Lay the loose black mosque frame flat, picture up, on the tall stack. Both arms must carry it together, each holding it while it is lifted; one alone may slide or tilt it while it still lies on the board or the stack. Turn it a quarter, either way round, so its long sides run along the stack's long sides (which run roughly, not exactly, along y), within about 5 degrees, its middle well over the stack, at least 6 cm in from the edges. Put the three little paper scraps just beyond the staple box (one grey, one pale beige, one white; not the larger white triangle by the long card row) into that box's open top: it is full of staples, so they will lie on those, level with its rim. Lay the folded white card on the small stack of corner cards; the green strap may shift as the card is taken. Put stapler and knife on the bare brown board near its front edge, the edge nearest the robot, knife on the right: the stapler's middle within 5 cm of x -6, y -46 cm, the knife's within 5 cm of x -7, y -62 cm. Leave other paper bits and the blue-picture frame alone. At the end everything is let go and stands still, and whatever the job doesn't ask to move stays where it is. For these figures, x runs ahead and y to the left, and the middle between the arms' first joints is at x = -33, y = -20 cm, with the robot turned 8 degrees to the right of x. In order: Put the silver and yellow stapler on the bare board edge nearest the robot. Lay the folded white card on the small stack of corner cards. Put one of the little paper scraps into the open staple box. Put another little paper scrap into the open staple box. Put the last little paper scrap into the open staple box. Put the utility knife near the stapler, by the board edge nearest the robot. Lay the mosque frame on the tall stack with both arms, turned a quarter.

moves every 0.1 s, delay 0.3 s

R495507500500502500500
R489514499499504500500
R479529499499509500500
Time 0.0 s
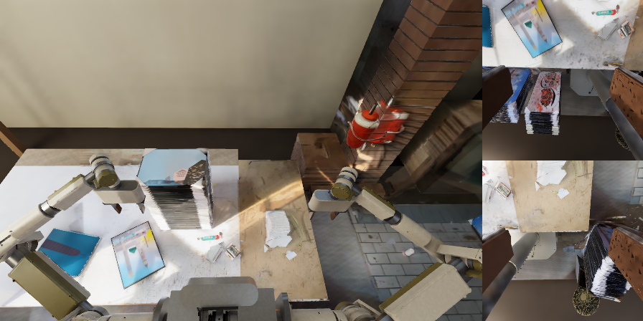C550 R591728366499600502600501500084 L398715364499600500600501504084

R469541500499513500500
R465548499498514500494
R463551498498515500494
R463551496499515500495
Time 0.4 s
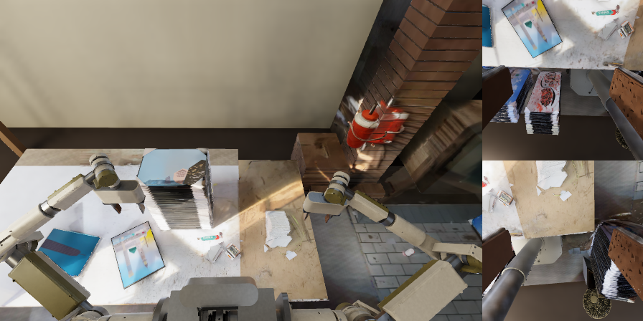C550 R585735367499600503599501488084 L398715364499600500600501504084

R463551495499514499500
R463552493498514500500
R462552492498515500500
R464551489498515500494
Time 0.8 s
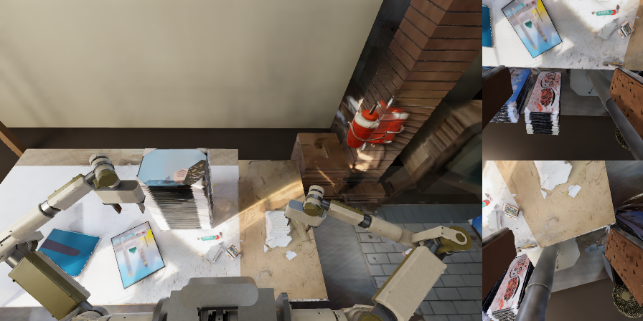C550 R570756367500600503593501464078 L398715364499600500600501504084

R463552487498514500494
R463551485498515500500
R462551483498515500500
R463550482498514500496
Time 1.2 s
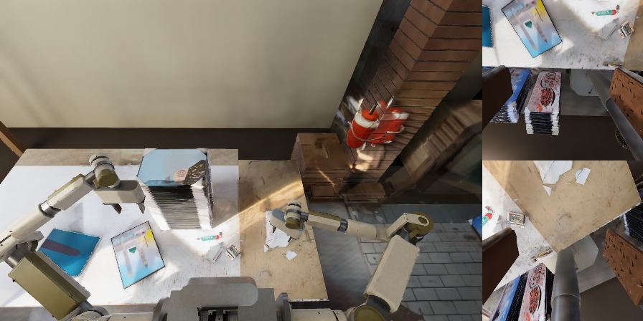C550 R555777365500600503582501443073 L398715364499600500600501504084

R463551480498514501500
R464550477498514501500
R465550475498514500500
R464549474499515500500
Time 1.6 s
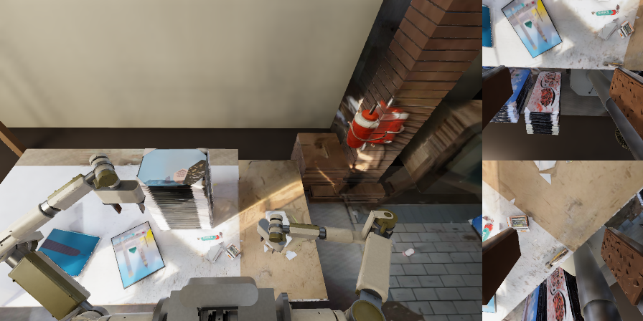C550 R540798360501600502566501425070 L398715364499600500600501504084

R465549473499515500500
R465549471498514501494
R464549472498515501494
R464548471498515500500
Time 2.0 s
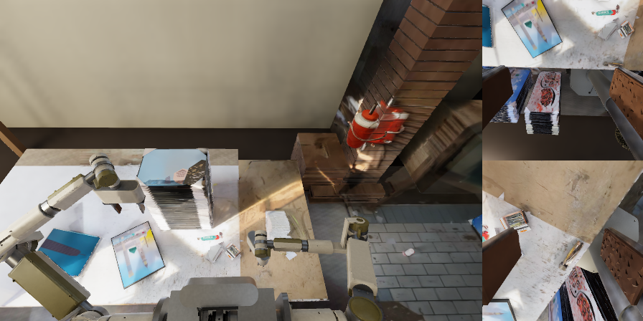C550 R526818352501600503547502412070 L398715364499600500600501504084

R465548472499515500500
R464547472499514501500
R466548471498515500500
R466548472498515500500
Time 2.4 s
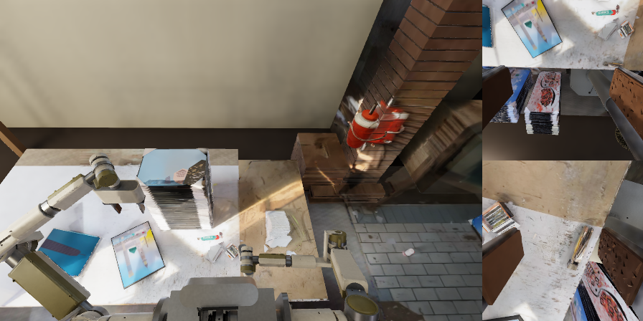C550 R513839342501600502525502403065 L398715364499600500600501504084

R465547472499515500500
R473536477499512500495
R480526480498507500495
R488512488499504500500
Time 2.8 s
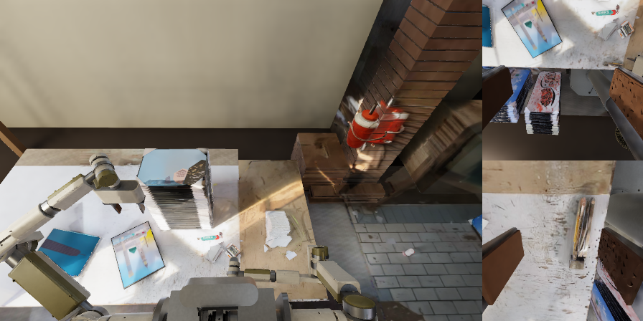C550 R499859333501600502501502400065 L398715364499600500600501504084

R495503493
R497501496
R498501496
R498500496
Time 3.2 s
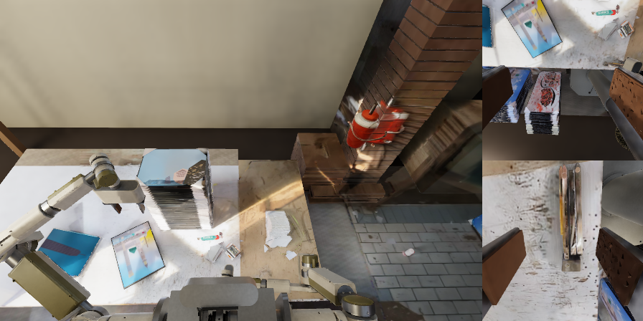C550 R493868327501600502491502400061 L398715364499600500600501504084

R499500498
hold
hold
R499508498500499501500
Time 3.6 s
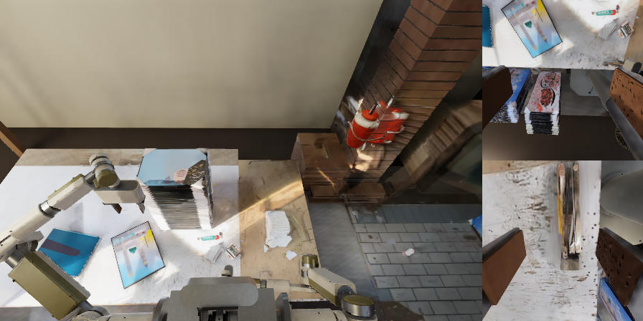C550 R492868327501600501491502400061 L398715364499600500600501504084

R499515498
R500523497499499500500
R499529496499498500500
R500525497
R500520498
R500514499
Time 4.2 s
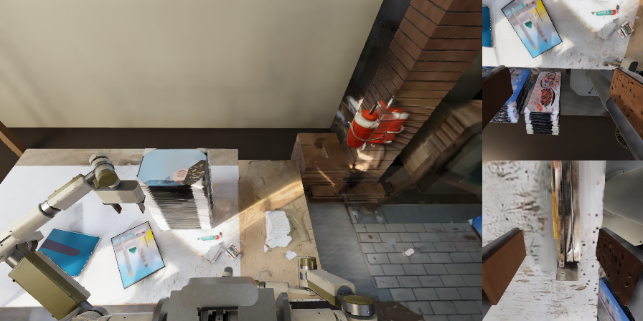C550 R492876326500600501493501400061 L398715364499600500600501504084

R500510499
R500505499500500500460
R500501500500500500460
R500500500500500500461
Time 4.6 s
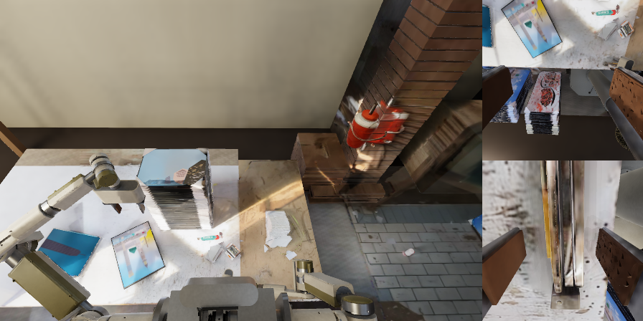C550 R492884325500600500493500400061 L398715364499600500600501504084

R500500500500500500473
R500500500500500500474
R500500500500500500474
hold
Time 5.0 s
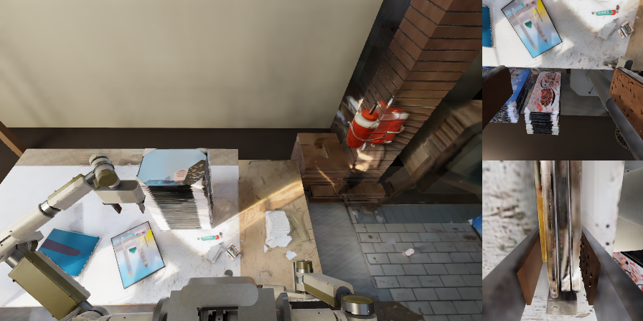C550 R492885325500600500493500400027 L398715364499600500600501504084

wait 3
R503492501
R506484502
R519479506
R530475509
R546485514
R557495517
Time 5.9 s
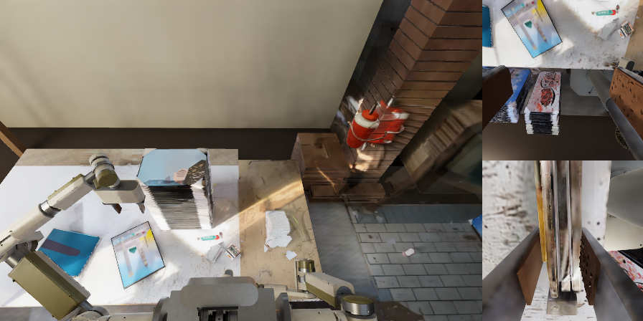C550 R493880325500600500494500400027 L398715364499600500600501504084

R562499518
R564500519
R563501518
R562502517
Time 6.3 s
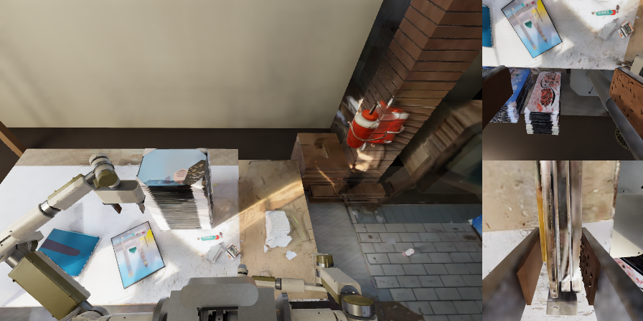C550 R513875331499600500494500400027 L398715364499600500600501504084

R548507514
R536512510
R520516505
R512520503
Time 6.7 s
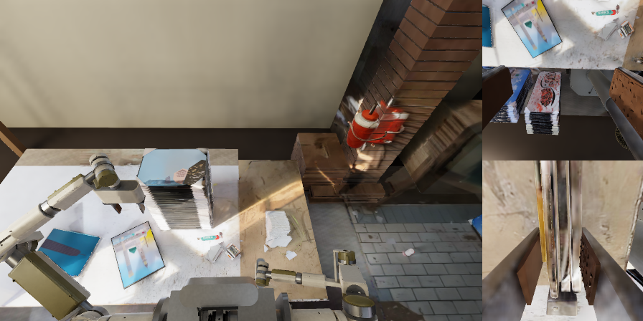C550 R537875339500600500494500400027 L398715364499600500600501504084

R506516502
R504511500
R502506500
hold
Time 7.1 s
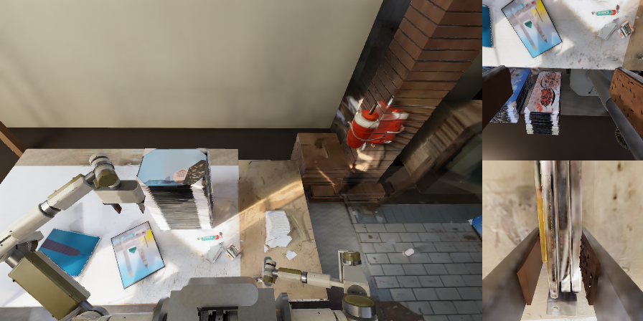C550 R546882342500600501493501400027 L398715364499600500600501504084

hold
hold
R500500500500500500520
R500500500500500500520
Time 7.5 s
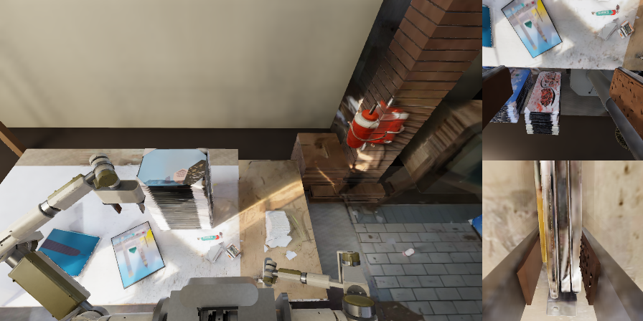C550 R547884342500600501493501400027 L398715364499600500600501504084

R499500500500500500512
hold
hold
hold
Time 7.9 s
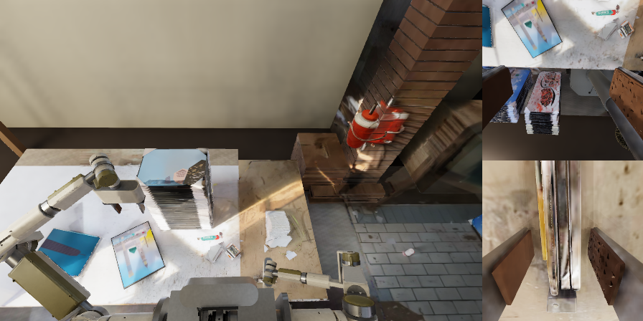C550 R546884342500600501493501400047 L398715364499600500600501504084

R500492500
R501485500
R504476503501502501500
R508469508502504502500
R522476519503510505507
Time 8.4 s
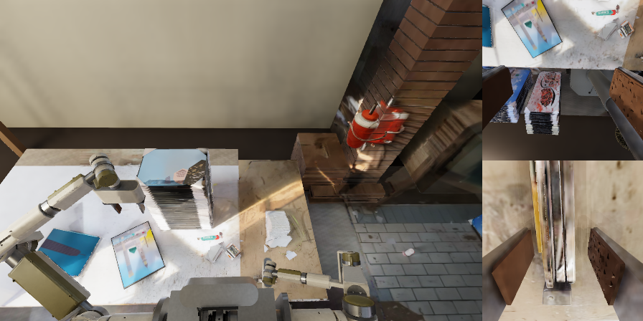C550 R545882341500600500494500400047 L398715364499600500600501504084

R536487529505517508507
R544493535506521510509
R549495537506522511508
R552497538506522510510
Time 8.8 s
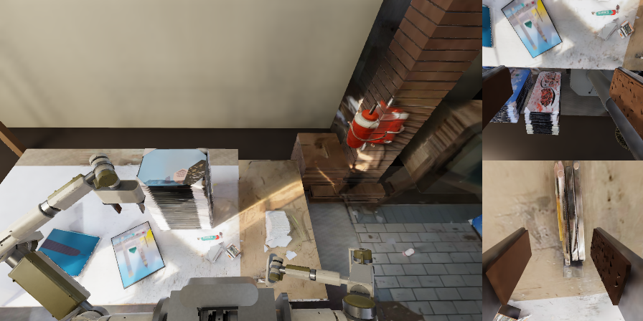C550 R551872347493600504482503402052 L398715364499600500600501504084

R551497538506523510508
R550497537506522510509
R549497537506522510507
R541501530505518508506
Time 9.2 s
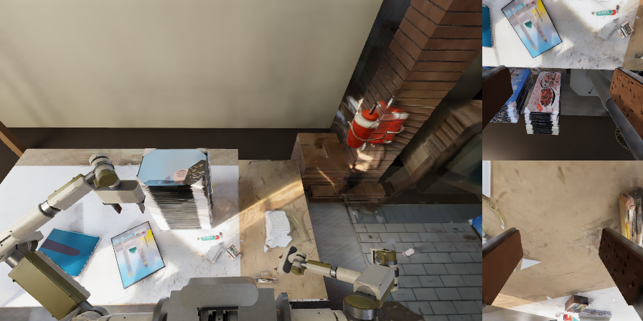C550 R569870363479596517450504413067 L398715364499600500600501504084

R531506522504513506500
R516510511502507503500
R506513501
R500509499
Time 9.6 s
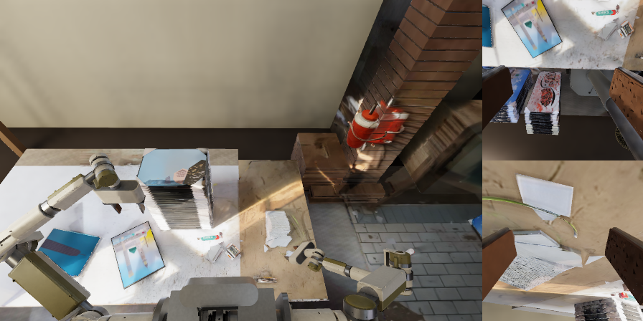C550 R587869378473591532427502432079 L398715364499600500600501504084

R499505500
R500502500
hold
hold
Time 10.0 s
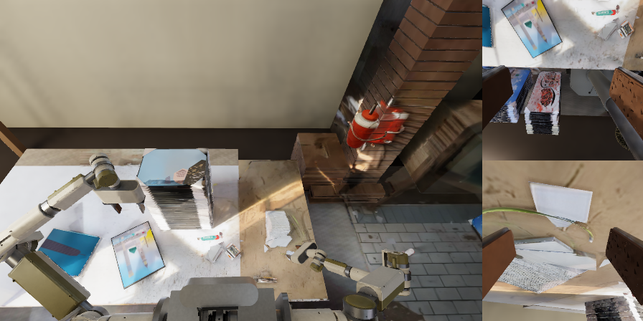C550 R590873380472590534424501435079 L398715364499600500600501504084

hold
R500507500500499500500
R499514500500498500500
R499518500500498500500
R499520500499498500500
R499516499
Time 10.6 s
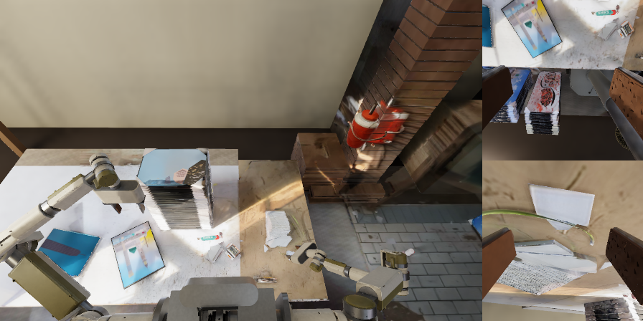C550 R590875380472590534425501434079 L398715364499600500600501504084

R498510500
R499506500
R499503500
hold
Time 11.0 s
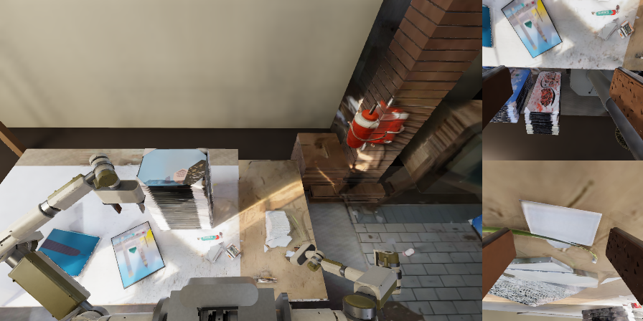C550 R590882380471590533426501433079 L398715364499600500600501504084

hold
hold
hold
R500502500
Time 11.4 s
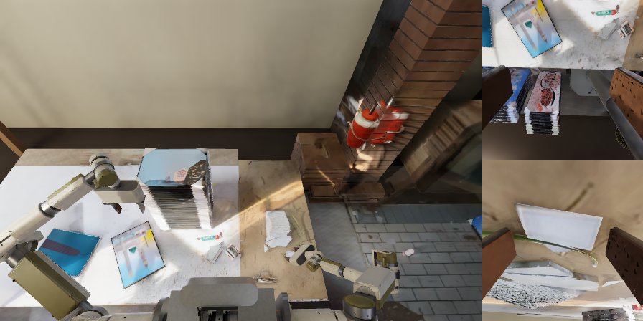C550 R589883380471590533426501433079 L398715364499600500600501504084

R501503500
R500502499
hold
hold
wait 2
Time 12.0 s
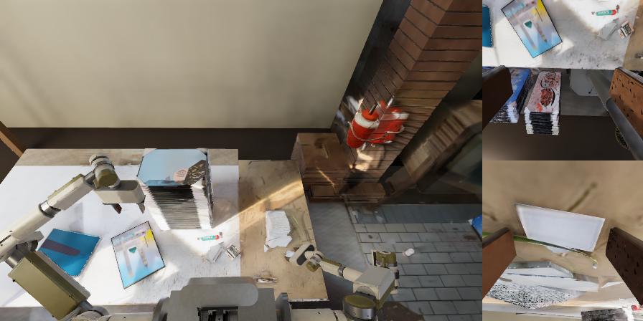C550 R589884381471590533427501432079 L398715364499600500600501504084

hold
R500501500
hold
hold
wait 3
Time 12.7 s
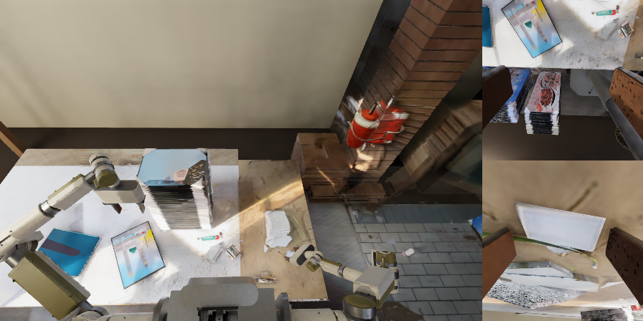C550 R589884381471590533427501432079 L398715364499600500600501504084

hold
hold
hold
R500501499
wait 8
R500497499
R500493499
R500491499
R500490500
R501499500
R501508501
R499508500
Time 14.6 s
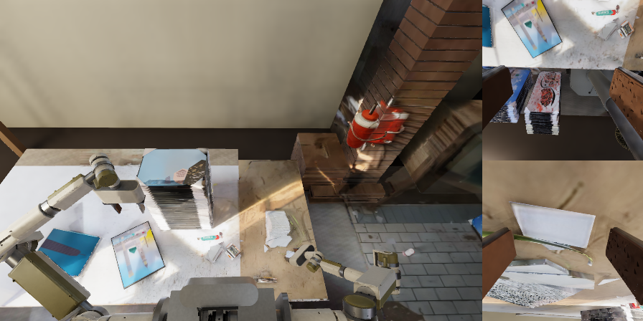C550 R588882379471590532426500432079 L398715364499600500600501504084

R499504500
R499502499
hold
hold
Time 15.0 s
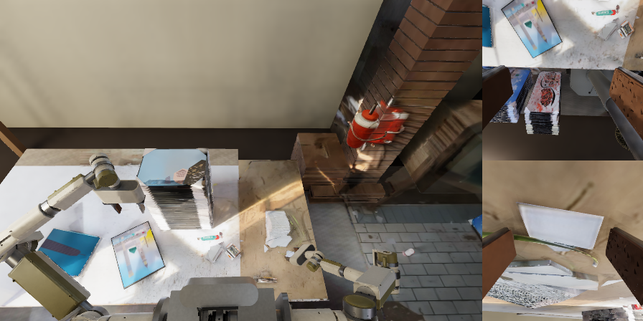C550 R589883380471590533426501433079 L398715364499600500600501504084

hold
R500501500
R500502500
hold
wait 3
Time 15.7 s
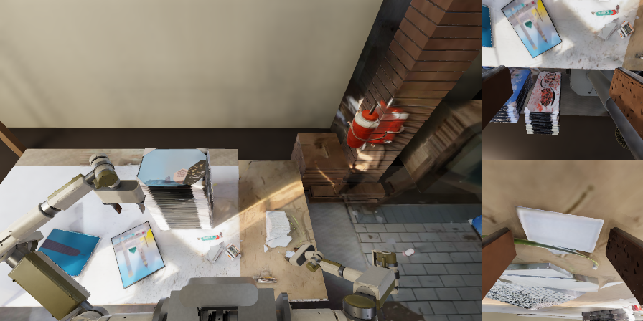C550 R589884380471590533426501433079 L398715364499600500600501504084

hold
hold
hold
R500501500
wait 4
R500500500500500500479
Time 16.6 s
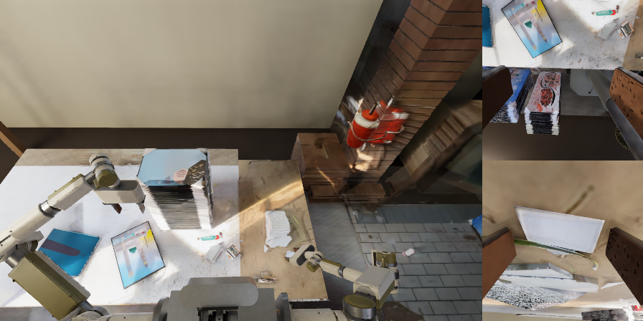C550 R589884380471590533426501433079 L398715364499600500600501504084

R500500500500500500479
R500500500500500500492
hold
hold
hold
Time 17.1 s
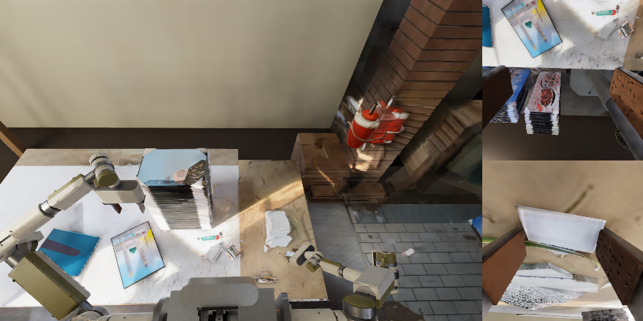C550 R589884380471590533426501433060 L398715364499600500600501504084

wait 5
R501500498
R503499496
R508499490
R512498486
R509494485
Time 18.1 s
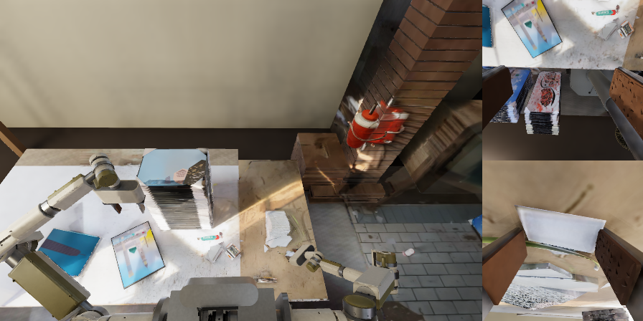C550 R589884380471590533426501433059 L398715364499600500600501504084

R505490485
R497483487
R490478489500499500500
R492483494
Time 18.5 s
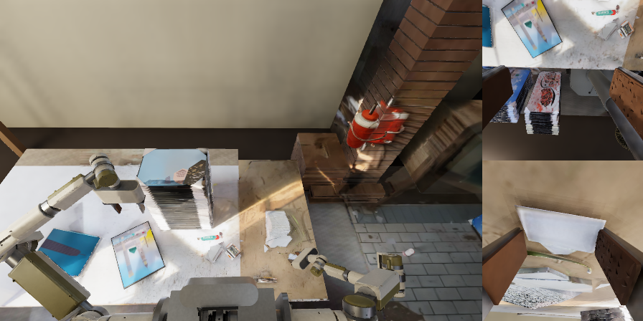C550 R593882375471590533426501433059 L398715364499600500600501504084

R495489496
R497494498
R499498499
hold
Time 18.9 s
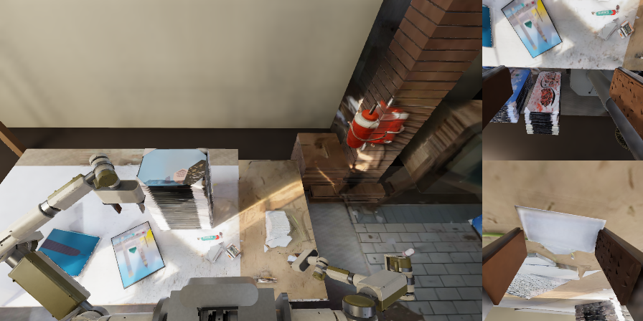C550 R589875370471590532427500432059 L398715364499600500600501504084

hold
hold
hold
R494500501
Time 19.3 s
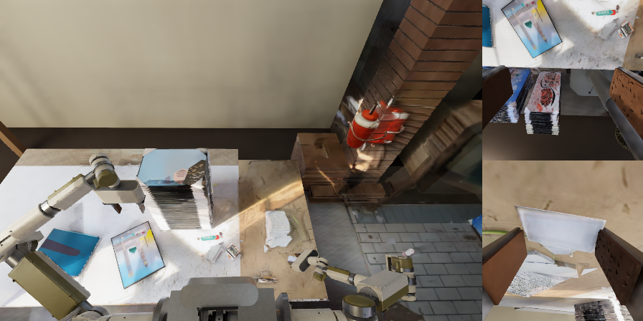C550 R589874370471590532427500432059 L398715364499600500600501504084

R488500502
R475500503
R464500504500499500500
R458499505
R456499505
R453499505501498501500
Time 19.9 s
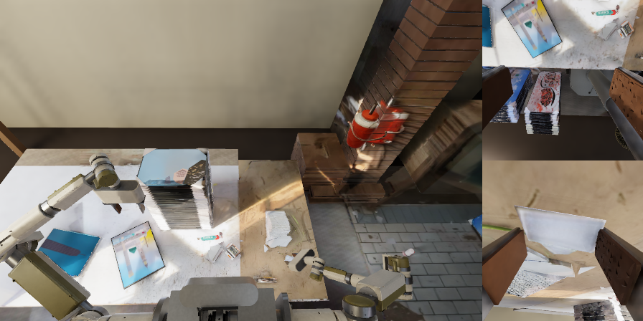C550 R583874370471590532427501432059 L398715364499600500600501504084

R454499505
R455499505
R455499505
R455499504500499501500
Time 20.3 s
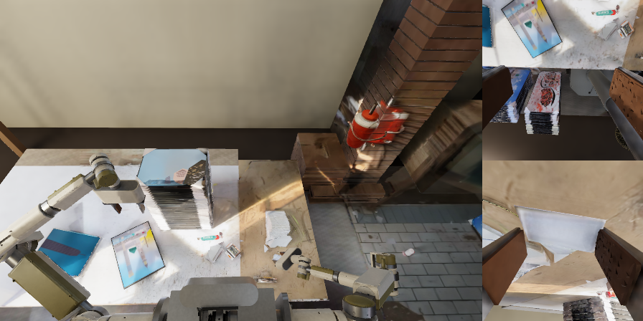C550 R564874372471590532428501431059 L398715364499600500600501504084

R455499505
R454499505500498500500
R454499505
R454499505
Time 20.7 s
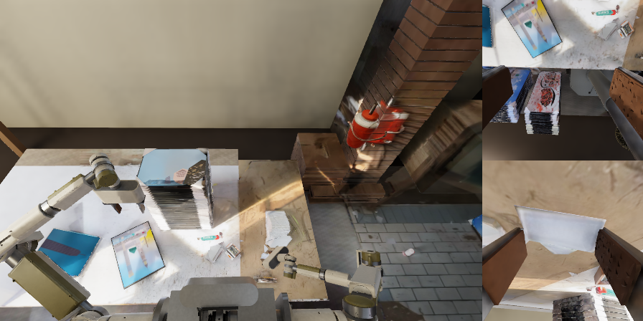C550 R546874373470590532428501430059 L398715364499600500600501504084

R455499505
R454498505
R454498505500498501500
R453499504
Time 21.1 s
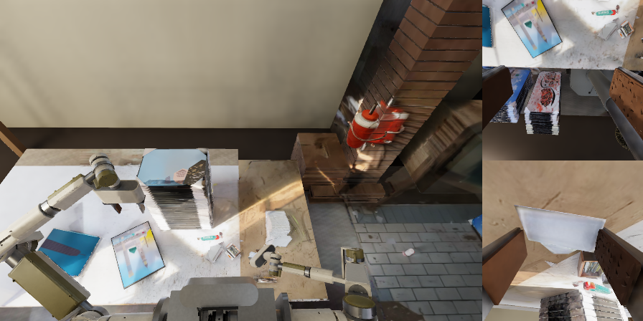C550 R527874375470590531429501429059 L398715364499600500600501504084

R455499504
R454498504
R454498505
R453498505500498500500
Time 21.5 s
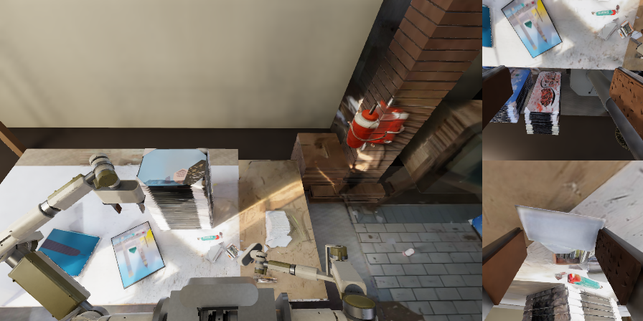C550 R509874377469590531430501428059 L398715364499600500600501504084

R454498504
R453498504
R455498504
R458499504500499501500
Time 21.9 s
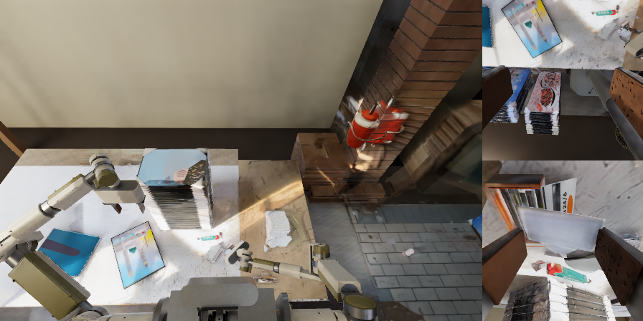C550 R490874378469590531431501428059 L398715364499600500600501504084

R458499503
R472504502
R482507501
R491507500
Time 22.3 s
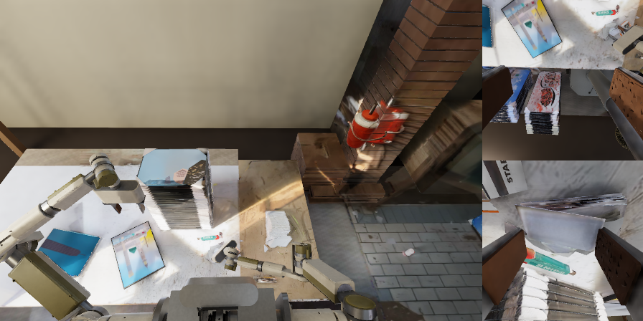C550 R473874380468590530432501427059 L398715364499600500600501504084

R496506499
R499504499
hold
hold
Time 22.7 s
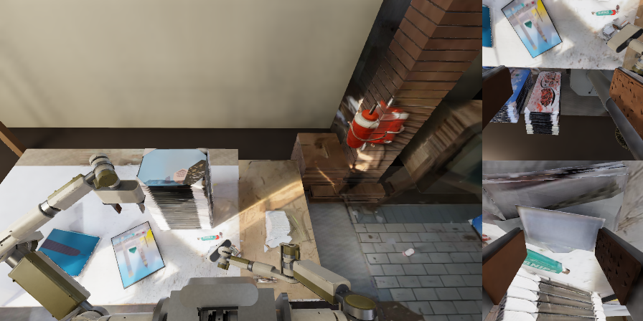C550 R466876381468590531432501427059 L398715364499600500600501504084

hold
R500500500500499500512
R500500500500499500512
hold
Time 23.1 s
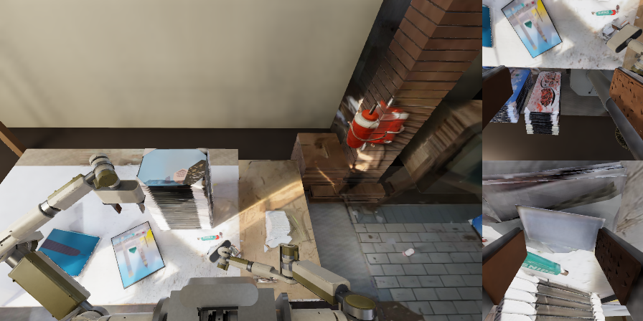C550 R466877381468590530432501427059 L398715364499600500600501504084

hold
hold
hold
R502489501
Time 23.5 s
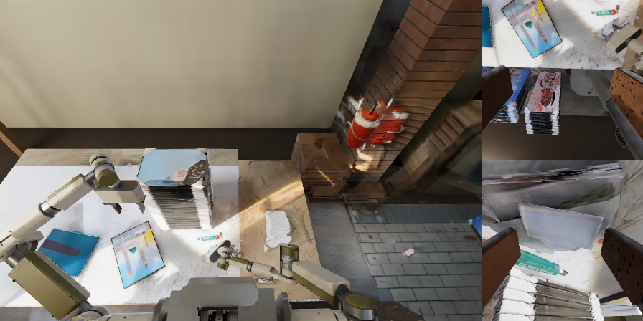C550 R466877381468590530432501426071 L398715364499600500600501504084

R504479502
R524484513500502499490
R543492523499504498490
R552497527498505498487
R556500530499505498490
R555500529499505498487
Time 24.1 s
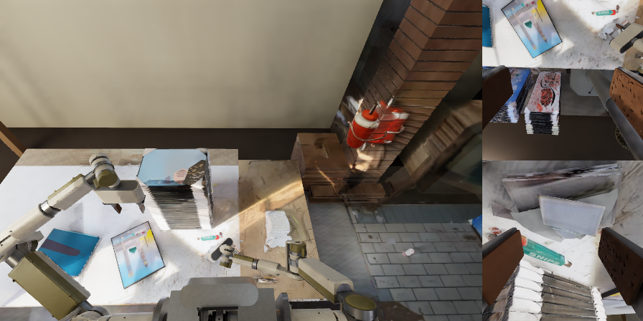C550 R472871383469590530431500428064 L398715364499600500600501504084

R556501528498505498489
R548503525499504499490
R539505521499504499492
R522509511
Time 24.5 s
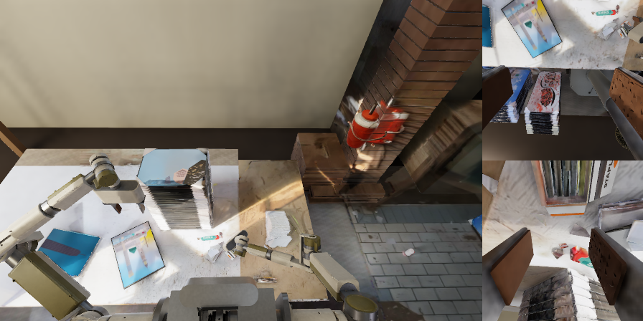C550 R494871395474592529426500433047 L398715364499600500600501504084

R507511504
R501508500
R499504499
R499502500
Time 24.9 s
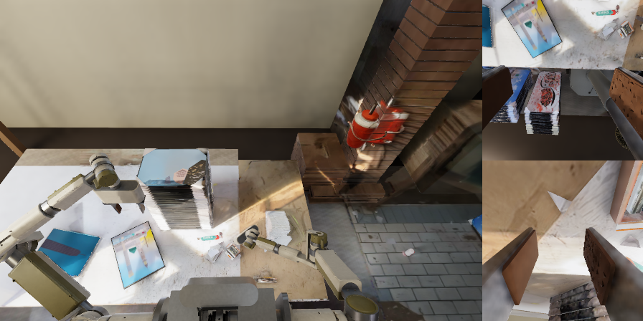C550 R508874404477593530423501437039 L398715364499600500600501504084

hold
hold
hold
R500509499500500500487
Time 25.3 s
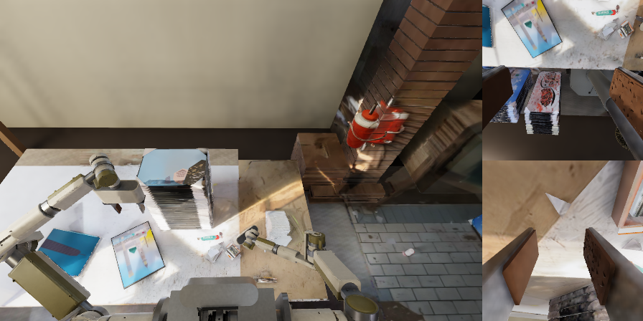C550 R508875404477593530423501437039 L398715364499600500600501504084

R500519500500500500487
R499518499500500500495
R500515499
R500510499
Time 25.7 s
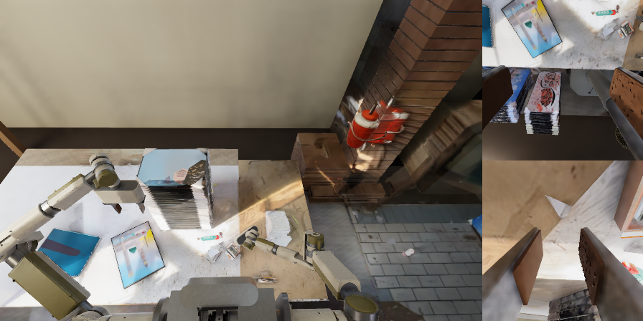C550 R509878404477593530423501436029 L398715364499600500600501504084

R499505499
hold
hold
hold
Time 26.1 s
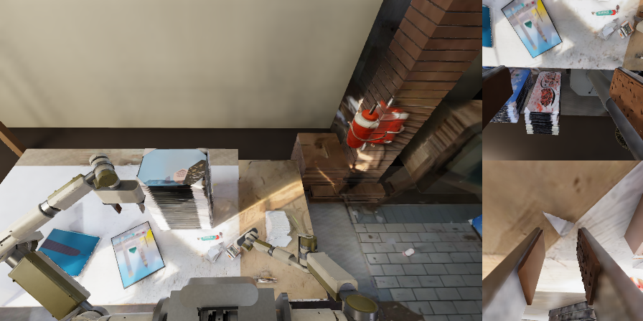C550 R508884404477593530423501437027 L398715364499600500600501504084

hold
R500501500
R500502500
hold
hold
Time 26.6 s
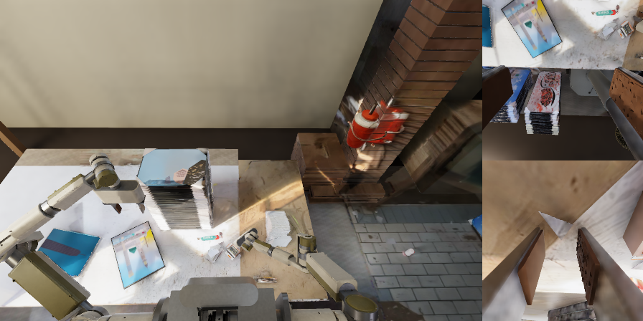C550 R508884404477593530423501437027 L398715364499600500600501504084

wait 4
R500501500
hold
hold
R500500500500500500500
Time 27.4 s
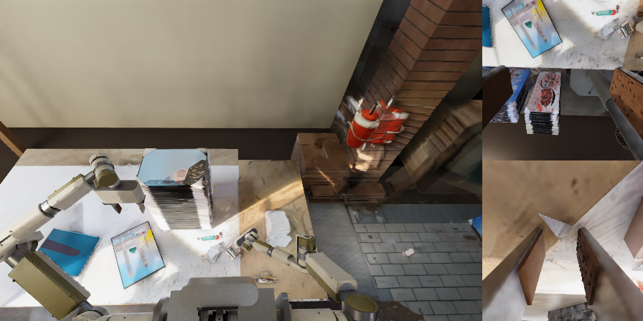C550 R508884404477593530423501436027 L398715364499600500600501504084

R500500500
hold
hold
hold
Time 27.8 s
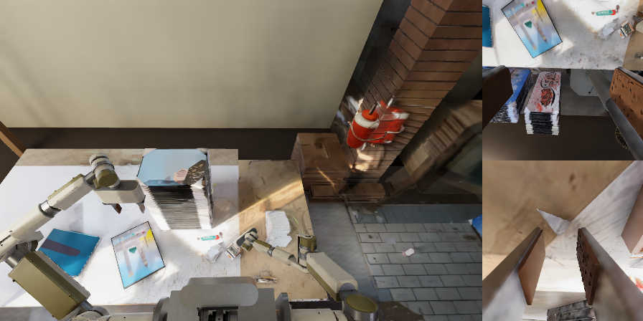C550 R508884404476592530423501436027 L398715364499600500600501504084

R500501500499501500500
hold
hold
hold
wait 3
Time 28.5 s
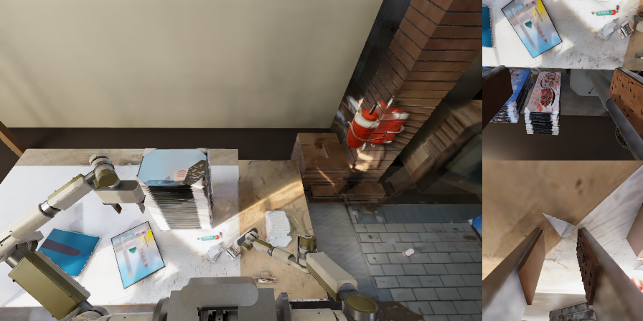C550 R509884404477593530423501437027 L398715364499600500600501504084

hold
R500501500
hold
hold
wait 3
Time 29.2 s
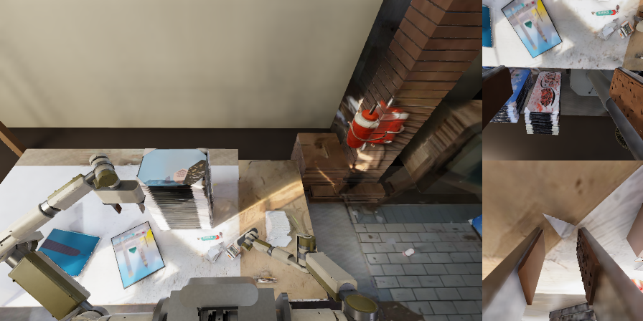C550 R509884404477593529422501437027 L398715364499600500600501504084

R499495498
R498489495
R501498498
R500507500
R499507499
R500504500
hold
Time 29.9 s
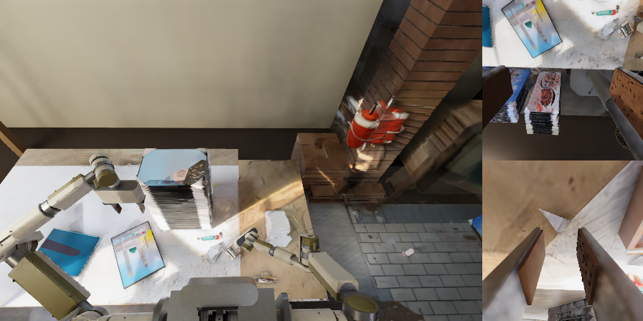C550 R509882404477593530423501437027 L398715364499600500600501504084

hold
hold
hold
R500502499
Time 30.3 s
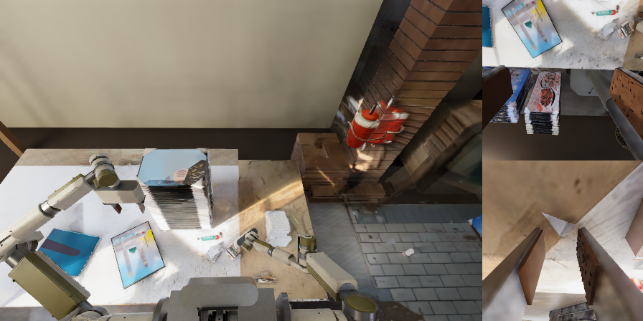C550 R509884404477593530422501437027 L398715364499600500600501504084

R499503499
R499502500
R499501500
hold
hold
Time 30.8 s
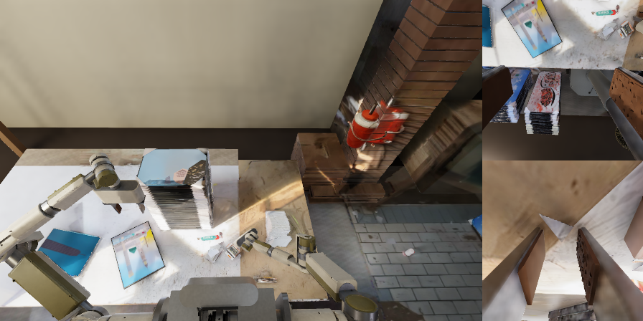C550 R508884404477593530422501437027 L398715364499600500600501504084

hold
hold
R500500500500500500486
R500500500500500500486
R500500500500500500495
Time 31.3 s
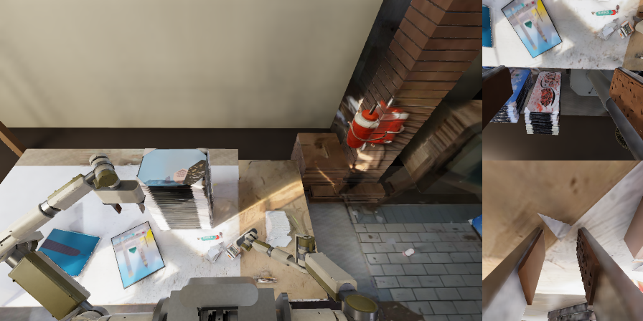C550 R508884404477593530423501437027 L398715364499600500600501504084

hold
hold
hold
hold
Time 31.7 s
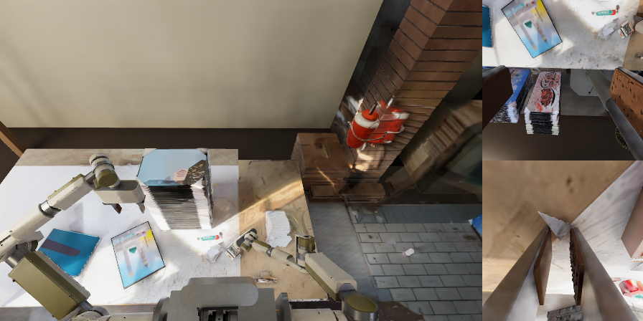C550 R508884403477593530423501437015 L398715364499600500600501504084

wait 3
R501497500
R500493500
R500486500
R501481501
R500483501
R501487501
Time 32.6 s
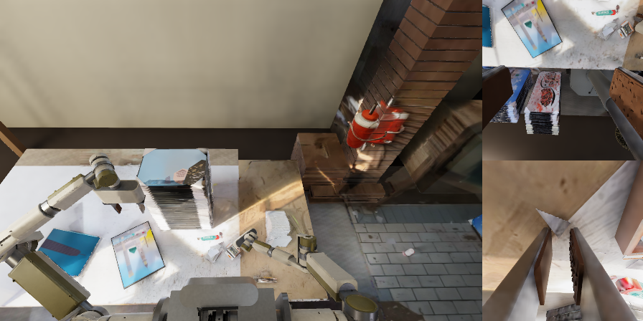C550 R507883402477593529423500437014 L398715364499600500600501504084

R501493501
R501498501
hold
hold
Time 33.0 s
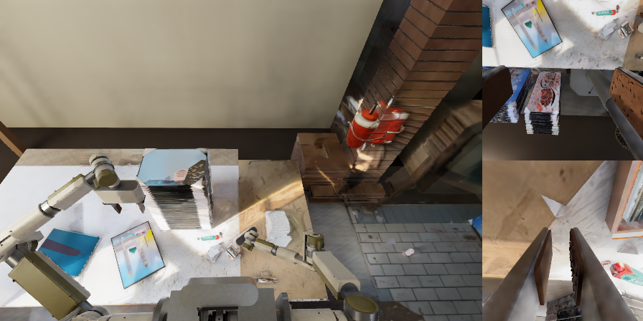C550 R507877402476593529423500436014 L398715364499600500600501504084

hold
R498509498500502500513
R497518496500505500513
R498518497499503500500
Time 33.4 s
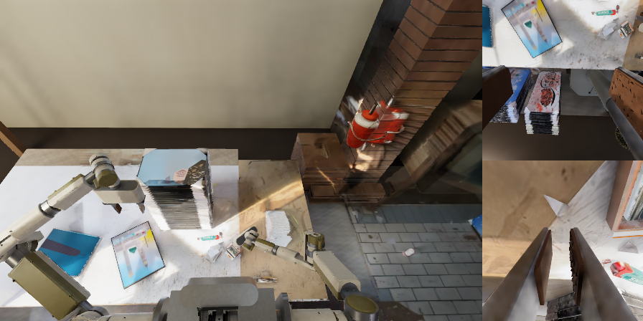C550 R507876402476593529423500436014 L398715364499600500600501504084

R499514498
R498508499
R500505499
hold
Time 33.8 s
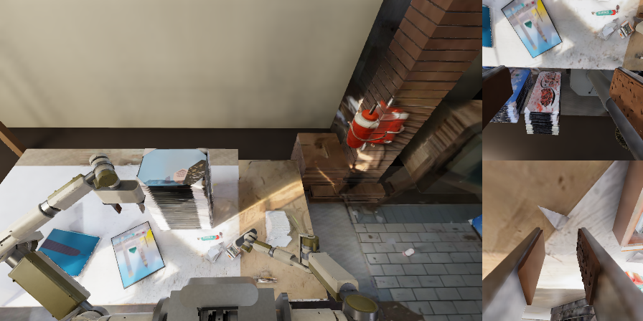C550 R508882403478593530420501440027 L398715364499600500600501504084

hold
hold
hold
R500501500
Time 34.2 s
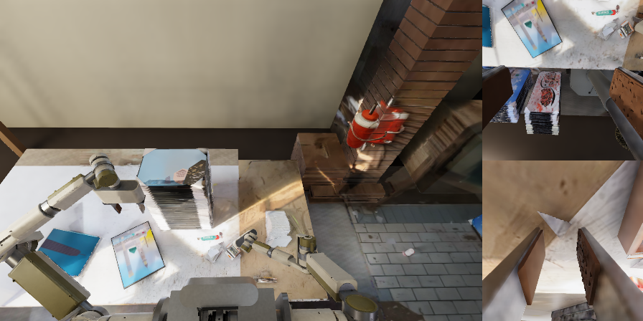C550 R508884403478593530420501440027 L398715364499600500600501504084

R500503500
R500502500
hold
hold
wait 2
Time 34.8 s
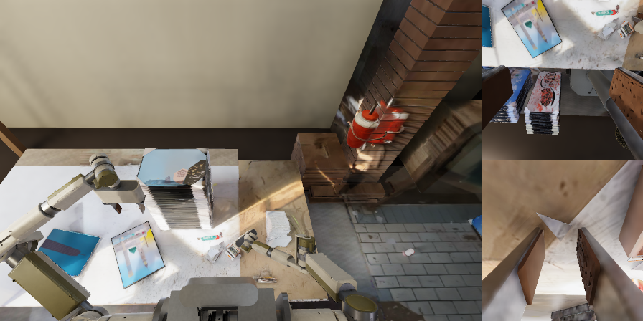C550 R508884403478593530420501440027 L398715364499600500600501504084

hold
R500501500
hold
hold
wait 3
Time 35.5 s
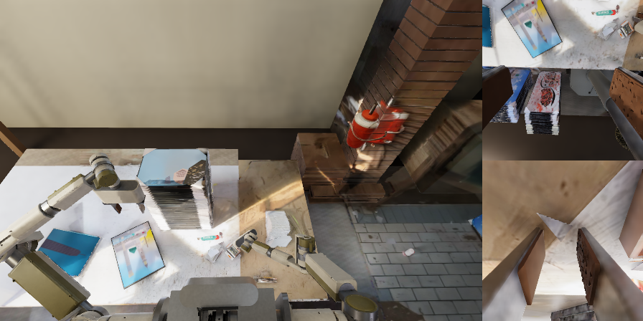C550 R508885403478593530420501440027 L398715364499600500600501504084

R500500500500501500485
R500501500500501500485
R500501500500500500494
R500502497
R500500498
hold
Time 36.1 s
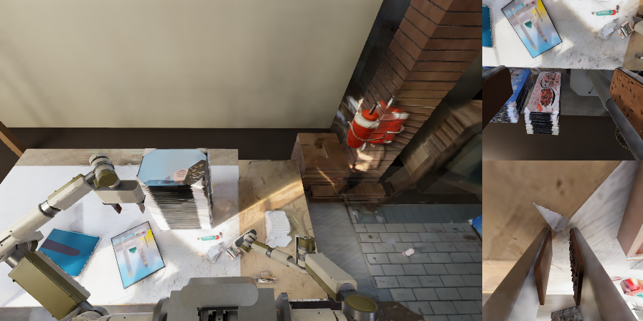C550 R507884403478593530420500440014 L398715364499600500600501504084

hold
hold
hold
hold
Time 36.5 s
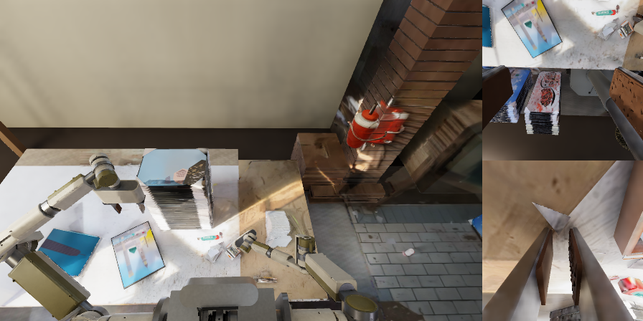C550 R506884402477593530420500440013 L398715364499600500600501504084

hold
R500500500500500500510
R500500500500500500510
hold
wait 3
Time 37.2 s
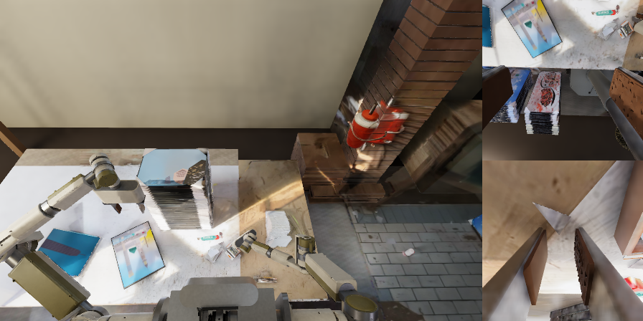C550 R506884402478593530420500440023 L398715364499600500600501504084

R500492500
R500484500
R501490499500497500500
R501499497500494501500
R501505497500496501500
R501509500
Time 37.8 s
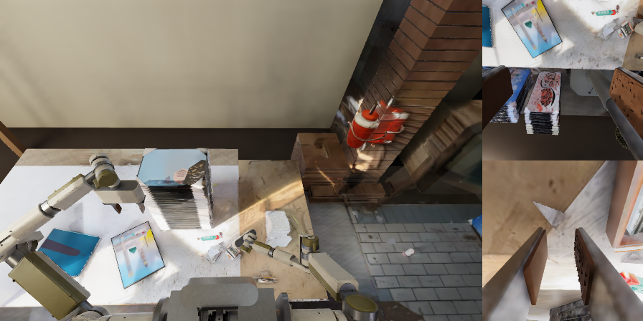C550 R506881401477593529420500439023 L398715364499600500600501504084

R499507500
R500504499
hold
hold
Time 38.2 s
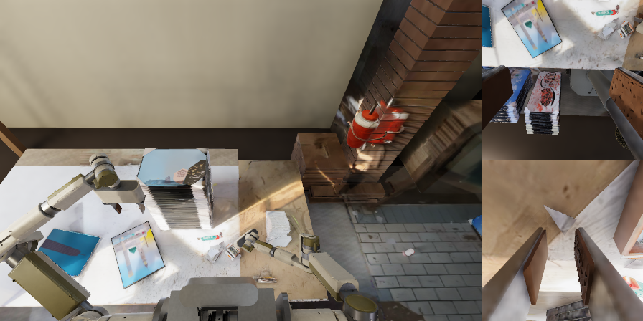C550 R508883402476593529423500436023 L398715364499600500600501504084

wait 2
R500501500
R500503500
R500502500
R500501500
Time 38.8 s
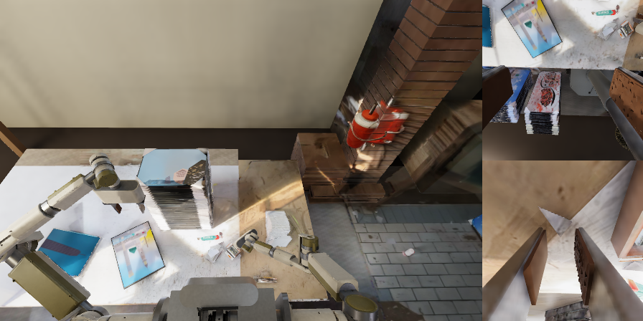C550 R508884401476593529423500436023 L398715364499600500600501504084

hold
hold
hold
hold
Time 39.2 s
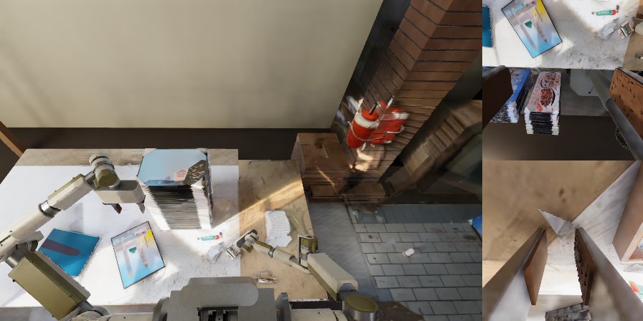C550 R508884401476593529423500436023 L398715364499600500600501504084

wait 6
R499501500
hold
hold
hold
hold
hold
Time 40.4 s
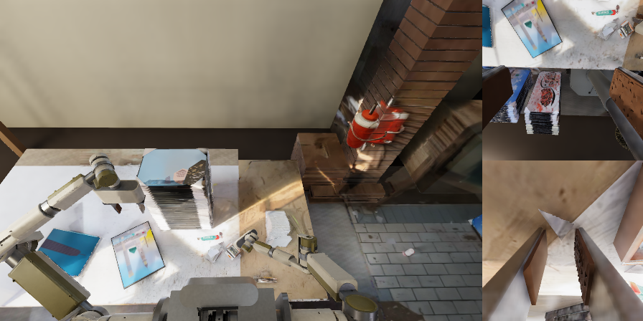C550 R508885401476593529423500436023 L398715364499600500600501504084

R500500500500500500487
R500500500500501500487
hold
hold
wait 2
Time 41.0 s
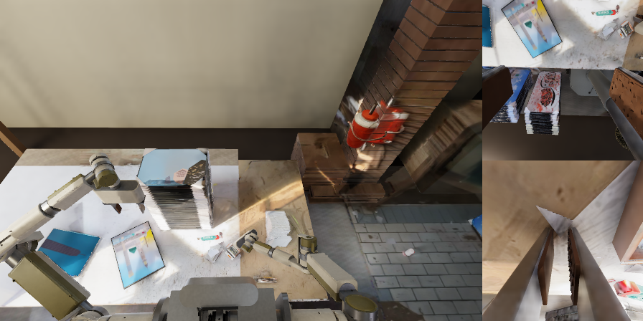C550 R507885401476593529423500436011 L398715364499600500600501504084

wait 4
R500500500500500500511
R500500500500500500511
hold
R500500500
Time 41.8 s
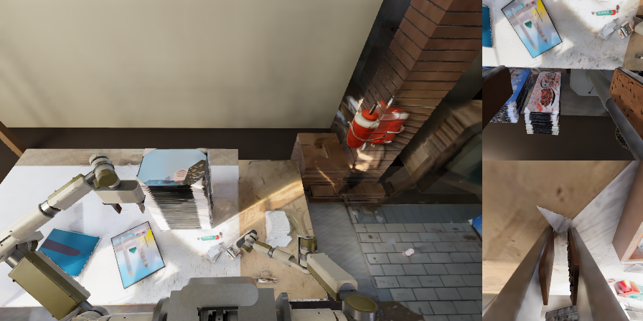C550 R507885401476593529423500436014 L398715364499600500600501504084

R501498502
hold
hold
hold
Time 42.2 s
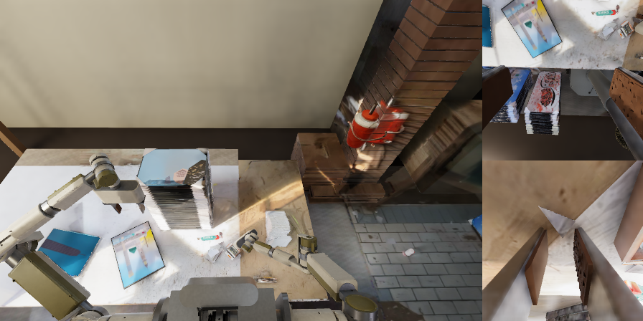C550 R508885401476593529423500436021 L398715364499600500600501504084

hold
R500492500
R501485499
R502487498504499502488
R504491498506498504488
R505500496505498504487
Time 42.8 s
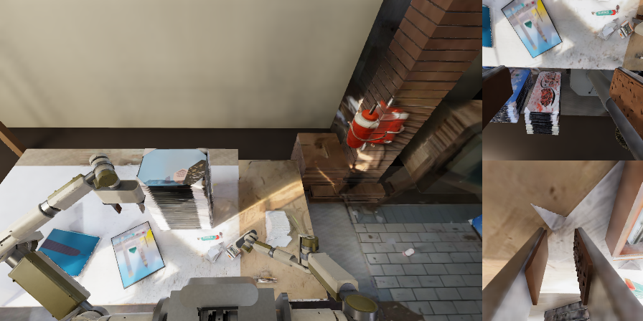C550 R507882400476593528423499436021 L398715364499600500600501504084

R506506496504499503490
R504509497
R502511498
R501508500
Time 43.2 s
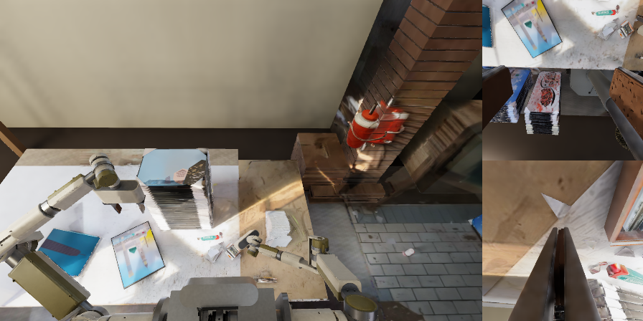C550 R508879401470589535424500435000 L398715364499600500600501504084

R499504500
hold
hold
hold
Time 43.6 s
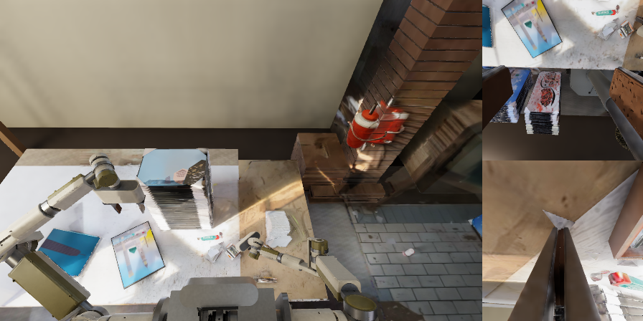C550 R509883400469588536424500435000 L398715364499600500600501504084

hold
R500502500
R500504500
R499503499500492500500
R499501498500485500500
R502500499498496499500
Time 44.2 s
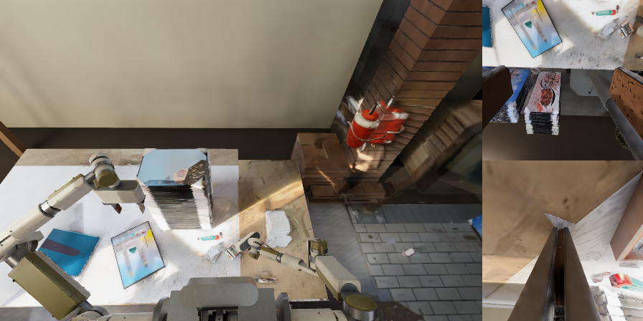C550 R509883400469588536424500435000 L398715364499600500600501504084

R505500499496507496500
R505501497495514495500
R505500497495518496500
R506500495495524497500
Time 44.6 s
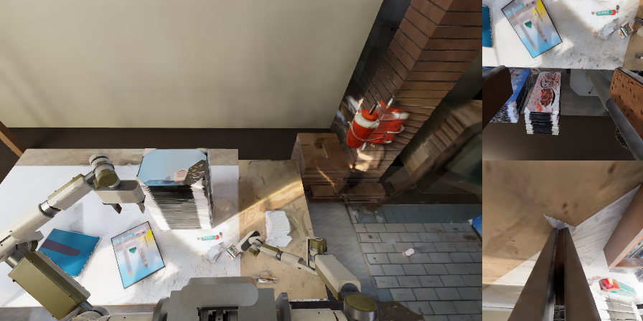C550 R509884399468590531430500428000 L398715364499600500600501504084

R508500494495531498500
R509500494499536499500
R509500493501541500500
R504501495500522500500
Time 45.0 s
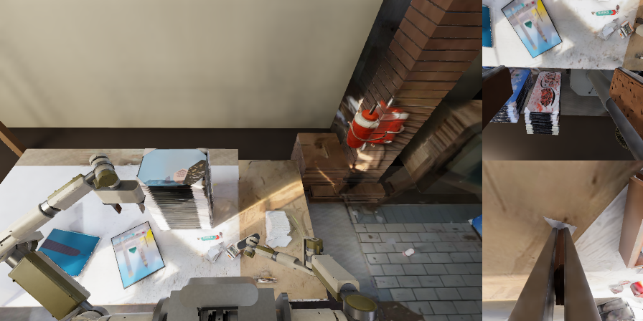C550 R513884398484593532410499456000 L398715364499600500600501504084

R499500499500503500500
hold
hold
hold
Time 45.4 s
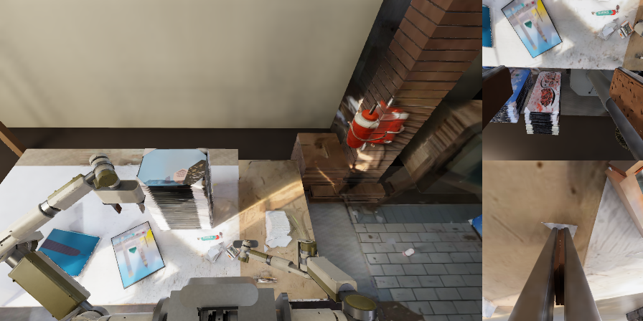C550 R515884396498594535400499497000 L398715364499600500600501504084

hold
R503500498500504500500
R505500496499507500500
R506501495499510500500
R507500495500513500500
R507500494500514500500
R507500493500514500500
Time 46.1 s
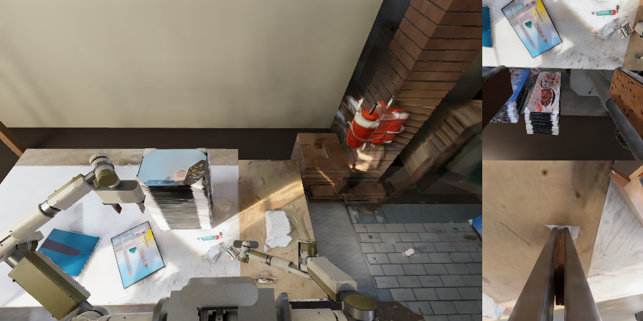C550 R517884395501594535400499505000 L398715364499600500600501504084

R508500493501514500500
R508500494501514500500
R508500493502514500500
R508500493502514499500
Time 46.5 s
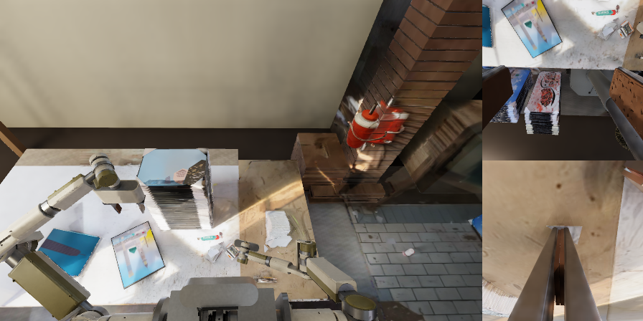C550 R521884393509594534404499527000 L398715364499600500600501504084

R504501495501507499500
hold
hold
hold
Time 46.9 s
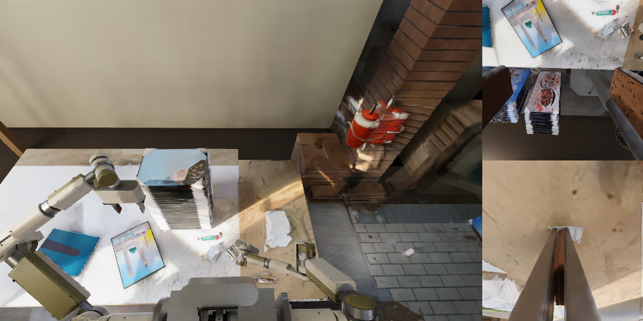C550 R525884390516593534411499545000 L398715364499600500600501504084

hold
R500492500
R500485500
R497484502500492501514
R498485502500484500507
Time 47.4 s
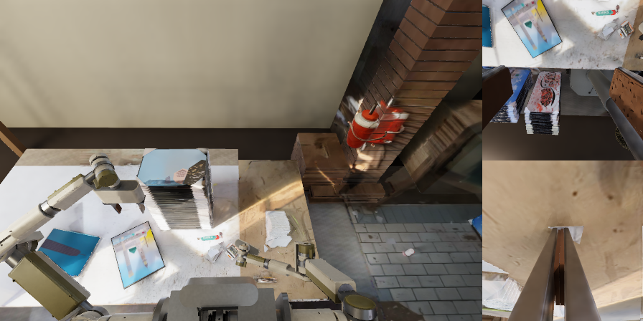C550 R525884389516593534411499545000 L398715364499600500600501504084

R499490502500479500500
R499495503500476500500
R499496503501476500507
R498496502501475500507
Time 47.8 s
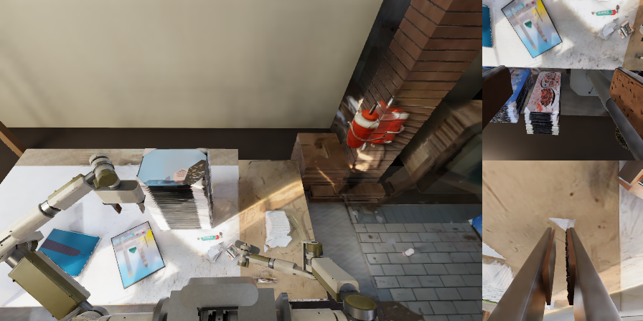C550 R523878389510593535405499530007 L398715364499600500600501504084

R500496502500475500507
R500496502500476500505
R499495503501476500507
R498496502500475500506
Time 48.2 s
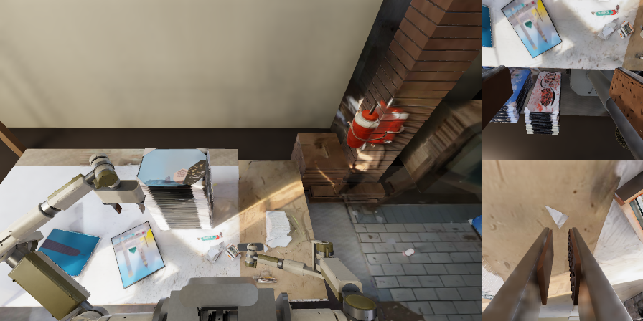C550 R521876390496593537400499491014 L398715364499600500600501504084

R499496503500475499506
R499495503501476500505
R498495503500476500506
R499496502500476500505
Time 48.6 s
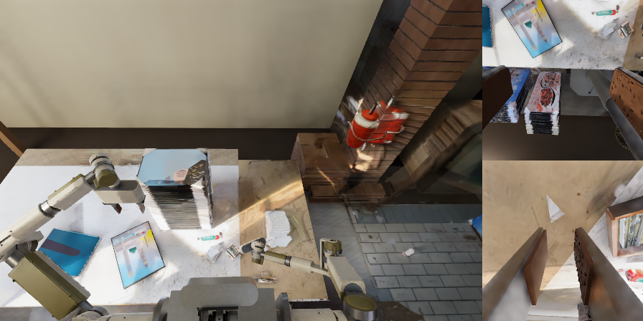C550 R520875390482593533412499453024 L398715364499600500600501504084

R497495503500476501506
R499495503500475500505
R498497503501479500505
R497501503500483500500
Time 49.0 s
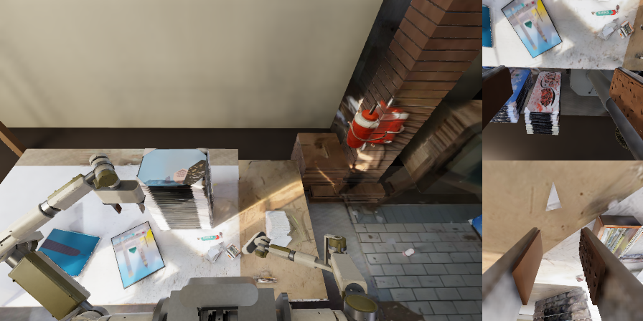C550 R518873390471593524436499423033 L398715364499600500600501504084

R498507502500491500500
R499510502
R500508500
R499504500
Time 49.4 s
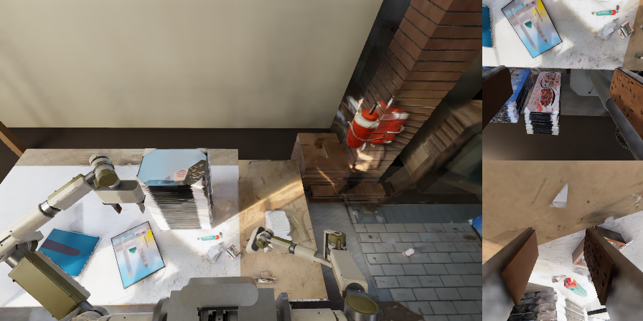C550 R519873391466593515461500408039 L398715364499600500600501504084

hold
hold
hold
hold
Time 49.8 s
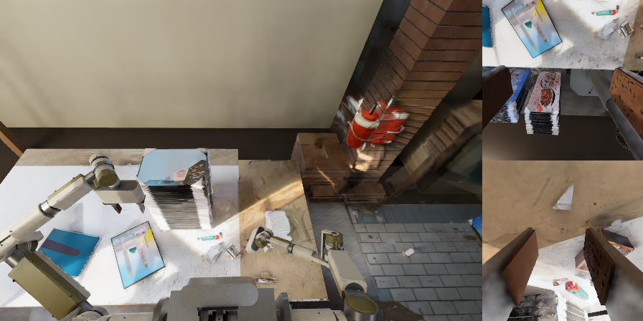C550 R519875392466593515461500408039 L398715364499600500600501504084

R500510500498497495489
R500519499496495490489
R498518500498498494495
R495514500
R498508501
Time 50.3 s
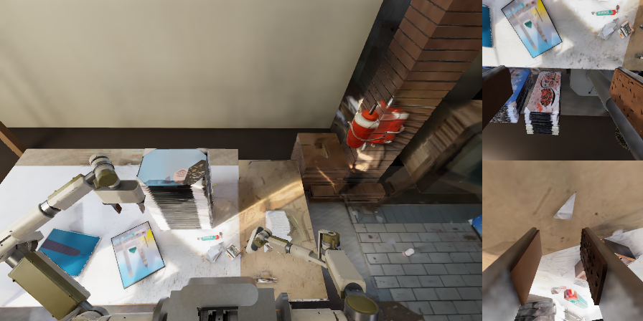C550 R520879391471595512464500407032 L398715364499600500600501504084

R499505500
R499502500
hold
hold
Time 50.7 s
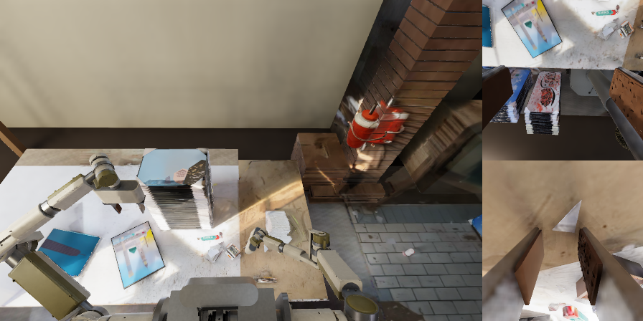C550 R519884392474596511465501406029 L398715364499600500600501504084

hold
R501501500
R501502500
hold
R500501500
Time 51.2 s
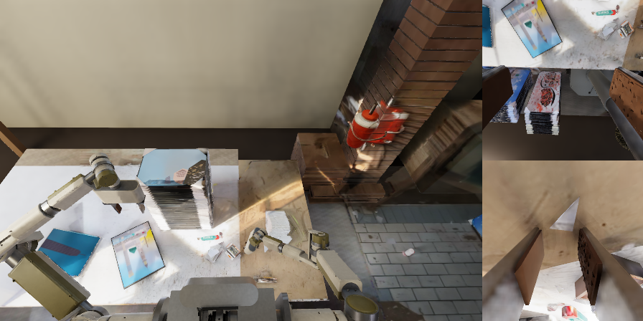C550 R518884392473596511465501406029 L398715364499600500600501504084

hold
hold
hold
hold
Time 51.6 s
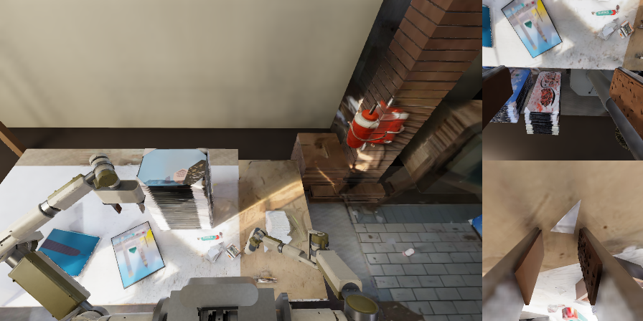C550 R519885392474596511465501406029 L398715364499600500600501504084

R500500500500500500487
R500500499500500500487
R500500500500500500495
hold
hold
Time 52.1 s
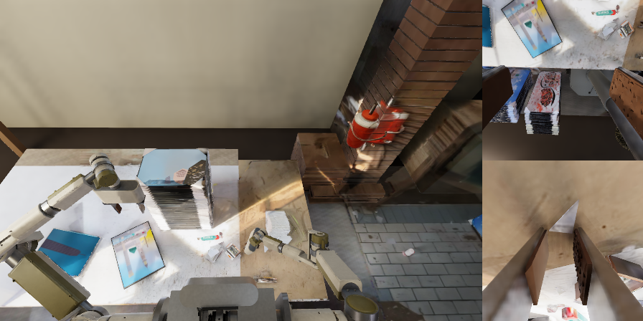C550 R518885392473596511465501406020 L398715364499600500600501504084

hold
hold
hold
hold
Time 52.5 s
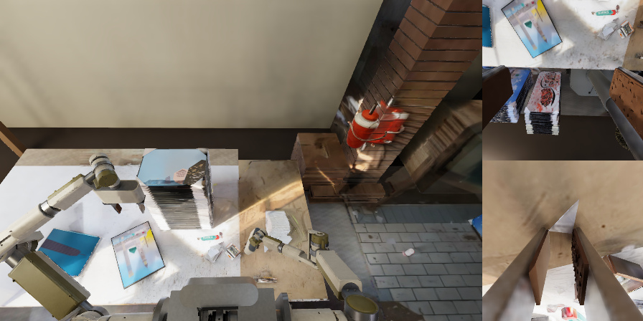C550 R518885392473596511465500406018 L398715364499600500600501504084

hold
R500497500
R500494500
R500487500
R500480500
R501483501
R502487501
R501494501
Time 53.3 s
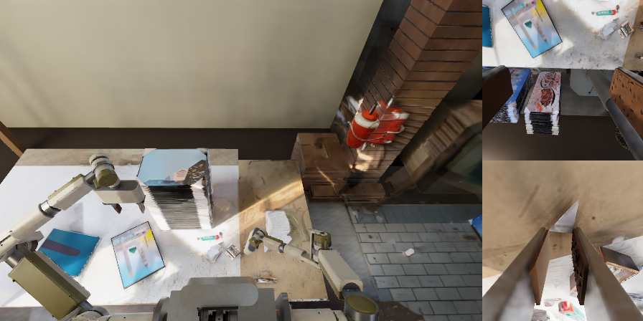C550 R517881391473596510465500406018 L398715364499600500600501504084

hold
hold
hold
hold
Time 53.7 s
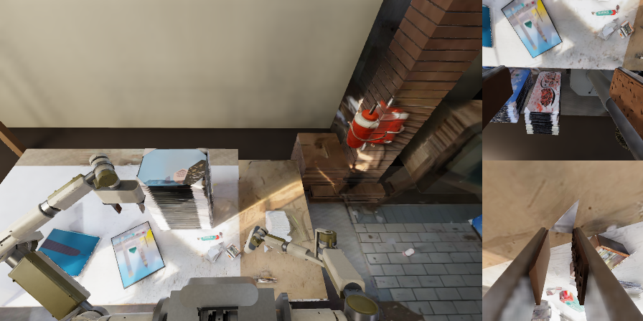C550 R518877391473596510465500406018 L398715364499600500600501504084

R497500498
R493500498
R484500495
R475500492
R471501490
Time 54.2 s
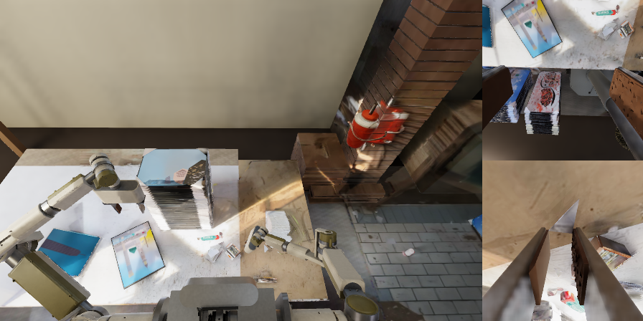C550 R518876391473596511465501406018 L398715364499600500600501504084

R468500489
R470501490
R472501491499500501500
R480503493
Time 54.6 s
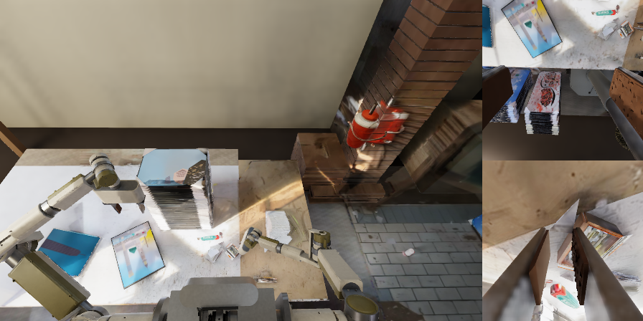C550 R507876388473596511465501406018 L398715364499600500600501504084

R487505495
R494505497
R498504498
R499502499
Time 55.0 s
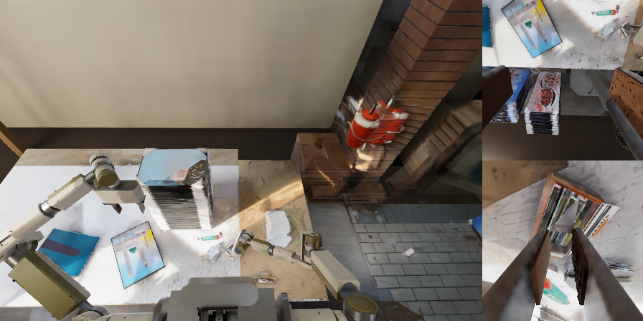C550 R498877385473596510465500406018 L398715364499600500600501504084

hold
R500500500500500500514
R500500500500500500514
R500501500500500500505
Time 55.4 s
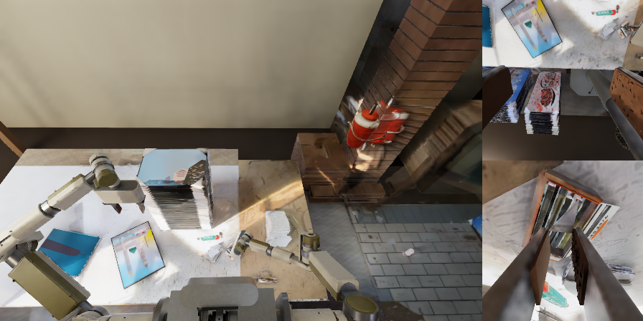C550 R497878384473596510465500406018 L398715364499600500600501504084

hold
hold
hold
R500490502501501501500
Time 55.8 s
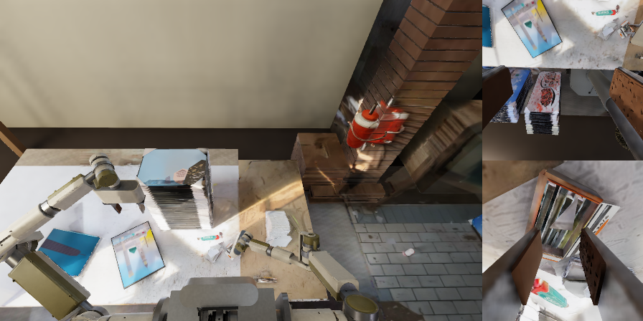C550 R497879385473596510465500406032 L398715364499600500600501504084

R499480505501503502500
R496483517504510506500
R496491530507517509500
R495495530507519510500
R494496531508520511500
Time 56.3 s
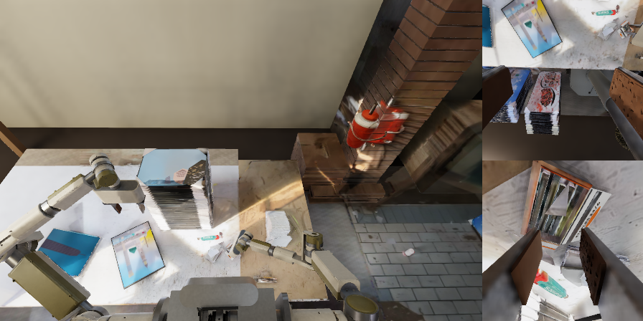C550 R495874386470594513460500408032 L398715364499600500600501504084

R495501525506516509500
R497505518504511506500
R500509510502506503500
R500512501
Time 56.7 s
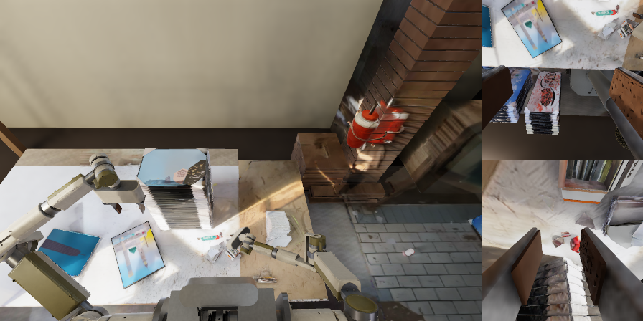C550 R492871400462586533436501424032 L398715364499600500600501504084

R499508499
R499504500
hold
hold
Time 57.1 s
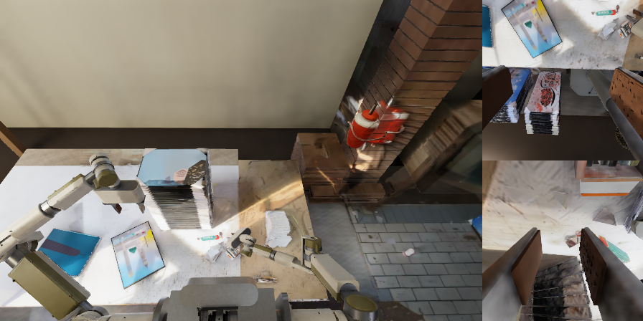C550 R492874404461584538430500429032 L398715364499600500600501504084

hold
hold
R500508500500500500468
R500517500500500500468
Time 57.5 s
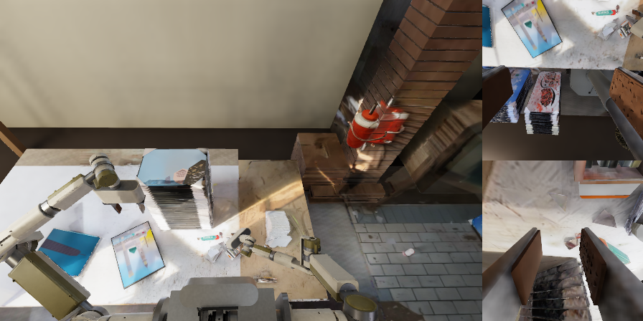C550 R492875404461584538430500429032 L398715364499600500600501504084

R499517499500500500489
R499513499
R499508499
R499504499
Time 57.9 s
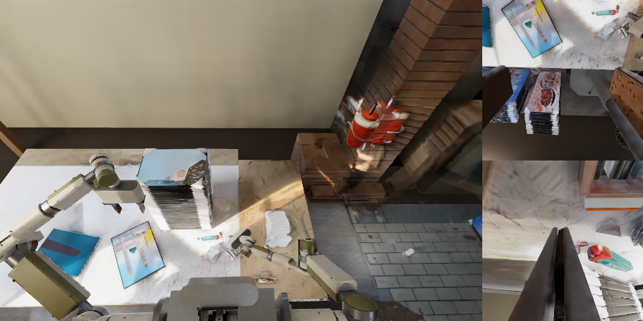C550 R492879404461584538430500429000 L398715364499600500600501504084

R499502500
R500502500
hold
hold
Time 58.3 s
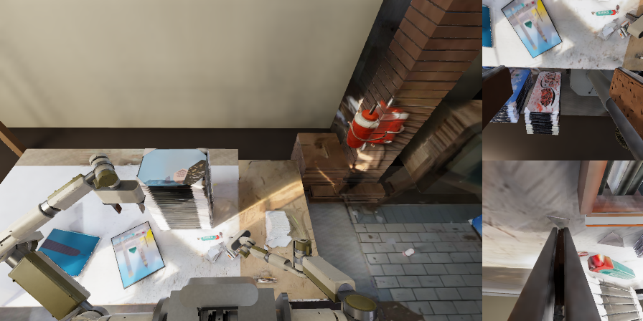C550 R492883404461584538430500429000 L398715364499600500600501504084

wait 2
R500501500
R500503500
R500503500
hold
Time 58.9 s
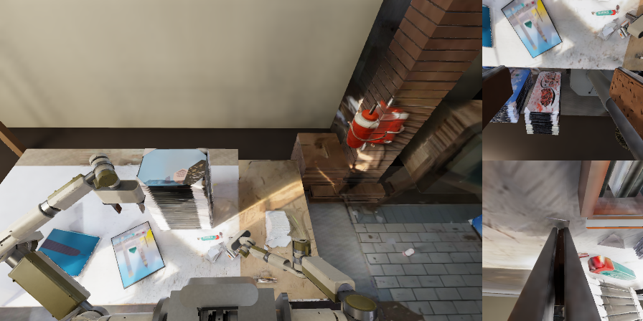C550 R492883404461584538430500429000 L398715364499600500600501504084

R502501499499500499500
R505501499498500497500
R507500499497501496500
R508500499496502496500
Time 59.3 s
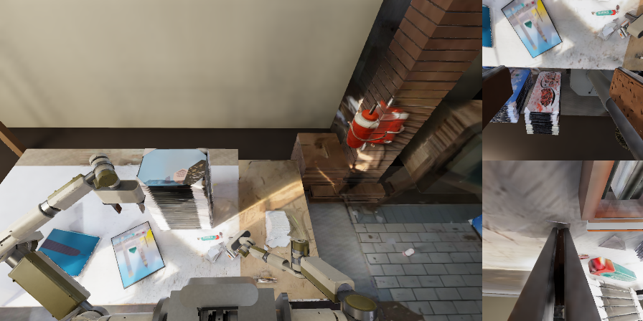C550 R492884404461584538430500429000 L398715364499600500600501504084

R509500500496502497500
R510500500496503497500
R511500499496505496500
R512500499495506496500
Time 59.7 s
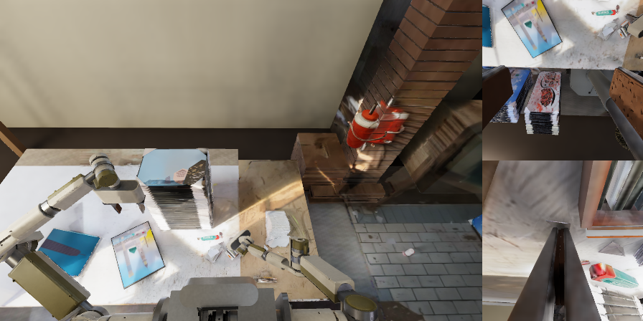C550 R494884403466588534429500430000 L398715364499600500600501504084

R512500499495508497500
R512500500496510497500
R513500499496512497500
R513500499496513497500
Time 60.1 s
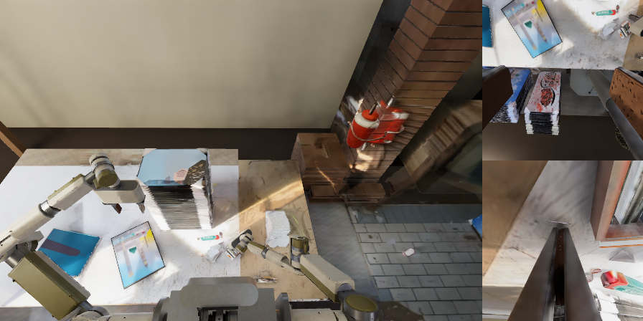C550 R499884402474592530423499436000 L398715364499600500600501504084

R514500500497516498500
R514500499497519499500
R515501498497521499500
R516500498498523499500
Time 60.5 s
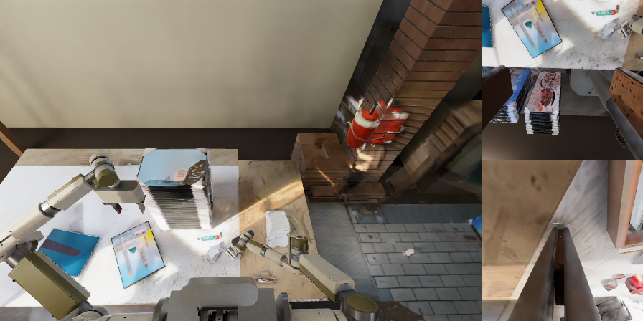C550 R506884402484594529412499453000 L398715364499600500600501504084

R508500499499513500500
hold
hold
hold
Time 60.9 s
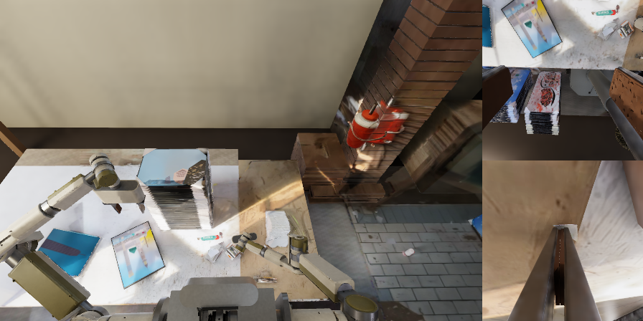C550 R512884401494596528402499482000 L398715364499600500600501504084

hold
R500493500
R500486500
R498482500501493501514
R498481500501487500508
R496485499501481500509
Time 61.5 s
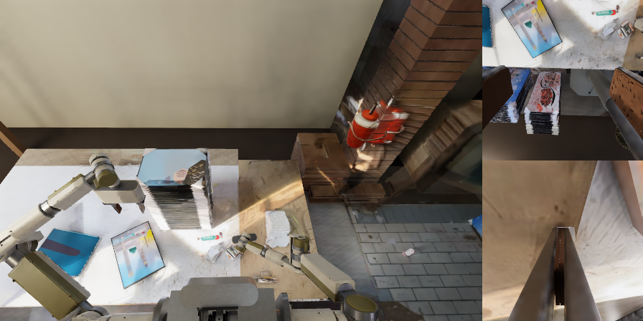C550 R512883400495596528401499483000 L398715364499600500600501504084

R496489500502477501509
R497489500502477501515
R497489500501477501512
R497495500501482501509
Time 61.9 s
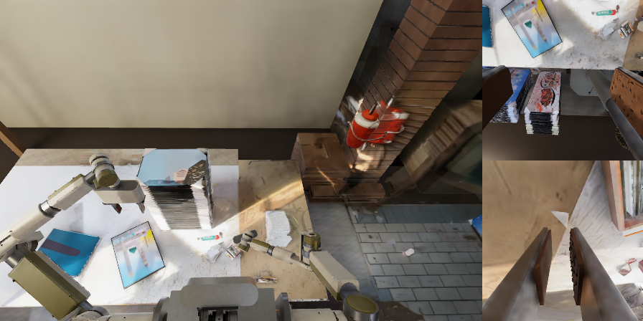C550 R510876400488595527408500460016 L398715364499600500600501504084

R497500500501486501506
R499506500501492500500
R500509500
R499507499
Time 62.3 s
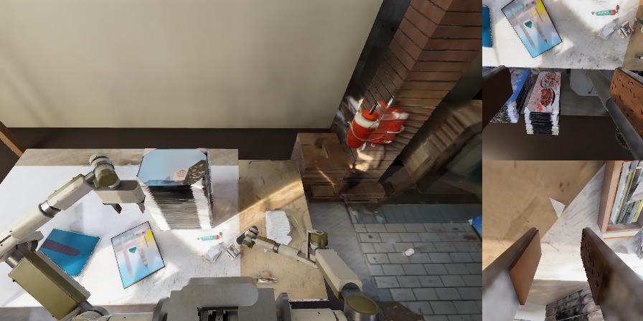C550 R509873399478595524425499434034 L398715364499600500600501504084

R499504499
hold
hold
hold
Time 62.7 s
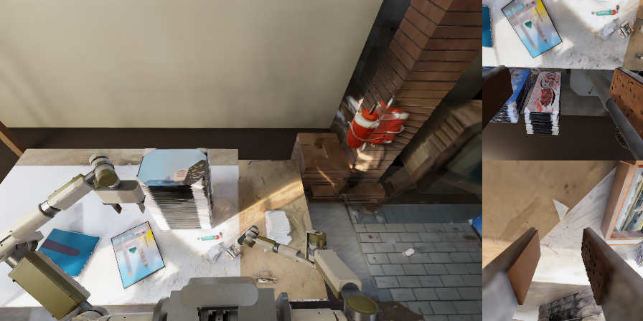C550 R509875400477594524428500431035 L398715364499600500600501504084

hold
R500510500500500500487
R500519499499500500487
R500519498499500500495
R498515499
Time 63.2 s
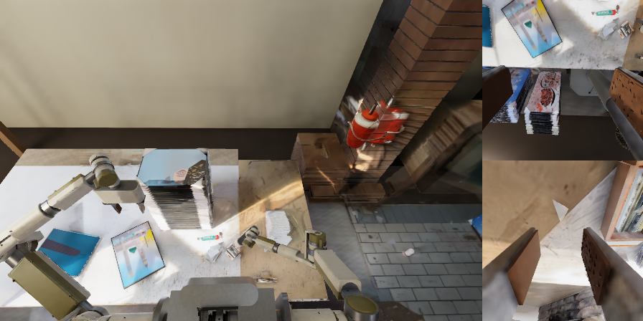C550 R509876400477594524428500431031 L398715364499600500600501504084

R499510499
R500505499
hold
hold
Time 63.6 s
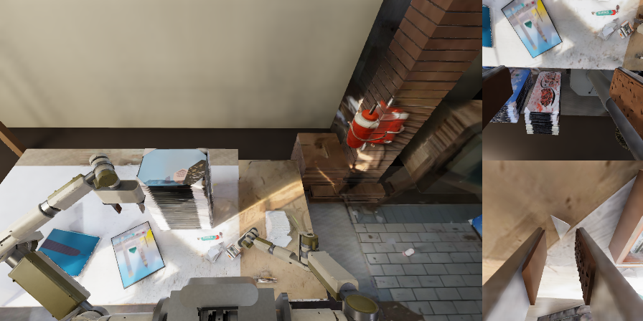C550 R509883400477595523428500430024 L398715364499600500600501504084

hold
hold
R500501500
R500502500
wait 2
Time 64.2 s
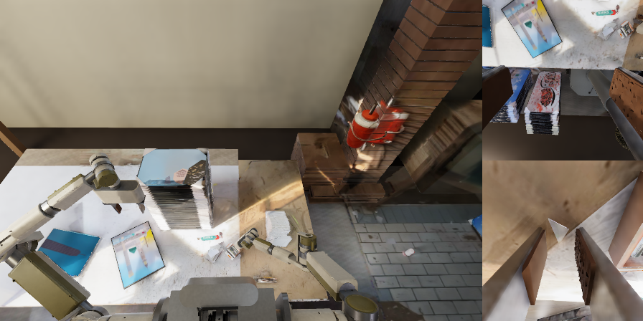C550 R509884400477595523428500431024 L398715364499600500600501504084

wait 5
R500501500
hold
hold
hold
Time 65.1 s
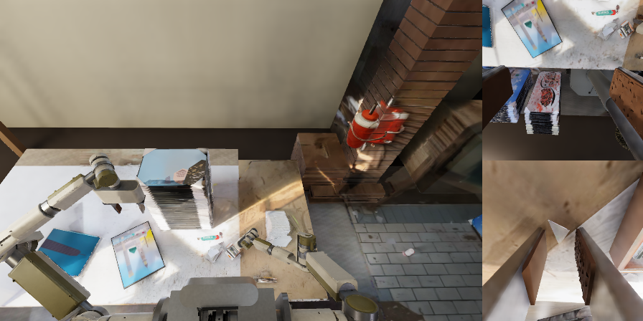C550 R509885400477595523428500431023 L398715364499600500600501504084

hold
R500500500500500500487
R500500500500500500487
R500503496499500500495
hold
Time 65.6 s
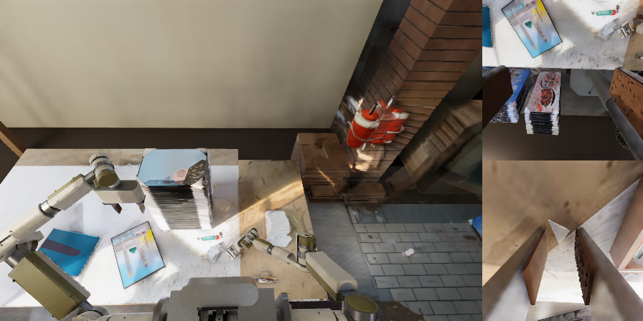C550 R509885400477595523428500430019 L398715364499600500600501504084

hold
hold
hold
hold
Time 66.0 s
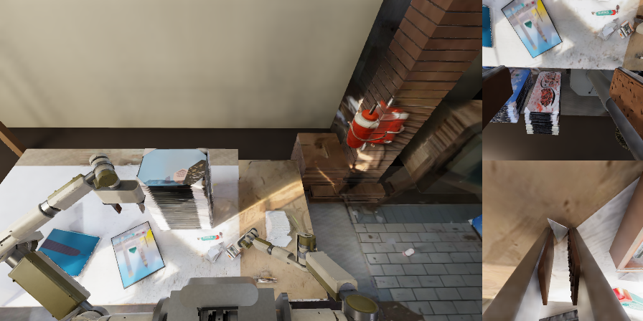C550 R509885400477595523428500430011 L398715364499600500600501504084

hold
hold
R500500500500500500509
R500500500500500500509
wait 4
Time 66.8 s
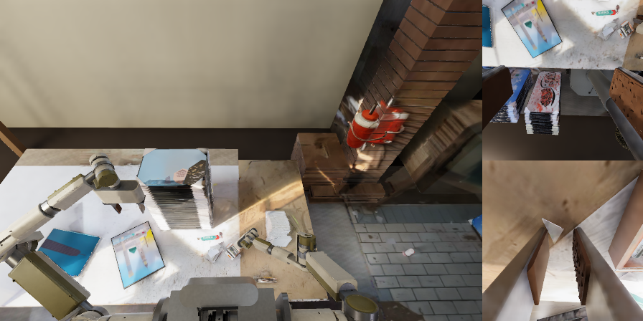C550 R509885400477595523428499430020 L398715364499600500600501504084

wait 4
R500494500502502501500
R500488500503503502500
R500487499502502502500
R503487500502502502500
R502493500
hold
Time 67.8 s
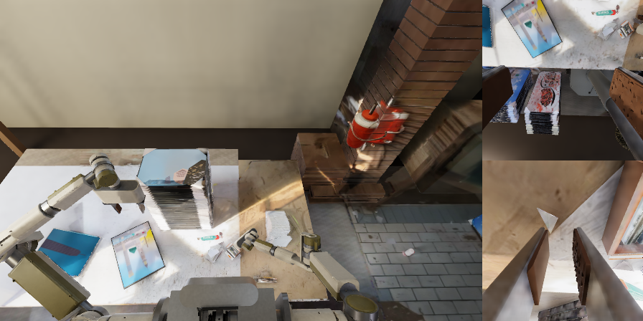C550 R508881400476593526426500432020 L398715364499600500600501504084

hold
hold
R502506501
R504512502500498500500
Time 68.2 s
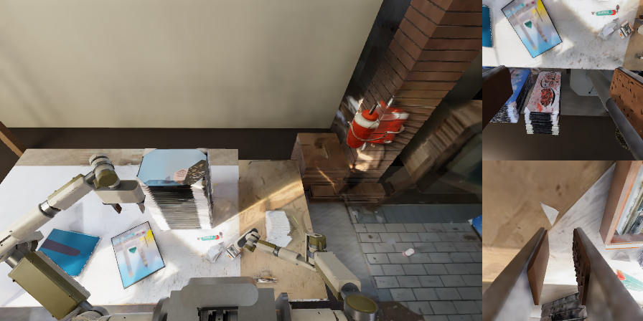C550 R508878400474593528425499434020 L398715364499600500600501504084

R502511500
R500509500
R499506500
R499503500
hold
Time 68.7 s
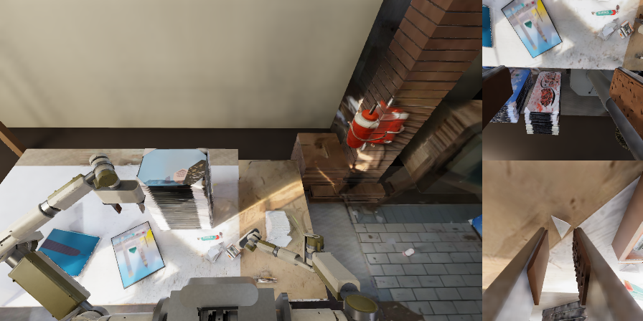C550 R510883401475593527426500432020 L398715364499600500600501504084

hold
hold
hold
R500501500
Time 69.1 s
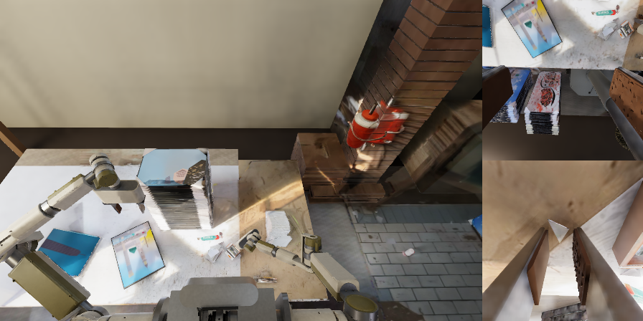C550 R510884401474593527426500432020 L398715364499600500600501504084

R500502500
hold
R500501500
hold
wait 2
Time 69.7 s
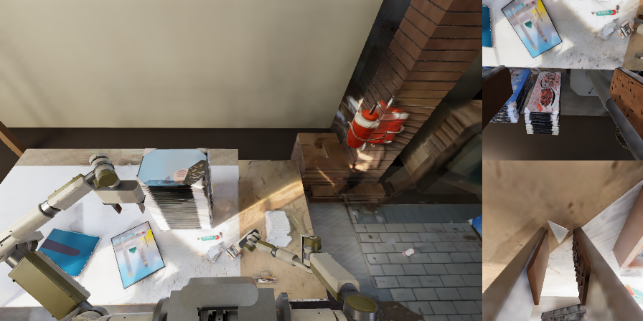C550 R510884401474593527426500432020 L398715364499600500600501504084

hold
R500500500500500500491
R500500500500500500491
hold
hold
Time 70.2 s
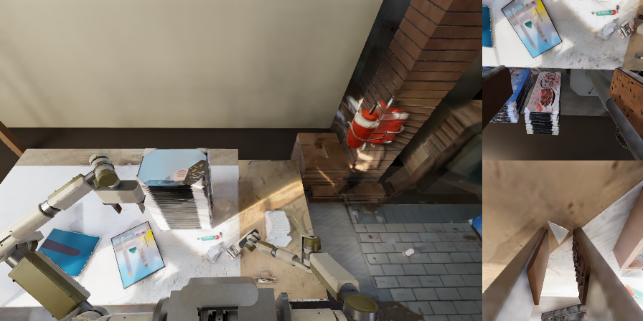C550 R510885401474593527426500432017 L398715364499600500600501504084

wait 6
R500497500
R500494500
R501487500
R501480500
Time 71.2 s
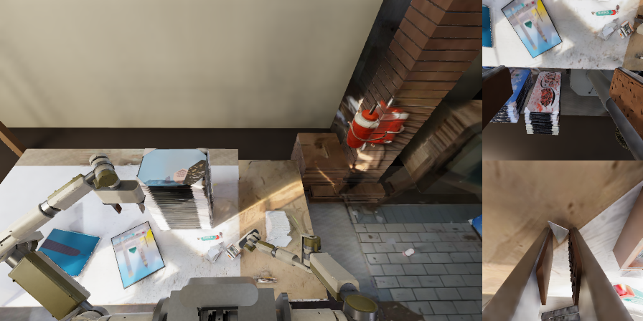C550 R510884400474593527426499432013 L398715364499600500600501504084

R501482502
R501487502
R500493501
hold
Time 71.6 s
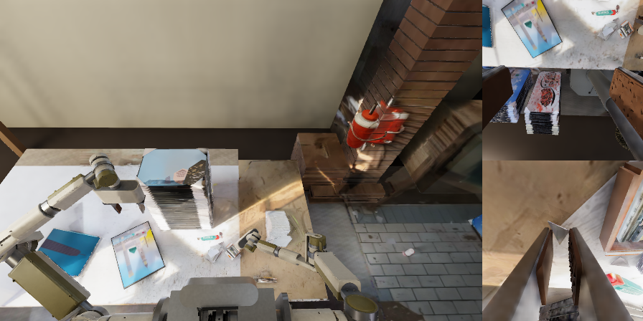C550 R509879399474593527427499432013 L398715364499600500600501504084

hold
hold
R497500497500498500500
R494501494500495500500
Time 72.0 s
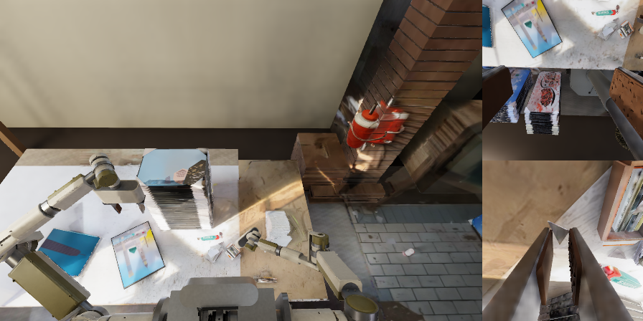C550 R509876399474593527427499432013 L398715364499600500600501504084

R486501488500490500500
R479500482500486500500
R476500481500484500500
R476501481500483500500
R481502485500488500500
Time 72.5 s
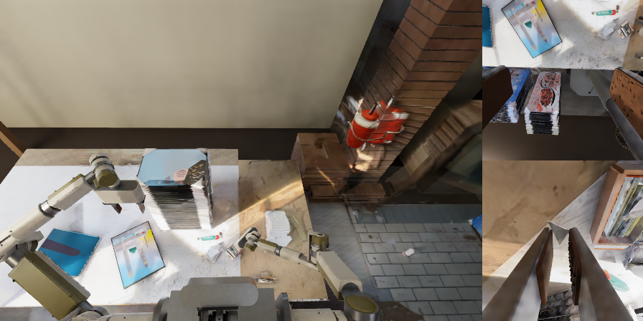C550 R506876397472593524435500424013 L398715364499600500600501504084

R488505490500493500500
R494505495500496500500
R498504499
R499503500
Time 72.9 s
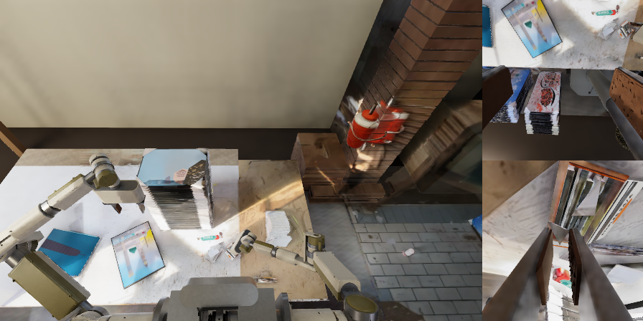C550 R497877389468593518452500412013 L398715364499600500600501504084

hold
R500500499500500500514
R500499500500500500514
hold
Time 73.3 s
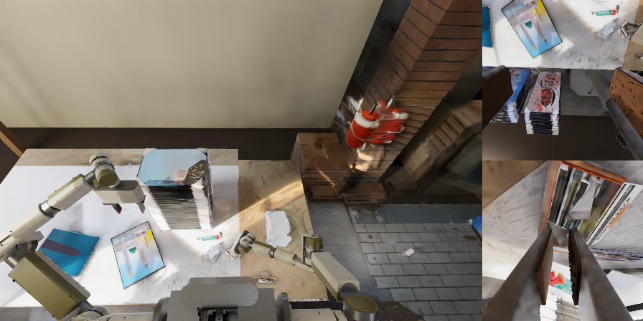C550 R496879389467593517454500411013 L398715364499600500600501504084

hold
hold
hold
R503490498 L504508501500501500500
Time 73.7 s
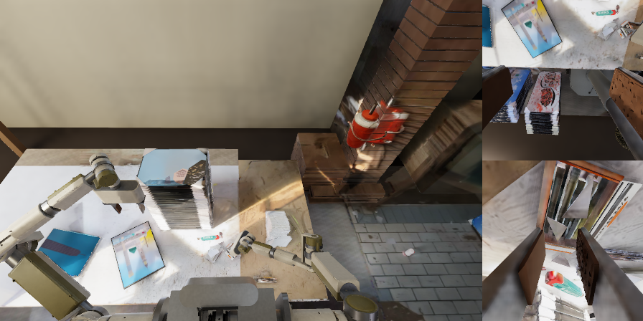C550 R496878388467593517454500411026 L398715364499600500600501504084

R506479496500499500500 L507517502501503500500
R524477487500495498508 L514535504501506500500
R538478479500493497508 L520549506501508499500
R543479475499492497510 L524557505501510499493
R546481475499492497508 L524558505501510500493
R547480475499492497510 L525559506502509500494
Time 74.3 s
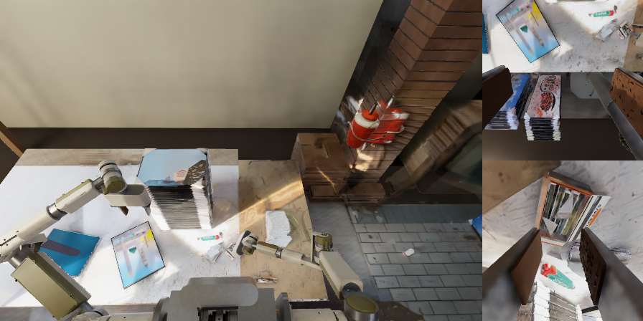C550 R501871383468593515459500409033 L402726366500600502600500498084

R549481475499492496508 L526559507502509499500
R547481475499492496509 L526558506501510499500
R545480475499492497507 L527558507502510499500
R533485481500494498505 L527559507503509499494
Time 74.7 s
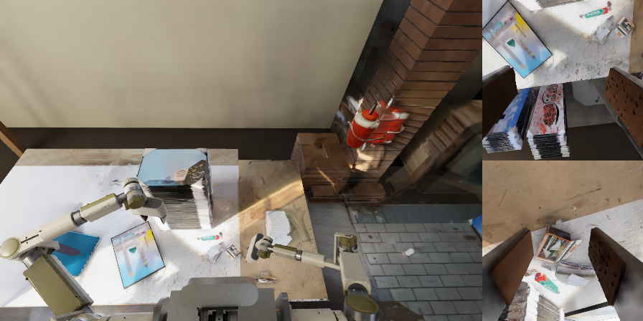C550 R521862372471595510471501404048 L413751370501600506599500484076

R524490488500496498500 L528558507503509499494
R512495494 L529556508503509498494
R503499499 L531557508503509498495
L531556508503509498495
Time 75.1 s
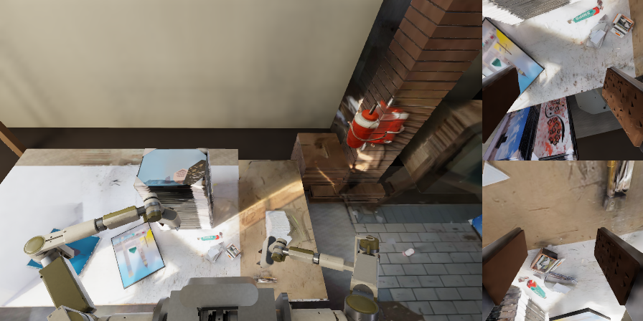C550 R538855363474597506481501402059 L425775374504599510595499470071

L533557509504509497500
L532556509504508497495
L532555510504508497500
L533555510504508497495
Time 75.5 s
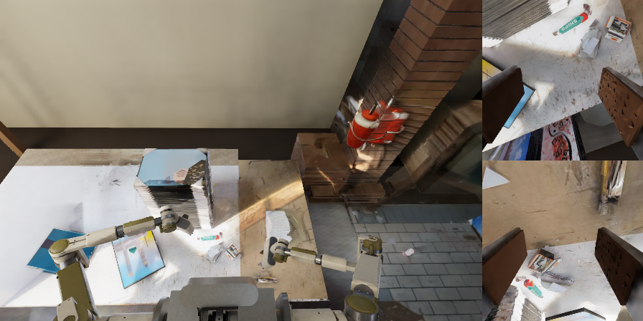C550 R539854362475597505482501402059 L438799380509598516590499457064

L534554510504508497500
L535554510504508496494
L534553510504508496495
L534554511505508497495
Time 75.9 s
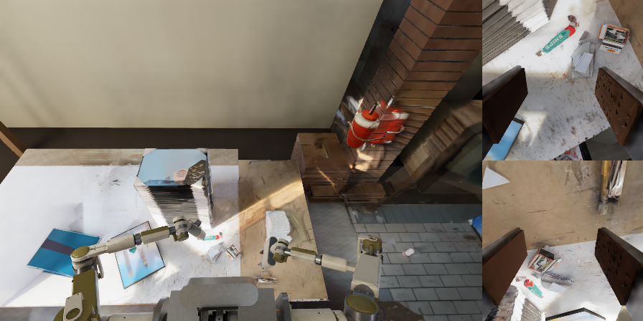C550 R539854362475597505482501402059 L452823386516596521584498446058

L535553510505508497500
L535553510504508496495
L535554511504508496500
L531550508504506497495
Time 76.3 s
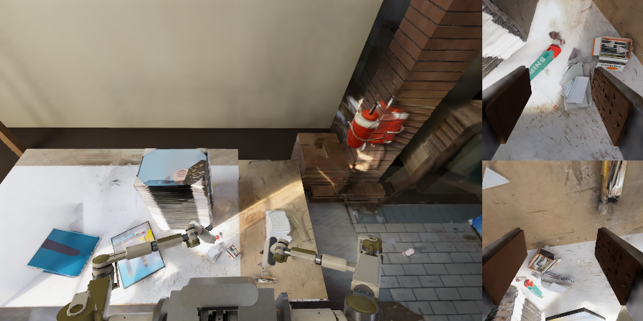C550 R539854362475597505482501402059 L466846392524593527576499436051

L527547509504505498500
L517533503502504499500
L507519499
L503510499
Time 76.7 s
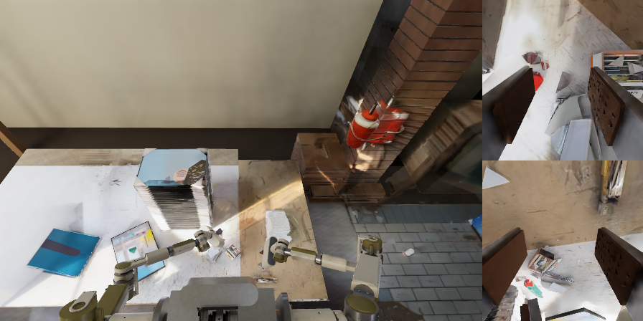C550 R539854362475597505482501402059 L480868398532590530569500427045

L499506500
L500502500
hold
hold
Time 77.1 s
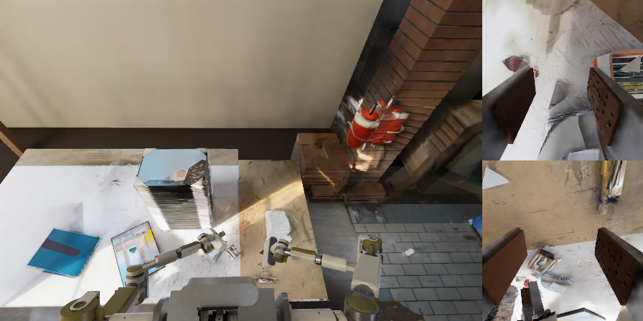C550 R539854362475597505482501402059 L483876399533589530567500426044

hold
L502509501501500499487
L504518501501500498487
L503518499
L502515499
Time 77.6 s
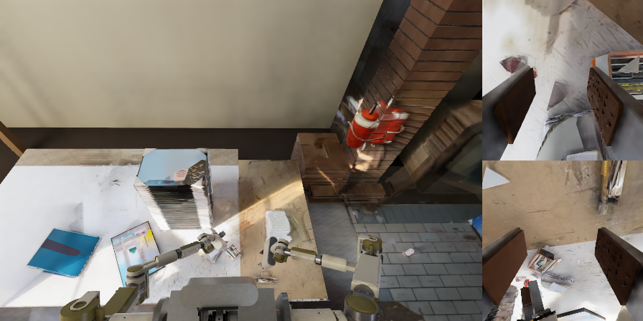C550 R539854362475597505482501402059 L483877399534589531567500426040

L501509499
L502504499
hold
hold
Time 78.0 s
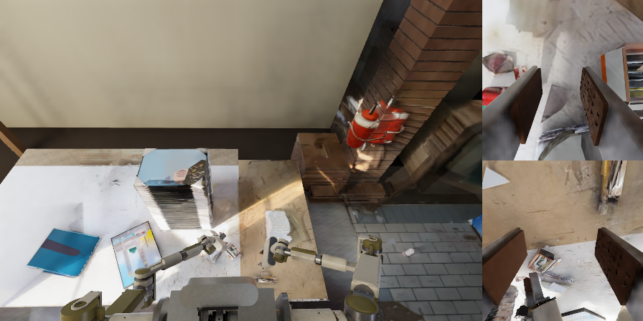C550 R539854362475597505482501402059 L484883399535588531567500426032

hold
hold
L500501500
L500502500
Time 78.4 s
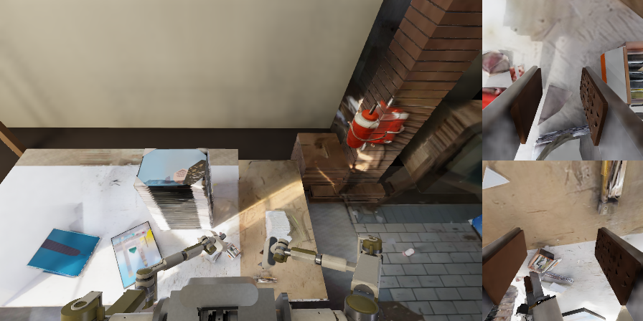C550 R539854362475597505482501402059 L484884399535588531567500426032

hold
L500501500
hold
hold
hold
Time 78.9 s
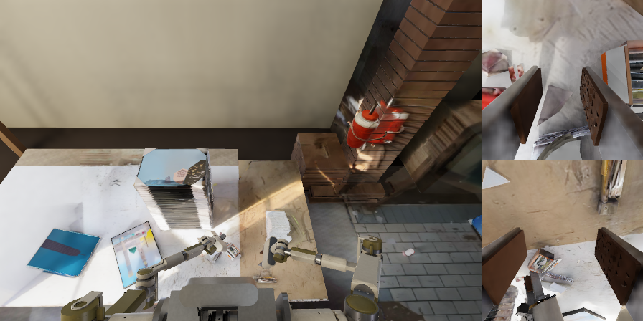C550 R539854362475597505482501402059 L484885399535588531567500426032

hold
L500500500500500500489
L500501500500500500489
hold
L499499499
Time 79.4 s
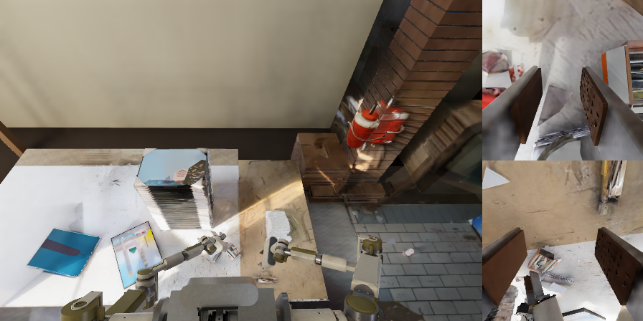C550 R539854362475597505482501402059 L484885399535588531567500426028

hold
hold
hold
hold
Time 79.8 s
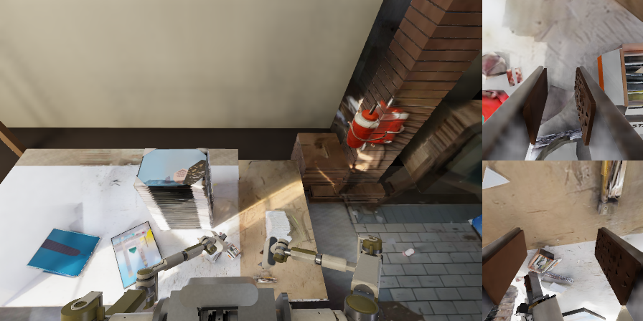C550 R539854362475597505482501402059 L485884399535588531566500425023

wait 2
L500497500
L500494500
L500487500
L499481500
L500482501
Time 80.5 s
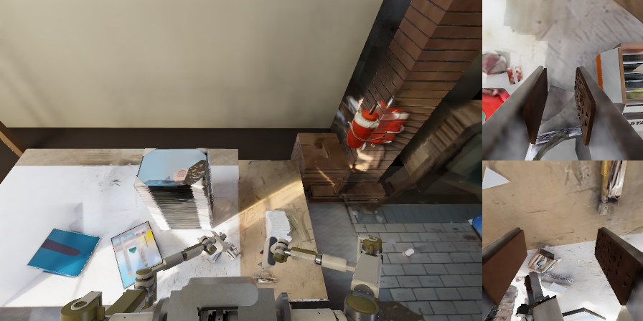C550 R539854362475597505482501402059 L485884398535588531567500425023

L498487502
L499493501
hold
hold
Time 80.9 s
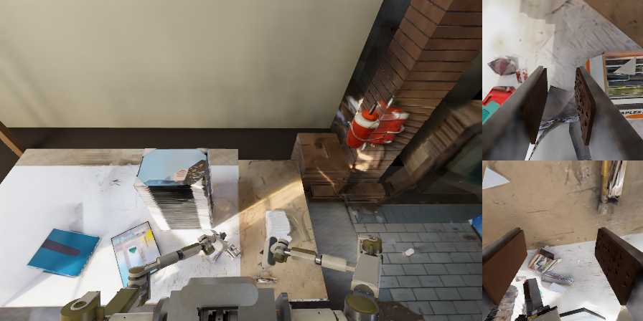C550 R539854362475597505482501402059 L485877398535588531567499425023

hold
L504500498500499500500
L509500496500497500500
L519501491500495500500
L527502486500493500500
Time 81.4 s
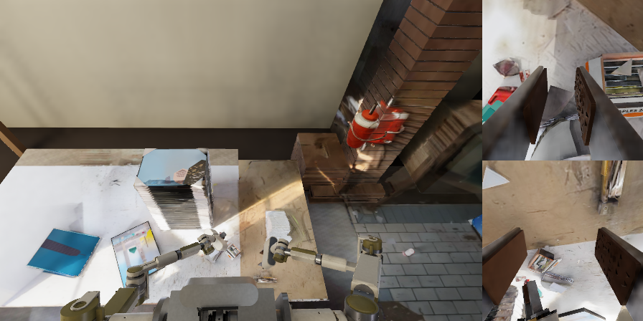C550 R539854362475597505482501402059 L484876398535588531567500426023

L531501485501493500500
L532501484500493500500
L525503487500495500500
L518505492500496500500
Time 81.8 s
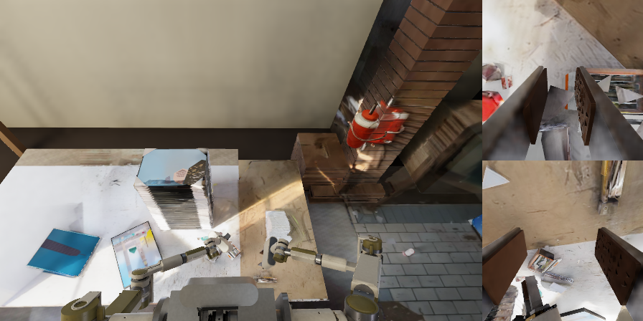C550 R539854362475597505482501402059 L492876395532588535574500432023

L509505495
L503505498
L501503500
hold
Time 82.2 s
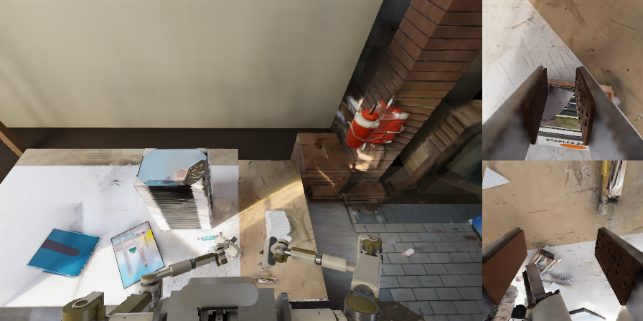C550 R539854362475597505482501402059 L501878391528588537579501438023

L500500499500500500513
L500500499500500500513
hold
hold
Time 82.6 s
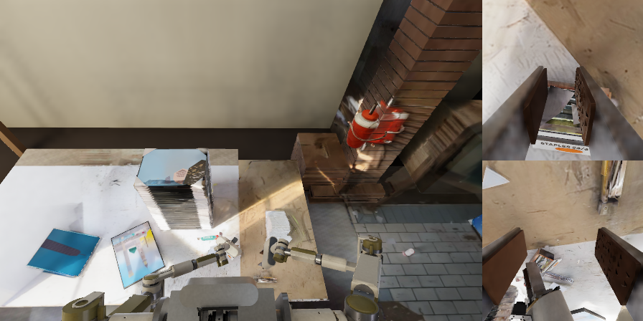C550 R539854362475597505482501402059 L501879391528588537579501439027

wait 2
L494490501500502501500
L489480502500503501500
L467484509500508505506
L447492513500513508506
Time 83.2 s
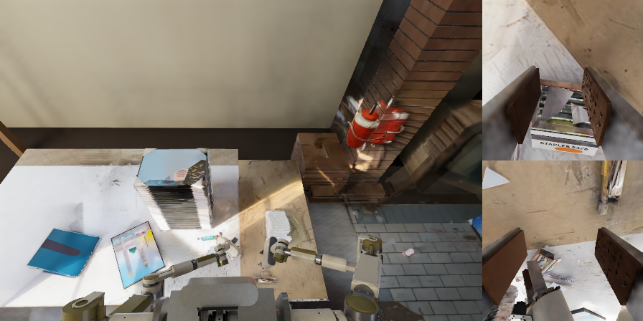C550 R539854362475597505482501402059 L502878390528589537579500438035

L443493514500514508506
L439495514500514509505
L442493513500514509506
L441493514500514509505
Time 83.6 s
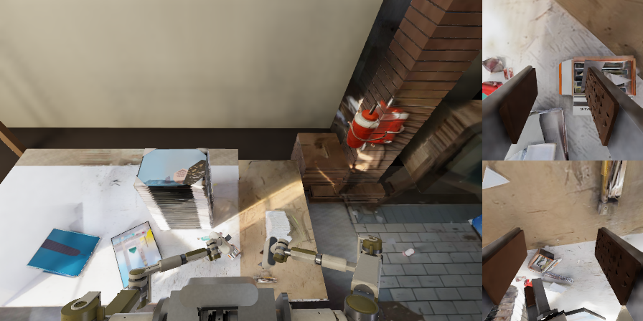C550 R539854362475597505482501402059 L487872392526591532568506427042

L446495514500513508505
L450495513500512507500
L467502510500509505500
L481508509500505503500
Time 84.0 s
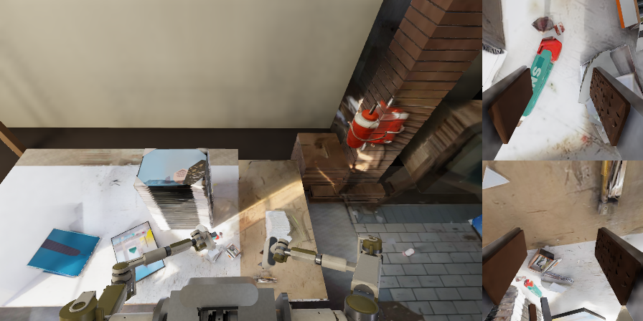C550 R539854362475597505482501402059 L463870397520594526548513413051

L493510505
L500510503
L502507501
L501504500
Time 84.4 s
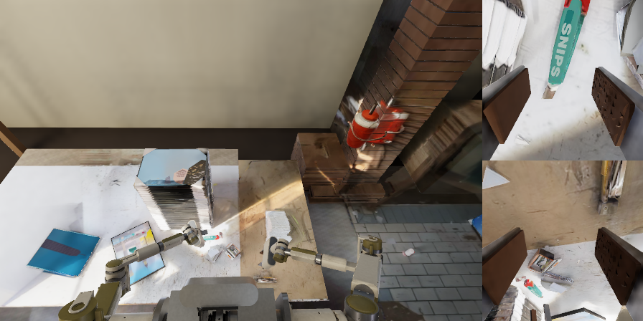C550 R539854362475597505482501402059 L449871401517596523537516408053

hold
hold
hold
hold
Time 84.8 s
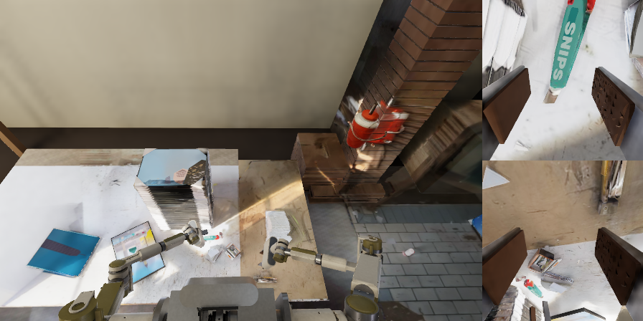C550 R539854362475597505482501402059 L449874402517596523537516408053

L501508503501500497500
L503516505502501494500
L503519504501501497500
L503518503500500499500
L505512502
L503508502
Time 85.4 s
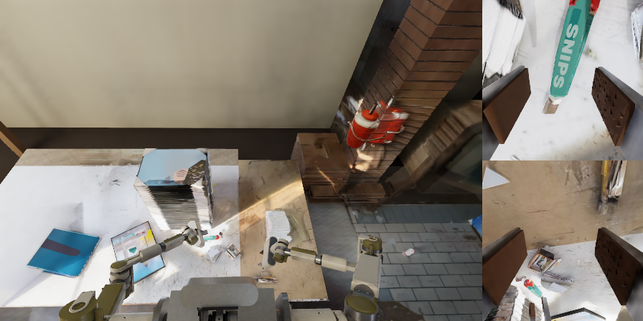C550 R539854362475597505482501402059 L450878403522594525536516408053

L502504501
hold
L501500499500500500460
L501500498500500500460
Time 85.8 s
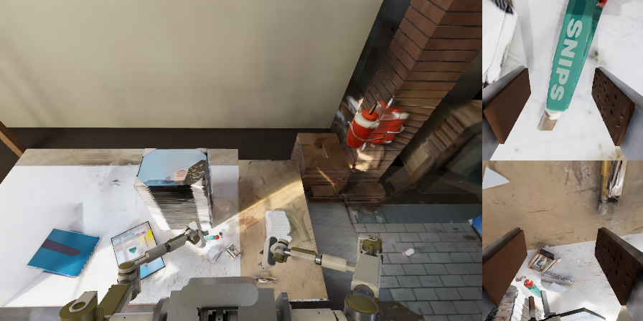C550 R539854362475597505482501402059 L451883404523594525537516408053

L501500497500500500468
L501500497500500500479
L500500498500500500479
L499500499500500500479
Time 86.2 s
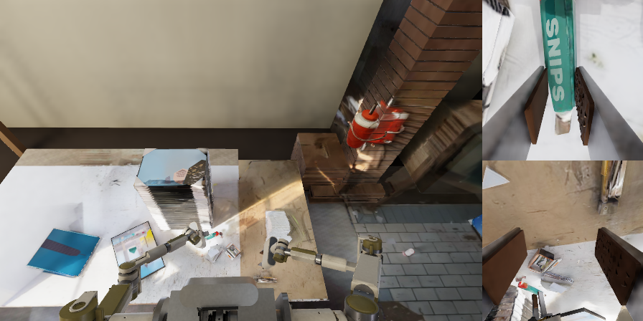C550 R539854362475597505482501402059 L452883404523594525536516408021

hold
hold
hold
hold
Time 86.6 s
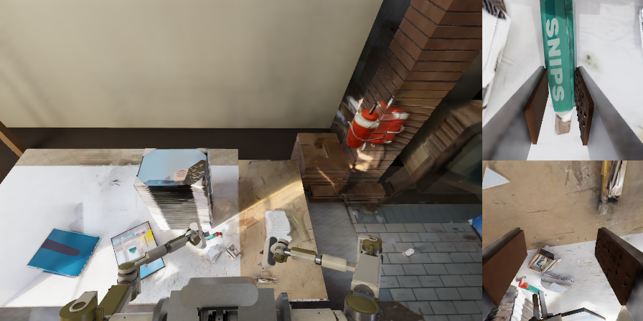C550 R539854362475597505482501402059 L453883403523594525536516408021

L501494498
L501488496
L502476491
L503467487
L514471480
L525479474501499500490
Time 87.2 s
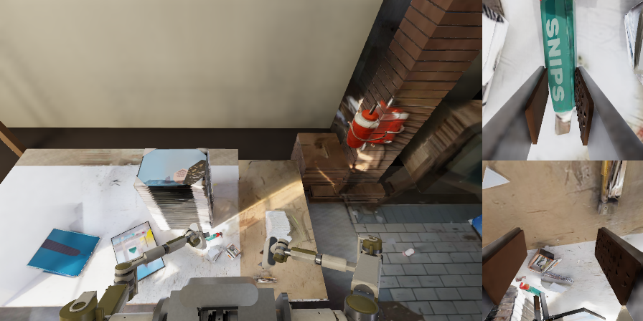C550 R539854362475597505482501402059 L454879400523594524536515408021

R498500500500497500500 L538487466501498500490
R496500500500494500500 L546495460500498499490
R491502500500488500500 L549498459500498500490
R484502500500481500500 L551498458499498500490
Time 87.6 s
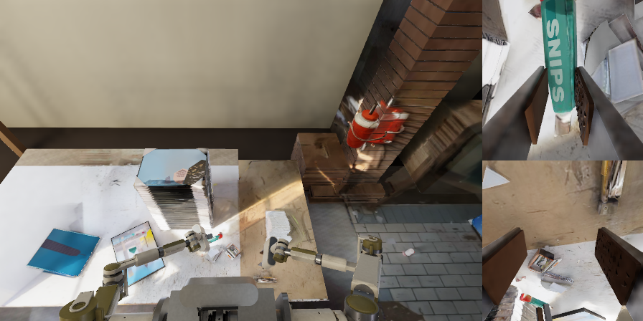C550 R539854362475597505483501401059 L461868392522594526538516409021

R481502500500478500500 L552498457499498499490
R480502500500477500500 L552497458500498499490
R480502500500477500500 L552497457500498499490
R479501500500477500500 L553497457500498500490
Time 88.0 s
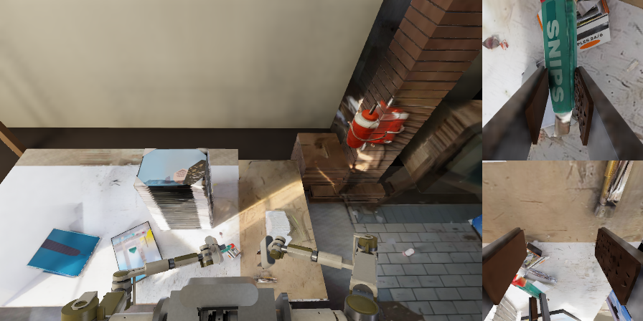C550 R535855362475597499506501400059 L482867375520594526542516411021

R484501500500483500500 L542498466500498500490
R488501500500489501500 L531498475
R494500500500494500500 L516499486
L505500496
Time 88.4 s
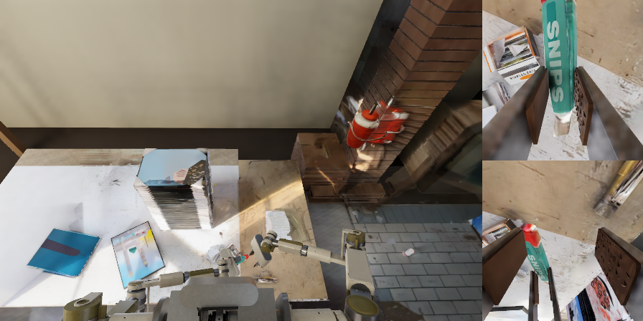C550 R527856361477597491539501408059 L504866358520594528545516412021

hold
hold
hold
R496508500500498500500
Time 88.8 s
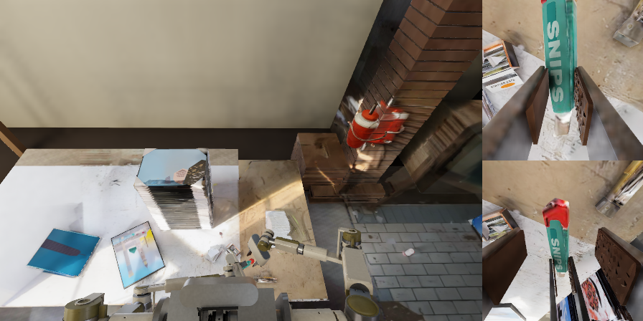C550 R525856361478597489547500412059 L509866353520594527545516412020

R493516500500495501500
R492520499500496501495
R493520498500498500495
R495515497
R496510497
R498506498499500500460
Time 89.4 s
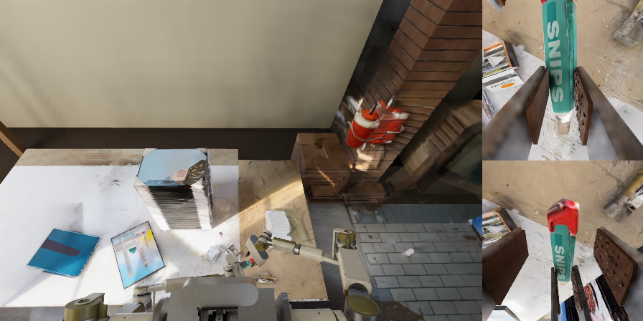C550 R523862362478597488551501414056 L509866353520594527545516412020

R500501499499500500460
R500500500500500500466
R500500500500500500472
R500500500500500500472
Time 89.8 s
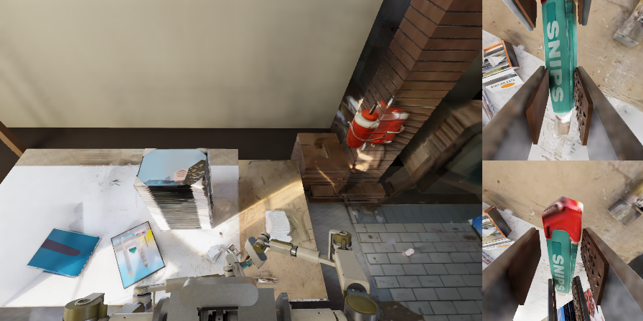C550 R521866361478597488551501414031 L509866354520594528546516413020

R500500500500500500472
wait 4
L500500500500500500526
L500500500500500500526
L500499500500500500515
hold
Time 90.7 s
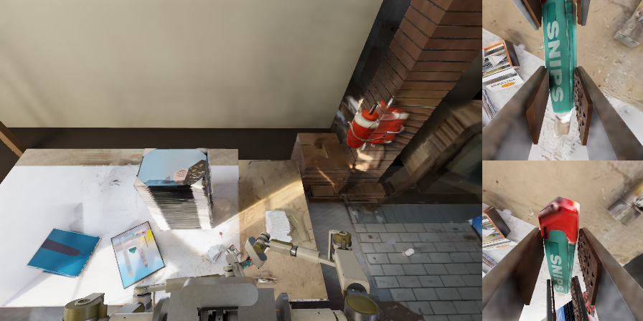C550 R522866361478597487551500414029 L509866354520594528546516413025

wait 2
L497493498
L494487496
R508501499 L486479496500498499500
R515501498 L476474497499496499500
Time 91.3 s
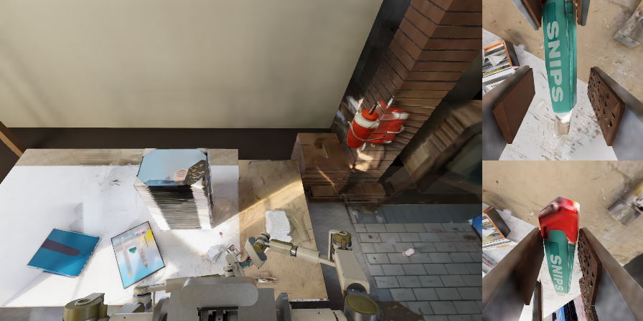C550 R522866361478597487551500414029 L509865353520594528546516413045

R533502496500499500490 L460485505498491499494
R548504494 L446498515498485499494
R557505493500499499490 L438505519498483500492
R561505492 L434508521498482499494
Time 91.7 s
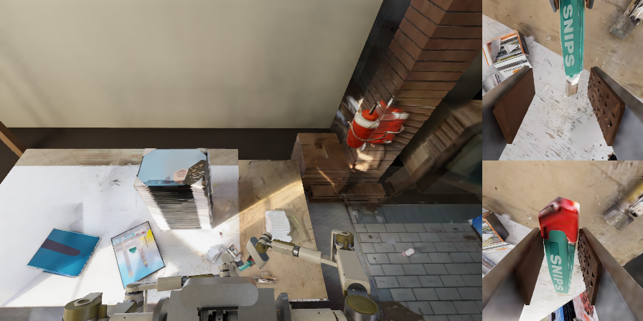C550 R526866361477597487552501415029 L502857352520594527550514415044

R561505492500499499490 L434509522498481499492
R561504492 L433510522497481500493
R562505492500499500490 L432510522497481499492
R561505492 L433509522497481499493
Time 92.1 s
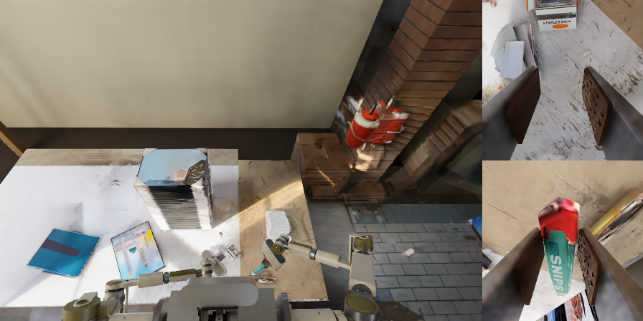C550 R549868358478597487554501416029 L476859359514595529571510431033

R561504492 L433509521497481500492
R560504492500499499490 L433508521498481500493
R550507493 L433508521498481499491
R541509494 L433509522497481499493
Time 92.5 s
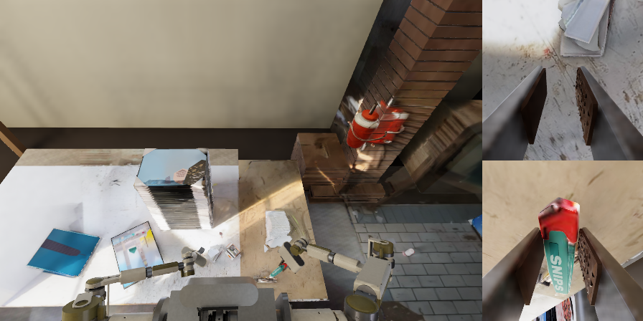C550 R575870356478597487556501417029 L448863367508596527588506454022

R526512496 L434509522497481499494
R512514498 L434508521498481499495
R504516499 L436509520498482500500
R501517500 L440509519497483500500
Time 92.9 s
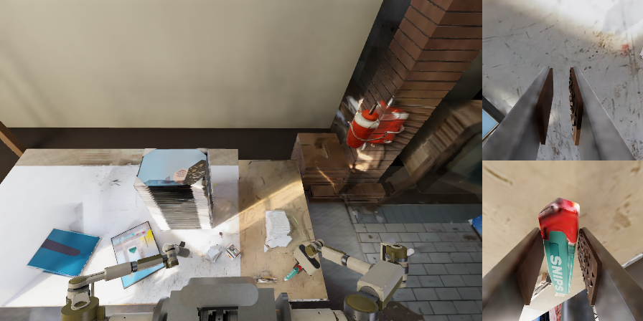C550 R595873353479597487557501418029 L420867375503597525598502481011

R500513500 L457511514498487499493
R499509499 L474513509499492500493
R499505499 L488512503500497500500
L498510501
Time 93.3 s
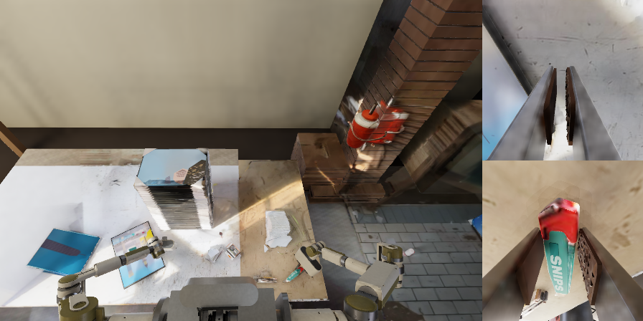C550 R597880353479597487556501417029 L394871383498598521600501507004

R500500500500499500527 L500506499
R500500500500499500527
R500500500500500500517
hold
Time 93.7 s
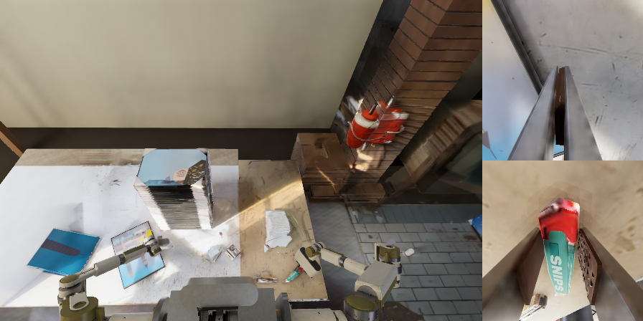C550 R597881353479597487557501418033 L389875384497598521599500513000

hold
hold
hold
hold
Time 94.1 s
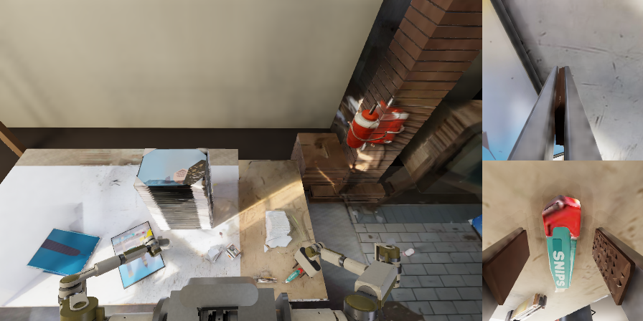C550 R597881353479597487557501418055 L389875384497598521599500513000

R500486500
R500472500
R500468501
R502469502
R501482501
R502495501
hold
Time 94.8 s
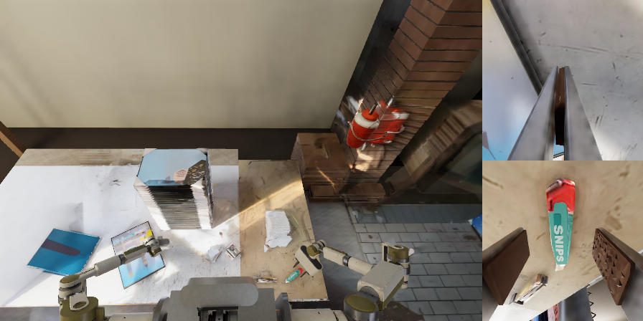C550 R595871352479597486557500418055 L389875384497598521599500513000

hold
L501503500
L502507501
L504515502499501500500
L505521502
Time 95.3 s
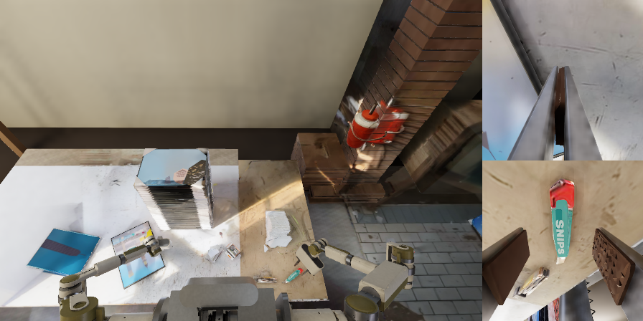C550 R596868353479597486557501418055 L389876384497598521599500513000

L500517499500501500500
L495511496
L489505490500499501500
L487501484500497501500
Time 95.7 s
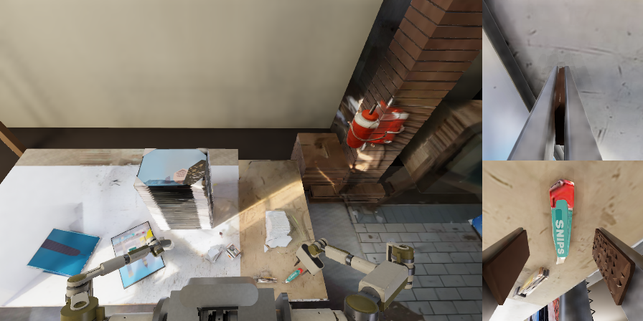C550 R596868353479597486557501418055 L390882385498598521599500511000

L487500480500496500500
L485500478500495500500
L485500478500495500500
L486501479500495500500
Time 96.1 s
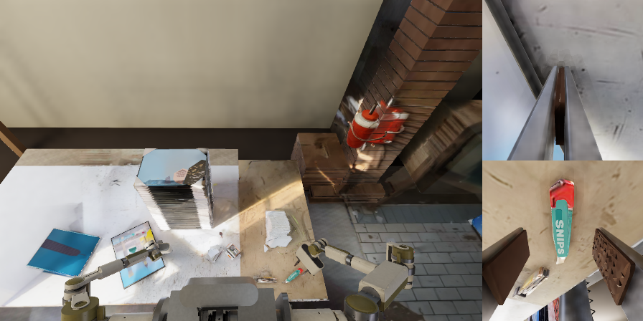C550 R596868353479597486557501418055 L387884380497598521599500513000

L486501479499495500500
L485500478499495500500
L486500479500495500500
L486500479500495500500
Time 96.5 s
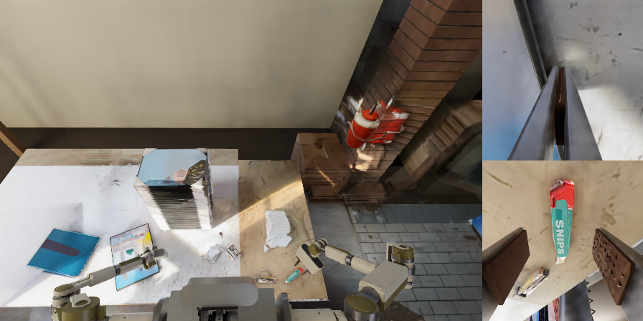C550 R596868353479597486557501418055 L381884371496598520598500521000

L486500478500495500500
L485500478500495500500
L486500479500494501500
L486500479500494501500
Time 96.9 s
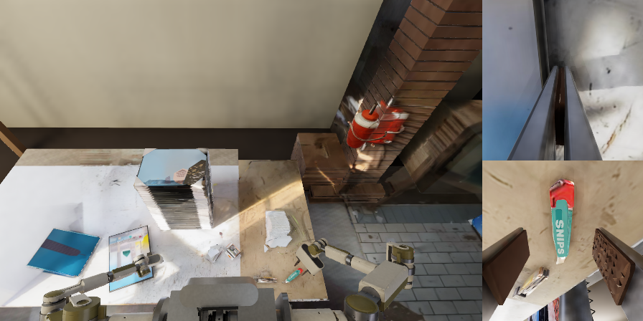C550 R596868353479597486557501418055 L376884362494598520596500528000

L486500478500495500500
L486501478500495500500
L486501478499494500500
L486500478499494500500
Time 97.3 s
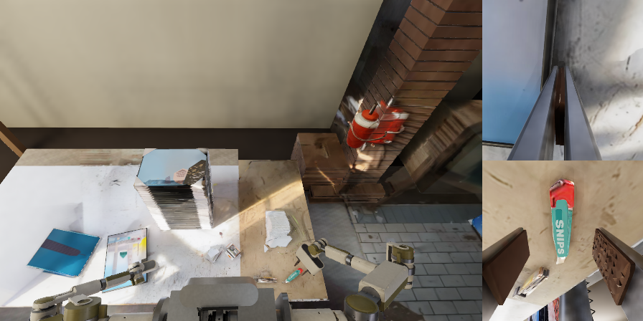C550 R596868353479597486557501418055 L371884353492598520593500536000

L489500484500496500500
L491500488500497500500
L496500493
L499500498
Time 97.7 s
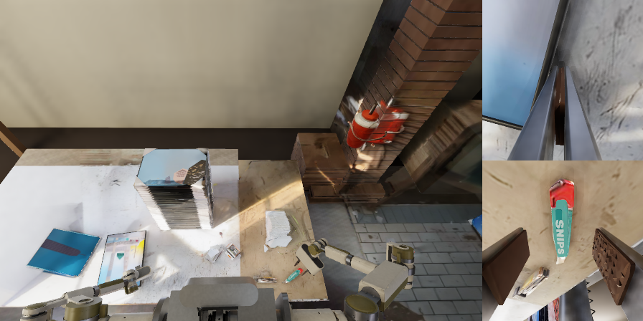C550 R596868353479597486557501418055 L366884344491598518590500544000

hold
hold
hold
L501493500
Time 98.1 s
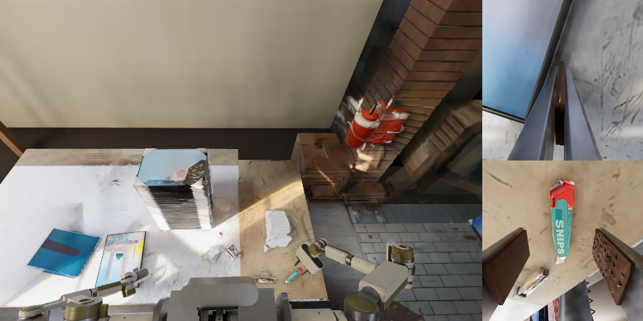C550 R596868353479597486557501418055 L364884341490598518589500545000

L502486501
L499477504501500501500
L495470507502499501500
L474479519504497503500
L455489529507496505500
L446494533508495505500
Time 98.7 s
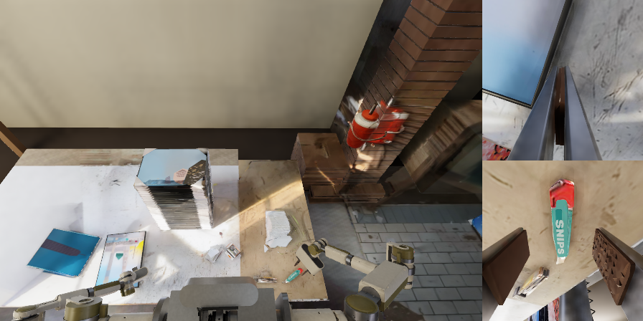C550 R596868353479597486557501418055 L364877341490598519589501546000

L442496535508495505500
L440496536509495506500
L442496535509494506500
L441496536508494506500
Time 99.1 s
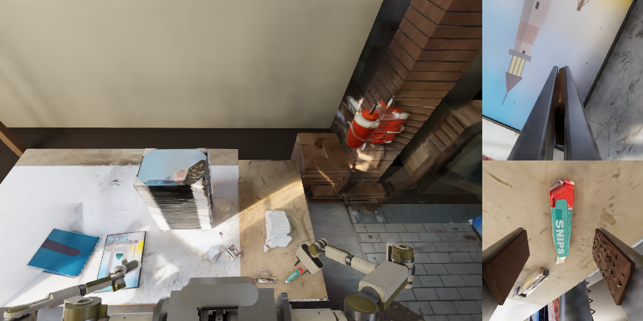C550 R596868353479597486557501418055 L346872353482595527586501551000

L441496536508495506500
L443496536509495506500
L443496536509495506500
L443498533508495506500
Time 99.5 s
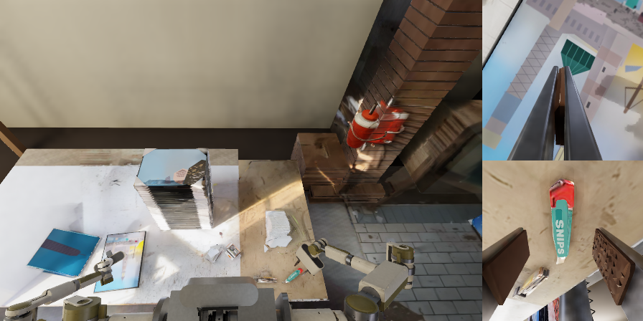C550 R596868353479597486557501418055 L319870368471588537581502559000

L449499532507495505500
L463504523505496504500
L479510515504498503500
L490511506
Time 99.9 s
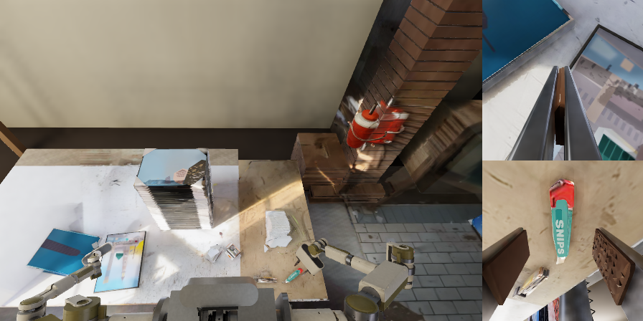C550 R596868353479597486557501418055 L294869382460580545576501565000

L501510502
L501505500
L501502500
hold
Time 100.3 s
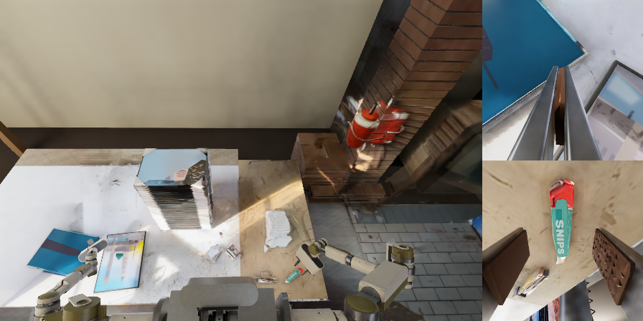C550 R596868353479597486557501418055 L285872388456576548574500567000

hold
hold
L500503500
L501505500
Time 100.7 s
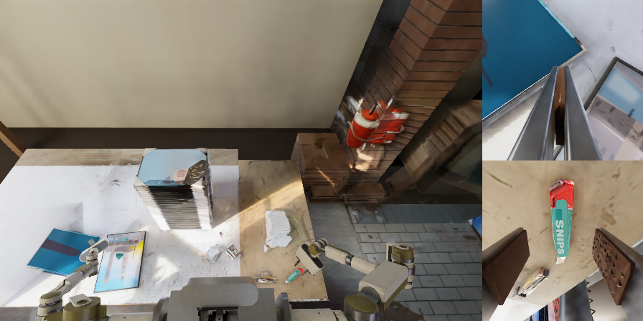C550 R596868353479597486557501418055 L285873388456576548574500567000

L502511500
L502517500
L505518501
L506517501499500499500
L513510503499502499500
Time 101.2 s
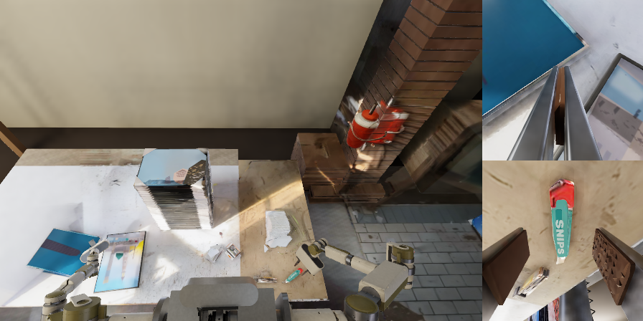C550 R596868353479597486557501418055 L285876388456576548574500567000

L521504506499503500500
L522501508499504499500
L525501511499505499500
L525500512499505499500
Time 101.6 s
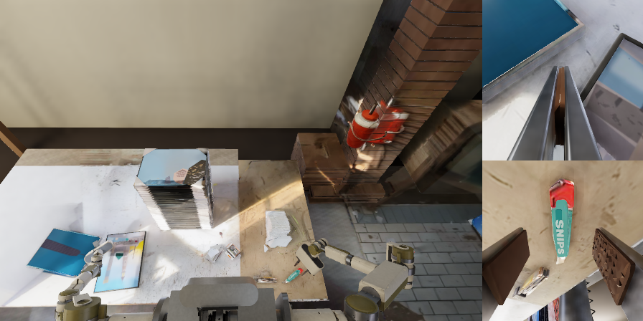C550 R596868353479597486557501418055 L289882389457577548575501566000

L525500512499505499500
L524500511499504499500
L525500512499504499500
L525500512498505498500
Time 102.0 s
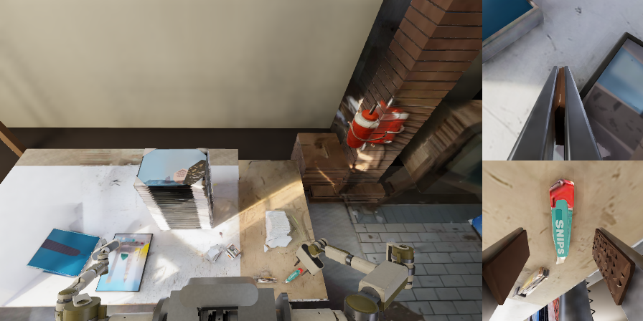C550 R596868353479597486557501418055 L299882393462578549580501560000

L525500512497505498500
L526500510497504498500
L528500509497504497500
L527500506496505497500
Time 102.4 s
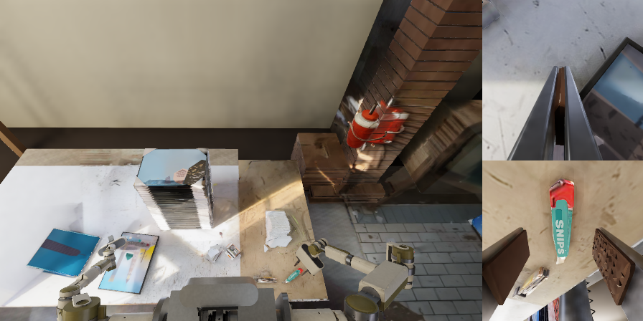C550 R596868353479597486557501418055 L309883398467580549584501554000

L527500503496504498500
L528500501496504497500
L527500499495504497500
L526500498495503498500
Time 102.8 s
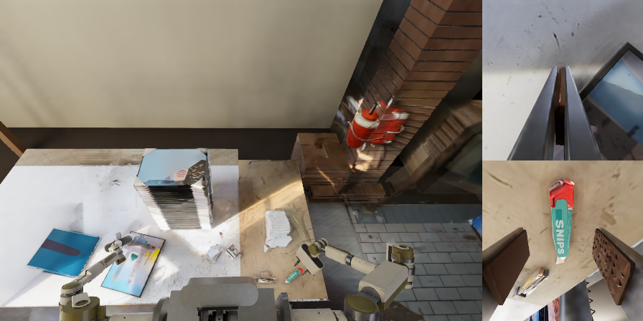C550 R596868353479597486557501418055 L321883401473584547587501549000

L527500497496504498500
L521500497497503498500
L515499498497503498500
L508499499
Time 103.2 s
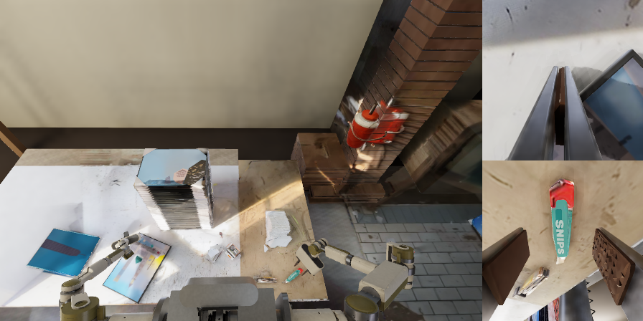C550 R596868353479597486557501418055 L333883401479588542590501543000

L502499501
hold
hold
L503500498
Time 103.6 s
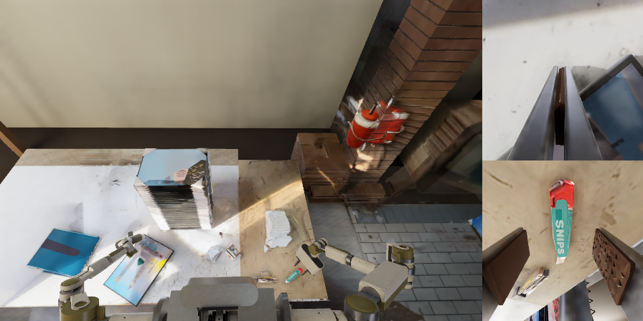C550 R596868353479597486557501418055 L339883400483590539592500540000

L507501496
L513501492498502500500
L519501488497503499500
L521500487498503499500
L522500485497503499500
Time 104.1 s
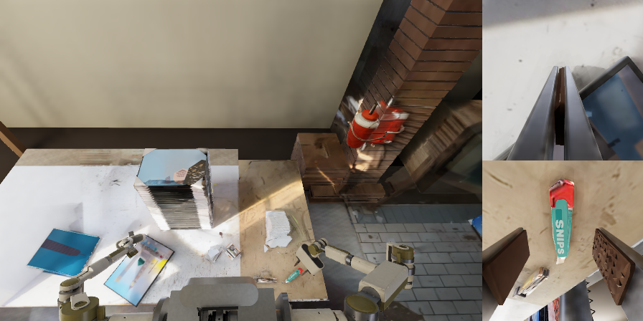C550 R596868353479597486557501418055 L341883400483590539592500540000

L521501483496503499500
L520501483496503499500
L520501483496503498500
L520500482496503498500
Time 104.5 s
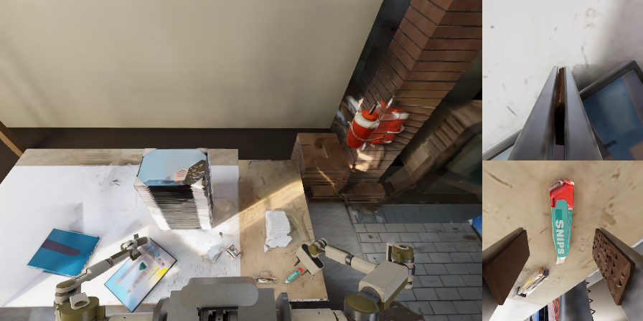C550 R596868353479597486557501418055 L350883394486592536593500536000

L515500486497502499500
L511501490498502499500
L505500495
hold
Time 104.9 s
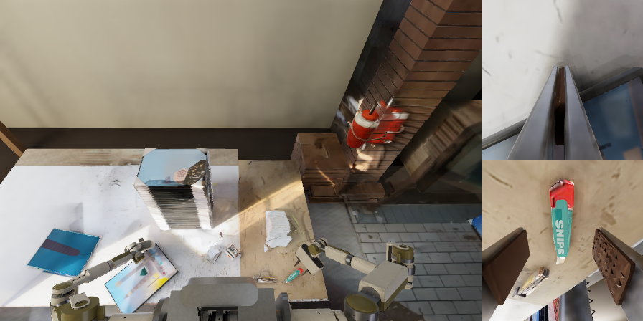C550 R596868353479597486557501418055 L359883387489594531595500532000

hold
hold
hold
L499495501
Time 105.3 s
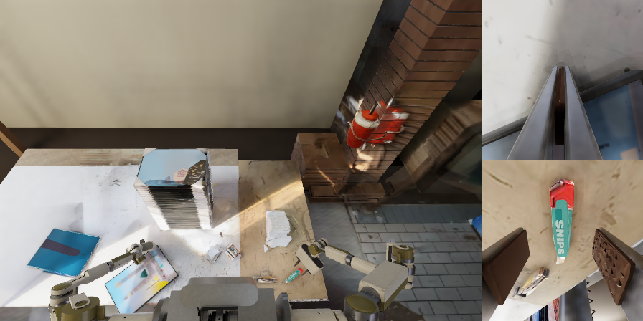C550 R596868353479597486557501418055 L361883385491595530595500530000

L499489501
L497479501
L495470502500499499500
L493474485503498491514
L493481468505496484508
L489489450504493481504
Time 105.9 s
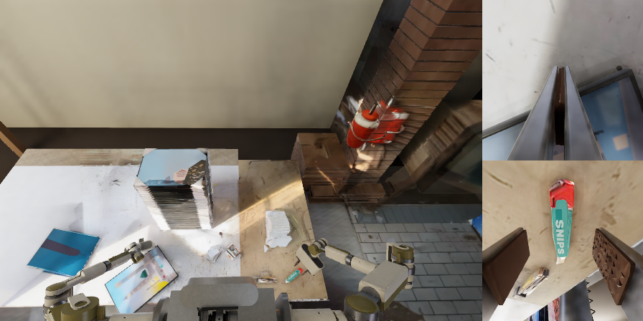C550 R596868353479597486557501418055 L361877384491595529595500530000

L485493441504491479500
L487495438505489479510
L487496436504487481508
L487497435503487483510
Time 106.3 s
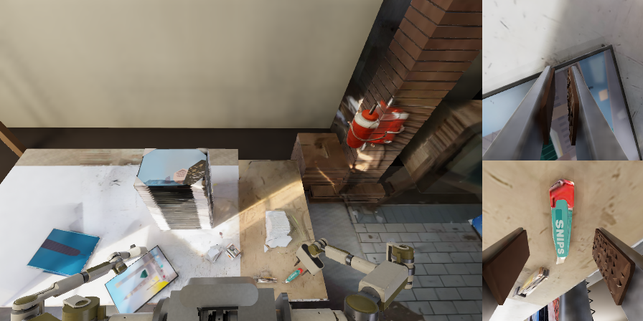C550 R596868353479597486557501418055 L360869370513592537589473536011

L488496436504486483508
L490497437504485484509
L490498434504485485507
L490498436504484486510
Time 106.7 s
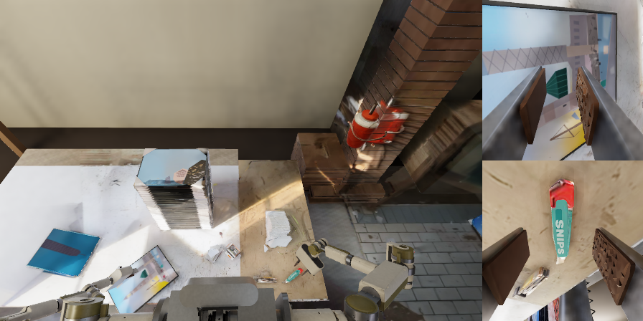C550 R596868353479597486557501418055 L357867345532581549569445547026

L491496437505483487508
L492498436506482488509
L493500438506482489507
L496506445507482491507
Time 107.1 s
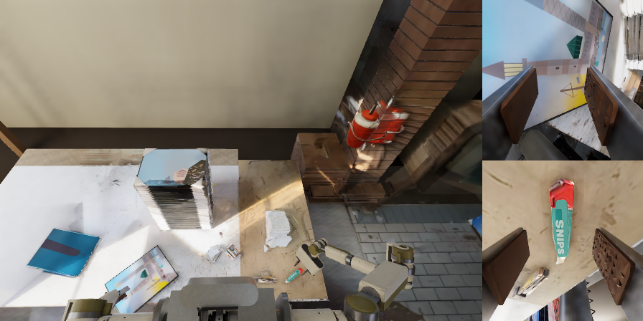C550 R596868353479597486557501418055 L354864319535568565542427554041

L500511453507483492505
L505517465508485493500
L507523474508486495500
L510529482509488497500
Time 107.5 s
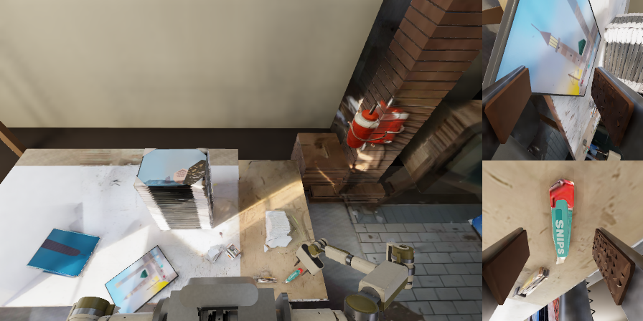C550 R596868353479597486557501418055 L351863296524553581515415551052

L512533487510490499500
L512528491508493502500
L511521493505496504500
L508510497502498502500
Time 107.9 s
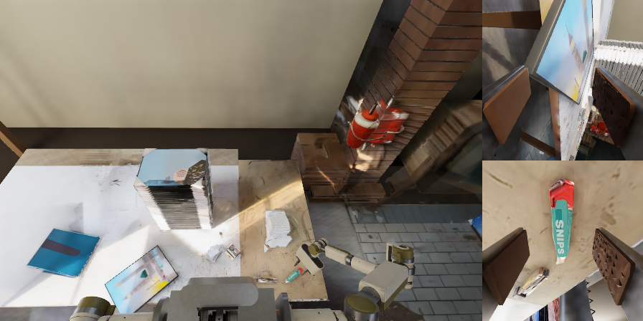C550 R596868353479597486557501418055 L353873286510540591501408540053

L504503499
hold
hold
hold
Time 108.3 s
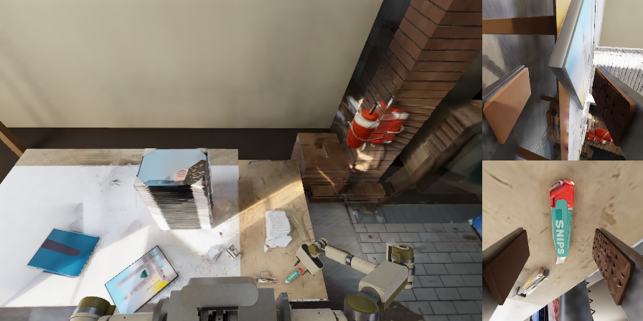C550 R596868353479597486557501418055 L356880284503534594501406534053

L500501503
L500502507
L501505514
L501507520
L500507524
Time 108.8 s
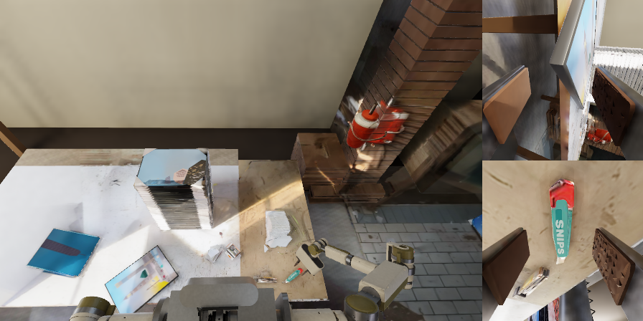C550 R596868353479597486557501418055 L356880284503535594501406535053

L501508525501501499500
L501506519
L501505514
L501502507500500500460
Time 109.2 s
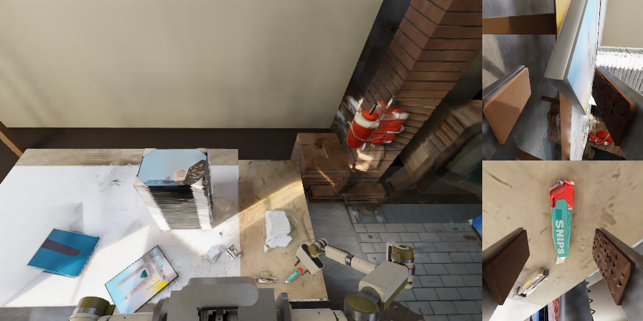C550 R596868353479597486557501418055 L355883292503535594502406535053

L501500502500500500460
L500500500500500500468
L500501500500500500471
L500500500500500500471
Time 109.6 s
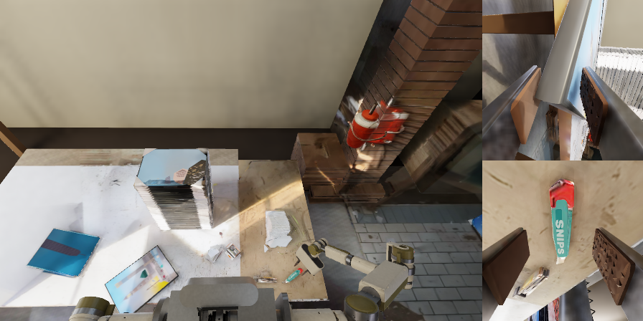C550 R596868353479597486557501418055 L356885297504534594501406534031

L500500500500500500471
hold
hold
hold
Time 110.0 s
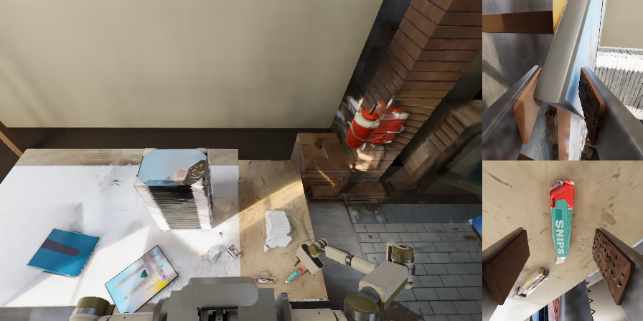C550 R596868353479597486557501418055 L356885297504534594501406534030

hold
R492500499500504501500 L499492500501499497490
R484499499501508502500 L497485501502499494490
R469497497501515505500 L495476501503499491490
R455496494500522508500 L493468502504498489473
R449496493498525509500 L494468506502500489475
R446495493497527510500 L496471510501504489477
R446495493495527512500 L497475520500510491479
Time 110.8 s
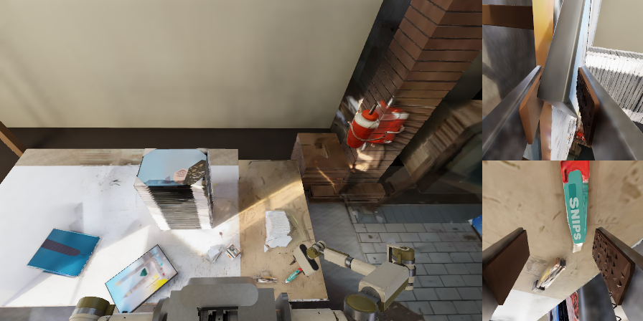C550 R586867352471595492540505409055 L355877299506529596492405529024

R445496492493527513500 L503481528499515494480
R445496492491527514500 L507485535498518496481
R444495491490527515500 L512490538497519498482
R445495492488527515500 L512490541497519499490
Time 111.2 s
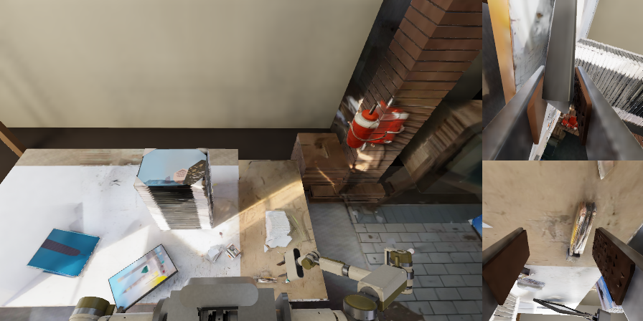C550 R563864350454589502498502400055 L355866304520527594481407531019

R444496491486526516500 L514491543497519498490
R445496493485525517500 L517491545497519498490
R445495492484524517500 L519491546497519499490
R444495491482524518500 L516492538498515500490
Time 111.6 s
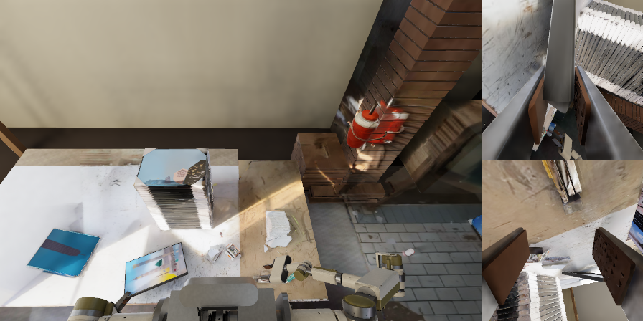C550 R539862346438578511458479411055 L361862320547530583488409540018

R443495491481523519500 L512494529499510500490
R444495492480522519500 L506497515499505500490
R444495492479521520500 L502499505
R443495492478521521500
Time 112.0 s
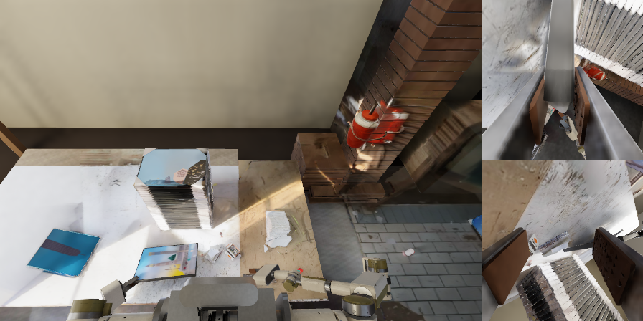C550 R515860343424563519440445442055 L368859338567533567497411546018

R444495492478519521500
R442495492477518522500
R442495491477517521500
R444496491477516521505
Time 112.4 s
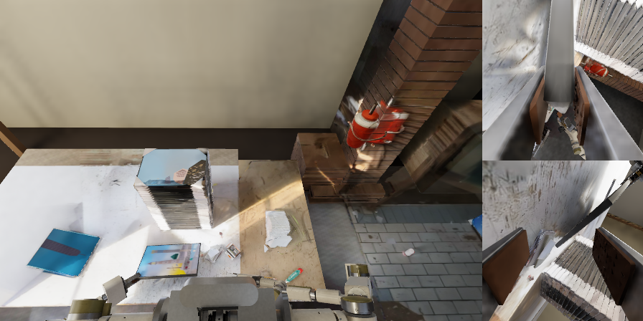C550 R491857341416546528449415487055 L369858340568533565499411546018

R442494492476515522505
R455495493482511517500
R467496495488507512500
R483498497494503506500
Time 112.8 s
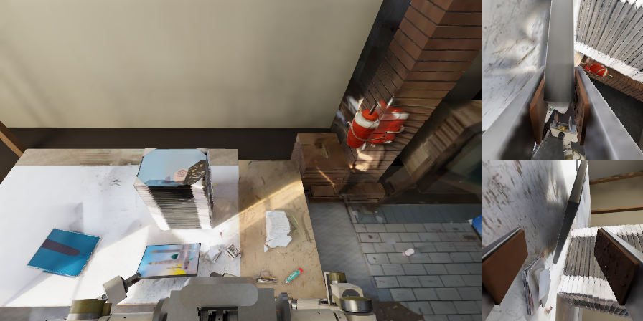C550 R468855337412530537482407531059 L369858340568533565499411546018

R495500498
hold
hold
hold
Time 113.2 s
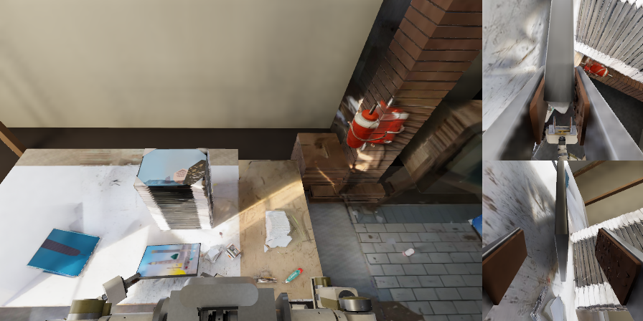C550 R456854335412523541498411546059 L369858340568533565499411546018

R496500503
R493501505
R485503510500499500500
R478503515500498500500
R476503515
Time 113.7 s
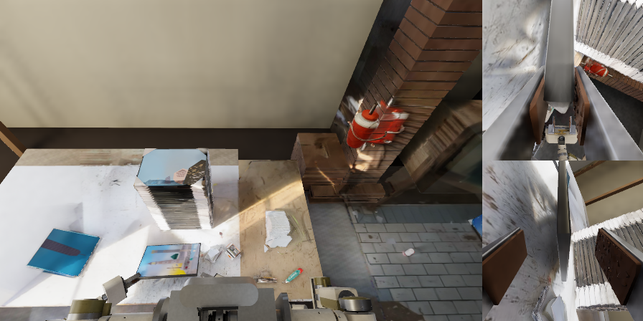C550 R456855336412523541498411546059 L369858340568533565499411546018

R478505513
R478505511
R478504510
R483503507
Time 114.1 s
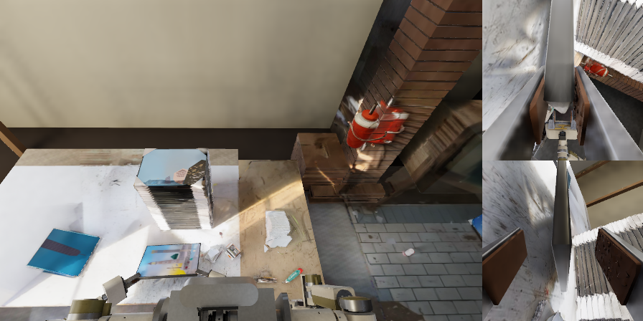C550 R447857341411524539497411546059 L369858340568533565499411546018

R488501504
R494501502500499500460
R498500500500499500460
R499499500500500500462
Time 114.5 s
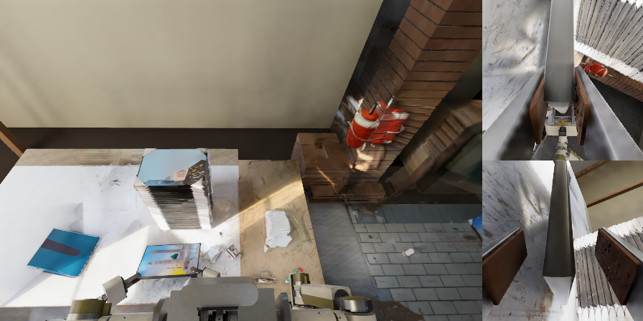C550 R440859344411523539497411546059 L369858340568533565499411546018

R500500501500500500476
R500500501500500500484
R500500500500500500484
R500500500500500500484
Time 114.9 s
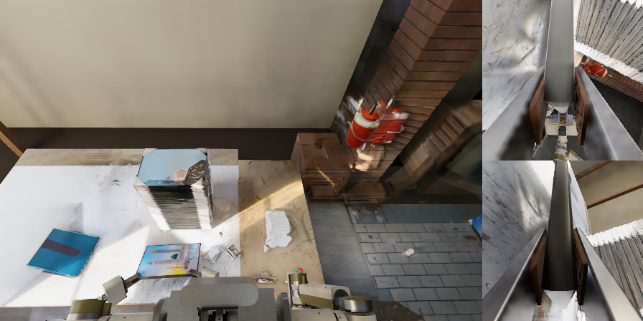C550 R438859344411523538497411546017 L369858340569533565498412547018

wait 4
R500491500501500500490 L500491500502500500490
R500482501502500500490 L500483500503500500490
R503465502506500500490 L500465500506500501490
R502448502508500500490 L499448502508501501490
R504444502509501500490 L497441502509501501490
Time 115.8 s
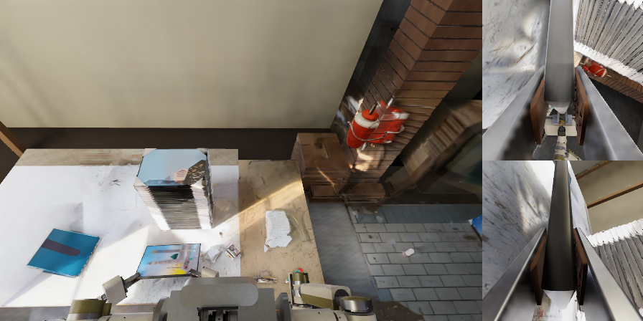C550 R438857344411524539496411546017 L369856340568532565497411546017

R505441503509501501490 L499439502510501501490
R504440502509500501490 L497439501509500502490
R503440502509501500490 L500439502509500501490
R502439502509501500490 L500438502510501501490
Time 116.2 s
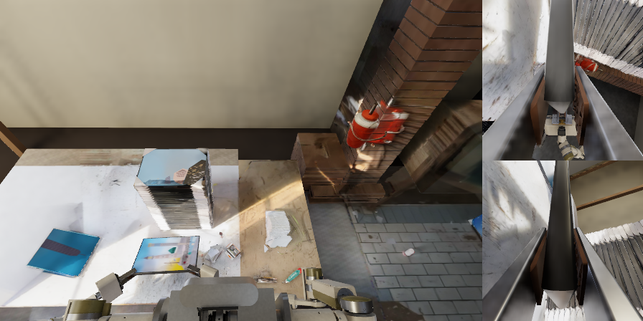C550 R439835345411519542497407536017 L370835341569525568498407536017

R502439502509500500490 L499439502509501501490
R502439502509500500490 L500439502509500501490
R502437502510500501490 L499438501510500501490
R502439501510500500490 L499439501510500501490
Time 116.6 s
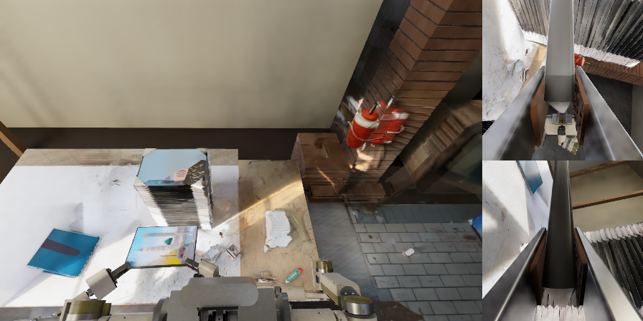C550 R440809345411512544498403523017 L371808341569516570499403523017

R501438501509501500490 L500439502509500501490
R501436501509501500490 L499438502509501501490
R501438500510500500490 L500439502509501501490
R502442504509500500490 L501443505508500501490
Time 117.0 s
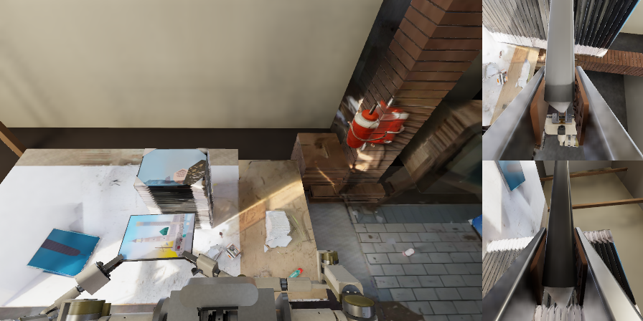C550 R440782345411505546499400510017 L371782341569507572500400510017

R503446507508500500490 L502447508508500501490
R504452513507500500490 L503454514507500501490
R505458518506500500490 L503460518506500501490
R506465524505500500490 L505465524505500501490
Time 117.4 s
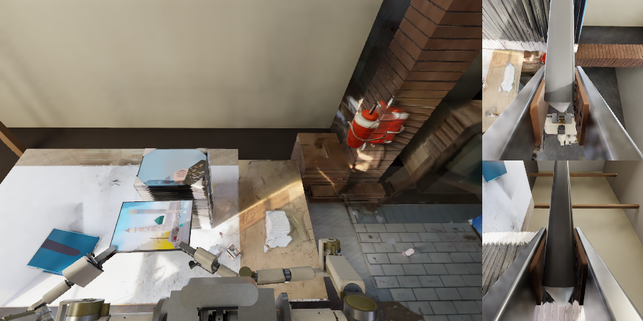C550 R441757346412499547500400498017 L372757343570499571500400498017

R507471528503500500490 L507470529503500501490
R509477534 L508477534
R510483539 L509482539
R512489545500500500490 L511488544500500500490
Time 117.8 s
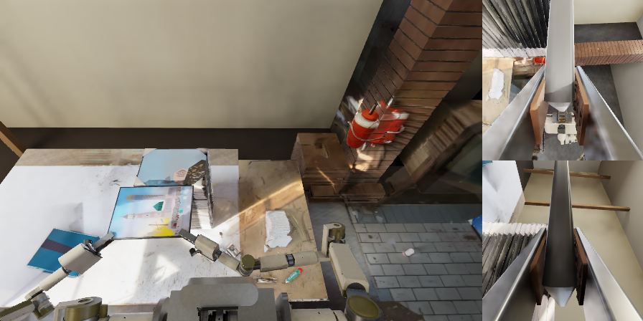C550 R443741355412496547500400492017 L374741352571495570500400492017

R513494548499500500490 L512492547
R514495550498501499490 L513494548499500500490
R513496550498501499490 L514495549498500500490
R513496550499500500490 L514494549499500500490
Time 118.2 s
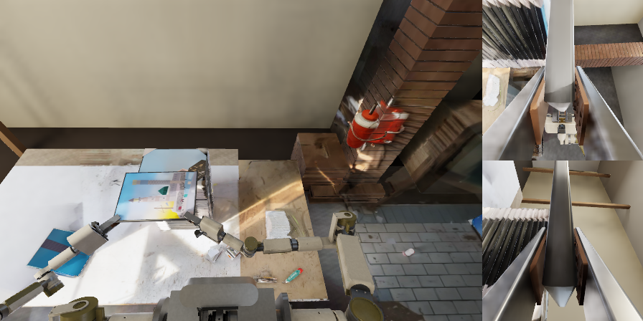C550 R447736372412496547500400493017 L378735369571496570501400493017

R513496549498500500490 L514494548499500500490
R512497545 L513496544499501500490
R511498540499501500490 L512498540499501500490
R507503528 L508503528
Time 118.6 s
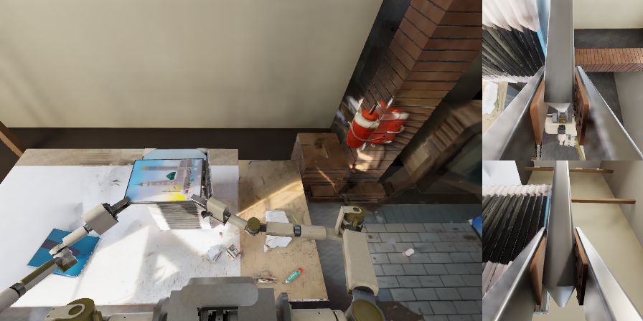C550 R452734394412499547500400497017 L383734390570499571501400498017

R505506518499500500490 L506505518
R502510509 L503509509
R500512503 L501512503
R500510501 L500510501
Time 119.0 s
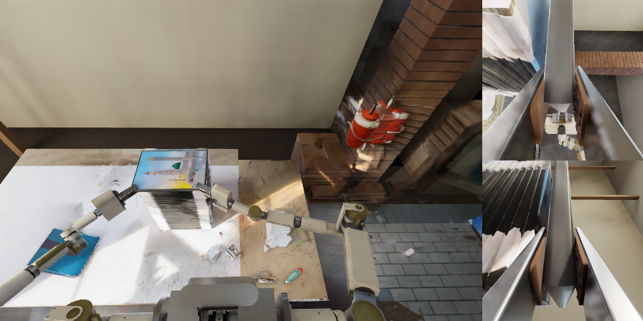C550 R455735408412500547500400500017 L386734405571500571500400500017

R500507501 L500508500
R500503501 L499504500
R500501500
hold
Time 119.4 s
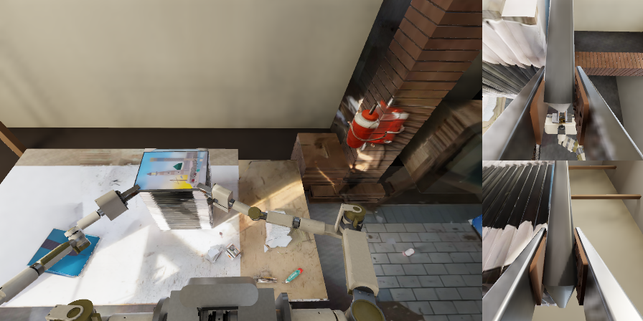C550 R455739410411500547500400500017 L386739407571500571500400500017

hold
R500500500500500500528 L500500500500500501528
R500500500500500500528 L500500500500500501528
R500500500501500499516 L500499500500500500515
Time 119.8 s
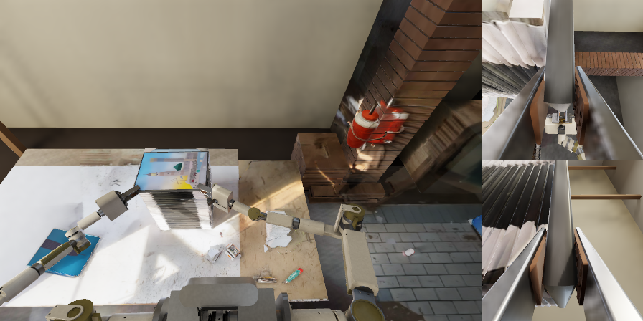C550 R455740410411500547500400500017 L386739407571500571500400500017

hold
hold
hold
R504500497 L497499497
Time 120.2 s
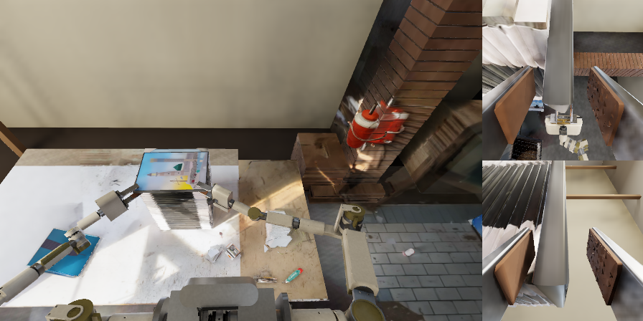C550 R455739410412500547500400499045 L386740407570501571501400500044

R508500495 L494500494
R516500492500500500507 L487500488500500500507
R523500488500500500507 L481500482500500500507
R527500486500501500507 L477501479500499500508
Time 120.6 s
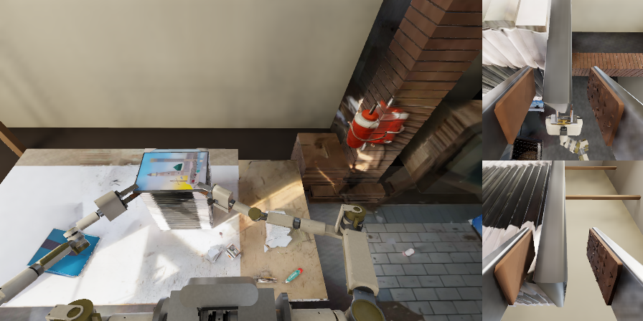C550 R456739409411500546500400499045 L385740406570501571501400500044

R529501484500500500506 L475501478499499500506
R523501489 L481501483
R517501494 L487500489
R509501496 L493500494
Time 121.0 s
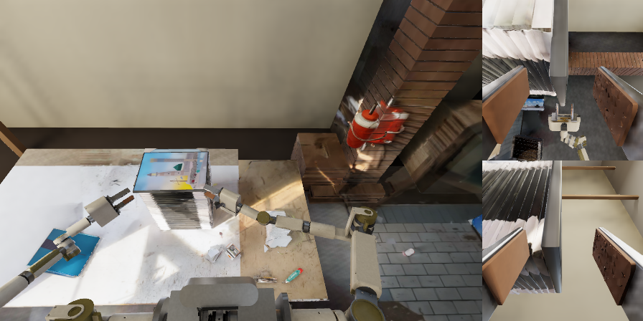C550 R466738403412500547500400499056 L377739398570501571501400500056

R503501500 L498501499
hold
hold
hold
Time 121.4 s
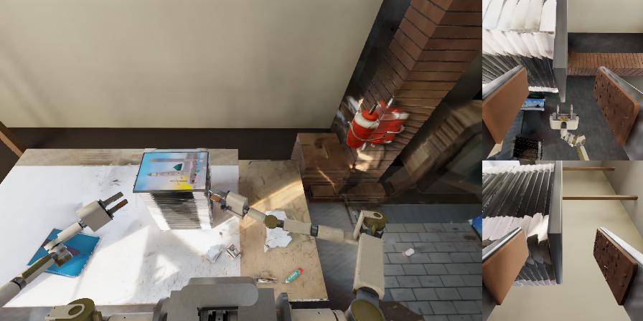C550 R471738401411500546500400499057 L372739394570501572501400500056

hold
hold
hold
hold
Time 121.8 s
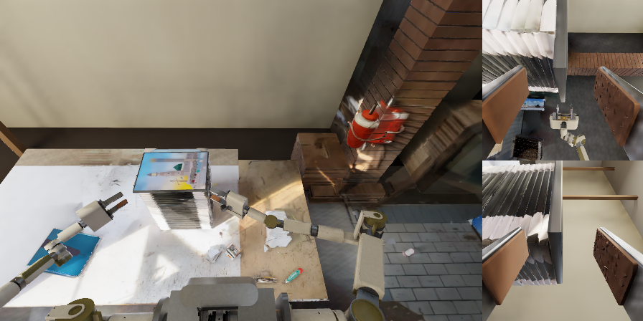C550 R471738401411500546500400499057 L372739394570501572501400500056

hold
hold
hold
hold
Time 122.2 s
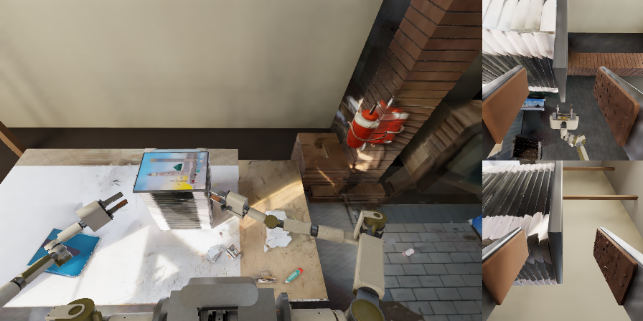C550 R471738401411500546500400499057 L372739394570501572501400500056

hold
hold
hold
hold
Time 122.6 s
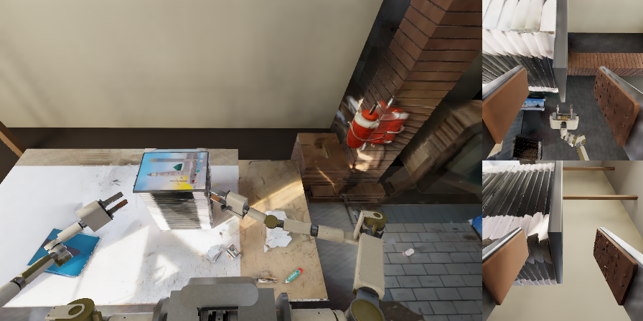C550 R471739401411500546500400499057 L372739394570501572501400500056

done
